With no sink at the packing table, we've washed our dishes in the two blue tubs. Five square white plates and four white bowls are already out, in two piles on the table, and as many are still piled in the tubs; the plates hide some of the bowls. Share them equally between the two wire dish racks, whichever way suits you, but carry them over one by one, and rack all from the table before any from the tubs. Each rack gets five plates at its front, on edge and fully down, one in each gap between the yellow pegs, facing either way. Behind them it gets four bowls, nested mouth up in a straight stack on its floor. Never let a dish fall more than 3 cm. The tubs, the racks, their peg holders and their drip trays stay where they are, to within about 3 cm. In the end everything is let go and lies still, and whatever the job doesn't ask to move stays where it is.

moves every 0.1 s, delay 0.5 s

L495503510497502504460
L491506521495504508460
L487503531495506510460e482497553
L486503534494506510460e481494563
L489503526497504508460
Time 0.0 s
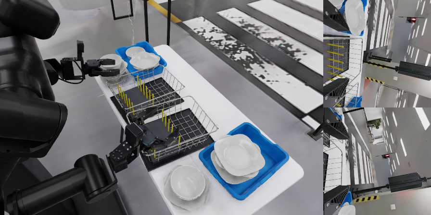C548 R508648380570497572571519432108e390638293 L450661470593518533536481409108e325633396

L488504527495504509463
L486506530492505512476
L489499529497503508489
L489499527496503508500
L484504528491504512500e504487551
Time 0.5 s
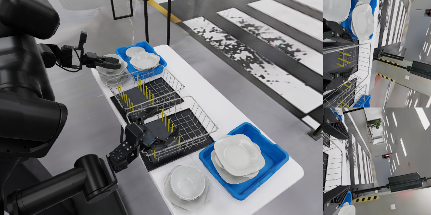C548 R508648380570497572571519432108e390638293 L445664480591534522531476408055e320632414

L489498526496503508500
L488499526496502509500
L483503526491504513500
L490496525496502508500
L490497523495502508500
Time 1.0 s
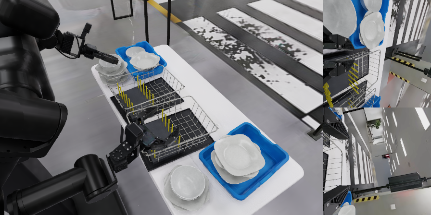C548 R508648380570497572571519432108e390638293 L438668491585552509529469409025e321630433

L484501523491503513500
L481497532492503515500
L481499529491503515500
L480500527490502515500
L481499525491501515500
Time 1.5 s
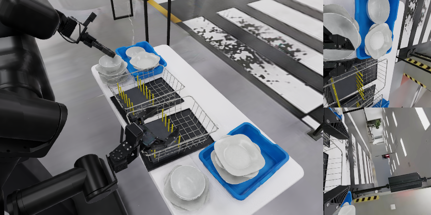C548 R508648380570497572571519432108e390638293 L432668503575566499530465411025e324621455

L488500516495501510500e515459524
L489500513496501509500e516459519
L484503511494500511500
L485500514495500510500
L489501510497500507500
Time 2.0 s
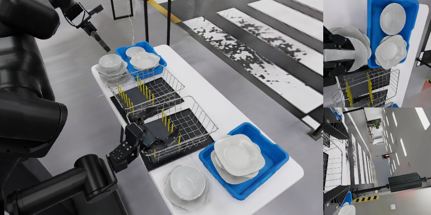C548 R508648380570497572571519432108e390638293 L422667515555582483535459416025e333603475

L490502507498500507500
L491502505497500506500
L492500506498500506500
L491502505498500506500
L492501505497500505500
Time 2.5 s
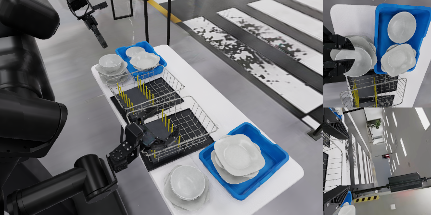C548 R508648380570497572571519432108e390638293 L417666522542587475540457419025e343582485

L492501506497500505500
L493501505499500504500
L496501502
L498501500
hold
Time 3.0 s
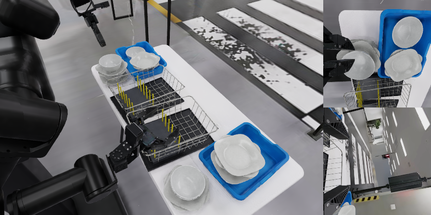C548 R508648380570497572571519432108e390638293 L414666524534589471544457421025e352572488

hold
L504514495
L509527489499500501500
L506520490
L504514494500500501495
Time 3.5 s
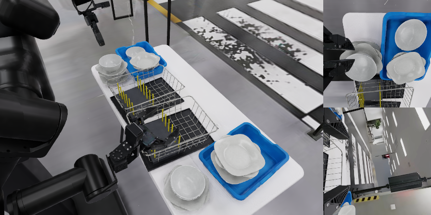C548 R508648380570497572571519432108e390638293 L412666526530590469545458421025e357570489

L506514496501500500495
L506514494500500500495
L504512494
L503508497500501500488
L503504498499501500488
L503503498500500499491
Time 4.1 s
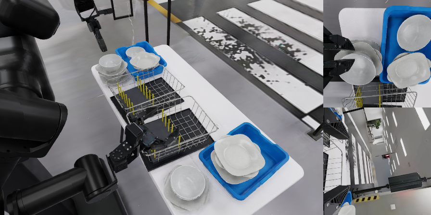C548 R508648380570497572571519432108e390638293 L415674523530590469546458422023e359571490

L503504498
L502503498499500499493
L502500499499500500494
hold
hold
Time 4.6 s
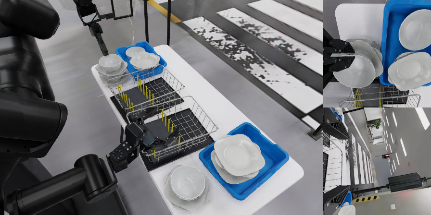C548 R508648380570497572571519432108e390638293 L416679521529590469546458422008e362572490

hold
L501493501
L501487501
L503475500
L503468499
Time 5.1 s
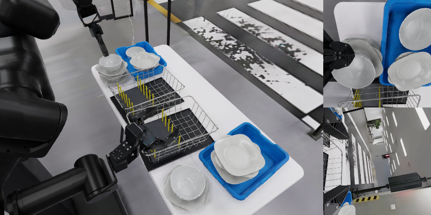C548 R508648380570497572571519432108e390638293 L417680520530590468546457422002e361573490

L505464500501501498499
L504464499
L504478498
L504491499
L501499498
L501499499
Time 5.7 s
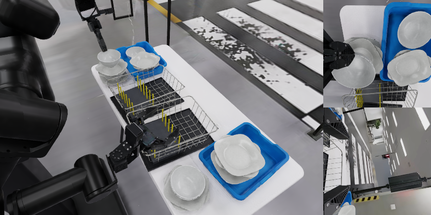C548 R508648380570497572571519432108e390638293 L416670521528591469547459422002e359570490

L501499498
hold
hold
hold
hold
R503505491499500505460 L514496494
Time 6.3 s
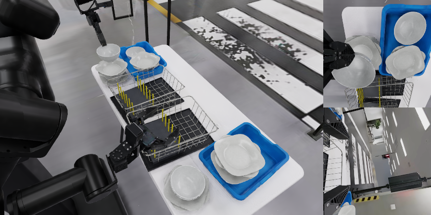C548 R508648380570497572571519432108e390638293 L417663521529590469546458421002e356569489

R507510483497500510460 L526493488
R508510478496501511460e512491468 L533491485500500499499
R508509478496501511460e517489462 L532492484
R506511480495500511460 L531493484
R507509480496501511461 L532494484500500500499
R508509479496501511473e517490473 L532495484
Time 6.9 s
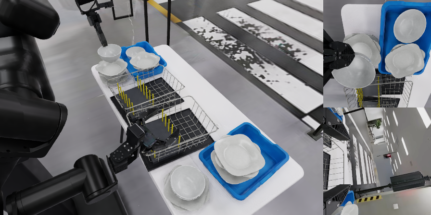C548 R508649378570501572570522432098e390637291 L420662519530590469546458422002e357568489

R508509478496501511487e521488470 L532495485
R507510479495501511500 L533495485
R506510479496502511500 L533496484500499500499
R507508479496502511500 L533497483
R508508478496502511500e517494486 L532498484
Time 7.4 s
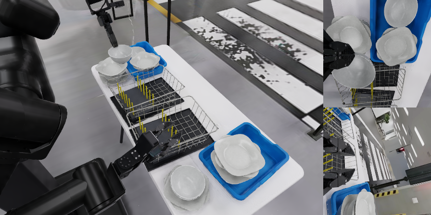C548 R512655368568520570563533429032e396633279 L436659510531590469546457422002e366564490

R509507478496502510500e519494486 L533498483
R508510477495501510500 L533498483500499499499
R507509477495502511500 L533498483
R507508477496502511500 L532500483501499500499
R507507478496502511500 L532500482
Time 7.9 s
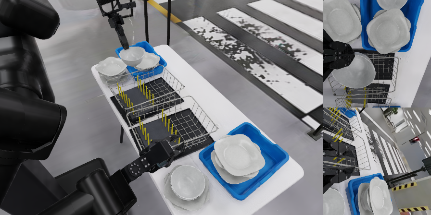C548 R515661358563539567553541426024e404630270 L453656501531590469547457423002e377561489

R507508476496502511500 L532502482500499500499
R507507476496502510500 L532504483
R507508476496503511500 L532506482501499500499
R506508477496503511500 L530512482501498500499
R505508476496502511500 L528517483
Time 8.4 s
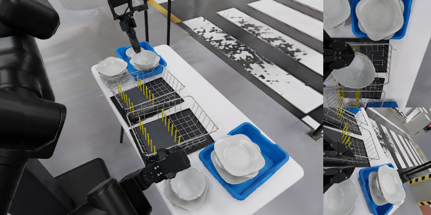C548 R516666348554556562541546422024e413627264 L469656492532590469548457424002e389559487

R504507476496502511500 L524521484500499501499
R505507476495502511500 L516527491
R504507476495502512500 L507533496
R503507476496502512500 L501538500
R502508475496503511500 L501537498
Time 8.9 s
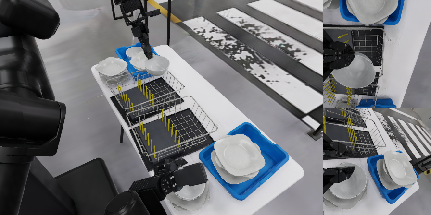C548 R518670337543570557529549418024e424623259 L484659483532590471550457425002e401560483

R501508476496503511500 L502536499
R500507479496502511500 L501533499
R501505485497501507500 L501523499
R500505487497501506500 L501518500
R498504489498501506500 L503516500
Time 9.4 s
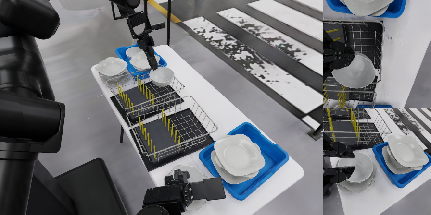C548 R519673326529581550516548414024e436615254 L489675480532590471551458425002e409569481

R499504489498501505500 L502515500
R498504491498501505500 L501512499
R499503493498501504500 L502510500
R499503494499501503500 L502508499
R499503495499500503500 L502507500
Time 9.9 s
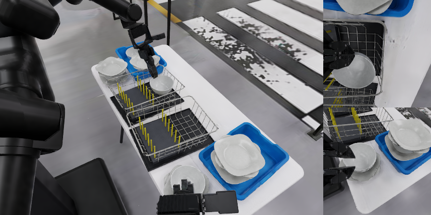C548 R520675318518587546506545411024e443607251 L489688480532590471551458425002e412577480

R498502495499500503500 L502507500
R499502495499500503500 L502507500
R499502495 L502505499
R499501498 L503502500
L503501500
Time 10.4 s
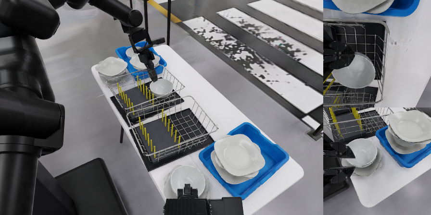C548 R520676314513589543502543410024e446604251 L489694480531590471551458425002e414581479

hold
hold
hold
R503513506 L500500499500500500519
R506525511501500501500 L500500499500500500519
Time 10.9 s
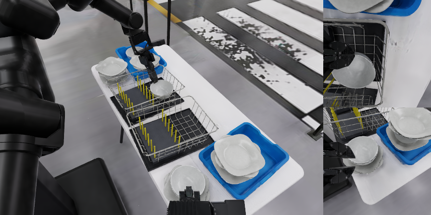C548 R520677313510590542501542409024e449602251 L489696480532590471551458425002e415583478

R504524511 L498495501500500500518
R503517507 L496489504500500500508
R502515507 L497476504501500500506
R503515507 L499467502
R501511505 L501472500
R502509504499500500494 L501473500
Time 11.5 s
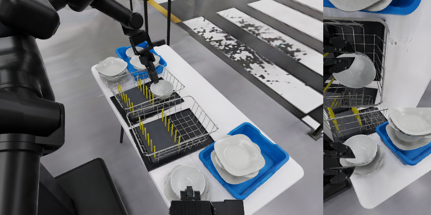C548 R521683315509590543500543410024e451603252 L490696480532590471551458425016e415582478

R503510505500501500494 L499470499
R502507504500500500485 L501477501
R501504502500500500487 L501491500
R502503502500500499491 L498501500
R502505502
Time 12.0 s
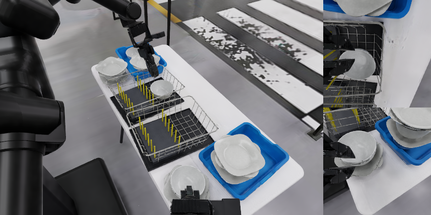C548 R521690319509590543500543410024e454603253 L489685481532590472551458425024e411575481

R501503502500500500493
R500502500500500500494
hold
hold
hold
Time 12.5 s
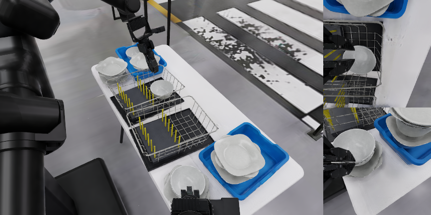C548 R522692320509590543500543410006e455604254 L489678481532590472551458425024e409571481

R500495499
R500488499
R501478500
R502474502
R503476502500500499497
R502486502
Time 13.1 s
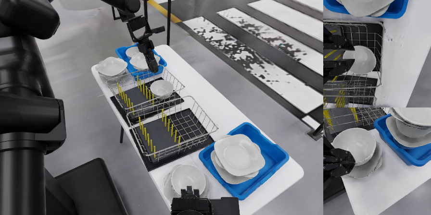C548 R522693321509590543500543410003e455604254 L489678481532590472551458425024e409571481

R502487503
R501487502
R502486502
R501488502
R501489502
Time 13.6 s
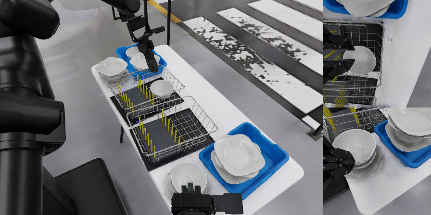C548 R522684320509590542499542409003e454602252 L489678481532590472551458425024e409571481

R501490502
R501490502
R501490503
R501493502
R501496502
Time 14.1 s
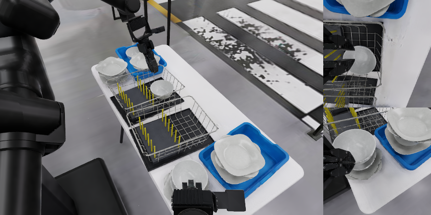C548 R522680320509590542500542409003e453601252 L489678481532590472551458425024e409571481

R501497502
R501497502
R501497502
R501497502
R501498502
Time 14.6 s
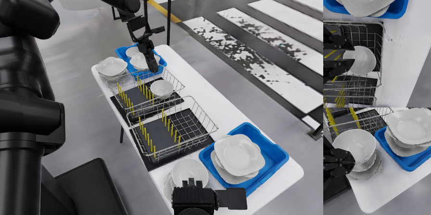C548 R522677320509590542500542409003e453601252 L489678481532590472551458425024e409571482

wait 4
R502494508500498499498 L493496504503503499500
R504489516500496499498 L485493508507507497500
R505485523500494499498 L479489510510511496500
R504485526500493500498 L475489510512513496500
R504483529500493500498 L475490510513513495500
R505483529499493500498 L475492509512512495500
R503489519499495500498 L484495503507508497500
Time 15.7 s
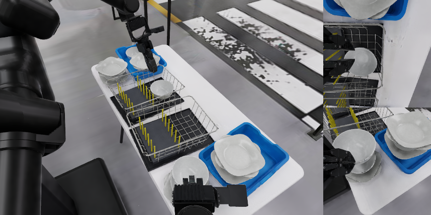C548 R523675322509590543502543410003e455599252 L487678482532591474548460422024e406569483

R502490519500494499498 L485496504508508497500
R502488526500493500498 L480496508512511495500
R503489520500495499498 L484497505507508496500
R503492518499495499498 L485498503507508497500
R503492525499494500498 L482499507512510496500
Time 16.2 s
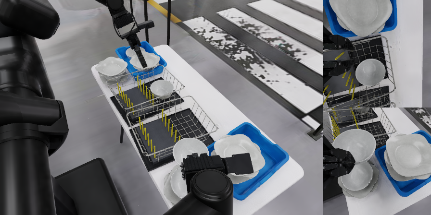C548 R525666336505590543512543410003e467588256 L474674489534593486528476407024e390563488

R504492520499495500498 L485500504508507497500
R503496519499495500498 L486500502507507496500
R504495526500494500498 L483500506511510495500
R504494522501495499498 L484503502508507497500
R505498521500495499498 L486502501508507497500
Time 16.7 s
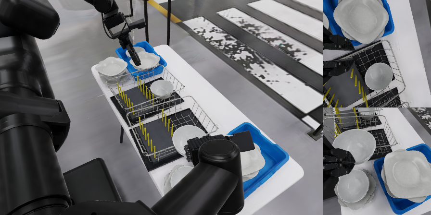C548 R526660348502590544522543412003e477574262 L465674493538592496511491401024e377563489

R505498527500494499498 L483502505512510496500
R505496524500495499498 L486503502508507497500
R505500522500496500498 L487502500508507497500
R505502528500494500498 L483503504513509496500
R504500523500495499498 L487504499508506497500
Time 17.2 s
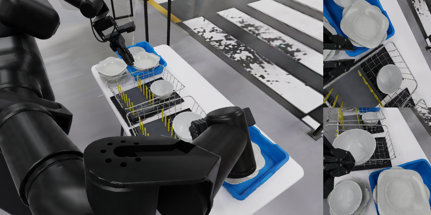C548 R528657359498589545530543415003e487562274 L457675496544590505497507400024e363567490

R504501522500496500498 L494501494506506496500
R504502513 L495497501506505497500
R504500522500496500497 L487500499508505496500
R504502515 L491497504508505497500
R503502524500496500497 L482505497508506498500
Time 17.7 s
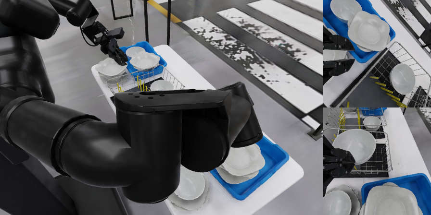C548 R530655373494589545539543419003e494557288 L447678499549586516484527405024e345580486

R505506528500495500497 L482500502513510496500
R503504523500496500497 L482505497508506499500
R504507522499498500497 L481503499508506499500
R505511527499497501497 L482498501512509497500
R501508526499497501497 L479503499508506499500
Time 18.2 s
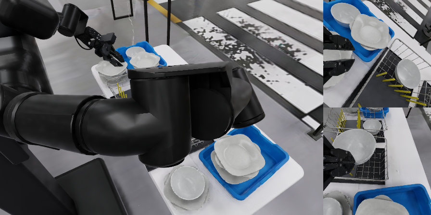C548 R532656383491589544544543421003e497557300 L442678500555580522476541412024e331597476

R503514517 L479501499510507499500
R504522515499499500497 L476497501514510498500
R501531512 L468502500514510499500
R501536505 L468501501514509499500
R501527500 L478501501509506499500
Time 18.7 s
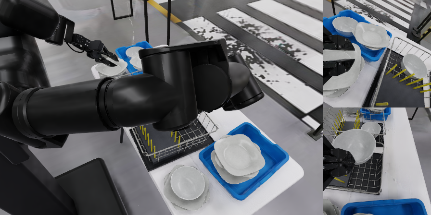C548 R533659396488589543549543424003e501559315 L433679501562573529466557425024e319596465

R500527500 L478500501509507499500
R502531501 L475497502513510498500
R500526498 L477502502509506500500
R500523498 L480502501508505500500
R502523499 L482498500510507499500
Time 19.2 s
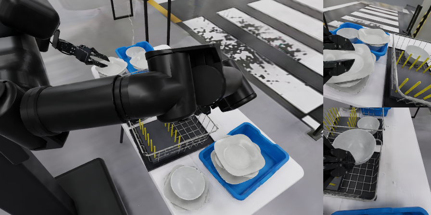C548 R533671402487590542550543424003e502567324 L421678501569564534458573447024e309590455

R500525498 L478501502509507500500
R500516499 L487500502505504500500
R502512499 L490500502504503500500
R502512499 L492499500505504499500
R501512499 L490500501505503499500
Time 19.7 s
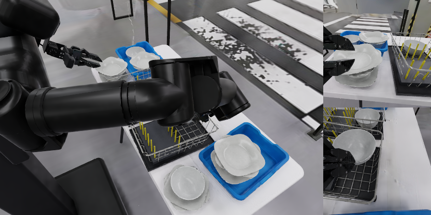C548 R534683403487590542550543424003e503574328 L411678500575556535454582467024e306586450

R501510499 L492501500503503499500
R501509499 L493501500502503500500
R501509498 L494501501503502500500
R501509498 L496499501504502499500
R501508499 L495500500503502499500
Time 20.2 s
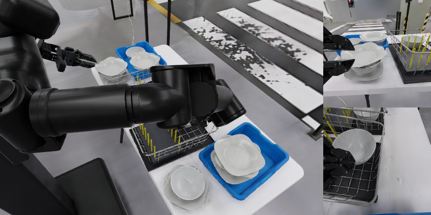C548 R533690402487590542550543424003e502580330 L404678501578552534452585479024e304583448

R501505499 L496500500
R501503498
R502501498
R502501499
R502501498
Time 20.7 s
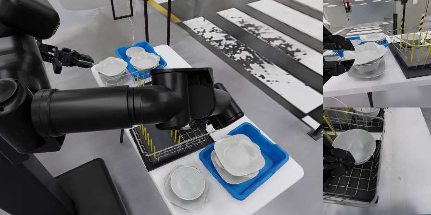C548 R533694402487590542549543424003e502582331 L401678501580550534452586486024e304582447

R500501498
R500501498
hold
hold
hold
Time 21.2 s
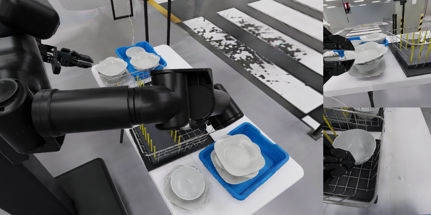C548 R534695403487590542549543424003e502583332 L400679501580550534452587487024e304582447

hold
R500500500500500500517 L498509501500500500490
R500500500500500500517 L496518502501500500490
R501495497500500500517 L499521503501500500492
R502490495500500500508 L504519503
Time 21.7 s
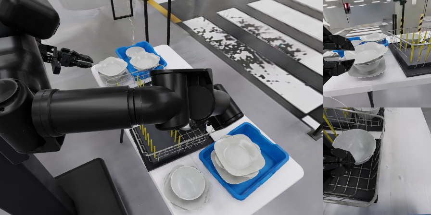C548 R534695402487590542550543424003e502583331 L400679501580549533452587487024e304582447

R502477496500500500506 L508513504
R500467499 L510510504
R501472503 L508505503
R500475503 L507504502500501500495
R498476500 L505504502500500500495
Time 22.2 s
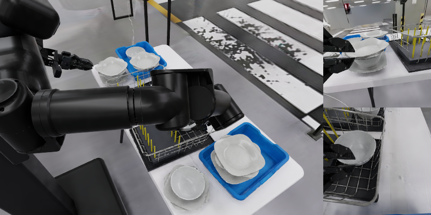C548 R534694402487590542549543424019e502582331 L399685502580549534452587488015e306585450

R501477501 L505503502
R500488502 L503502501499500500489
R499497501 L502501501500500500490
L501500500500500500495
hold
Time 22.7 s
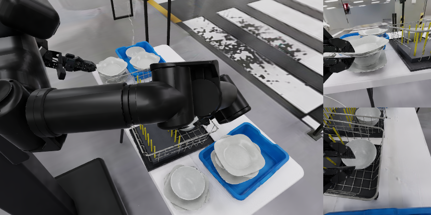C548 R534683401486590542549543424023e503575326 L402688503580549534452587488014e308588454

hold
hold
L500494500
L500488500
L500490501
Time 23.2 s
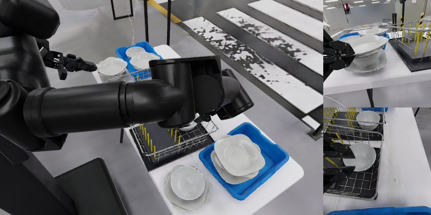C548 R534678401487590542549543424023e503572325 L404689504581549534452587488005e309589455

L502490501
L502490501
L502488501
L502489501
L502490501
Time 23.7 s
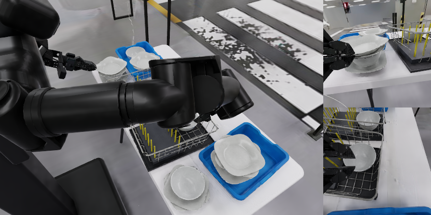C548 R534678401487590542549543424023e503572325 L403687503580550533452587487005e308588454

L502490501
L501491500
L501494500
L502497501
L502497501
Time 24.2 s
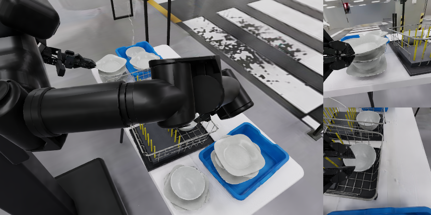C548 R534678401487590542549543424023e503572325 L403683503580550533452587487005e307586452

L502497501
L502498500
hold
hold
hold
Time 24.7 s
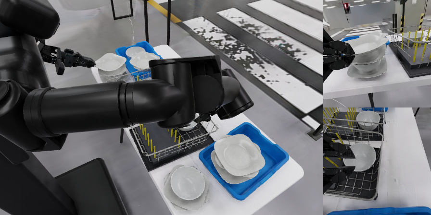C548 R534678401487590542549543424023e503572325 L403681503580550534452587487005e306585451

hold
R500497493 L512496496496498499496
R500495486 L524492491491497497496
R501495483 L533488487488496494496
R500497483 L534487487488496494496
R500498485 L528490487490497495496
R500498483499500501500 L528491487489497496496
R500499479 L531492486487496496496
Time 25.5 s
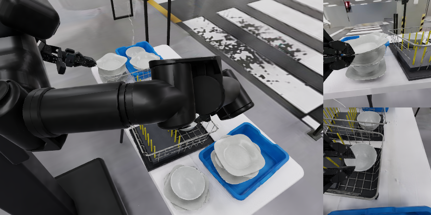C548 R534677399486589543549543425023e503571323 L406680502580550533453587483005e306585451

R500499480 L529490487489497496496
R499500479 L528490486489497496496
R498500478 L530490485487496496496
R499501480 L528490486489498496496
R498501480 L527489486488498497496
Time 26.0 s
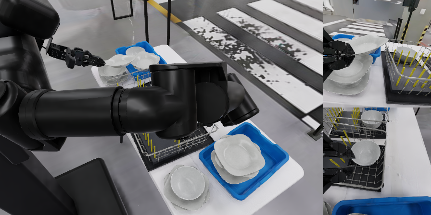C548 R534675392486590542549543424023e502569316 L421675497582550529463584461005e308588453

R498501477 L528488485486497497496
R498502479 L526487486489498497496e506512505
R498502480500500501500 L525487486489498497496e507513505
R498502477 L527485484486496497496
R499503480 L523485486489498498496
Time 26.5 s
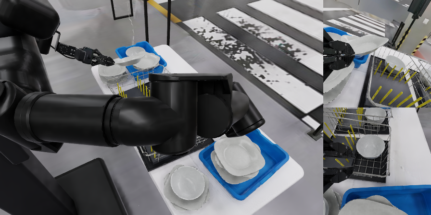C548 R534674382486590542549543424023e502568308 L434671491583550525471576442005e311593457

R498503481 L523484485489499498496
R497504477500500501500 L525483484485497498496
R498504480 L521483486489498498496
R498504480 L520482486489498499496
R498504476 L522481483485497499496
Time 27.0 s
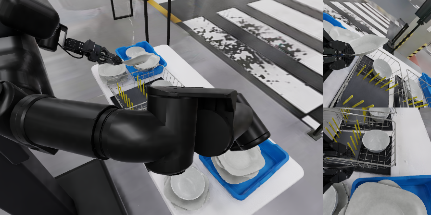C548 R534675371486590542549543424023e500567300 L447665485584551519479562424005e315599460

R498504480 L519481487490499498496
R497504481499501501500 L515481486490498499496
R498504476 L514480481485496501496
R498507469 L518473476483497500496
R497507470 L517473478483497501496
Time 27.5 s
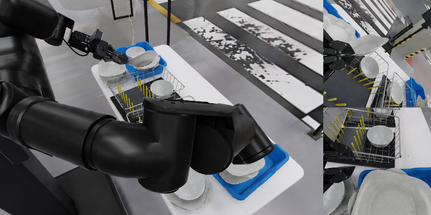C548 R533676361485589542549544424023e498568293 L456659478583555511485542410005e321603465

R497507471500501500500 L511476477483496502496
R497507471 L507477477483496502496e519506510
R497506471 L502481474482496503496e515505508
R497506470500501501500 L500482473482495504496
R497506471 L495485471483495504496
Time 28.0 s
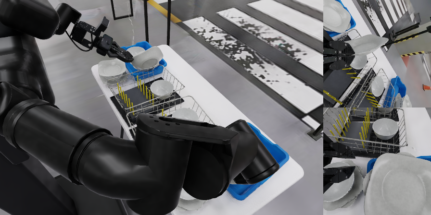C548 R533678351486590542548543424023e495569287 L462651469582557503490520402005e328606470

R498507472 L492487470484495504496
R499504482 L494491479490497502496
R498504484500501500500 L492496479492497502496
R498503484 L489497475491495502496
R497505483 L488498471490496502496
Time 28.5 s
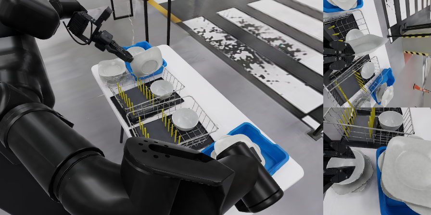C548 R532681335486590542547544423023e490571277 L464641454578562489499484401005e336607475

R498503489 L492498480493497501496
R499503489 L495506488496498501496
R499502489499501500500 L498511493
R498503490 L498512494497500500497
R498503492 L498509494e497513489
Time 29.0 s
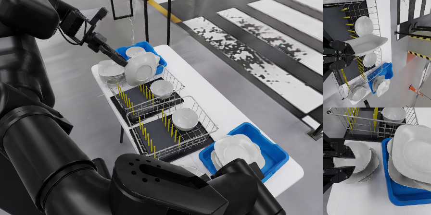C548 R531683326487589543546544423023e487573272 L459638441575564483508466406005e335609474

R498502494 L498508495
R499502494 L500507496498499500497
R499502494 L499507496
R499502493 L499507495
R499502494 L499506495
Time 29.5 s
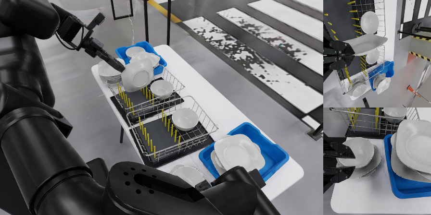C548 R531684321487590542545543422023e485574270 L456641436575563482510461408005e332613470

R499501496 L499503496
R499501497 L499501497
R499501498 L500500498
R498501498
R498501498 L501499499
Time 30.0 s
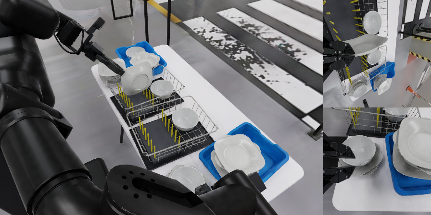C548 R531685319487590542546543422023e485574269 L456645435575563482512460409005e331617466

R498501498 L501499499
hold
hold
hold
hold
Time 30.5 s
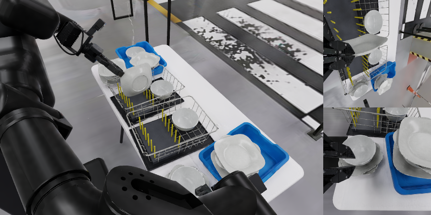C548 R531685319487590542545543422023e484575269 L455646434575564481511460409005e331617466

L501504500
L502508501501502501497
L501519500
L501528500
L499534497
L498533497
L498526497
L498521497
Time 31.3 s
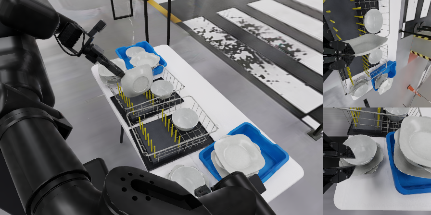C548 R531685318487590542545543422023e484575269 L456648434575563481510460409004e331618465

L499518498
L499516499
L499513499
L499510499
L499506499
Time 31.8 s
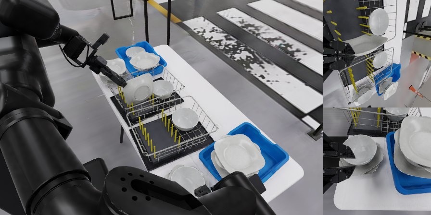C548 R531685318487590542545543422023e484575269 L457662434575564481510461408004e330622460

L499505499
L500506499
L499508499
L499508499
L499506499
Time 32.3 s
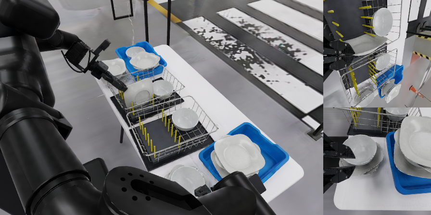C548 R531685318487590542545543422023e484575269 L456668434574564481510461409004e329624457

L499503498
hold
hold
hold
R500507501 L500500500499500500517
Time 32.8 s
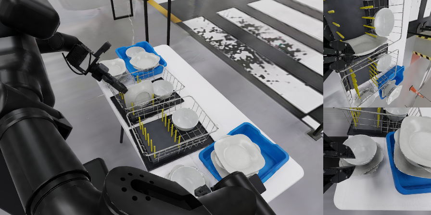C548 R531685318487590542545543422023e484575269 L456671434574564481510461409004e328624456

R500513503 L500500500500500500517
R498517505 L496498502500500500516
R497518507 L492495503500500500507
R497516507500500500494 L484488504500500500505
R498514505500500499494 L478483505
R499508504500500499485 L480479506
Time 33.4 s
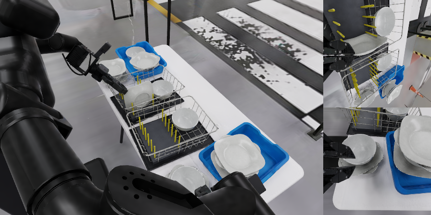C548 R531686318487590542546543422023e485575270 L456671434575564480510460409010e328624456

R499504504500500500488 L483476505
R500503505501500500492 L491485503
R501504504 L496496502
R500503503500501500493
R501500502500500500493
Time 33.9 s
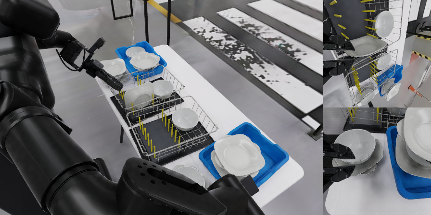C548 R530694321488590542546542422018e487577273 L450665435575563480510459409023e322619455

hold
hold
hold
R501494501
R501487501
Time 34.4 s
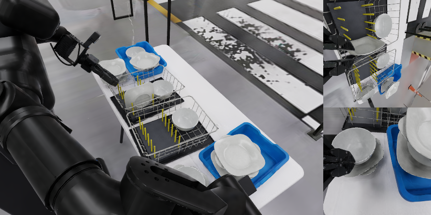C548 R529696322488590542545543422003e488577274 L447660436575563480510460409023e319615454

R502478502
R502474503
R503476504
R503485504
R502488503
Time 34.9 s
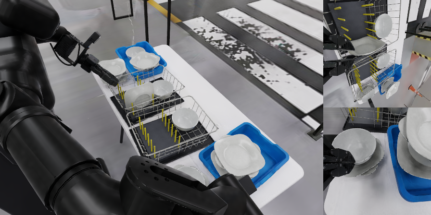C548 R529695322487590541545542422003e488577273 L447661436575563480510460409023e319615454

R501488502
R502487503
R502488503
R502490503
R502490503
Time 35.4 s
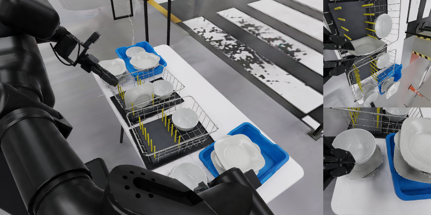C548 R529686322487590541545542422003e485575269 L447661436575563480510460409023e319615454

R502490503
R502491502
R502494502
R501497502
R501498502
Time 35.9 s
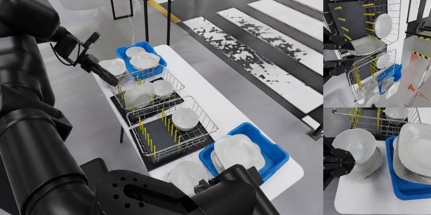C548 R529681322487590541546542422003e483574268 L447661436575563480510460409023e319615454

R501498502
R501498502
R501498502
R501499502
hold
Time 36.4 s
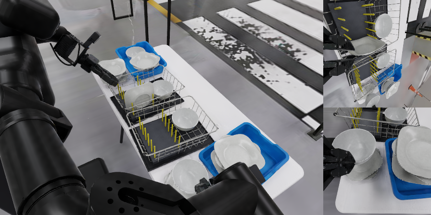C548 R529679322488590542546542422003e482574267 L447661436575563480510460409023e319615454

hold
R500494508 L501505513504504499500
R501488515 L501510525508507498500
R502484521 L499514535512508497500
R503483523500499500498 L497514535513510496500
R501488515 L497510524509506498500
R502487517 L494509524509506498500
R502483524499499501498 L493508527513509496500
R503486520 L493508521509506499500
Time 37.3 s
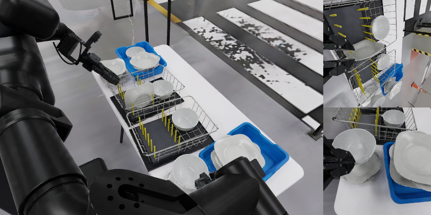C548 R530676326488590542545543422003e483573268 L447663442575563479502467406023e319614455

R504487518 L492507518509506499500
R501486522500500500498 L491506525514509496500
R501489519 L492507518509505498500
R503490519 L490507517509505498500
R502488525500499500498 L489504522513508496500
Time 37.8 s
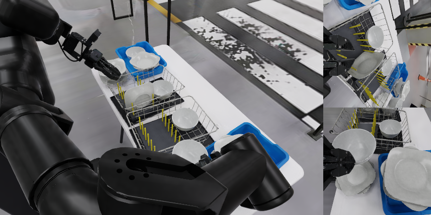C548 R530668337486590542546544423003e487568273 L445667456576562481486487402023e316608456

R502490520 L490506517509505498500
R503493520 L489505517509505498500
R503493526499499500498 L487504521513508496500
R502493521 L489506517509505498500
R503495520 L489506516509505498500
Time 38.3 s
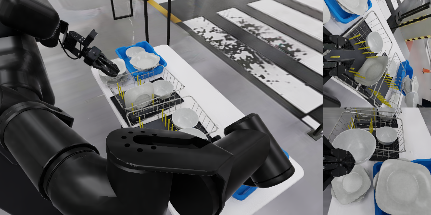C548 R531662347485589543546544423003e490565279 L442669465577561483473508404023e314604456

R503496526 L487504520514508496500
R502496522 L488505517509504498500
R503499521501499499498 L488505516509505498500
R502501527 L486504519513509495500
R500499523 L488506516509505498500e500505496
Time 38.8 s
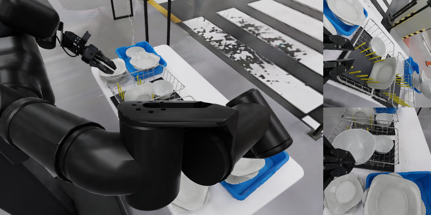C548 R532657359485589543548544424003e494561287 L437670474579560485463527411023e312601454

R502500522 L489506516509504498500e501506497
R504502528 L487503518513508495500
R502501523 L489505516509505497500
R503504521 L489505516509505497500
R503506527 L487504518513508495500
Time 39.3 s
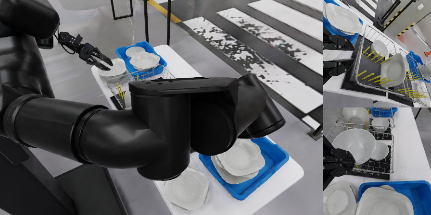C548 R532656372485589544549545425003e497559296 L431672482581558487454547424023e311601454

R500504522 L488505516509504498500
R503506521500499499498 L490504515509505498500
R504510527 L488503518513508495500
R500507525 L489504517509505497500
R502513518 L488504517509506497500
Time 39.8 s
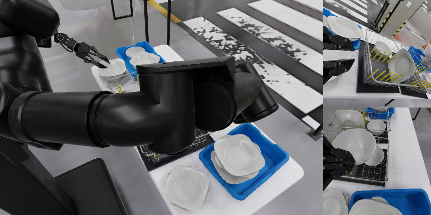C548 R533656384485589543549545425003e500559306 L426673489583554488450563441023e312603454

R503520517 L485503519514510496500
R500529516 L482505526516510496500
R501535509 L483504526515510495500
R501525502 L491502518509505497500
R500524501 L490502518509505497500
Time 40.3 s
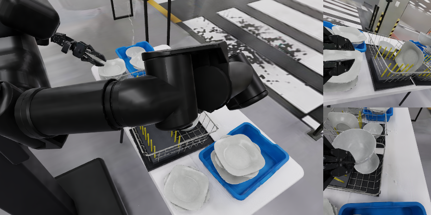C548 R534659396485589543550545426003e501562317 L420675497585552488448575460023e316605458

R502529501 L486503520512509496500
R499525499 L491501518509506498500
R499522498 L493501514508506498500
R502522500 L490503513509507497500
R500524498 L490503515508507498500
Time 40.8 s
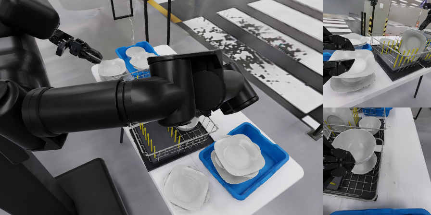C548 R534672402485589543550545426003e502570324 L412677506586549486449585487023e322607464

R500515499 L494503509505504499500
R501512499 L495504507504503499500
R501512499 L494504505504503499500
R500513498 L495504506504503500500
R501511498 L496503505503503499500
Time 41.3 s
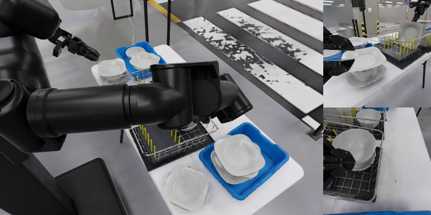C548 R534684402485589543550545426003e503577327 L407678514587547483454588509023e327606470

R501509498 L496503504503502499500
R501509498 L496504504503502500500
R501509499 L496503504503502499500
R501509499 L496502504503502499500
R501506498 L498502502
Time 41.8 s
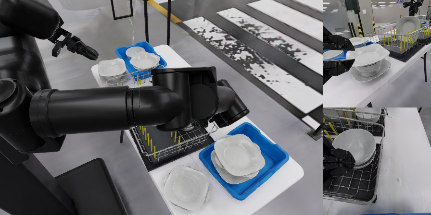C548 R534689402485589544550545426003e502581329 L404680517586547482456588519023e329604472

R501503498
R501501498
R501501498
R501501498
hold
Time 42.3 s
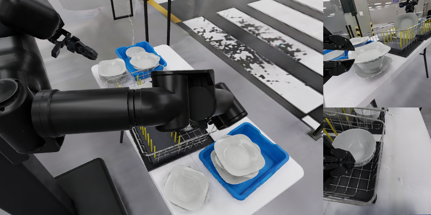C548 R534693402485589544550545426003e502583331 L402681519586547481458587525023e331603474

hold
hold
hold
hold
R500500500500500500518 L499506503500502501491
R500500500500500500518 L499513506500503501491
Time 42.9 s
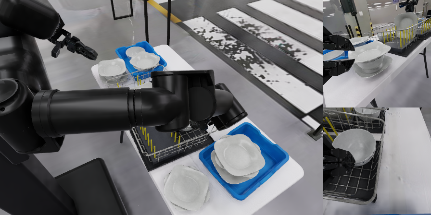C548 R534693402485589543550545426003e502584331 L402681519586547481458587526023e331604474

R501495498500500500517 L502516505500502501493
R502490495500500500508 L506517502
R501478496500500499505 L511513500
R500469498 L513510498
R499465502 L511507497500500500494
R499471502 L507506497500500500494
R499482501 L505503497
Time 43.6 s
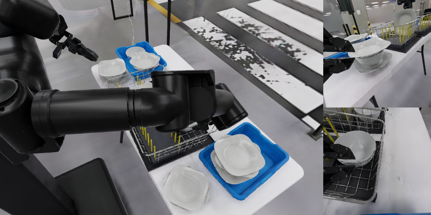C548 R534692401485589544550545426020e502582330 L402686521585548479458587527016e336605477

R499492500 L503502498500500500489
L502500499500500500491
L501500500500500500496
hold
hold
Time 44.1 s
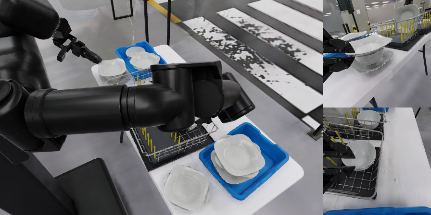C548 R535679400486589544550544426023e503574324 L406690521585548479458587527010e339609477

hold
L500494499
L499489500
L500490501
L502490501
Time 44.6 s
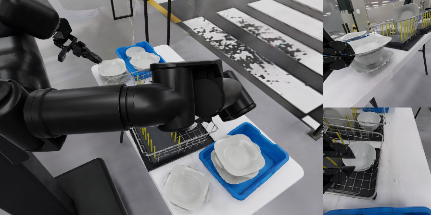C548 R535678400486589544550544426023e503573324 L407690520585548479458587527004e339609477

L502489500
L502488501
L502489501
L501490500
L501490500
L502491500
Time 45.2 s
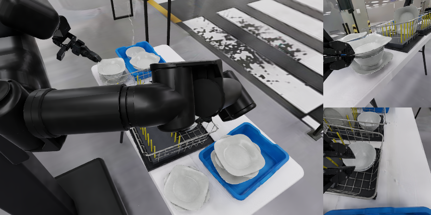C548 R535678400486589544550544426023e503573324 L406687520585548479457586527004e337607477

L502494500
L502496501
L502497501
L502497501
L502497500
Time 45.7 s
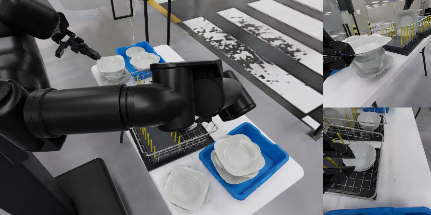C548 R534678400486589544550544426023e503573324 L406684520585549479457586527004e335604477

L502497500
L502498501
L501499501
hold
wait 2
R500497492499497497500 L505496494495496501497
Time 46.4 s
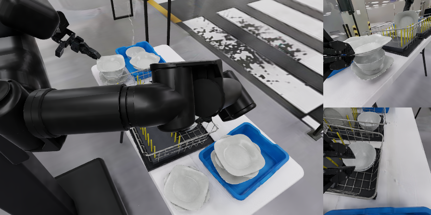C548 R534678400486589544550544426023e503573324 L407682520585548479458587527004e335603476

R499495484498494494500 L511491488491492503497
R499493477498492492500 L517485482488490503497
R497494473497491490500 L518483480487489504497
R497496470497490489500 L518482479486489504497
R495497471497489489500 L517482479486489504497
R494499470497490489500 L516482479485489505497
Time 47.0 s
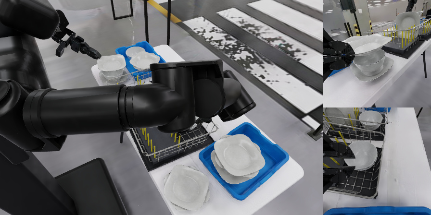C548 R534677398487590542554542427023e503572321 L408682519585549480455587521004e334604476

R494499470498490489500 L514483478485489505497
R493501470498490489500 L514483478485489505497
R492503471497490488500 L514483477484490506497
R490504472497490488500 L514481477484490506497
R490505472498490489500 L514481477485490505497
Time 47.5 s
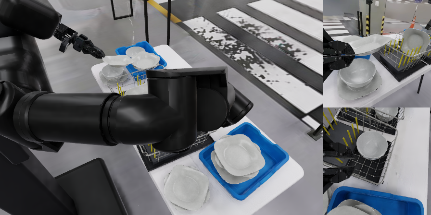C548 R533675384498593536572526436023e501565307 L417674510584552486446584490004e325607467

R490506472498491489500 L514481477485490505497
R489507473497491488500 L515480477485491506497
R487508475497491488500 L515479477485491506497
R487508476497491489500 L514479477485491505497
R486509476497491489500 L514480477485490505497
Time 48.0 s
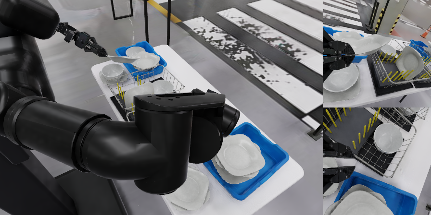C548 R531676369512594532587505450023e496564291 L424665501581558488443570456004e316603459

R486510476497492488500 L514481477486490506497
R484511477497492488500 L514481475486491506497
R484511479497492488500 L514481475486491505497
R483512480496493489500 L514480475486490505497
R482513481496493489500 L515480476486490505497
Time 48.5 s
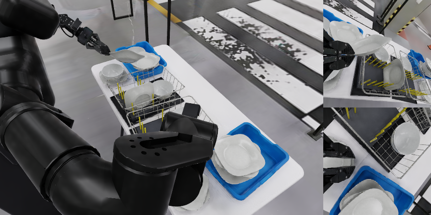C548 R526680355529591530592482466023e489568276 L431657491577563486449547428004e312600455

R482512483496492488500 L515480475487490505497
R481513483496493488500 L514481475487490505497
R480512484495494488500e484515489 L513481474487490505497
R478513484495494489500e495506497 L512482475487490505497
R477513485494493489500 L512482474488490505497
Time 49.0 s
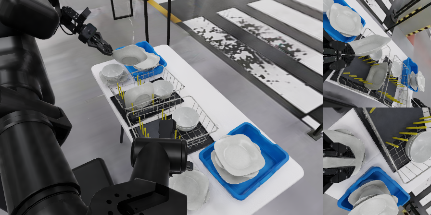C548 R521685344546584529589458481023e479577263 L437649479572567483462518409004e313599457

R477513484494494489500 L511484474487489505497
R476512487494493489500 L510486473487489506497e518489520
R475513485493494489500e531504529 L509489473486488507497
R475511487493494489500e527513529 L509493471486489507497
R478509490494494490500 L507499472488490507497
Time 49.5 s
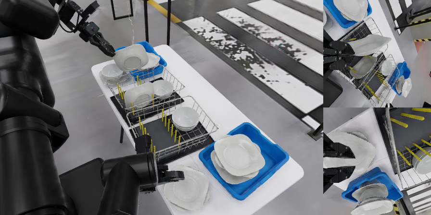C548 R514689336562573530577436496023e472585258 L442642465568570480481490402004e322601467

R483508491495496494500 L504502480492493505497
R488506494497498496500 L502508486496497502497
R492504496498498496500 L503513491
R493504497498498497500e495512498 L502514491498499501497
R494503497498499498500e493510494 L502511492
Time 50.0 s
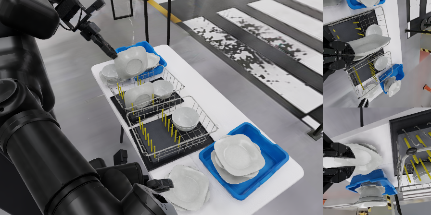C548 R505692330575559530559420510023e483587269 L447636451564573477505467406004e330595476

R495503497498500498500 L501509494
R495502498 L501507495
R496502498499499499500e495506496 L502506495499500500497
R497501498499499498500e493506494 L502506495
R496502498 L501507494499500501497
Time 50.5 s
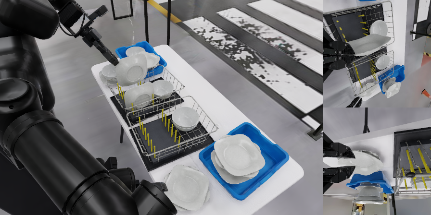C548 R500694328578554530552416516023e485593272 L449641446563574477511462408004e331593477

R497502499499499499500 L501505495
R499501499 L501502497
Re496502496
Re496501496
R498501499
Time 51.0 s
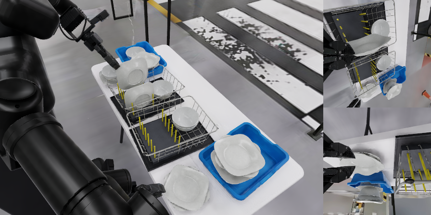C548 R498694327580553530549415518023e483596271 L449644444563574477512461409004e332593478

hold
hold
hold
hold
hold
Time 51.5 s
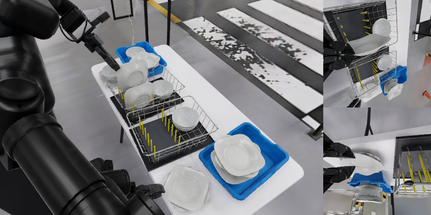C548 R498694327580552530548415520023e482597270 L449645443562575477513461409004e332592478

hold
L502504497500500497497
L505509494500499495497
L502521493499499497497
L500529495
L498535497
L498534499
L498527498
L498521499
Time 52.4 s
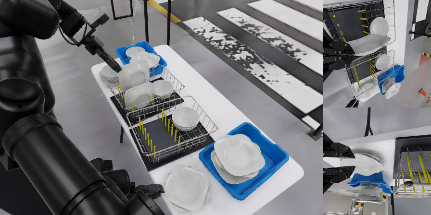C548 R498695327580552530548415520023e482597270 L451648442566572477511461409004e331594477

L499518500
L498517501
L499514500
L499511500
L499506500
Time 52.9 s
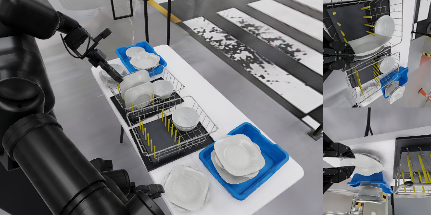C548 R498695327580552530548415520023e482597270 L451662441566571477511460409004e332594478

L500505501
L500507501
L499509501
L499508501
L500505501
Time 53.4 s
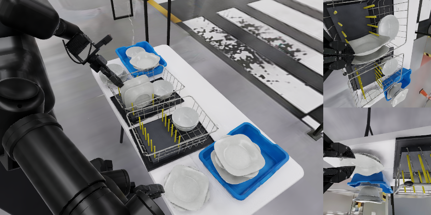C548 R498695327580552530548415520023e482597270 L451668441566571477511460409004e334592479

L500503501
L500501502
hold
hold
hold
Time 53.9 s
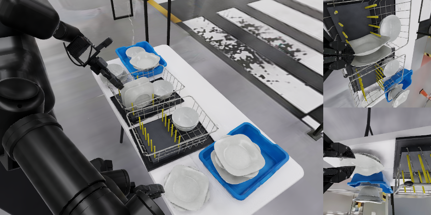C548 R498695327580552530548415520023e482597270 L451671441566571476511460409004e335592480

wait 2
R500508498501500499500 L500501501500500500517
R500515495502500497500 L500501501500500500517
R502518496 L497497501500500500516
R504519499e496513502 L493493501500500500508
R508516503e495510500 L487485503500500500505
R509514502 L483479505
R508508504 L486473505
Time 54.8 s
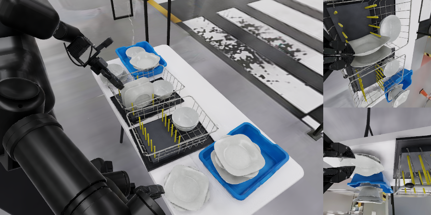C548 R498696326580551531547414519023e482599271 L451671441566571477511460409010e335592480

R506504504 L489474504
R504503502 L494482503
R502501501500500501477e495501495 L498492501
R501500501500500500477e495500494 L499498499
R500500499501501500484 L499500498
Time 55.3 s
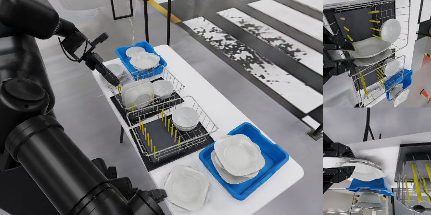C548 R500704326581550531546413518023e482604273 L446667443565572477511460409022e326597473

L499500498
L499500498
L499500498
R499494499
R500488499
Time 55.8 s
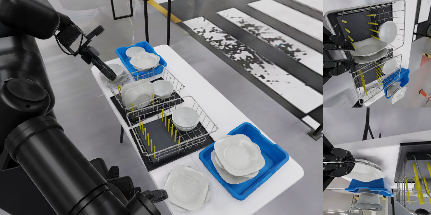C548 R502705327581550531546413518005e481604272 L443660445566572477512460409023e322599468

R501489501
R503489504
R502489503
R502488503
R502489503e493496491
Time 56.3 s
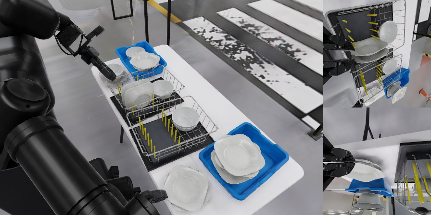C548 R501704326581551531547414518005e480604272 L443660444566572477511460409023e322599468

R503490503e493496491
R502490502
R502490503
R503493503
R504495503
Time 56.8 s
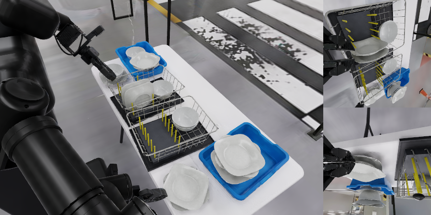C548 R501700327581551531547414518005e479601269 L443660444566572477511460409023e322599468

R503497502
R503497502
R503497502
R503497502
R502498502
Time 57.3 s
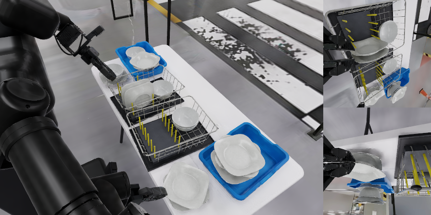C548 R501697326580551530548414518005e477599266 L443660444566572477511460409023e322599468

R501498502
R501498502
hold
hold
hold
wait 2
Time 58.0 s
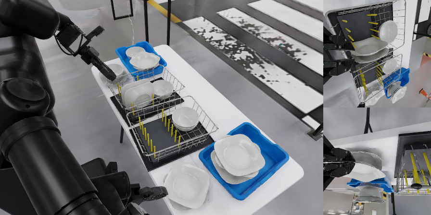C548 R502697327581550531547414518005e477598266 L443660444566572477511460409023e322599468

R497492501504500502496 L500505508504503498500
R493484502509500504496 L500509516508506497500
R490477502513500506496 L497513524511508496500
R489474503515499507496 L496515528513509495500
R491469505515499508496 L494515529514509495500
R492468506515499509496 L493513527514509495500
R495466508516499509496 L491512526514509496500
R497465509515499510496 L489512525514509496500
R500466511514499511496 L488511525515510495500
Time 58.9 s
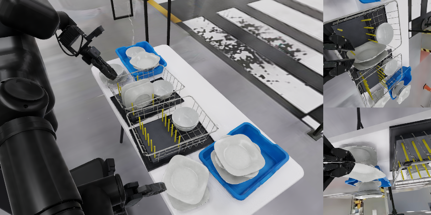C548 R500689329578549539551414505005e470590258 L443663451568571479499472404023e320599466

R503466516514499510496 L486511524515509496500
R508469519514498511496 L485511523514509496500
R511471522513498512496e481495497 L485510522513509496500
R510480514508499506496e488500498 L489508514508505498500
R510482517507500506496 L489507512508505498500
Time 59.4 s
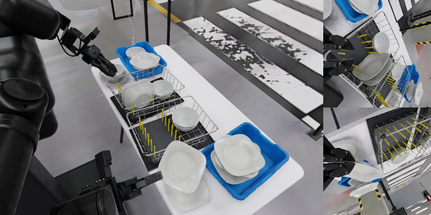C548 R497672334568549555566426484005e448574247 L439668465571569485480500402023e315598461

R510482524509499512496 L488506516512508496500
R510482521508498507496 L488508514508505498500
R510483522507499507496 L488508513508505498500
R510486526508500512496 L487506515511507496500
R509484524507499508496 L487508513508505498500
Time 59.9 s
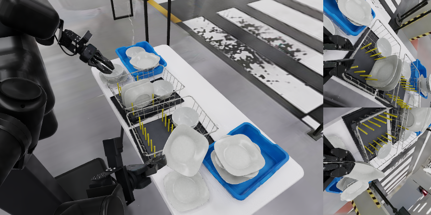C548 R500660342558548565578443473005e439569245 L434672475575566490466524409023e311595457

R508486525507499508496 L488507513508505498500
R508487529507500512496 L487505515511507496500
R506487527506499509496 L488506514509505497500e500505497
R505487527506500508496 L488506514509505498500
R504488532506501512496 L487504515511508497500
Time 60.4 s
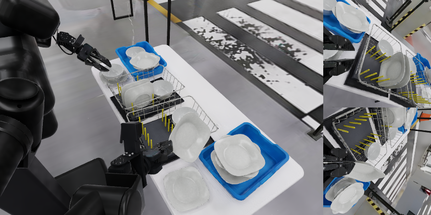C548 R505653353549549572586463466005e442572245 L428674482578563492458542420023e310594455

R503488528505500509496 L489505514509506497500
R501487528505501509496 L489505515509506497500
R498490531506503513496 L487504516512508496500
R497489528505501509496 L488504515509505497500
R493491526504502510496 L488504514509505497500
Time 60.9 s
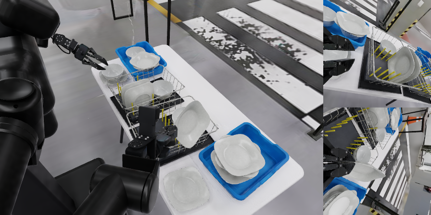C548 R508648365541550576591483462005e451576247 L423676488580560494452558434023e310596455

R489491530504504513496 L486504515511508496500
R488491526504502509496 L488504514509506498500
R484491523503502509496 L489504515508506498500
R478493525503505512496 L488502515510508497500
R477491525503503510496 L488503516509506498500
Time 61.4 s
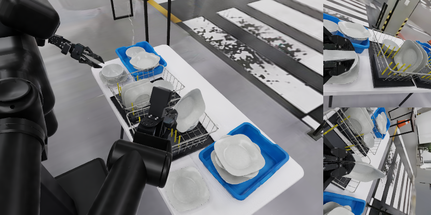C548 R508643379534551579591504458005e463580253 L417677495583556494449571452023e312597457

R473493519503503509496 L489503514509506497500
R470493516503505509496 L489503514510507497500
R463496515502505510496 L488503515509507497500
R461498509501504509496 L488503515509507497500
R463498504501504507496 L489504514508507498500
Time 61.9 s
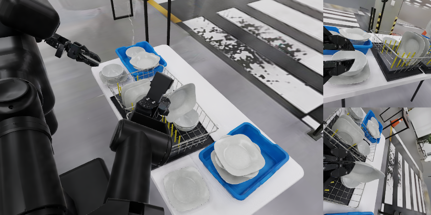C548 R500640391530554579584523451005e474582259 L410679502585553493448581472023e315599461

R467499501501503506496 L491503512507506499500
R473500501501502505496 L493502509506505499500
R482506501500501504496e507504509 L494503507505504499500
R488511501e506504507 L494504507504503499500
R493511500500501501496 L495503506504503499500
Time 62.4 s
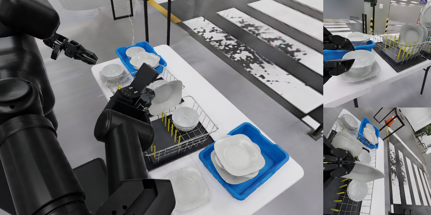C548 R486637397531556577575535444005e480585265 L404680508586549490450586493023e319600465

R495510500 L496503505503503499500
R494510500 L497502504503502499500
R495508499 L497502504503502500500
R495508499501500502496 L497501503502502499500
R495508500 L497502504502502499500
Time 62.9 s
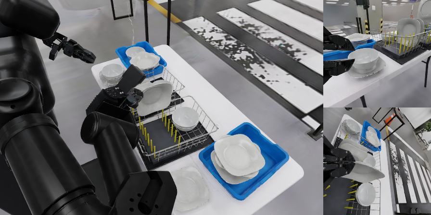C548 R477639397531557576571539442005e483588269 L400682513587549488452587506023e323599469

R495506500 L497502502
R497503501 L499501501
R498501501
hold
hold
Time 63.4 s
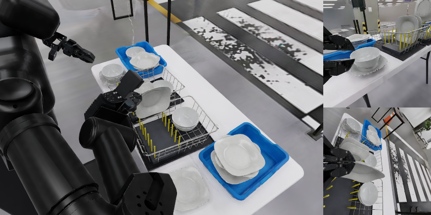C548 R475643397531557576570540441005e484590270 L399683514587548487454588512023e324599470

hold
hold
hold
hold
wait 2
R501505499502501499496
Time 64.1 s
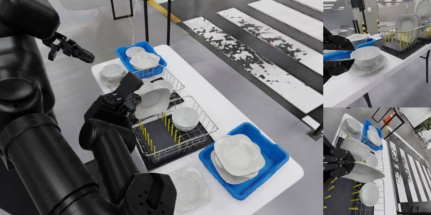C548 R475644397531557576570540441005e484591270 L398683515587548487454588513023e325599471

R503510499504502498496
R501524498
R499532499
R499537499
R500534499
R499527499
R500522500
R500518500
R500516499
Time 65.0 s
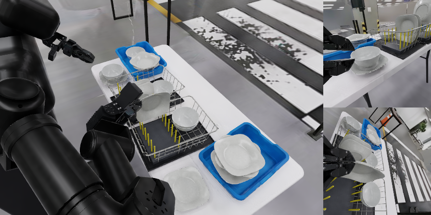C548 R475653397533553578570542442005e484596272 L398683515587548487454588513023e325599471

R500513499
R501510499
R501506500
R500505500
R500506500
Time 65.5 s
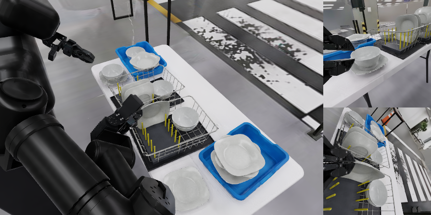C548 R475664397533554578570542442005e485601275 L398683515587548487454588513023e325599471

R500508499
R501508500
R501505500
R501502500
hold
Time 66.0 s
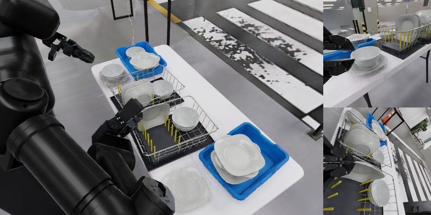C548 R475668397533554578570542442005e485603277 L398683515587548487454588513023e325599471

hold
hold
R500500500500500500516 L502501501498496503500
R500500500500500500516 L505503502495492505500
R498498496500500500515 L507503501492489506500
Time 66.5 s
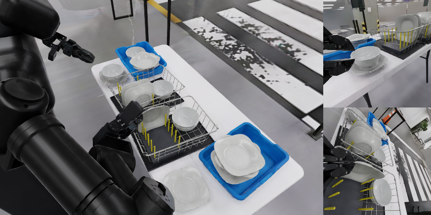C548 R475671397533554578570542442005e485604277 L398683515587548487454588513023e325599471

R497496491499500500507 L507505502490488507500
R493492483499500501505 L508504503489487507500
R490487477 L507505503489487508500
R490482478 L506505502489487508500
R492479483 L507504503489487508500
R496486491 L507504503489487508500
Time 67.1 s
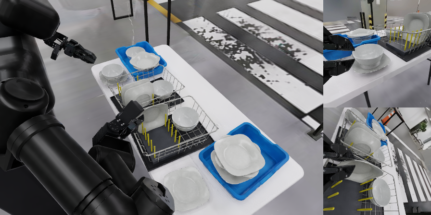C548 R475670397533553578570542442019e484603276 L400685516584554494446584500023e323600469

R499496497 L507504503489488508500
R499502499 L507504503488488508500
R499502499 L508504504488488508500
R500502498 L508503504489488508500
R500502498 L508502504489488508500
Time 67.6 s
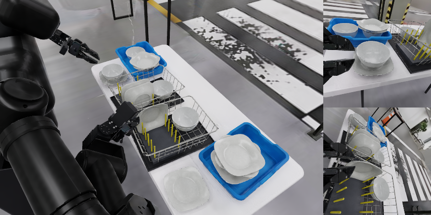C548 R471661388533553578570542442023e478596266 L404687519576566502438572469023e321600467

R500502499 L509501504488488508500
L509500504488489508500
L509500504488489508500
L509499505488488508500
L509499504488488508500
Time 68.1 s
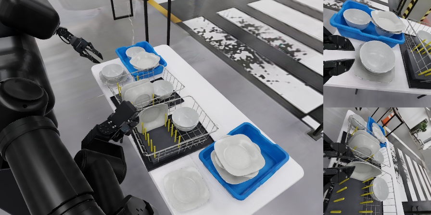C548 R471661388533553578570542442023e478596265 L407690523564577504440553440023e321598467

L508499503488489508500
L508499502488489508500
L507499504489488508500
L506499504489488508500
L506498503488488508500
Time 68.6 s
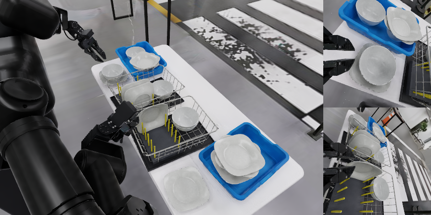C548 R471661388533554578570542442023e478596265 L410691526551586499450528418023e326595473

L505498503488488509500
L504498503489488509500
L503498503489488509500
L501499502489488510500
L501499502489488510500
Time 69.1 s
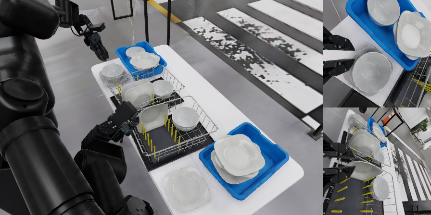C548 R471661388533554578570542442023e478596265 L413691527540591489468503405023e336589481

L502498501488487509500
L503497500489487509500
L503497500489487509500
L504496499489488508500
L503496499490488509500
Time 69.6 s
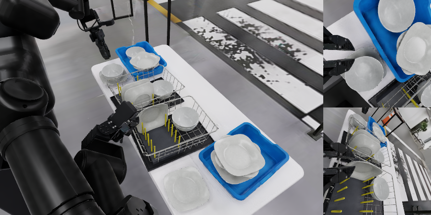C548 R471661388533554578570542442023e478596265 L416689528530593477492479403023e355579489

L501499499495493505500
hold
hold
hold
hold
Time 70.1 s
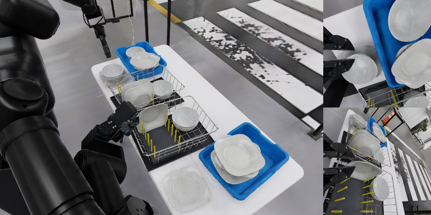C548 R471661388533554578570542442023e478596265 L418687527522591464519460410023e372578491

L502507495
L504514492499500501500
L504518491
L504518493
L502516494500500500495
L502513495500500500495
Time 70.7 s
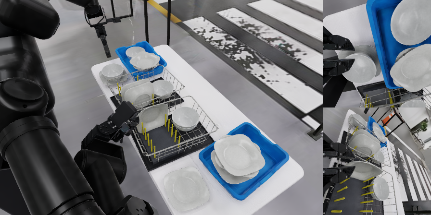C548 R471661388533554578570542442023e478596265 L418687527521590463524458412023e376579491

L502507497500500500486
L502503499500500500488
L502503499501500500492
L502505499
L501503498500500500493
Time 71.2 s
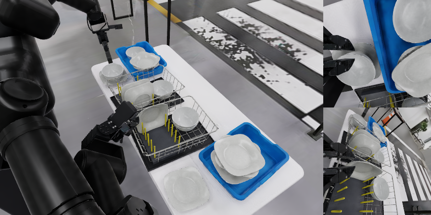C548 R471661388533554578570542442023e478596265 L420695523521590462524457413021e379583491

L500501500500500500493
hold
hold
hold
L501494501
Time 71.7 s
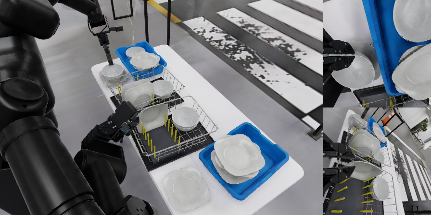C548 R471661388533554578570542442023e478596265 L421697522520590462524458412006e379584491

L501487500
L501475500
L501468500
L503464501
L503464500
L502478499
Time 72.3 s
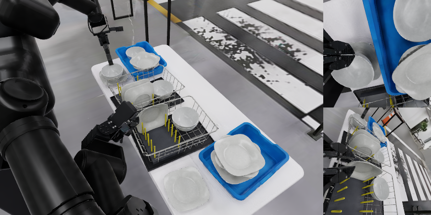C548 R471661388533554578570542442023e478596265 L421696522520590462524458412004e379583491

L502492499
hold
hold
hold
R507506493499498495500 L507494495499499500497
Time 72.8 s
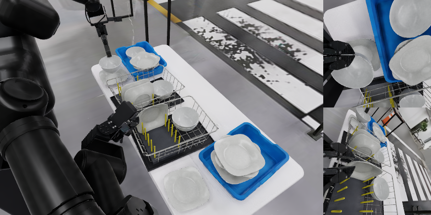C548 R471661388533554578570542442023e478596265 L421681522520591463524459412004e373575491

R514512487497495491500 L514488492499497500497
R521517479495493488500 L524481489500497499497
R524514476494492486500 L528478487500497499497
R516510483496496491500 L520485491
R514505484496496492500 L520485491499498499497
R514505480494493489500 L522482488499497500497
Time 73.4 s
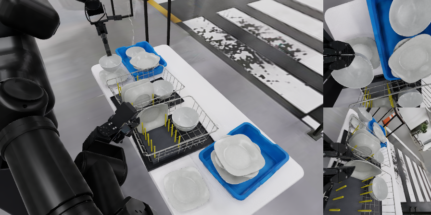C548 R472662386533553578573538443023e477594264 L422680521520590462526458413004e372574491

R515504482495495490500 L523483489
R514502484495495491500 L523484489500498498497
R515502479493493488500 L524483486499496499497
R514501483495496491500 L522484489499498499497
R512500484495496491500 L523485489499498499497
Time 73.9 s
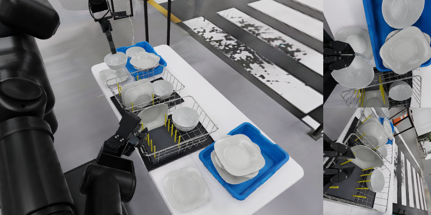C548 R480668377534554577585519450023e470588257 L431672516522590463531457415004e374570491

R512499481493493488500 L525484488500496500497
R511500484494496491500 L522486489
R510500484494496492500 L523488489500497499497
R510500481492494489500 L527489486499495499497
R509500485494496491500 L523490488499498498497
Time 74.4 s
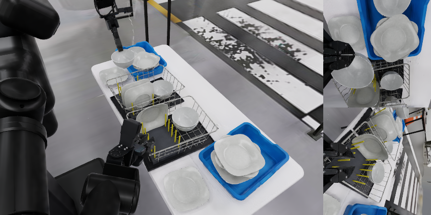C548 R486670367536556575591499458023e462582252 L442665510525589462534456417004e378567490

R507502486494496492500 L522494489499498499497
R508505482492494489500 L527495485500496500497
R507504485493496492500 L523494486
R506506485493496492500e491499497 L523496488499497499497
R507507483492494489500e491499497 L528499486499495499497
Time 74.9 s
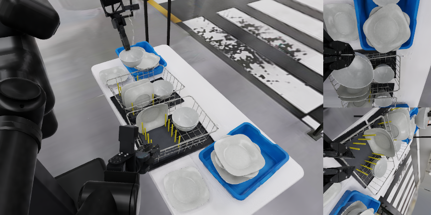C548 R492671358539558572592478468023e455578249 L453659503528589463539455420004e383565489

R505507486494496492500 L523498487500497499497
R505508486494496492500 L522500487500497500497
R506512482491494489500 L528501483500496500497
R504511485493496493500 L522501486
R503511486494496493500 L519504487500497500497
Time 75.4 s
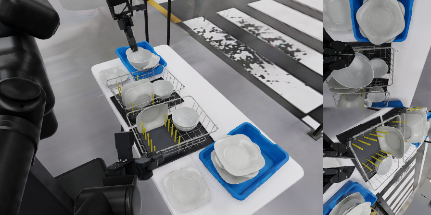C548 R495673351543560568589459480023e452576247 L464657497530588464544454423004e388564488

R505512483492495489500 L525506483500494501497
R503512485493496492500 L520505483499496501497
R502512485493495492500 L518511485499497501497
R505515481491494488500 L522517485500495501497
R502513485494496493500 L515512487
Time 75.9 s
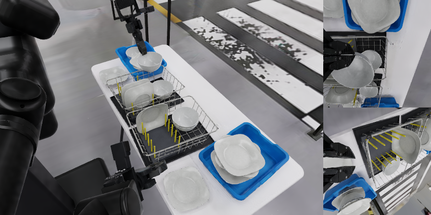C548 R498677344547560564582443494023e451575247 L476657490533588467548454426004e395564487

R501513486494496493500 L507518491500499501497
R504514482492493489500 L507528494500498501497
R502512485494496493500 L505523493
R502513484494496493500 L503523496
R504514482493493489500 L504528500
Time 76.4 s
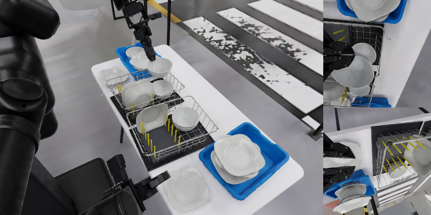C548 R501683336553559561570429509023e453576248 L487662483534589469555454430004e401567485

R502513483494495492500 L500525498
R501512485494496493500 L501522499
R502511486494495492500 L504521500
R502512485494496493500 L501523499
R501508490496497496500 L501514499
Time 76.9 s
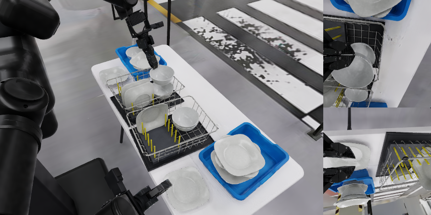C548 R504688329557557560556420523023e455578249 L489674481534589470557455431004e405572484

R500507492497497496500 L502510499
R500506492497497496500 L503510499
R499507492497498497500 L502511499
R500505494498498497500 L502508499
R500504495498498497500 L503506500
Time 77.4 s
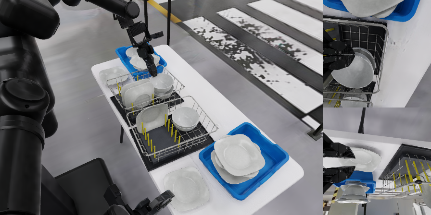C548 R506693322560555559542416535023e458580250 L489686480533589469557455431004e408579482

R500504494498498498500 L503506500
R499504495498498498500 L503506499
R499504495498498498500 L502506499
R499503497 L502504499
R499502498 L502501500
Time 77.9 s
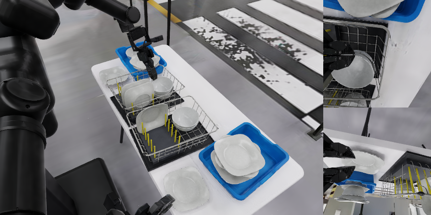C548 R506696318561553559535415540023e460582251 L489691480533589469557455431004e410582481

L502499500
L502499500
L502499499
L502499499
hold
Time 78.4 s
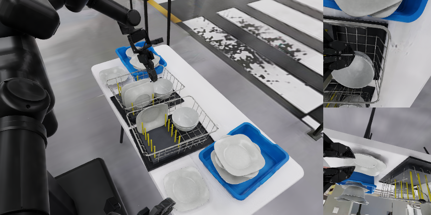C548 R507697316561553559531415543023e461583251 L489694480534589469557455431004e411584481

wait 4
R501507498500501500500 L500500500500500500517
R503515495501502500500 L500500500500500500517
R503519497 L498495502500500500516
R503519500 L495490504500500500508
R506516504 L495478504500500501505
R508514506 L497470502
R507509506 L501467500
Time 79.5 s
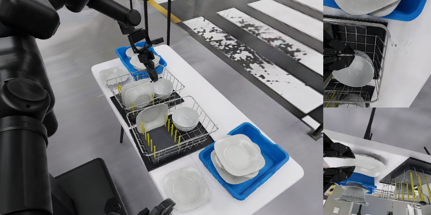C548 R507699316562552559531415542023e462584252 L489693480534589469557455431010e411584481

R505505505 L500472500
R504502502 L499483500
R503500502500501500477 L499493500
R502500501500501500477 L497500499
R501500501500500500484 L498501499
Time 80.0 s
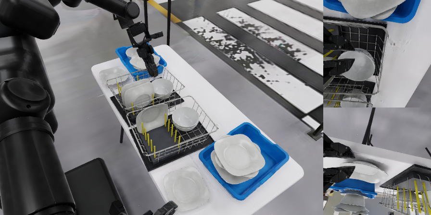C548 R509707317562552559532415542023e469591257 L489684481533589469557455431023e408579482

L498501501
L498501501
hold
R500494499
R500489499
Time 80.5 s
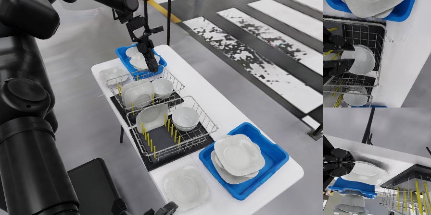C548 R511707318562552559532415542003e470592258 L489678481534589469557455431023e406575483

R501489501
R503488505
R503487505
R504487503
R503488504
R503488504
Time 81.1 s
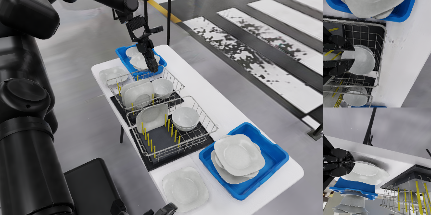C548 R510706317562554557533416543004e468590256 L489678481534589469557455431023e406575483

R503488504
R504489504
R504492504
R503495505
R503496504
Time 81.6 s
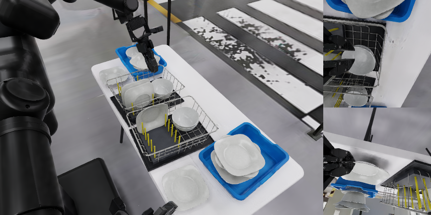C548 R510702317562554557533416543004e465587254 L488678481534589469557455431023e406575483

R503496504
R503496504
R503496504
R502497503
R501498502
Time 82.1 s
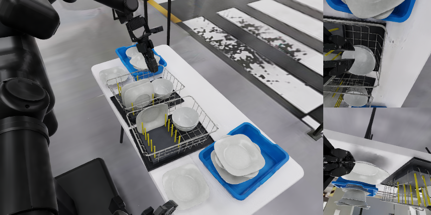C548 R510700317562554558533416543004e464585253 L488678481533589469557455431023e406575483

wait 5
R495495500501502504497 L495496504503504498500
R490489501502504508497 L490493509507508496500
R489484503504506511497 L487490513509511493500
R490481506505506513497 L485491512510513493500
R492479509505507514497 L482494512511514493500
R494477511505507514497 L482495511511514492500
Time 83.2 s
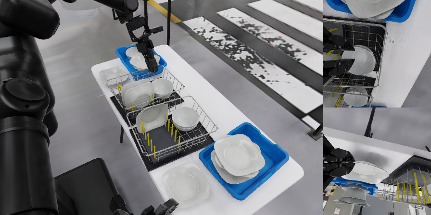C548 R510699318562553558533416542004e463584253 L488678481533589470556455430023e405575484

R496476515506507513497 L481499511511514492500
R498476515506507513497 L481501511511514492500
R499476517505507514497 L481502510510514492500
R501476518505507514497 L481503510510513492500
R503475520506507513497 L480505510511513492500
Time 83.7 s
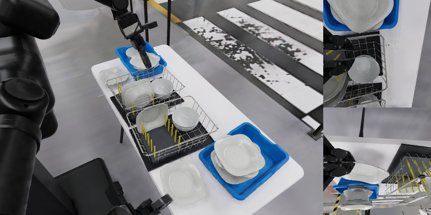C548 R505691320555563555555423532004e453576248 L479676489537590479534466413023e393570488

R504476519506506513497 L480506509511513492500
R505476520506506513497 L480506508511513492500
R506476520506507513497 L480506508512513492500
R506476521506507513497e496508498 L479507508512513493500
R506476521506507512497e498510499 L479508507511513493500
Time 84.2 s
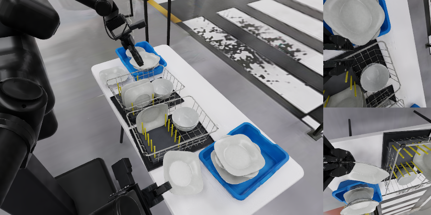C548 R504680328545571554577438516004e445570246 L469677496546588488507483402023e375571491

R506475522506507512497 L479508507511513492500
R504475523506507513497 L478509507511512493500
R503475524506507512497 L478509506512512493500
R503475524506507512497 L479507506512512493500
R500475524506507512497 L477508506512512493500
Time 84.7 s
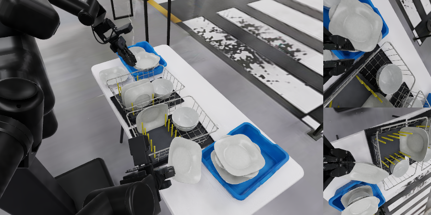C548 R506670337534576556591459500004e443571245 L459681502555583495482506402023e357577490

R500474524506508512497 L476509507513512493500
R498474524506509512497 L473511507513512494500
R496473524506508511497 L473510507513511495500
R494474524505508511497 L473509507513511495500
R492475524505509511497 L473508507513512494500
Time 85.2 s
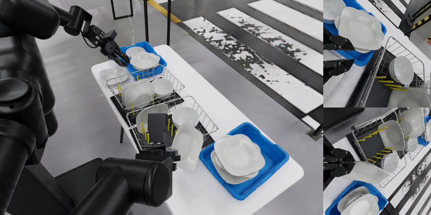C548 R506658347524577559597483483004e447575246 L449684506565576499462532413023e341586484

R491476524505509512497 L471508507513512495500
R489478524505510512497 L470508507513511495500
R488481524505510512497 L471507507513512495500
R486483525505509512497 L470508507513512495500
R485486525504509513497 L471507508513512495500
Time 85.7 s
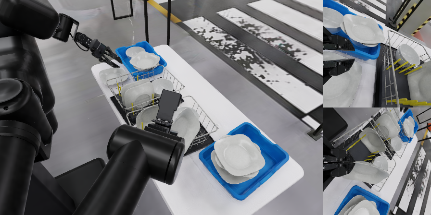C548 R503646359517576563594508466004e456577249 L437687509574567501450557435023e332591478

R484487526504509513497 L471507506513512496500
R482492526504509514497 L471507507514513496500e507502504
R479495526503510515497 L471506506513513495500
R477501525502509514497 L472507507513513495500
R479503523502507511497 L474508507512512496500
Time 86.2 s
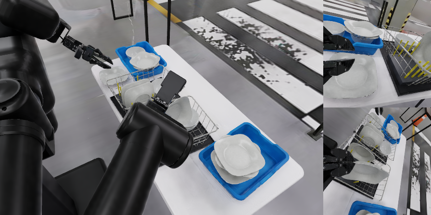C548 R496637371511574566582530451004e464577253 L423690511581558498446575463023e331592478

R485504514501504508497 L484505506508507498500
R491509508501502504497 L492503505505504498500
R496513506 L493503504504504498500
R493514506501501503497 L493504504503503498500
R494512505501500503497 L495502504503503499500
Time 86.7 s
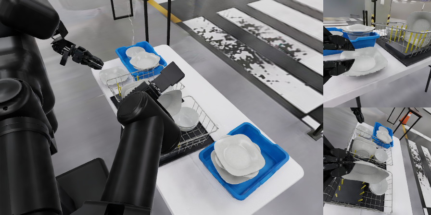C548 R488634384507573568564549441004e472578258 L408694513585551491448585495023e335594479

R495510504 L496501503503502499500
R497508503 L496501502502502499500
R497507503500501502497 L495503501502502499500
R497507504 L496502503
R497508504 L496502503502501499500
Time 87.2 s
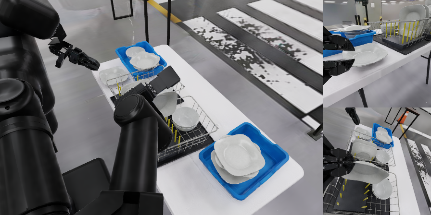C548 R484638387505573568559553439004e475580260 L403696514586549488451587507023e335599478

R497505502 L498501502
R498503501
hold
hold
hold
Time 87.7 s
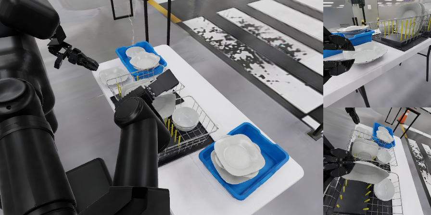C548 R483642389505573568558553439004e477581262 L402697514587548486453588511023e335601477

hold
hold
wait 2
R498505502501501500497
R496511505
R494522504
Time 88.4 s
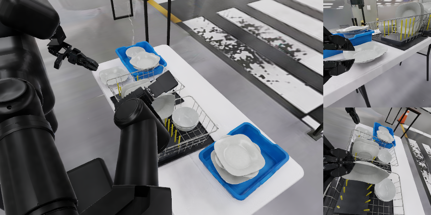C548 R483643389504573568558554439004e478581262 L401697514587548486454588513023e335602477

R496530502
R498535499
R498533499
R498526500
R498521500
R499518499
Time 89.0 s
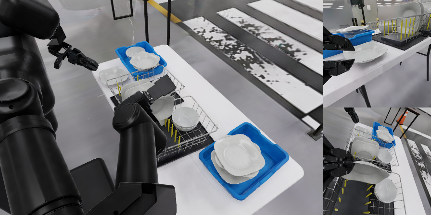C548 R482649391505572569558554439004e479583264 L401697515587548486454588513023e335602477

R499516499
R500512500
R499509500
R500505500
R499505500
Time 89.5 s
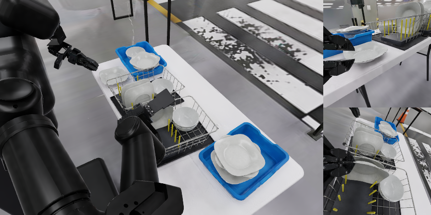C548 R482662391505572569557554439004e481587267 L401697515587548486454588513023e335602477

R500506500
R499508499
R500508500
R500505500
hold
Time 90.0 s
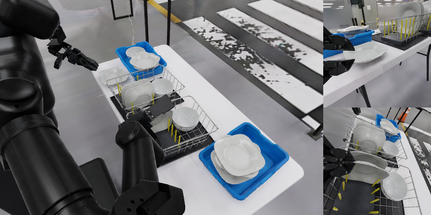C548 R482667391505572569557554439004e482589268 L401697515587548486454588513023e335602477

hold
hold
hold
R500500500500500499517 L499506502502501501500
R500500500500500499517 L499512504504502501500
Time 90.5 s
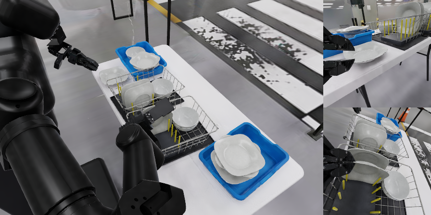C548 R482670391505572569557555439004e482590268 L401697515587548486454588513023e335602477

R498497496500500500517 L502516502
R499494492499500500508 L506516500
R499486485500500500505 L510514499
R500479481 L512512499
R499475483 L511508498
R499473488 L508505498
R501481494 L504503498
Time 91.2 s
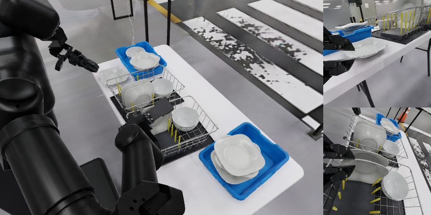C548 R481669390505572569558554439019e481589267 L401702516586550487453586517023e337607476

R502492498 L501502498499500501477
L499501498499500501477
L500500499500500500485
hold
hold
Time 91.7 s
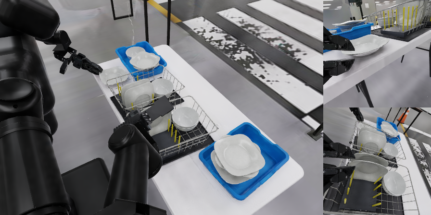C548 R480659383505572569557555439023e473583259 L406706516586549487453587517023e340612475

hold
L500494499
L500487499
L498484499
L497486498499500499496
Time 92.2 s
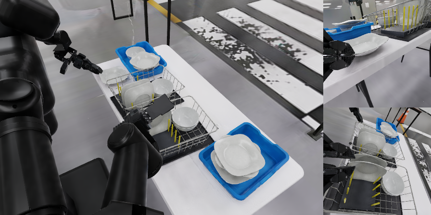C548 R481658383505572569558555439023e472583258 L406707515586549487453587517005e340612475

L495491497
L497491499
L499490500
L499491499
L498491498
L499492499
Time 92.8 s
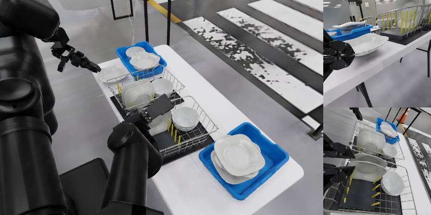C548 R481658383505572569558555439023e472583258 L404702514585550486452586516005e336606476

L500495500
L502496501
L503496502
L504496502
L504497502
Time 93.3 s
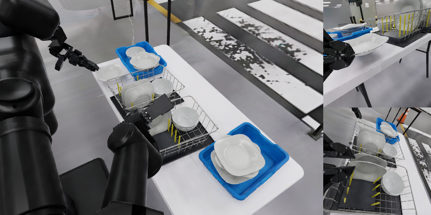C548 R481658383505572569558554439023e472583258 L402699513585550486452586515005e334602477

L503497502
L502497502
hold
hold
hold
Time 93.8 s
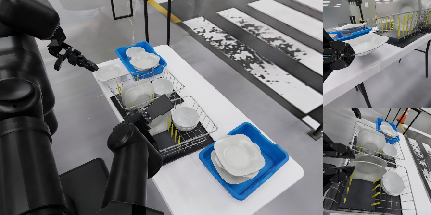C548 R481658383505572569558554439023e472583258 L401699513585550486452586515005e334601477

hold
R508503496498498495500 L498495491495497500496
R515506491497495491500 L496491482490495501496
R523508487497492487500 L495489476487494503496
R516505491498495491500 L496495481491496503496
R517505491497495491500 L499493476488495503496
R521506487496492487500 L502487473484491503496
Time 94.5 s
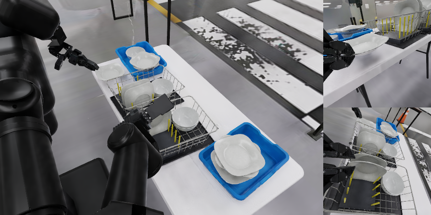C548 R481658382506572569559553439023e472583258 L402697513586549487453587514005e334600477

R527507484496491484500 L508479476483489502496
R525507484495491484500 L514476479484489502496
R524506484495492484500 L517475480485489502496
R525505484495491484500 L517474480485489503496
R524506483494491485500 L518474481484489503496
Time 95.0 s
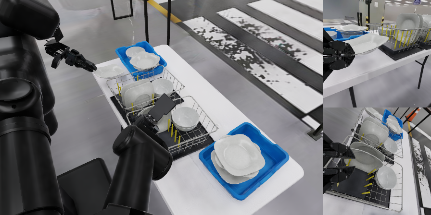C548 R490661377512574566575537445023e471582257 L402692503586549486449586491005e331591478

R524505483494491485500 L520473482484490503496
R523504484494491485500 L520474482484490504496
R522505484494492485500 L520474483484490504496
R522505484494492485500 L521473483484491504496
R521505483494491485500 L521472484484491504496
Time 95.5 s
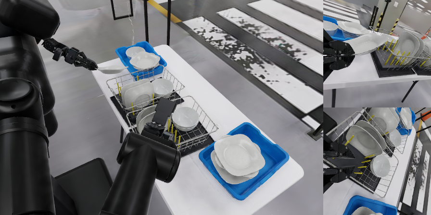C548 R503664369524574562590507457023e468581255 L409681494585551490450575457005e317589466

R520505483493491485500 L522472484484491504496
R520505483493491486500 L521472484484491504496
R520505484493491486500 L521472484484491504496
R520505483493492486500 L520472484484492504496
R519505483493492486500 L520472483485492504496
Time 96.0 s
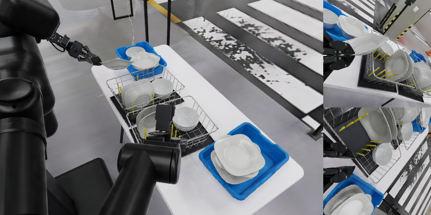C548 R516665361536572559593475474023e465580254 L419669487583556492456554428005e311583459

R519504483493491486500 L519472483485492504496e499502499
R519505482492491486500 L519472483485492504496
R520505482492492486500 L519472483485492504496
R519504482492492486500 L519473481485492504496
R519504482492491486500 L518475479485492504496
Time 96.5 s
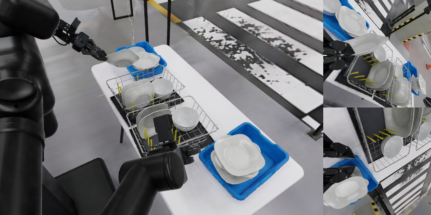C548 R528666353547567558584446493023e463579252 L429657481579560490469525409005e309579457

R520503482492491486500 L517477479485492504496
R520503482492492486500 L516480476485492504496
R520503483493492486500 L515482474485491504496
R518503484493491487500 L512487471486491504496
R516503484493492488500 L510492472488493504496
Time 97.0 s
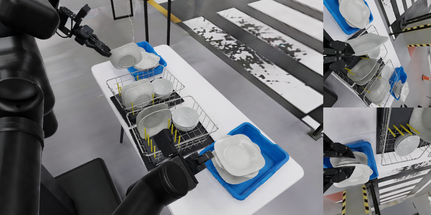C548 R539666345556560558565425515023e462579252 L437645472575564485485494401005e311579460

R512503488495495491500 L507496477491495503496
R508503492496497494500 L505505485495498501496
R505504495497497496500 L504511491498499500496
R504503495498497497500 L502513491
R503503496498498498500 L502510492498500500496
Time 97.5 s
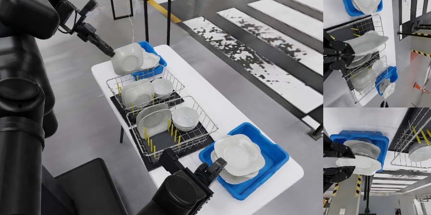C548 R550665337561552560539414534023e463579252 L443638459572566480504467406005e317580467

R502503496498498498500 L502508494
R501502498498498498500 L502507495499499500496
R502502497498499498500 L502506495
R502502498499499498500 L501506494
R502502497499498498500 L502506495499500500496
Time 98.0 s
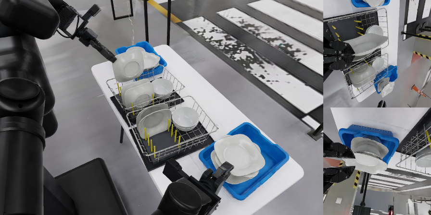C548 R554665334563548561528413541023e463579252 L445641453572566478508461408005e320580470

R500503498 L502504496
R499503499 L501502498
R499503500
R499503500
R499502500
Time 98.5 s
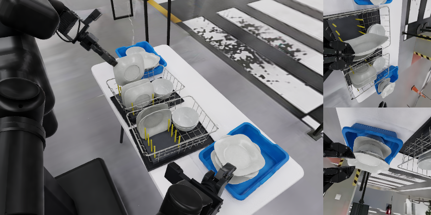C548 R556664333564547561522413543023e464580253 L446645451572566479510460409005e321580471

hold
hold
hold
hold
L502505496
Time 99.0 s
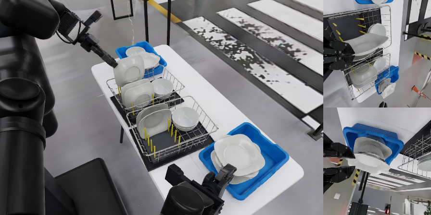C548 R556665332564547561522413544023e464580253 L446646450571567478510460409005e321580471

L505510492501500498496
L503521491
L500530493
L498535496
L498533497
L499526498
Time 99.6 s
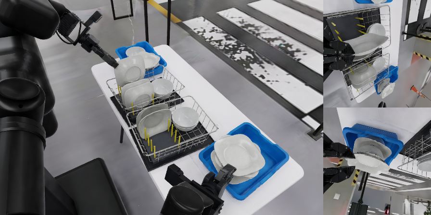C548 R556665332563547561522413544023e464580253 L447646450572566479510460409005e321580471

L499521498
L499518499
L499516498
L499513499
L500510499
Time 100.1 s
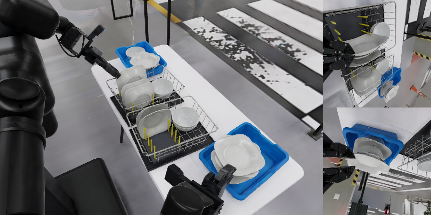C548 R556665332563547561522413544023e464580253 L448661448573565479509461409005e326582475

L500506499
L500505499
L500506500
L500508500
L500508499
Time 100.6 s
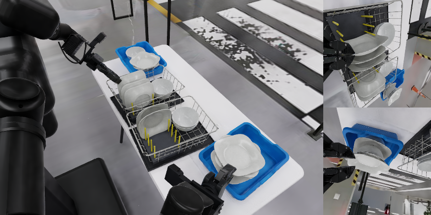C548 R556665332563547561522413544023e464580253 L448668448573565479509460409005e330583478

L500505499
L500502499
hold
hold
hold
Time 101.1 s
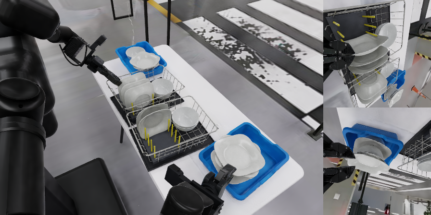C548 R556665332563547561522413544023e464580253 L448671448573565479509460409005e331583479

R502508497499500500491 L500500500500500500516
R504515494499500501491 L500500500500500500517
R505518496499500501493 L496497501501500501516
R507517499 L492494502501500501508
R508514504 L486486505500500500505
R510511505 L480482506
R509506506500500499494 L482477508
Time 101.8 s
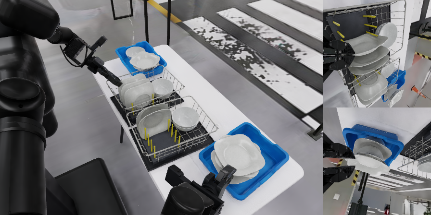C548 R556667332563547561522413545019e465580253 L448672448573565479509460409010e331583479

R507504504500500499495 L488477506
R504502501 L494482504
R502501500500501500489 L497492502
R502500499500501500489 L499498501
R501500500500500500494
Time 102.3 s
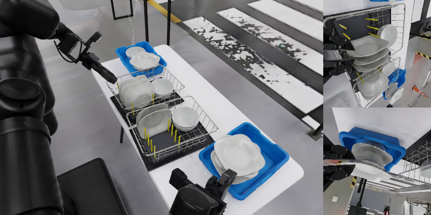C548 R559674334563548561522414545014e470584257 L441667449572566478509460409023e324581473

hold
hold
hold
R501493499
R500488499501500501496
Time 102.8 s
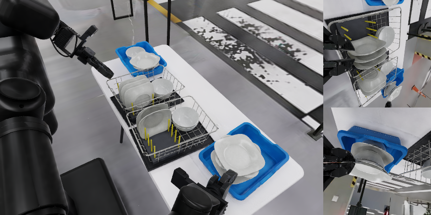C548 R561675334563548561522414545005e471585258 L439661451573565479509460409023e318579468

R501489500
R503487502
R502487502
R503485502
R503486502
R503487503
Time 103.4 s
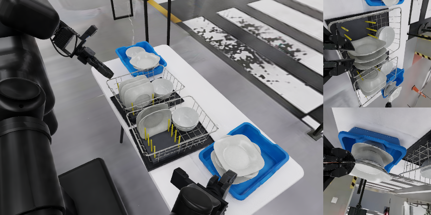C548 R560674333562549561523414546005e470584257 L439661451572566479509461409023e318579468

R503487502
R502488502
R502490502
R502493503
R502495502
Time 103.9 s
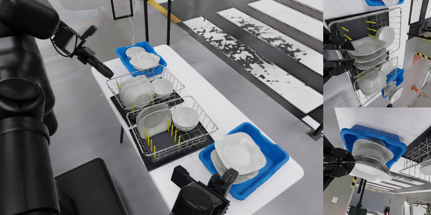C548 R560670333562549561523414545005e469583256 L439661451572566479509460409023e318579468

R503495502
R503495502
R503495502
R502496501
R501498501
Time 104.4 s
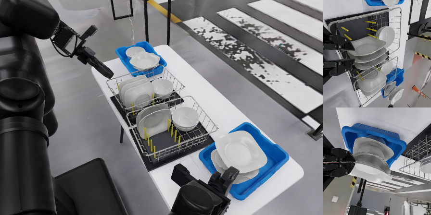C548 R560668334562549561523414545005e468582255 L439661451572566479509460409023e318579468

hold
hold
hold
R495495504502503504496 L501502506504502500500
R490491509504506508496 L502504511508505500500
R484487515506508511496 L503506517511507500500
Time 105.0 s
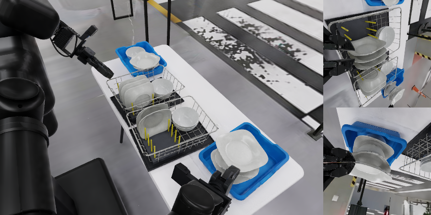C548 R560667334562548562523414545005e468582255 L439661451572566479509460409023e318579468

R480486517507509513496 L504508520512507500500
R478486518508508514496 L504508522513507500500
R478486519508508514496 L504508523513508501500
R479486518507509513496 L504508523514508501500
R478485519507508513496 L504508523514508500500
R477486519508508514496 L503508521513508501500
R477486518508508514496 L503508522513508501500
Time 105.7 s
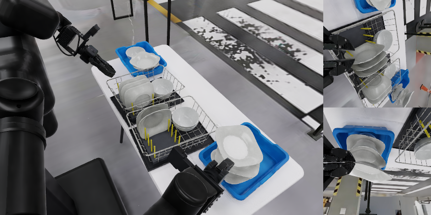C548 R554662339561554558544416532005e464580253 L440664458571569483499476403023e320579470

R477486517507508514496 L504507522514508501500
R477486517507508514496 L503508522514508501500
R477485517507508514496 L503508521513508501500
R477485517507507514496 L503508521513508502500
R478484517507507514496 L504507521514508502500
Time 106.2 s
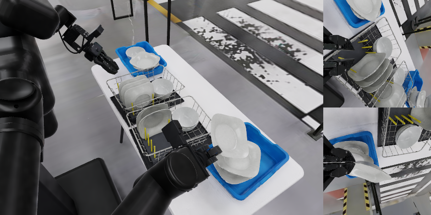C548 R544656347556561556568428511005e461578251 L442668469568573490485501401023e324580474

R478485516507508514496 L504507521514508501500
R477485516507508513496 L503508521513508501500
R477486515507507513496 L503508521513508502500
R476487515506507514496 L503508521513508502500
R477487514506508514496 L503507521513508502500
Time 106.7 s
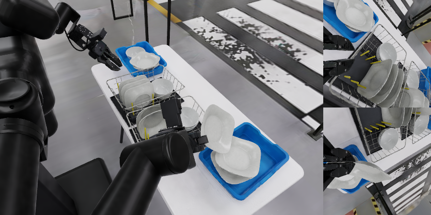C548 R532650354547569555586450490005e461577251 L444671480566575499470525408023e328580477

R476486514506508514496 L503507521513508502500
R476488513506508515496 L504507520514508502500
R476489514506507515496 L503507520514508502500
R477489513506508514496 L503507520513508502500
R475489513506508515496 L502507520513508502500
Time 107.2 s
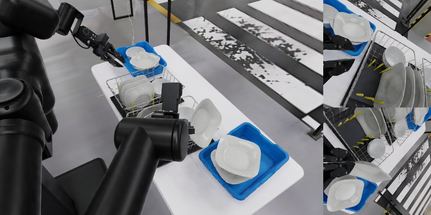C548 R520645360537573557593474473005e463577252 L446673490565576508458544420023e331581479

R473490513506508515496 L502508520513508502500
R472492514505509515496 L501509519513508503500
R470494514505509515496 L502509519513508503500
R467498514505509514496 L502508517512507502500
R468503511504508512496 L501507516510506502500
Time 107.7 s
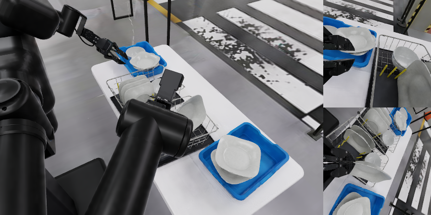C548 R505639368524576560590507456005e466577254 L448675503565574519446562443023e335582482

R472504508503506510496 L500506512508505502500
R482510506502503506496 L500505509506503502500
R490515506501501503496 L499505505504503501500
R491516505 L499504504504503501500
R491513504 L499505504503502501500
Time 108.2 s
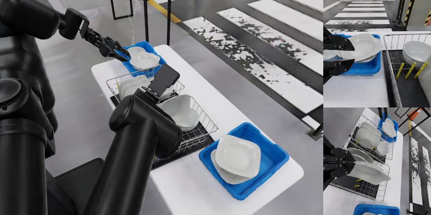C548 R493635374516575564577531445005e466577254 L450677512566571526438570465023e339583483

R493510503500500502496 L500504503502501501500
R494508503 L499504503502501501500
R495508503 L499504502502501501500
R495508503501501502496 L499504502502501501500
R495508503 L499503502502501501500
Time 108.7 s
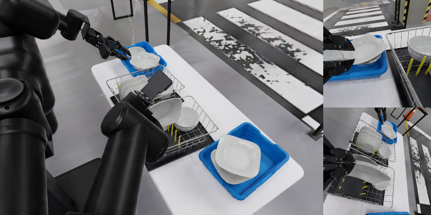C548 R485640377513575565571539441005e466578254 L451678517567568530435573478023e340584484

R495507502 L499503502
R496504501 L498503501
R497501501 L498503500
R497501501 L498503499
R497501501 L498503499
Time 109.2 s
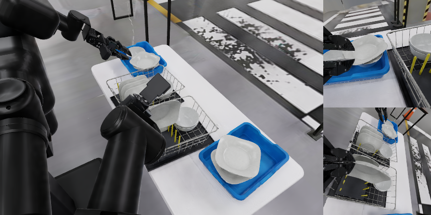C548 R484644379513575565570540440005e468579255 L451678518567568531434573482023e341585484

R498501501 L498503499
R498500501 L499502500
hold
hold
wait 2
R498504505502499499496
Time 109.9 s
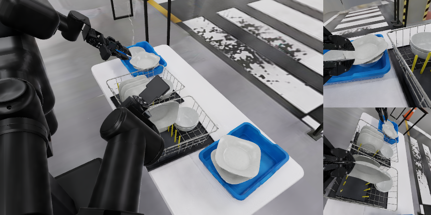C548 R483645379512575565569541441005e468579255 L451679519566568532434573482023e341585484

R497508510504499497496
R496520507
R496529502
R498535499
R498533499
R498527499
R499522499
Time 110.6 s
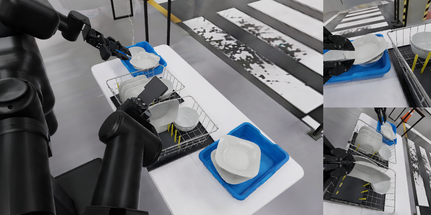C548 R483647382514572568571540443005e469580256 L451679519566568532434573482023e341585484

R500518499
R500516499
R500513499
R500510500
R500506500
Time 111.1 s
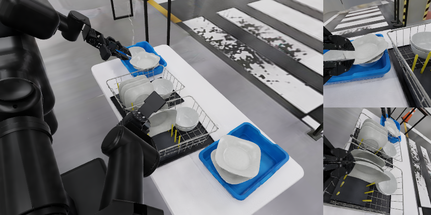C548 R482661382514572568571541443005e473584259 L451679519566568532434573482023e341585484

R500505500
R501506499
R500508499
R501508500
R500505500
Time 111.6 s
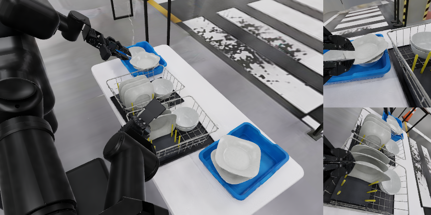C548 R482668382513572568571541443005e475586261 L451679519566568532434573482023e341585484

R501502500
hold
hold
hold
R501500500500500500516 L496509499500501500491
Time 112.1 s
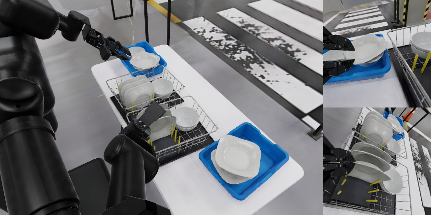C548 R482671382513572568571541443005e476587262 L451679519566568532434573482023e341585484

R500500500500500500516 L492517498500501500491
R500497496500500500515 L493521499500500501493
R499493492500500500507 L498519501
R498486485500500500505 L504515503
R496480481 L506513505
R497476483 L507509504
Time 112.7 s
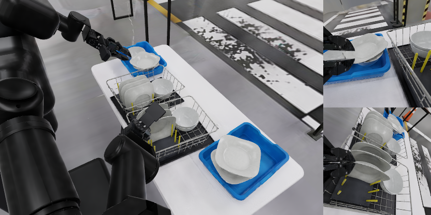C548 R482671382513572568571541443010e475587261 L450681518567568531434573483019e342585485

R498475488 L505506503
R499482493 L503504502
R500492497 L501502501500500500485
L500501500500500500485
L500500500500500500491
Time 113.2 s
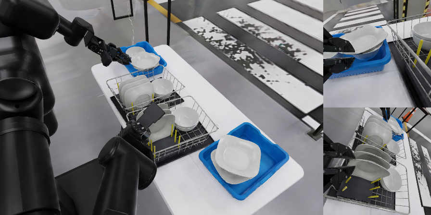C548 R481665376513572568571542443022e469583256 L451689519566568531433572483015e346588486

L499501500500499500494
L499501500500499500494
L499501500500500500494
L500493500501500493494
L501487500503500488494
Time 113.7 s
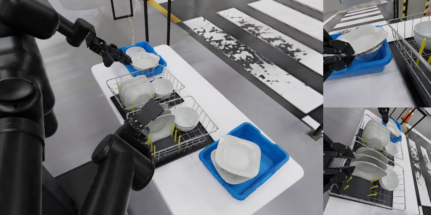C548 R480659374513572569571541443023e463580252 L452690520566568531433573483007e348589487

L498491501502500492495
L500491500501500494500
L501489501502500494500
L502488501502500494500
L503488501502500494496
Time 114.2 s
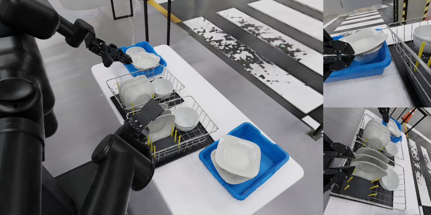C548 R480659373513572568571541443023e463580252 L453689520571563532438577484006e348589486

L503488501502500494496
L503488500502500495496
L503488501501500495496
L504491501501500497496
L503495502
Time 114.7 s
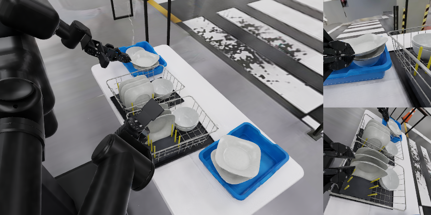C548 R480659373513572568571541443023e463580252 L452685520576555533446583486005e345588486

L503495501
L504495501
L504495501
L503495501
L503495501
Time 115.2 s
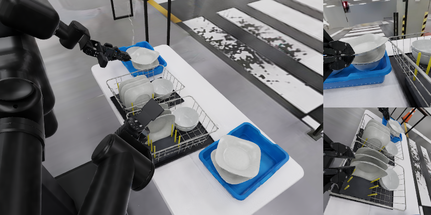C548 R480659373513572568571541443023e463580252 L452683520579551534451586487005e344588485

L503496501
L502497501
L501498501
hold
hold
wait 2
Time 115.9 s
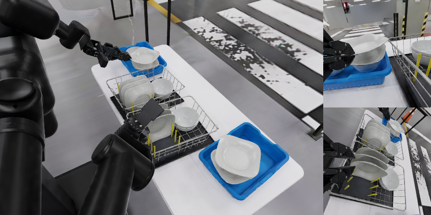C548 R480659373513572568571541443023e463580252 L452682520579550534451586487005e344588485

R510504498497498497500 L499495494495497500496
R521508497494496494500 L499490488490495499496
R531509495492495491500 L500483482486493499496
R534509494491494489500 L499481479483492500496
R535508493491494488500 L499479478482492499496
R534507493491495488500 L499478479483492499496
R531506492490495487500 L498479478483492499496
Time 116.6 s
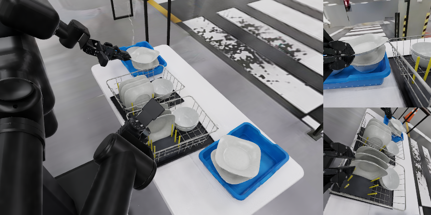C548 R482660373513573567573538443023e464580253 L452680519579551534452586482005e342587485

R529505492490495487500 L499478477482492499496
R527503493490495488500 L498479477482492499496
R527503492490495488500 L499477477483492499496
R526502492491495487500 L498478477482492499496
R525502492490495487500 L498478477482493499496
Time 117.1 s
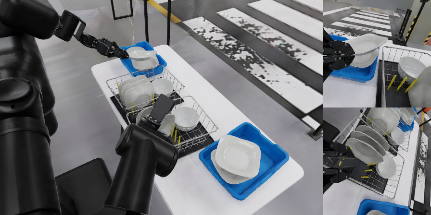C548 R497665369522580556584514447023e471581257 L450672508574561529457575450005e335582481

R523502492490495487500 L497478478483493499496
R524501493491495487500 L497478477483493499496
R522501491490496488500 L497478477482492499496
R521501491490496488500 L496478477482492499496
R521501492490495487500 L496478477483493498496
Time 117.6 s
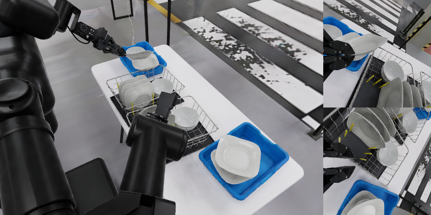C548 R510667364535583543589486456023e477582262 L448662497571568519468554422005e328579477

R520502492490496488500 L496478477482493498496
R519502492490496488500 L496480477482493499496
R520501492490496487500 L496479477482493499496
R519502491490496488500 L496480478482492499496
R518502491490496488500 L496481479482492499496e492507492
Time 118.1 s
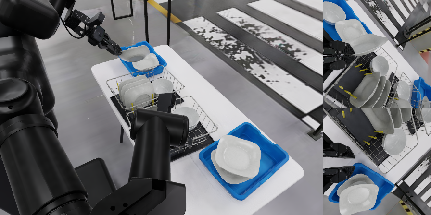C548 R522667360551580533585459468023e482583266 L446652485569572506481526405005e323579473

R517502491490496488500 L496483478482493499496e493507492
R516503491489496489500 L496484477482493499496
R517503491489496488500e509500512 L495490477482492499496
R516502492490496488500 L496494478483492499496
R509502494494497493500 L497498485489495500496
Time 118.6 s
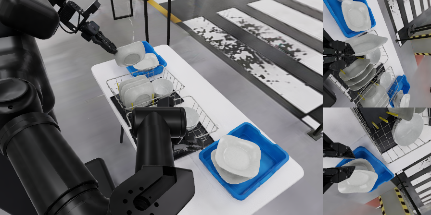C548 R533667356566571523575436484023e486585272 L443642473570571492496494400005e318579469

R506501496496498496500 L500507490494499500496
R505501497497499497500 L502513493497500500496
R505501498497499497500 L501515491497500500496
R504501498497499497500 L501511491497500500496
R503502498498499497500 L501509492497500500496
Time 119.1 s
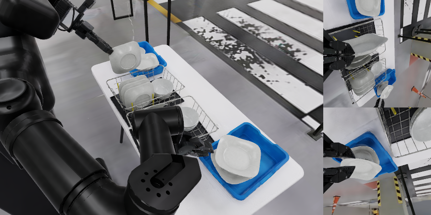C548 R541667352579559517560420501023e490586277 L441637462573566482508465407005e315581465

R502502498498499498500 L501508494
R502502498498500498500 L501508494498500500496
R502501499498499498500 L501507493
R502501498498499498500 L501507493497500500496
R501502498 L501505494
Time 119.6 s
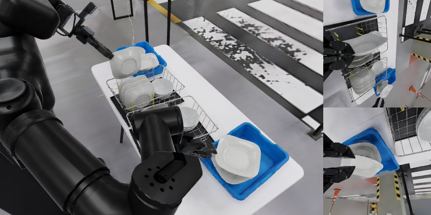C548 R544667351582556516555417506023e491586278 L441641460573565480509462408005e315581464

L500503496
L500501498
hold
L500500498
hold
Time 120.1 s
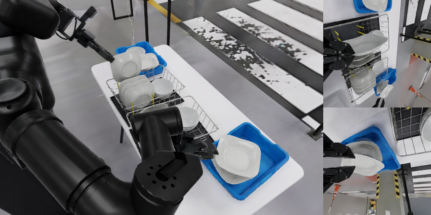C548 R545667350583553515553415509023e491587279 L442645458573565480510460409005e315582465

hold
hold
hold
hold
L503505495501499500496
L506510491501499499496
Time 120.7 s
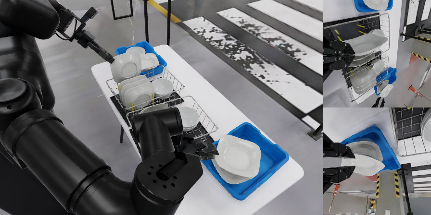C548 R545667350583553515552415509023e491587279 L441645458573564479510459409005e316582465

L504521490
L501529495
L498535497
L498533497
L498526497
L499521498
L500518499
L499516499
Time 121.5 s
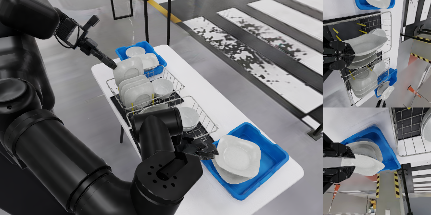C548 R545667350583553515552415509023e491587279 L444654456575563480510460409005e318582467

L499512499
L499510500
L500505500
L500505499
L500506499
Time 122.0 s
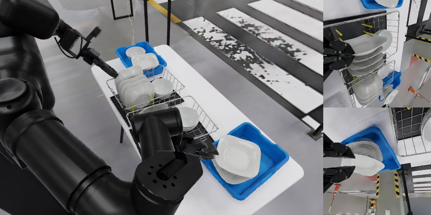C548 R545667350583553515552415509023e491587279 L443665455574564480510460409005e321584471

L499508500
L500508500
L500505499
L500502499
hold
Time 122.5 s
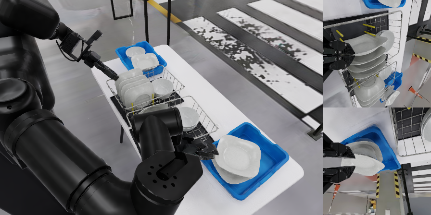C548 R545667350583553515552415509023e491587279 L443669455574564480510459409005e323584473

hold
hold
R500507499 L500500501500500500516
R500514497499500500500 L500500501500500500516
R501519496 L496497502500500500516
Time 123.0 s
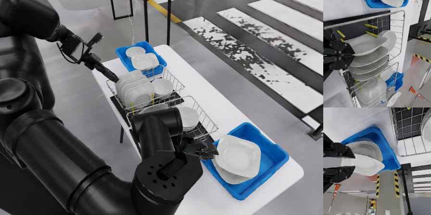C548 R545667350583553515552415509023e491587279 L443672455574564480510459409005e324584474

R503519499 L492494502500500500508
R506517500 L485487504500500500506
R509515500 L479483505
R509510500 L480478506
R506506500 L485478504
R503503500 L492484502
R501502500500500501477 L496493501
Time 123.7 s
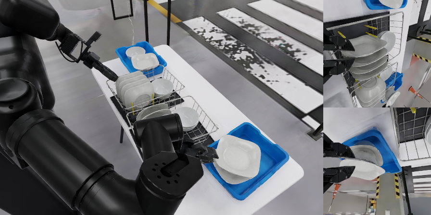C548 R546674350584553515552415510023e492589281 L441670456574564480510459409021e321584471

R500501500500500501477 L498499499
R500500500500500500484 L499501498
L499501498
L499501498
L499501499
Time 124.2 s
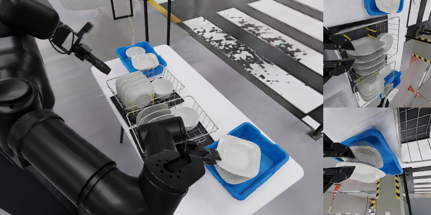C548 R550677350583553515552415510020e493591283 L434661458575563480510459409024e312581461

R500493500 L499501499
R500488500
R502488501
R503487502
R503487502
R503486502
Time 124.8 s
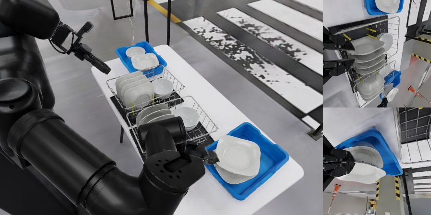C548 R549678350583554515553416510003e493590282 L434660458575564480510459409024e312581461

R503487502
R503488502
R503488502
R503488502
R503491502
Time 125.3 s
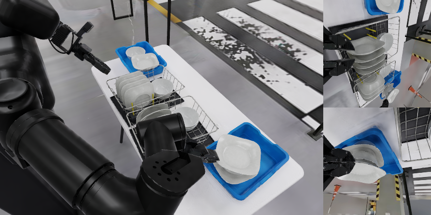C548 R549674349583554514553416511003e492588281 L434660458574564480510459409024e312580461

R503494502
R503496502
R503496502
R503496501
R503496502
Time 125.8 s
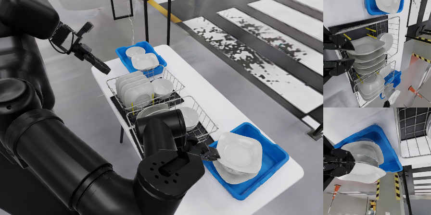C548 R549670349583554515553416511003e492587280 L434661458574564480510459409024e312580461

R502496502
R501497501
hold
hold
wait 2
R496494501503501503497 L502503506505503499500
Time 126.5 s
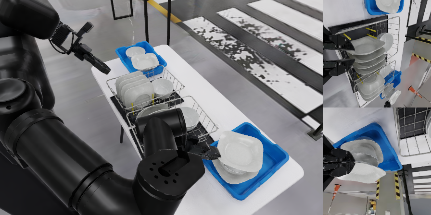C548 R549669350583554515553416510003e492587280 L434661458574564480510459409024e312581461

R491488503507503506497 L503506512509506498500
R488482506510504508497 L506508518512508497500
R486480508511504510497 L507509522514509496500
R485479508511505511497 L507509523515510496500
R484479508512505511497 L506510524515510497500
R484480508512505510497 L507509524515511497500
R484482507512505511497 L507509524515511497500
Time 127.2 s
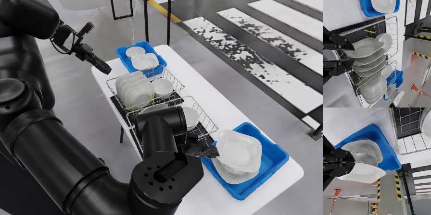C548 R547666350580558516558419504003e490585277 L435662461574564481504467406024e313581463

R484483508512505511497 L506510524515510496500
R484483507512505511497 L505510523515510496500
R483484508512505511497 L504510523514511497500
R483484508512505511497 L505509524514511498500
R482485508512505511497 L505509525515510497500
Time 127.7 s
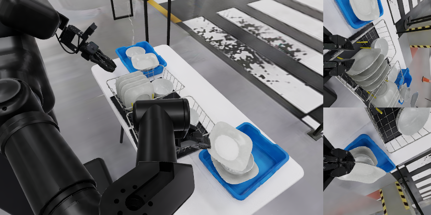C548 R538658353569570521573434483003e485580270 L438667472575564484484494401024e318582468

R482485507512506511497 L505508524515511497500
R482486507512506511497 L504509524515511497500
R483486508511505511497 L505508525516510497500
R482487508511505511497 L504509525516510498500
R482487508512505511497 L505507524515511498500
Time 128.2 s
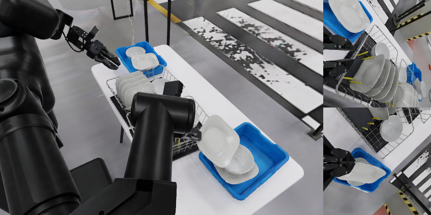C548 R528650356555577531582456464003e479578263 L441671484576563486466522409024e324583473

R482487508512505511497 L505506525515511497500
R481488508512506512497 L504507525515511497500
R481488508512506512497 L503507525515511498500
R481488508511505512497 L504507525515510498500
R481488509511505512497 L504506526515510498500
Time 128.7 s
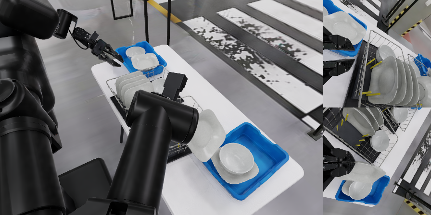C548 R519644360543580541584481449003e472577258 L444675495577563489451547427024e331584479

R481489509512506511497 L503506525515511498500
R480491509512506512497 L503506525515511498500
R477493509511505513497 L503506525515511499500
R477495509511505513497 L504505525515511499500
R477497509512506513497e481509493 L504504526515511499500
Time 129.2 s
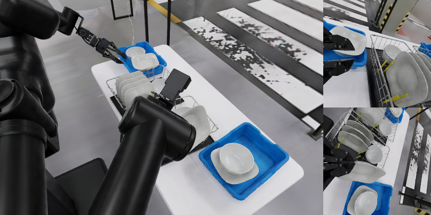C548 R509638363531579553579510440003e465578253 L447678506578561490442566453024e341586484

R477501511511506512497e483510494 L504504526515512499500
R477502513511505511497 L504503526515511498500
R484502509507503508497 L503501516509506499500
R491509505503501504497 L501501510505504500500
R495513505 L502500508505504500500
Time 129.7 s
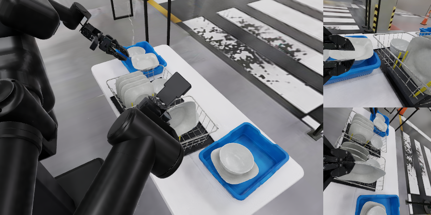C548 R499633367522572566568537437003e457580249 L449680518579561490438577485024e352587488

R492514505501500503497 L502500508505503500500
R493512505501500503497 L501499507504502500500
R495509505 L502499506503502500500
R495508504 L503499506502502499500e509499501
R495507504502500502497 L502499505502502499500
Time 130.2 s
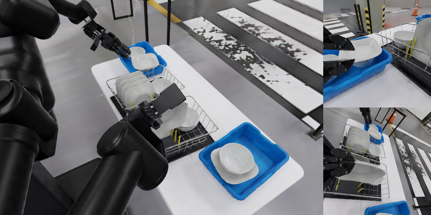C548 R493635371519566572559551438003e452582248 L450682526578561490439579508024e361588490

R495507504 L500500505503502500500
R494508503 L500500505503502500500
R495505503 L501500504
R496502502 L500500502
R498500502
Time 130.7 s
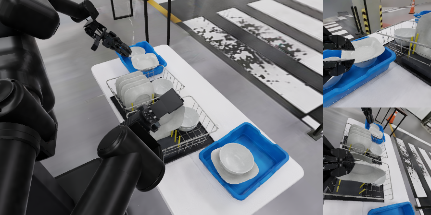C548 R492640373518566573558553438003e454582248 L451682528578561490440579514024e364588490

R498500502
R498500502
R498500501
R498500501
hold
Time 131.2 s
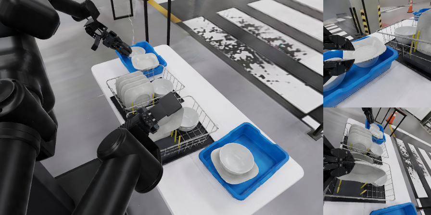C548 R491642373518566573558553438003e454583248 L451682530578561490441579518024e366588491

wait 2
R498504504
R496509508
R496521506
R497529503
R498535500
R498534500
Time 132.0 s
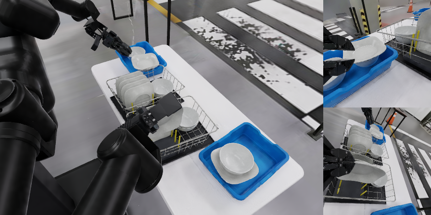C548 R490642374517566574557554438003e454583248 L451682530578561490441578518024e366588491

R498527499
R498521499
R500518499
R499516499
R499513499
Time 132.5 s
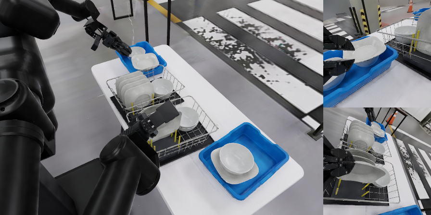C548 R490654377517565574558554439003e461583251 L451682530578562490441578518024e366588491

R500510500
R500506500
R500505500
R500506500
R500508499
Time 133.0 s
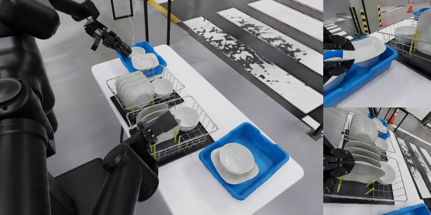C548 R489664376517565574557554439003e465584254 L451682530578562490441578518024e366588491

R500508499
R500505500
R500502500
hold
hold
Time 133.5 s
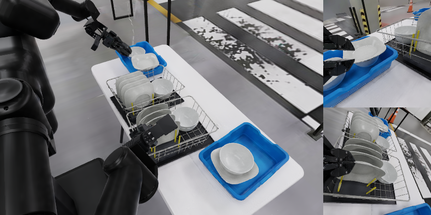C548 R489667376517565574557555439003e467584255 L451682530578562490441578518024e366588491

hold
R501500500500500499517 L499505503
R501500500500500499517 L498511505502501501500
R499498496500500500517 L499517504
R497495492499500500508 L501519502
R497487485499500500505 L505518501
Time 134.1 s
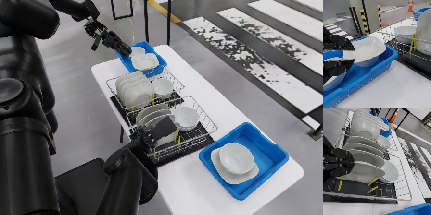C548 R489669376517566574557554438003e468584255 L451682530578562490441578518024e366589491

R497481480 L507517500
R499476482 L507511500
R499475487 L505507500
R500481493 L503503501
R501491498 L502502500500500499476
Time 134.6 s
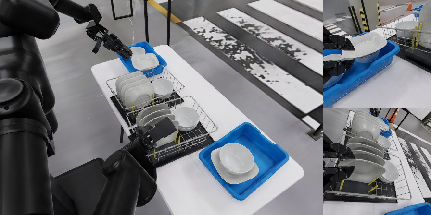C548 R488667374517566573557554438021e464584253 L451688531578562490440578520024e371592490

R501498500 L501501500500499499476
L501500500500499500484
hold
hold
hold
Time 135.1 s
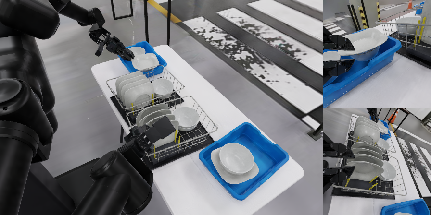C548 R487658367517566573557554438023e450582247 L454692531577562490440578520020e376596489

L500494500498500497497
L500488499497500494497
L500491501499500495498
L502490501499500496498
L503488502499500496498
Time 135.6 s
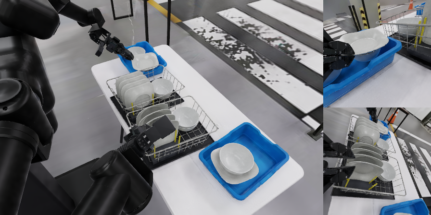C548 R487658367517566573557554438023e450582247 L454692531578562491440578519004e376596489

L504486503499499496498
L504487503500499496498
L504487502499499496498
L505487501499500496498
L505487502499500496498
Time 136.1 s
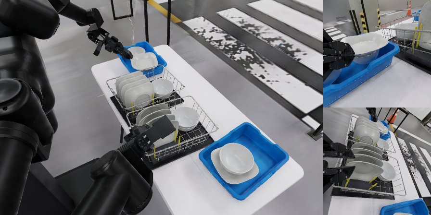C548 R487658367517566573557554438023e450582247 L453689530581558488445581518003e375596489

L504490503
L504493503
L504495501
L505495501
L505495501
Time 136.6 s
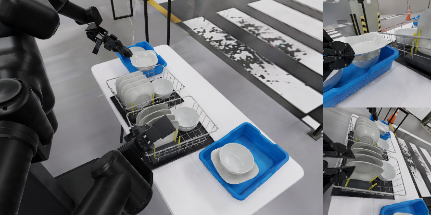C548 R487658367517566573557554438023e450582247 L453685530583554487448584516003e374595490

L504495501
L503496501
L502497501
L501498501
hold
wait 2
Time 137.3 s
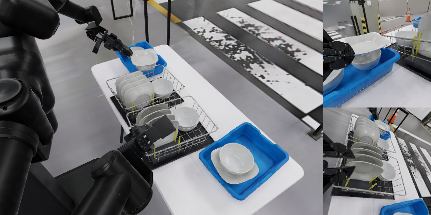C548 R487658367517566573557554438023e450582247 L453684531584553487449585516003e374595490

hold
R506501498 L500496496496496501498
R511502496500501501500 L500492492492492502498
R515503495499502503500 L501486487489490501498
R516504495499502503500 L503483483487489501498
R520503494499503502500 L503483481486489502498
R520504493498503503500 L503483481485489502498
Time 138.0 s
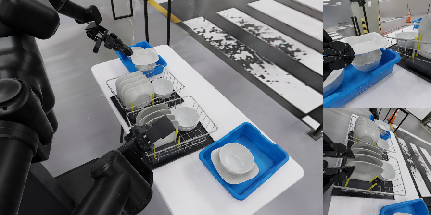C548 R487658367517566573557554438023e450582247 L454683531584553488449585514003e373594490

R522504492498503503500 L502483480485489502498
R525504491498503503500 L501484480486489503498
R525504491498503503500 L502484480485489503498
R525504491498503503500 L503483479485489503498
R524504491498503503500 L502483480485489503498
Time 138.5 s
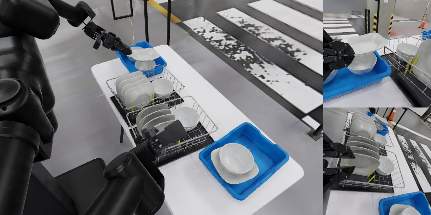C548 R495660364517568571553555435023e453582248 L454677525583555493445582486003e358588489

R525503491498503503500 L502483479485490503498
R524503492498503503500 L502483479486490503498
R525503492498503503500 L501483479486490504498
R524504491498503504500 L501482479485491504498
R525503491498504504500 L501481480485491504498
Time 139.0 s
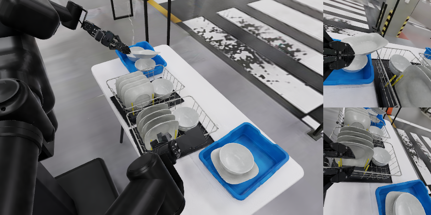C548 R507662359516572567546555430023e458582250 L453671516580559496446570453003e344585485

R525503491498504503500 L500481480486490504498
R524503490498504503500 L500481480486490504498
R524504490498504503500 L500481479485491504498
R525504491498504503500 L499481480486491504498
R524503491498504503500 L498481480486491504498
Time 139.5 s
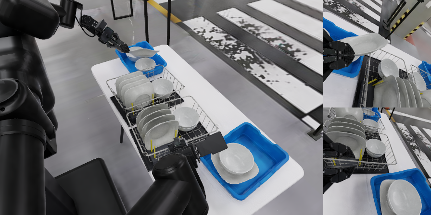C548 R519664355515576564539555426023e465582253 L452664507576565494453549426003e334584480

R524503490497504503500 L497480479486491504498
R525503490497504504500 L497479480486491505498
R525503491498504504500 L497479481486490505498
R525503490498504503500 L496479482486490504498
R524503490497504503500 L495480482486491504498
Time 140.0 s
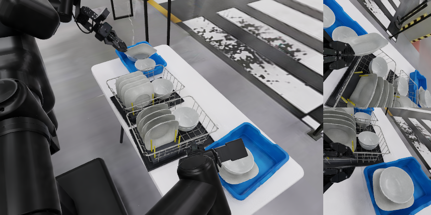C548 R531666350514579560531554421023e472581258 L451656498572569491467522408003e329584477

R524502491497504503500 L494480483486491505498
R525502490498504503500 L494479483486491505498
R525503489498505503500 L494480484486491505498
R525503489497505503500 L493481484486491505498
R523505489496505504500 L493483484486491505498
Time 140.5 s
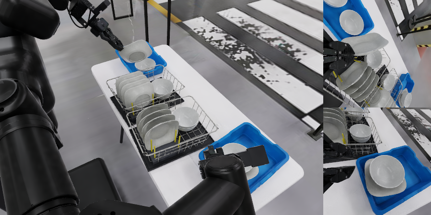C548 R542668345513583555522551417023e479581264 L448647487567573484484493402003e328584476

R523505489497505504500 L492485484485491505498
R522505488497505503500 L492490484485491506498
R521505488497506503500 L492495484485491506498
R512504493498504502500 L495499490491495504498
R507503494498502501500e506496510 L499508495496498502498
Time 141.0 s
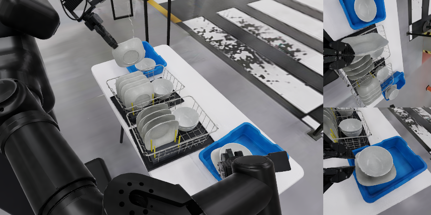C548 R555669341512586550513548413023e486580272 L443638477562574475503465406003e328583477

R504503495498502502500e505496509 L502513497
R507501496 L501515494498499501498
R505502496 L500512493
R503503496499501501500 L500510495
R502503497 L500509496
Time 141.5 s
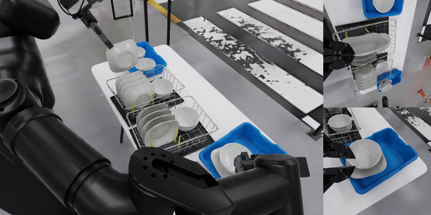C548 R564670337512589545505545411023e493580280 L440634470560573467518447417003e328582477

R503503498 L501508496498500500498
R502503497499501501500 L501508495
R502503496 L500508496
R500502498 L500505497
R499502499 L500503498
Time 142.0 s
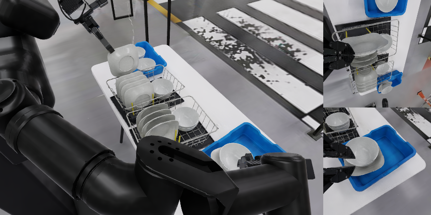C548 R567670336511590543503543410023e495579284 L440640468560573467520447418003e328583477

R499503499 L500501498
R499502499 L500501498
R499502499
R499501499
hold
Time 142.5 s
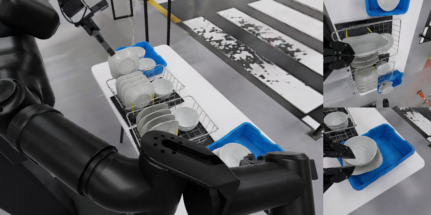C548 R568670335511590542502542409023e496579286 L441642467560573466520446418003e328583477

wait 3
L503505496500500502498
L506509492
L504520493
L500529497
L498535498
L499532497
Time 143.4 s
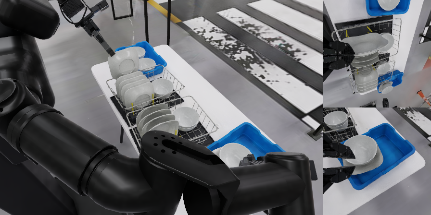C548 R568671335511590542501542409023e496579286 L441643467560573466520445419003e328583477

L499525497
L499521498
L499518500
L499516500
L499512500
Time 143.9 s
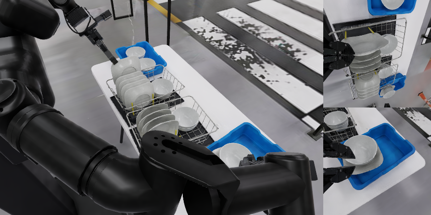C548 R568671335511590542501542409023e496579286 L443655465559573466521446419003e330583478

L499510500
L499506501
L500505501
L500506501
L500508500
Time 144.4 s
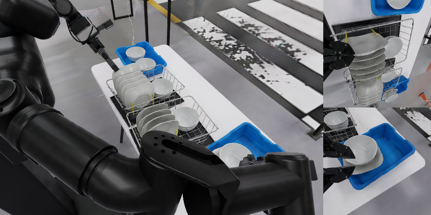C548 R568671335511590542501542409023e496579286 L443664464559573466521446419003e331583479

L499508500
L499505501
L500503501
hold
hold
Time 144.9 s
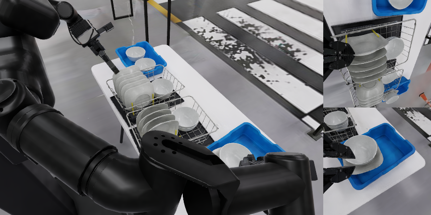C548 R568671335511590542501542409023e496579286 L443667464559573466521446419003e332584480

hold
hold
hold
hold
R502509502500501501500 L500500500500500501518
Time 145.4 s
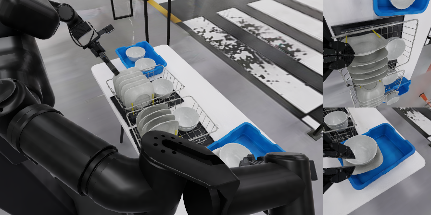C548 R568671335511590542501542409023e496580287 L442669464559573466521445419003e333584480

R504518504 L500500500500500500518
R503521506 L497496502500500500517
R503520506 L493493504500500500508
R502516506499500500495 L488484507500500500505
R502513505499500500495 L484479509
R502508502500500500486 L487473509
R501505501500500500488 L490471507
R501504500499500500492 L495481505
R501505503 L499493503
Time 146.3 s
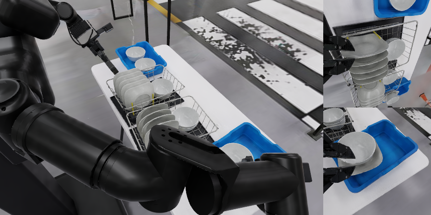C548 R569679338510590542500543409022e498583292 L440667465558574466521445419021e331584479

R501504502500500500493
R501502501500500500493
hold
hold
hold
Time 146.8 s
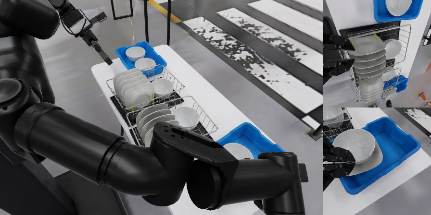C548 R569682339510590542500542409007e499585295 L435657469559573466521445419023e325584474

R500494499
R500488499
R501478500
R502472504
R503473505
R503483505
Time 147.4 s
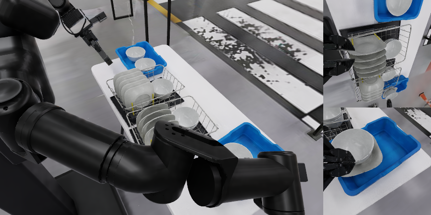C548 R570682339510590542500543410004e499586296 L435657469559573466521445419023e325584474

R503485505
R502485504
R503484504
R502486504
R502487504
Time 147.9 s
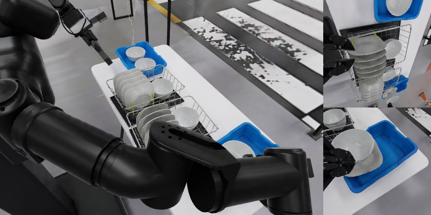C548 R569675338509591541500541409004e498581292 L435657469559573466521445419023e325584474

R502487504
R502487504
R502488504
R502491504
R502494504
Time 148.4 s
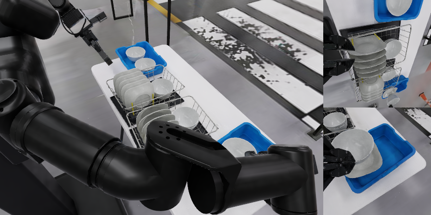C548 R569670338509591540500541409004e498580291 L435657469559573466521445419023e325584474

R502495504
R502495504
R502495504
R502495504
R502497503
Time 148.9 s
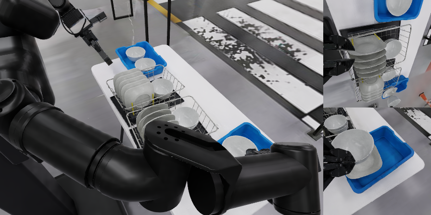C548 R569667338509591541500541409004e498578290 L435657469559573466521445419023e325584474

R501498502
hold
hold
hold
hold
R493496513501497500497 L503505509499497502500
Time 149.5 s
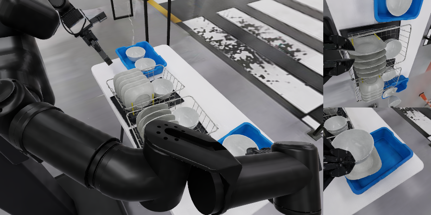C548 R570666339510591541500542409004e498578290 L435657469559573466521445419023e325583475

R486492526501494500497 L506510518499493503500
R490493521501495500497 L504509514499494502500
R491494521501495500497 L502509513498495503500
R487495525500493500497 L504511518498493504500
R483493534501492501497 L505513522498492504500
R490495522501495500497 L502509512499495502500
R490497519500495500497 L503510514499494503500
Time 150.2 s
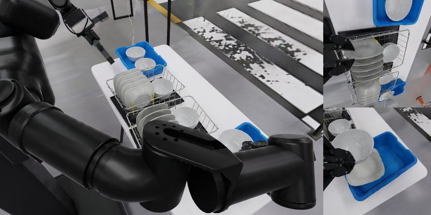C548 R566664345508590543504543410004e497577290 L437658473559574469526445420023e327583476

R487497525500494500497 L505512519498492504500
R483494534501492501497 L506515524498491504500
R490496522500495500497 L502511515498494503500
R490498520500495500497 L502511515498494503500
R487498525500494500497 L504512520498492504500
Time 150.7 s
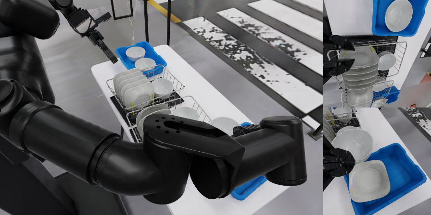C548 R560662357502590544513544411004e498576293 L439662480559576473537445425023e331583479

R481497534501492500497 L505515524498491505500
R488499521500495500497 L503511515499494503500
R489500520500496500497 L502511515499494503500
R486500525500495500497 L503512519498492504500
R480499533501493501497 L505514523499491504500
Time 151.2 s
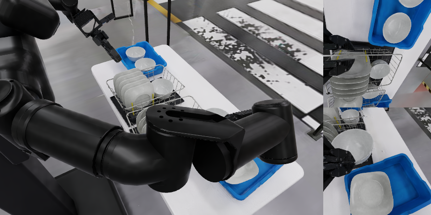C548 R554660369497589545522544413004e500575297 L442667489558579478549445433023e336583482

R487501520500495501497 L503511515499494503500
R488504519500496500497 L502511514499494503500
R485506524499495500497 L503513519499492504500
R478506531499494501497e503497523 L504515522498491504500
R486504520500496501497 L502510514499495503500
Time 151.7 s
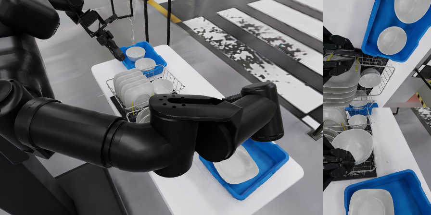C548 R546659383492589545531545416004e501574303 L445671499556581483561446441023e342583485

R492515512 L502511517499494504500
R492526513498498500497 L504514522498491504500
R486529515498497502497 L504515523499491504500
R492532507 L502515521499491504500
R500537499 L504514520499491504500
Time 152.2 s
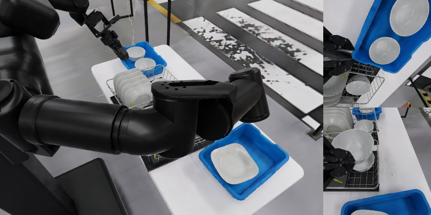C548 R538660396487589544538546420004e503574312 L448676507553584488570448450023e349583487

R500538497 L503514519499492504500
R499527498 L501510514499494503500
R500522498 L500509512499495503500
R501520498 L500508511499495503500
R500520498 L501508510500496502500
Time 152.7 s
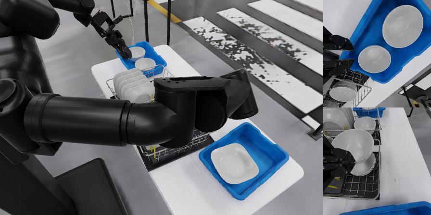C548 R534671402485589543540545420004e503578319 L451681517550586493579451462023e356584490

R500516498 L500507509500497502500
R500513498 L499506506500497502500
R500512497 L499505505500497502500
R500511498 L499505504
R500510498 L499505504500498501500
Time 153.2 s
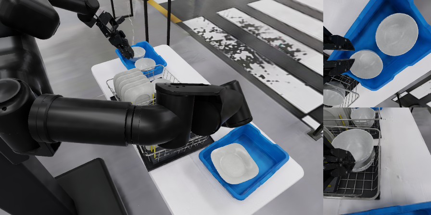C548 R534683402485589543540545420004e503585322 L453685523547588496584454471023e363585491

R501510498 L499505505
R501510498 L498505504499498501500
R500507498 L499503502
R500504498 L498503501
R500502498 L498503501
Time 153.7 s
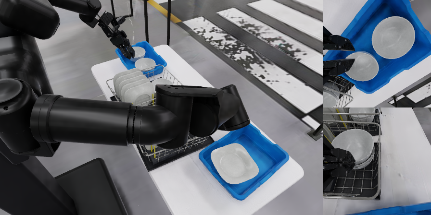C548 R534688401485589543540545420004e502587324 L453686526545589498586456475023e366586491

R500502498 L498503500
R500502498 L498502500
R501502498
R501502498
R501502499
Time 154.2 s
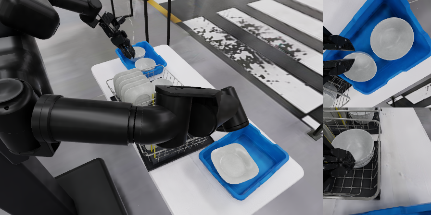C548 R534690401485589543540545420004e502589325 L454687527545589499587456477023e367586491

hold
hold
hold
hold
R499500500500500500517 L503506501501500501500
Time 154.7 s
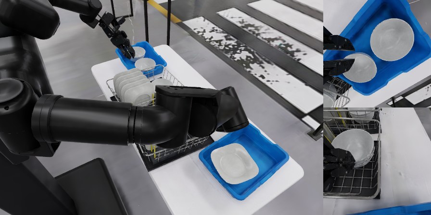C548 R534690401485589543540545420004e502589325 L453688527544590499587456477023e367586491

R499500500500500500517 L506512501
R501494497500500500516 L509516500
R503489494500500499508 L508517501
R502480496500500499505 L506515501500500501495
R500474500 L505513501500500501495
R500472502 L504508501500500500486
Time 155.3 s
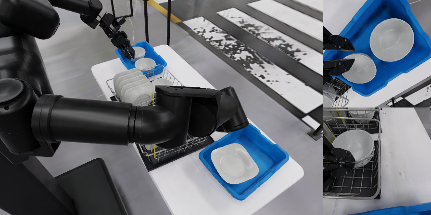C548 R534691401485589543540545420009e502588324 L454689527544590499587457477023e368587491

R500474501 L502504501500500500488
R500485500 L501503501501500500492
R500494501 L503505500
L502504499500500500493
L501501500500500500493
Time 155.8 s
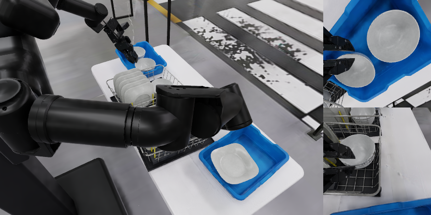C548 R535683400485589543540545420022e503585321 L457696527543590499588458477018e375590491

hold
hold
hold
L500493501
L500487501
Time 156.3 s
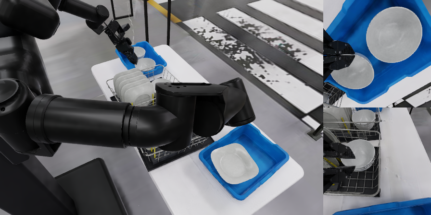C548 R535677400486589543540545420022e503582319 L458698527543590499588458477004e377591490

L501478501
L505473501
L506473501
L506482500
L505485500
L504486500
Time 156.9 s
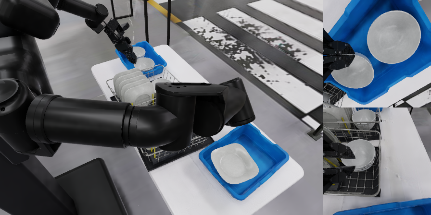C548 R535677400485589543540545420022e503582319 L457696527542591500588459477004e375590491

L505485501
L505487500
L504488500
L504488500
L504487500
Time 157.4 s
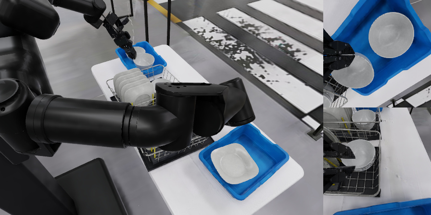C548 R535677400485589543540545420022e503582319 L457688527542591500588459476004e371587491

L505488500
L504492501
L504495500
L504496500
L504496501
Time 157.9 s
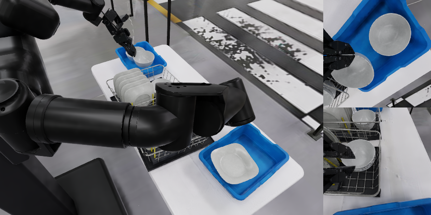C548 R535677400485589543540545420022e503582319 L457684527542591500588459477004e369585491

L504496501
L503497501
L502498500
hold
hold
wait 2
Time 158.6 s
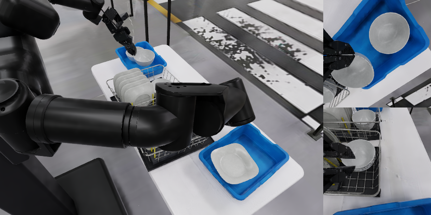C548 R535677400485589543540545420022e503582319 L458682528542591500588459477004e369585491

R502497494499497497500 L502494497500503500497
R504494489499493493500 L504490494500505499497
R506492486499489490500 L507486493501506499497
R506492485498487488500 L507485492501507499497
R507493484498487487500 L508482488501509499497
R507495484498487487500 L510480486501510499497
R506498483498487488500 L513480484501510499497
R505499483498486488500 L514481483501510500497
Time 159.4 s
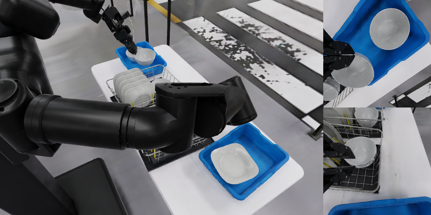C548 R536676396489591540548540422022e503579316 L459679526544590498586458473004e369584491

R506501481497487488500 L514483480501510500497
R506501482497487488500 L516483480500510500497
R506502482498486488500 L515486478500510501497
R505503482498486488500 L516488479500510501497
R504504482497487488500 L516491478500509500497
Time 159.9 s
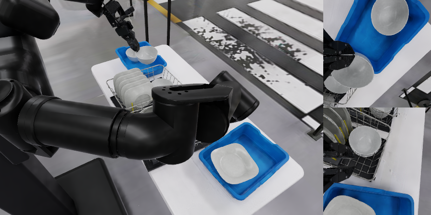C548 R540674387501594535573523436022e502574307 L464670519544589492580457459004e371581491

R504504482497487488500 L517492478499509500497
R504504482498486488500 L516494476499509501497
R504504481498486488500 L517496476499509501497
R503505482497487488500 L517498476499509501497
R503505482497487488500 L517499477499509501497
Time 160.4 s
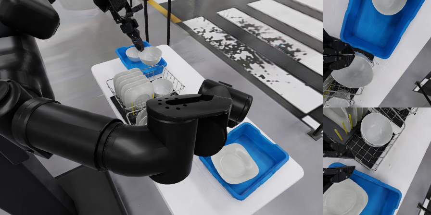C548 R544675378514594532588503453022e500572299 L471663509541590484573457446004e377578491

R502505482497487488500 L516502476499509501497
R502505481497487489500 L516504475499509501497
R501505482497487489500 L514508477499508501497
R502505481497487488500 L513510480499507501497
R501506481497487488500 L509518485499505501497
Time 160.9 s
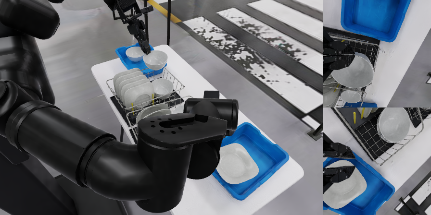C548 R549676368530590533595476478023e496573288 L481660495537589475562456435004e389577490

R500507481496487488500 L508524487499504501497
R500507481496488489500 L503529494
R499506481497488489500 L501530497
R500506480497488488500 L499532500
R498508480496488489500 L498532499
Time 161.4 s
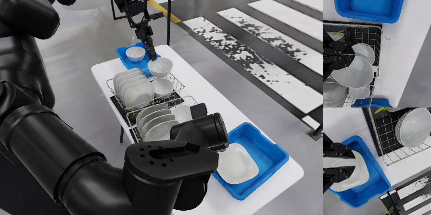C548 R552677359542583537589454502023e490574277 L489662484533589469552455428004e400578486

R498506488497493494500 L497521500
R499505489498494494500 L497518501
R500503489498492492500 L499519502
R498507485497493493500 L497521500
R499504491498496496500 L496514501
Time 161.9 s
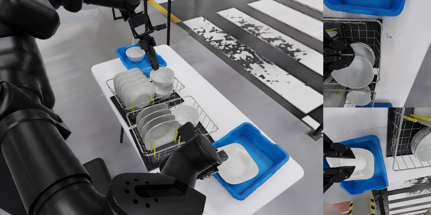C548 R553679350552574543572435525023e483578268 L491676481532589467551455427004e406584483

R499503493499497497500 L497511501
R500502494499496496500 L498511501
R499504493498496497500 L498512500
R499504494498496497500 L497512501
R499504493499497497500 L497511501
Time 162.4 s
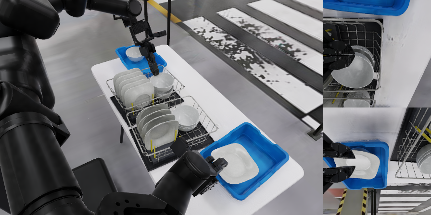C548 R553681344555569547560428536023e479581263 L491684481532589467551455427004e409588481

R499504493499497497500 L497511501
R498504494499497498500 L498509501
R498504496 L498506501
R499503497 L497504501
R498502499 L497503501
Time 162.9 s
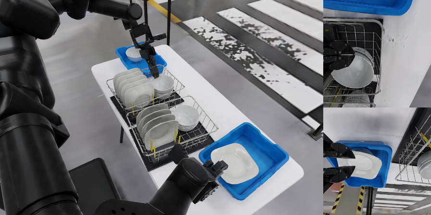C548 R554681342557566549552425541023e477582262 L491688481532589467551455427004e410590480

R498502499 L497503501
R498503499 L497503501
R498503499 L497503501
R499502499 L498502501
hold
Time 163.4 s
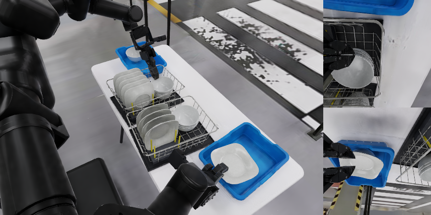C548 R554682340557565550549424542023e476582261 L491690481532589467551455427004e410591480

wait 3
R498509496499500500491 L500500499500501500517
R497518493499500500491 L500500500500501500517
R499522494499500500493 L498495503501500500516
R501521498 L495490505501500500508
R504516503 L497480503500500500505
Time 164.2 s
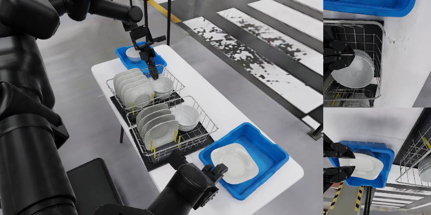C548 R553682340557565550549424543023e476582261 L490691481531589467551455427004e410591480

R506513505 L500474500
R507508506500500500495 L503473499
R506506505500500500495 L502475500
R502505502 L501485499
R500503499500500501489 L501494500
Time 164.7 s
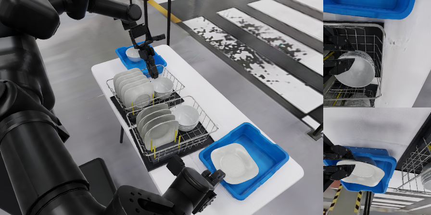C548 R553690339557565550549424544015e482582266 L489688482531590468551456426021e409590481

R498503498500501501490
R499502498500501500495
R499502498500500500495
R499502498499500501495
R499502499
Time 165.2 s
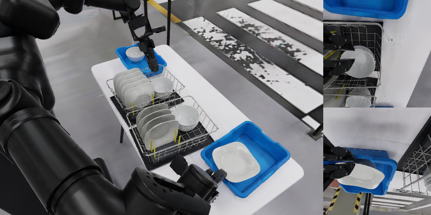C548 R556693341557565550548424544008e487582272 L489678482531589467551456426023e406585483

R499494499502500498495
R499489499504500496495
R501489500504501496495
R503488503503500497496
R503487503503500497496
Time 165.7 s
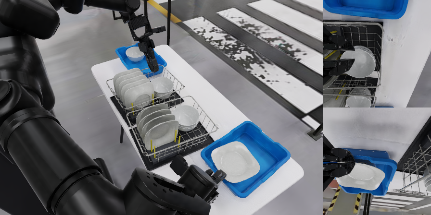C548 R556693341557565550548424544005e486582272 L489678482531589467551456426023e406585483

R502487503503500497496
R503486505503500497496
R504485505503500497496
R505485504503499496496
R504487503502499497496
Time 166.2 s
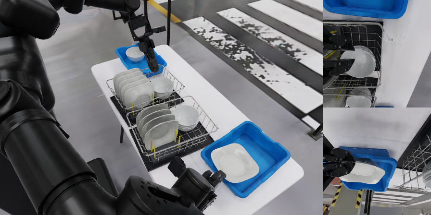C548 R555691340560561552546421541004e484582269 L489678482531589467551456426023e406585483

R504490504502500498496
R504492505
R504493504
R504494504
R504494504
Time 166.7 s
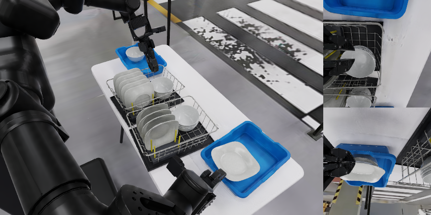C548 R555687340561558553544419539004e481582266 L489678482531589467551456426023e406585483

R504495503
R503496502
R502497501
hold
hold
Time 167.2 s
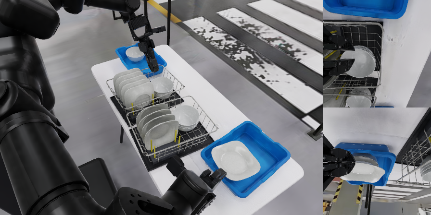C548 R555686340562557554543418538004e481582265 L489678482531589467551456426023e406585483

hold
R497495505502503503496 L497498506500498500500
R493489510504507507496 L493495512500497499500
R490483515506510511496 L490494518501495499500
R488480518507511512496 L490494520501494499500
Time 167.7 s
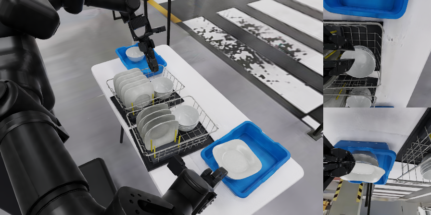C548 R556685341562557554543418537004e480582265 L489678482531589467551456426023e406585483

R487479519508511512496 L488496521501494499500
R485479518508511513496 L486497524501493499500
R484480516508511514496 L485497525501492499500
R484480516508510514496 L485498526501492499500
R484480515507510514496 L485499525501492499500
R484480513507510513496 L484500525502491499500
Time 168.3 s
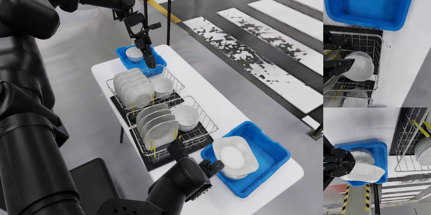C548 R551679346561562550561424522004e477582262 L485676489534589470556456430023e400584486

R483479513507509513496 L483502525502491499500
R482480512507510514496 L483503524501492499500
R482479511507510514496 L483504523501492500500
R483478510508509513496 L482504524502491500500
R483479509508510513496 L481505524502491499500
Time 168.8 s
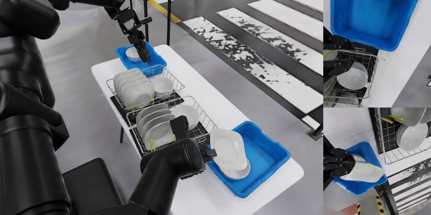C548 R543670352553571546581441498004e474581260 L477676502539589477564456437023e390584489

R482479508507510514496 L481506523501491499500
R481478508507509514496 L482506522501491499500
R482478507507510514496 L482506522502491499500
R482479506507510514496 L480506522502491500500
R482479505507510514496 L481506522502491500500
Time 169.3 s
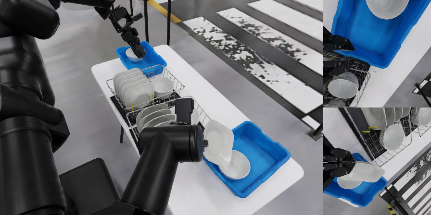C548 R533661357542578547591466475004e473580259 L469677515543589487573457447023e380584491

R482479505507510514496 L481506522502491499500
R482480505507510514496 L480507522502491500500
R482480505507510515496 L479507522502491500500
R481480504507509515496 L479508522502491500500
R481481504507509515496 L478508522501491500500
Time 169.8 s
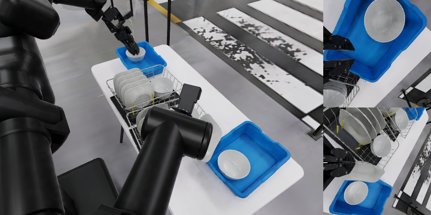C548 R522651360529582550590495456004e472580258 L460680527546589497580457458023e371585491

R480482504507510515496 L479507521501491499500
R480484504507510515496 L478507523502490499500
R481484505507510516496 L477508522503490500500
R480490505507510516496 L479508519502491500500
R481495505506509515496 L481507517502492500500
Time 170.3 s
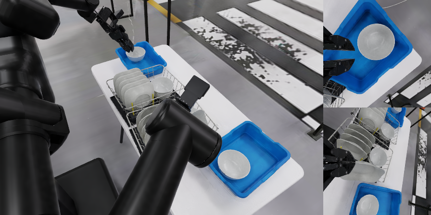C548 R512641363516581556578524442004e470581256 L450682539547588508585457469023e364586491

R485499504504505510496 L486505512501494500500
R491507505502502505496 L491503507500496500500
R493513505501501503496 L493503506501497500500
R492514505501500503496 L492503507501497500500
R493511505501500503496 L493503504
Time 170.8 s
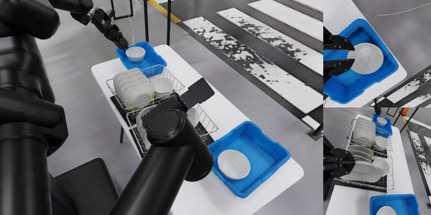C548 R502634365506577563556550434004e465585254 L441685550546587519588457482023e359587490

R494509504 L495502503500498500500
R494508503 L495502503
R494508503501500502496 L495503502500498501500
R494508504 L494503503
R494508504501500503496 L494503503500498500500
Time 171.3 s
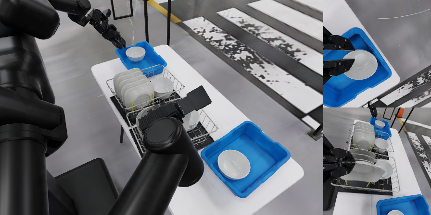C548 R500637366503576565550555433004e464586253 L437686554546586523589457486023e357587489

R495504503 L496502502
R496502501 L497501501
R497501501
R497501501
R497501501
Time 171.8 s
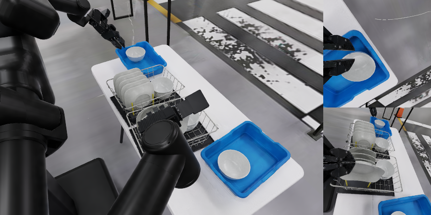C548 R499641368503576565549556433004e464587253 L436687555545586525589456489023e357587489

R497500501
R498500501
hold
hold
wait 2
R499504505
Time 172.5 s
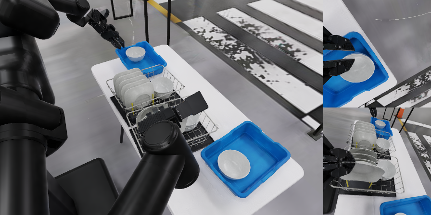C548 R498642368502576565548557433004e464586253 L435687556545586525589456490023e357587489

R499507509499499500496
R497519506
R498528502
R497535499
R498532500
R498526500
R498521500
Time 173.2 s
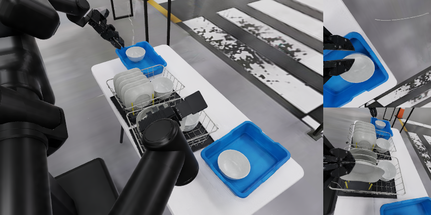C548 R498644370501576565548557433004e466585254 L435687556545586525589456490023e357587489

R499518499
R500516499
R500513499
R499510499
R499506499
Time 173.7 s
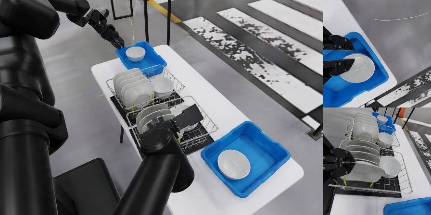C548 R497658371501576565548557433004e469584256 L435687556545586525589456490023e357587489

R500505500
R501506500
R500508499
R500508499
R500506500
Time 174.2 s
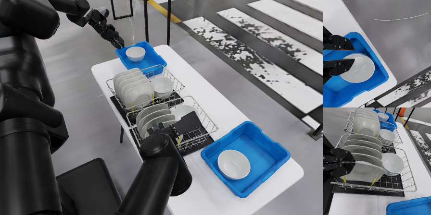C548 R497664371501576565548557433004e471583257 L435687556545586525589456490023e357587489

R500503500
R500503498
R500503498
R500503498
R500503498
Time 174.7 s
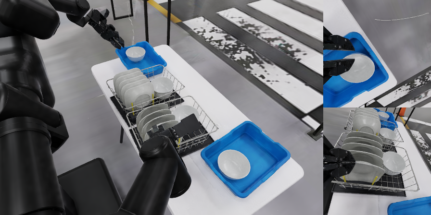C548 R497667371501576565548557433004e472583258 L435687556545586525589456490023e357587489

R501503498
R501503498
R501503497
R500503497
R500503497499500500516 L504507502501500501500
R500503498499500500516 L508513505
R500498495499500500516 L510518504
R499492494500500500508 L508519505
R501482489501500499506 L505517504500500501495
R501475485 L505513504500500501495
R503469487 L502508503500500501486
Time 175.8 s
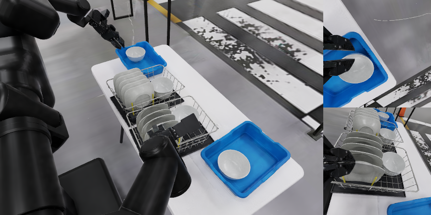C548 R497667371501576565548557433010e471583258 L436688557544586526590457490023e358588490

R503467490 L501505501500500501488
R503479496 L501505501500500500492
R502491500 L502506501
R500497501 L501504500500500500493
R500497501 L500502500500500500493
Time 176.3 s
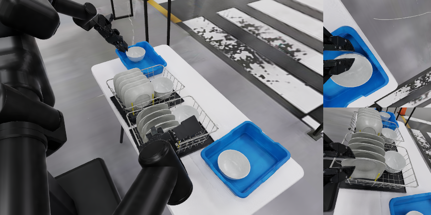C548 R496662365500577564548556433023e464587253 L440695559544586526590458489018e367592490

R500497501
R500498501
R500498501
hold
L500495499
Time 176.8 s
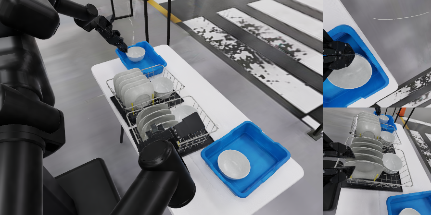C548 R497656362501576565548556433023e460589252 L440697559544586526590458490003e369593490

L500488499
L501478501
L505472503
L506473502
L505483501
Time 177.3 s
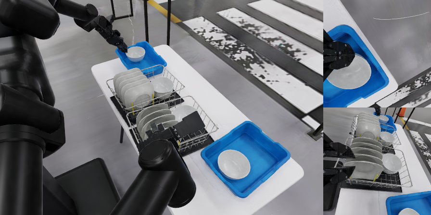C548 R497655363501576565549556433023e460589252 L440697559543586526590458490002e369593490

L504485502
L503485501
L504484502
L504487502
L504488502
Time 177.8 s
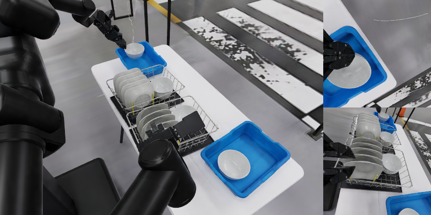C548 R497655363501576565549556433023e460589252 L439689559543587526590459490002e364589490

L503488502
L504488501
L504488501
L503491502
L503494502
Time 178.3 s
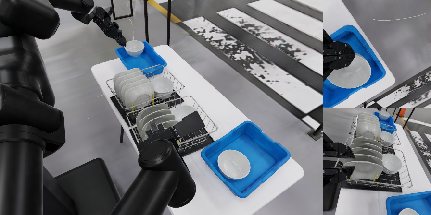C548 R497655363501576565549556433023e460589252 L439685559543587525590459490002e362587490

L503496502
L503496502
L502496502
L503496502
L502497502
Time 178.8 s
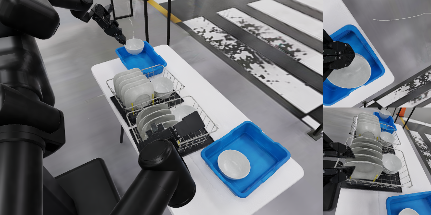C548 R497655363501576565549556433023e460589252 L439682558543587525590459489002e361586490

L502498501
hold
hold
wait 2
R509504497499501501500 L508494488499504500499
R518508494499503501500 L517489477499509501499
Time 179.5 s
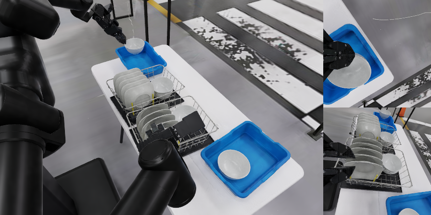C548 R497655363501576565549556433023e460589252 L440681559543586526590458490002e361586490

R522511492499504500500 L522486470499511500499
R521511492498503500500 L521487471499510500499
R520511492498503501500 L519488471498509500499
R522511492498504501500 L519487471498510500499
R523513490498504501500 L520487471499510500499
R524512490498504501500 L520487471499510501499
R524513490498504501500 L521488469499510501499
R523513491498504501500 L521488470499510500499
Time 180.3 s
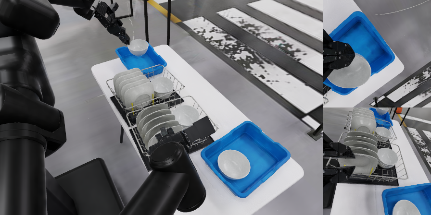C548 R505658360503577564546556430023e463587253 L448676547546587518588458477002e360584490

R523513490498504500500 L520488469499511500499
R524512489498504500500 L520489469499511500499
R524513489498504501500 L521489469499510500499
R524513490497504501500 L520490469500510500499
R523513489497504501500 L520491469500510499499
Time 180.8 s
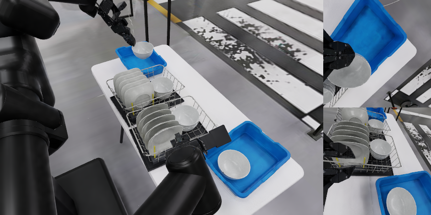C548 R517663356506579561540554426023e469583256 L458669533547588508583458463002e362583491

R523513489498504500500 L520492468499511499499
R523513489498504500500 L520492468499511500499
R513509493 L513495481500506500499
R514509493498502501500 L512496482500506500499
R518511491498503501500 L515497475500509500499
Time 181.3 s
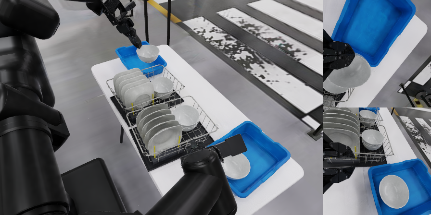C548 R529668352510581558535552422023e475580260 L468664518548588498575458449002e367581491

R524512489498504500500 L521495467500511499499
R523513488498505500500 L521496468500510499499
R523514488498505500500 L520499468499511500499e522493498
R522514488498504500500 L521500468499511500499e525493497
R523514488497504500500 L518509473501509500499
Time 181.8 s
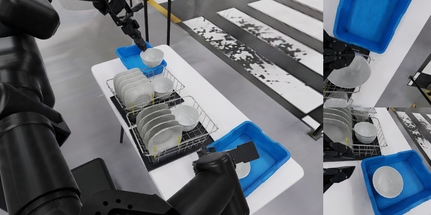C548 R539672349512582556531550419023e480577265 L476661506548587491567457439002e373580491

R525514487497504500500 L515519474500509500499
R523513488498504500500 L512523476500508500499
R522513487497504500500 L505529487500504501499
R521513488497504500500 L500535497
R520511489498504500500 L496538500
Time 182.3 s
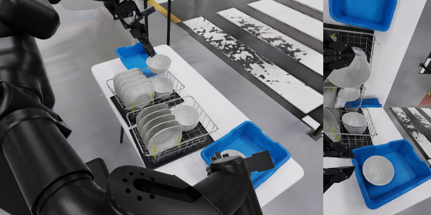C548 R549676345516583553526549417023e485576270 L486659491547586482554456429002e383578491

R513509491498503500500 L496527499
R511508492 L497522499
R510508494499502500500 L498520500
R509507493 L497520500
R507506494499502500500 L497516500
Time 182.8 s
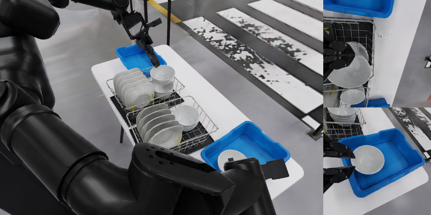C548 R562682340520585549520546413023e492576279 L492672483546586478546456423002e391582489

R506505495 L497513500
R505505496499501500500 L497512499
R504504497 L498511499
R504504497499501500500 L498511499
R504504496 L497510500
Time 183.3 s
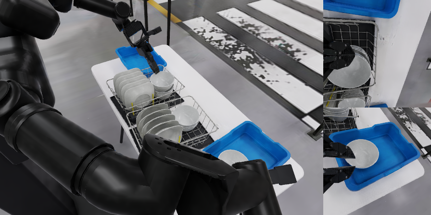C548 R567685338522585547517544412023e494578284 L492681483546586478547456424002e393586488

R503503497 L497509500
R501502498 L498506500
R500502499 L498504500
R500502499 L498503500
L497503500
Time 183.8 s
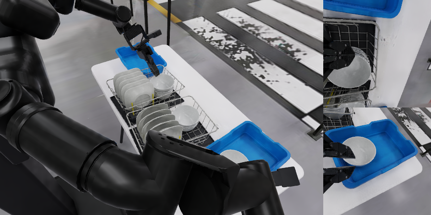C548 R570686336523586546516544411023e495579286 L492685482546586478547456424002e394588488

L497503499
L497503499
L498502499
hold
hold
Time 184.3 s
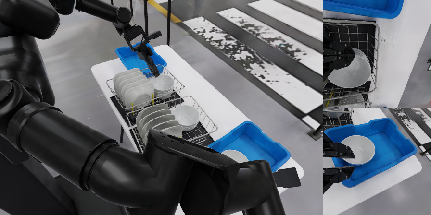C548 R571686336523586546515543411023e496579287 L492687483546586478547456424002e395588487

hold
R503508502499501500500 L500500500500500500519
R506515505498501501500 L500500500500500500519
R506519507 L497495502500500500518
R506518507 L494490503500500500508
R505515506500500500494 L496484503500500500505
R504511506500500500494 L500480500
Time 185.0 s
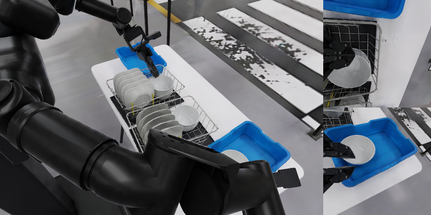C548 R571687336523586545515543411023e496580288 L492687482545586478547456424003e394588487

R503507503500500500485 L502480500
R501504502500500500488 L501481500
R502503502500500499492 L498474499504500493540
R502503503 L497466498507500487540
R502503502 L496474496505501490538
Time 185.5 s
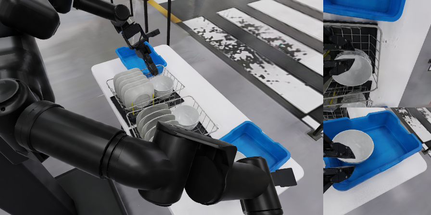C548 R573695339522587544514542410021e499585296 L490683483545586477547456424022e391587489

R502501502500500500493 L498479494505501491519
R501499501500500500493 L498479496507501489509
R501492500 L497487497504501493500
R500487500 L499496497
R502477501
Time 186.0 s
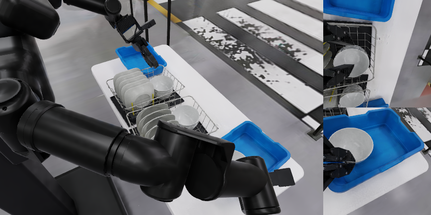C548 R574698340522587544515542410007e500587298 L489671483554582483543455422056e381583491

R503473502
R504473502
R502484502
R502486502
R502487501
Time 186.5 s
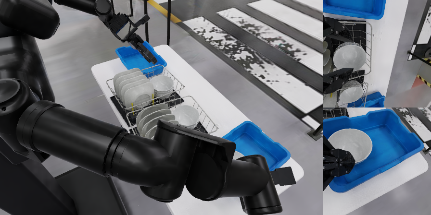C548 R573695340522587543514541410002e499586297 L488665482562577487537456418070e372583491

R504485502
R502488502
R502489502
R502489501
R503489502
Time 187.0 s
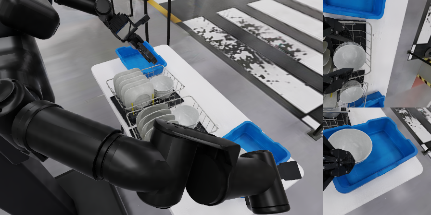C548 R573687340522587544514541410002e499580293 L488665482562577487537456418070e372583491

R503489502
R503492502
R503495502
R502496502
R502496502
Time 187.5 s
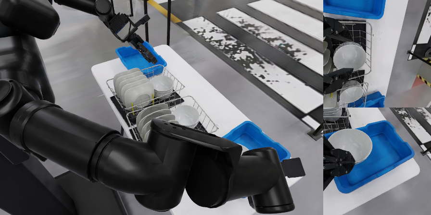C548 R573682340522587544514541410002e498578291 L488665482562577487537456418070e372583491

R502496502
R502498501
R502499500
hold
hold
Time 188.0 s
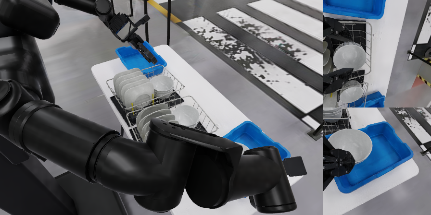C548 R573681340522587544514541410002e498577291 L488665482562577487537456418070e372583491

hold
hold
R493491512501498500498
R486482523501496501498
R480472536502494501498
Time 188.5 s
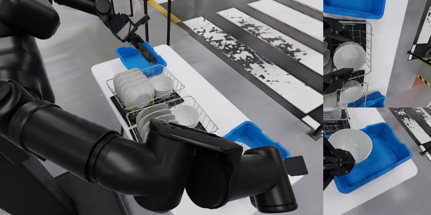C548 R574680340522587544515542410002e498577290 L488665482562577487537456418070e372583491

R477468542502493501498
R477472539502493501498
R480478533501494500498
R481483529500495500498
R488488520501497500498
R488490521501496500498
R484491525500496501498
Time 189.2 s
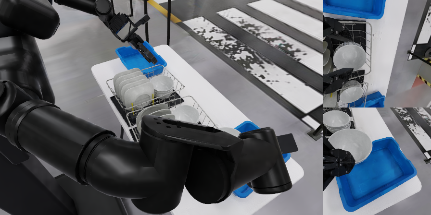C548 R566670354517587547521543412002e496572288 L488665482562577487537456418070e372583491

R480488532501495501498
R488491521501496500498
R487494520500497500498
R483495526500496500498
R478493534501494500498
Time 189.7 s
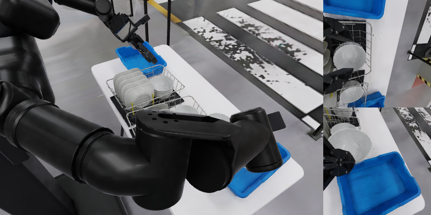C548 R559664365514586548527544414002e496569289 L488665482562577487537456418070e372583491

R486495521500497500498
R485499520500497500498
R482500525500496500498
R476500532500495500498
R485501520500497500498
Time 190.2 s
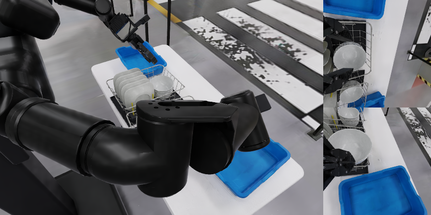C548 R550660380509586550534545417002e498567293 L488665482562577487537456418070e372583491

R486508518500497500498
R484515522500497500498
R478518527499495501498
R486526515499497501498
R496533505
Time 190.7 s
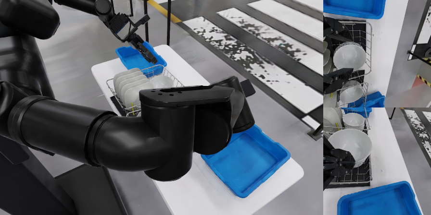C548 R542659392507586551539544420002e499566298 L488665482562577487537456418070e372583491

R500537497
R498528497
R499523498
R500520499
R499519498
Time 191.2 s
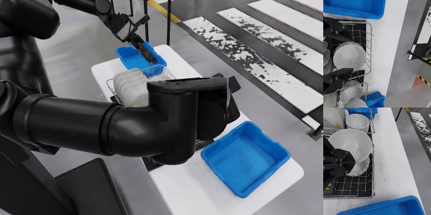C548 R535668402504586551544544422002e501569305 L488665482562577487537456418070e372583491

R499516497
R500513498
R500511498
R500509498
R500509498
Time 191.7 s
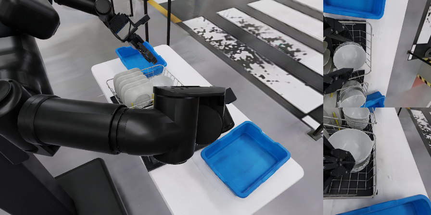C548 R535680402504586551543544422002e502575309 L488665482562577487537456418070e372583491

R500510498
R500509498
R500506498
R500503498
R500501499
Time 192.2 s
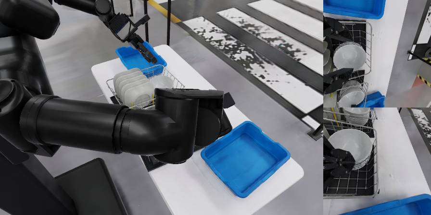C548 R535685402504586551543544422002e503578310 L488665482562577487537456418070e372583491

R499501499
R499501498
R499501498
R500501498
hold
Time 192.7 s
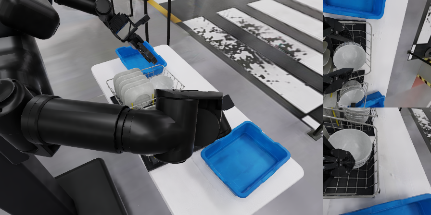C548 R535687402504586551543544421002e503579311 L488665482562577487537456418070e372583491

hold
R501500500500500500518
R501500500500500500518
R500500500500500500516
R499501500500500500506
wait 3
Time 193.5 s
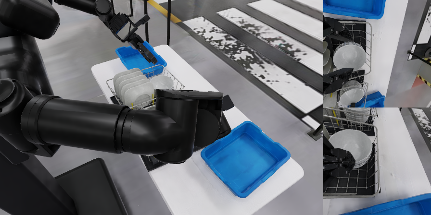C548 R535687401504586551543544421009e503579311 L488665482562577487537456418070e372583491

hold
R499495496
R499490493
R500483496500500500505
R500481499500500500505
R500480501
R500481502
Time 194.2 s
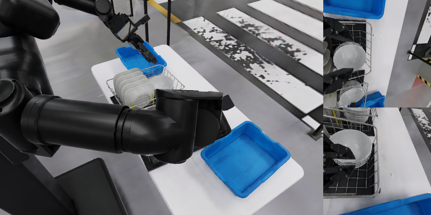C548 R535687401504586551543544421019e503579311 L488665482562577487537456418070e372583491

R497471500505499493540
R495461499509499486540
R492465499509500486538
R491473502508499488520
R494486501505499494508
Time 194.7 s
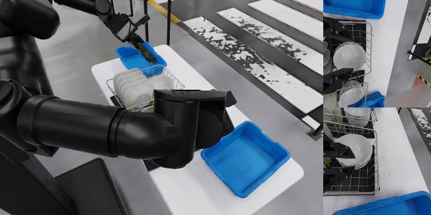C548 R535680399504586550543544421023e502575305 L488665482562577487537456418070e372583491

R496495500
hold
hold
hold
hold
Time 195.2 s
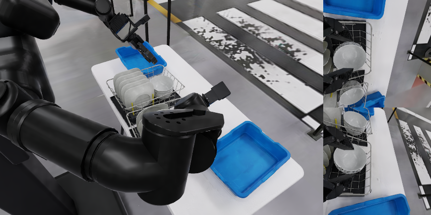C548 R534666399521577560552543427068e498572291 L488665482562577487537456418070e372583491

hold
hold
hold
hold
hold
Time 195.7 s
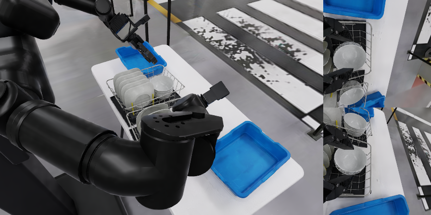C548 R533665399521577561553544427069e497572290 L488665482562577487537456418070e372583491

hold
hold
hold
hold
hold
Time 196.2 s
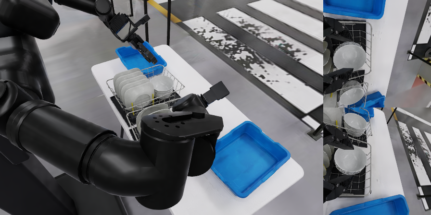C548 R533665399521577561553544427069e497572290 L488665482562577487537456418070e372583491

done
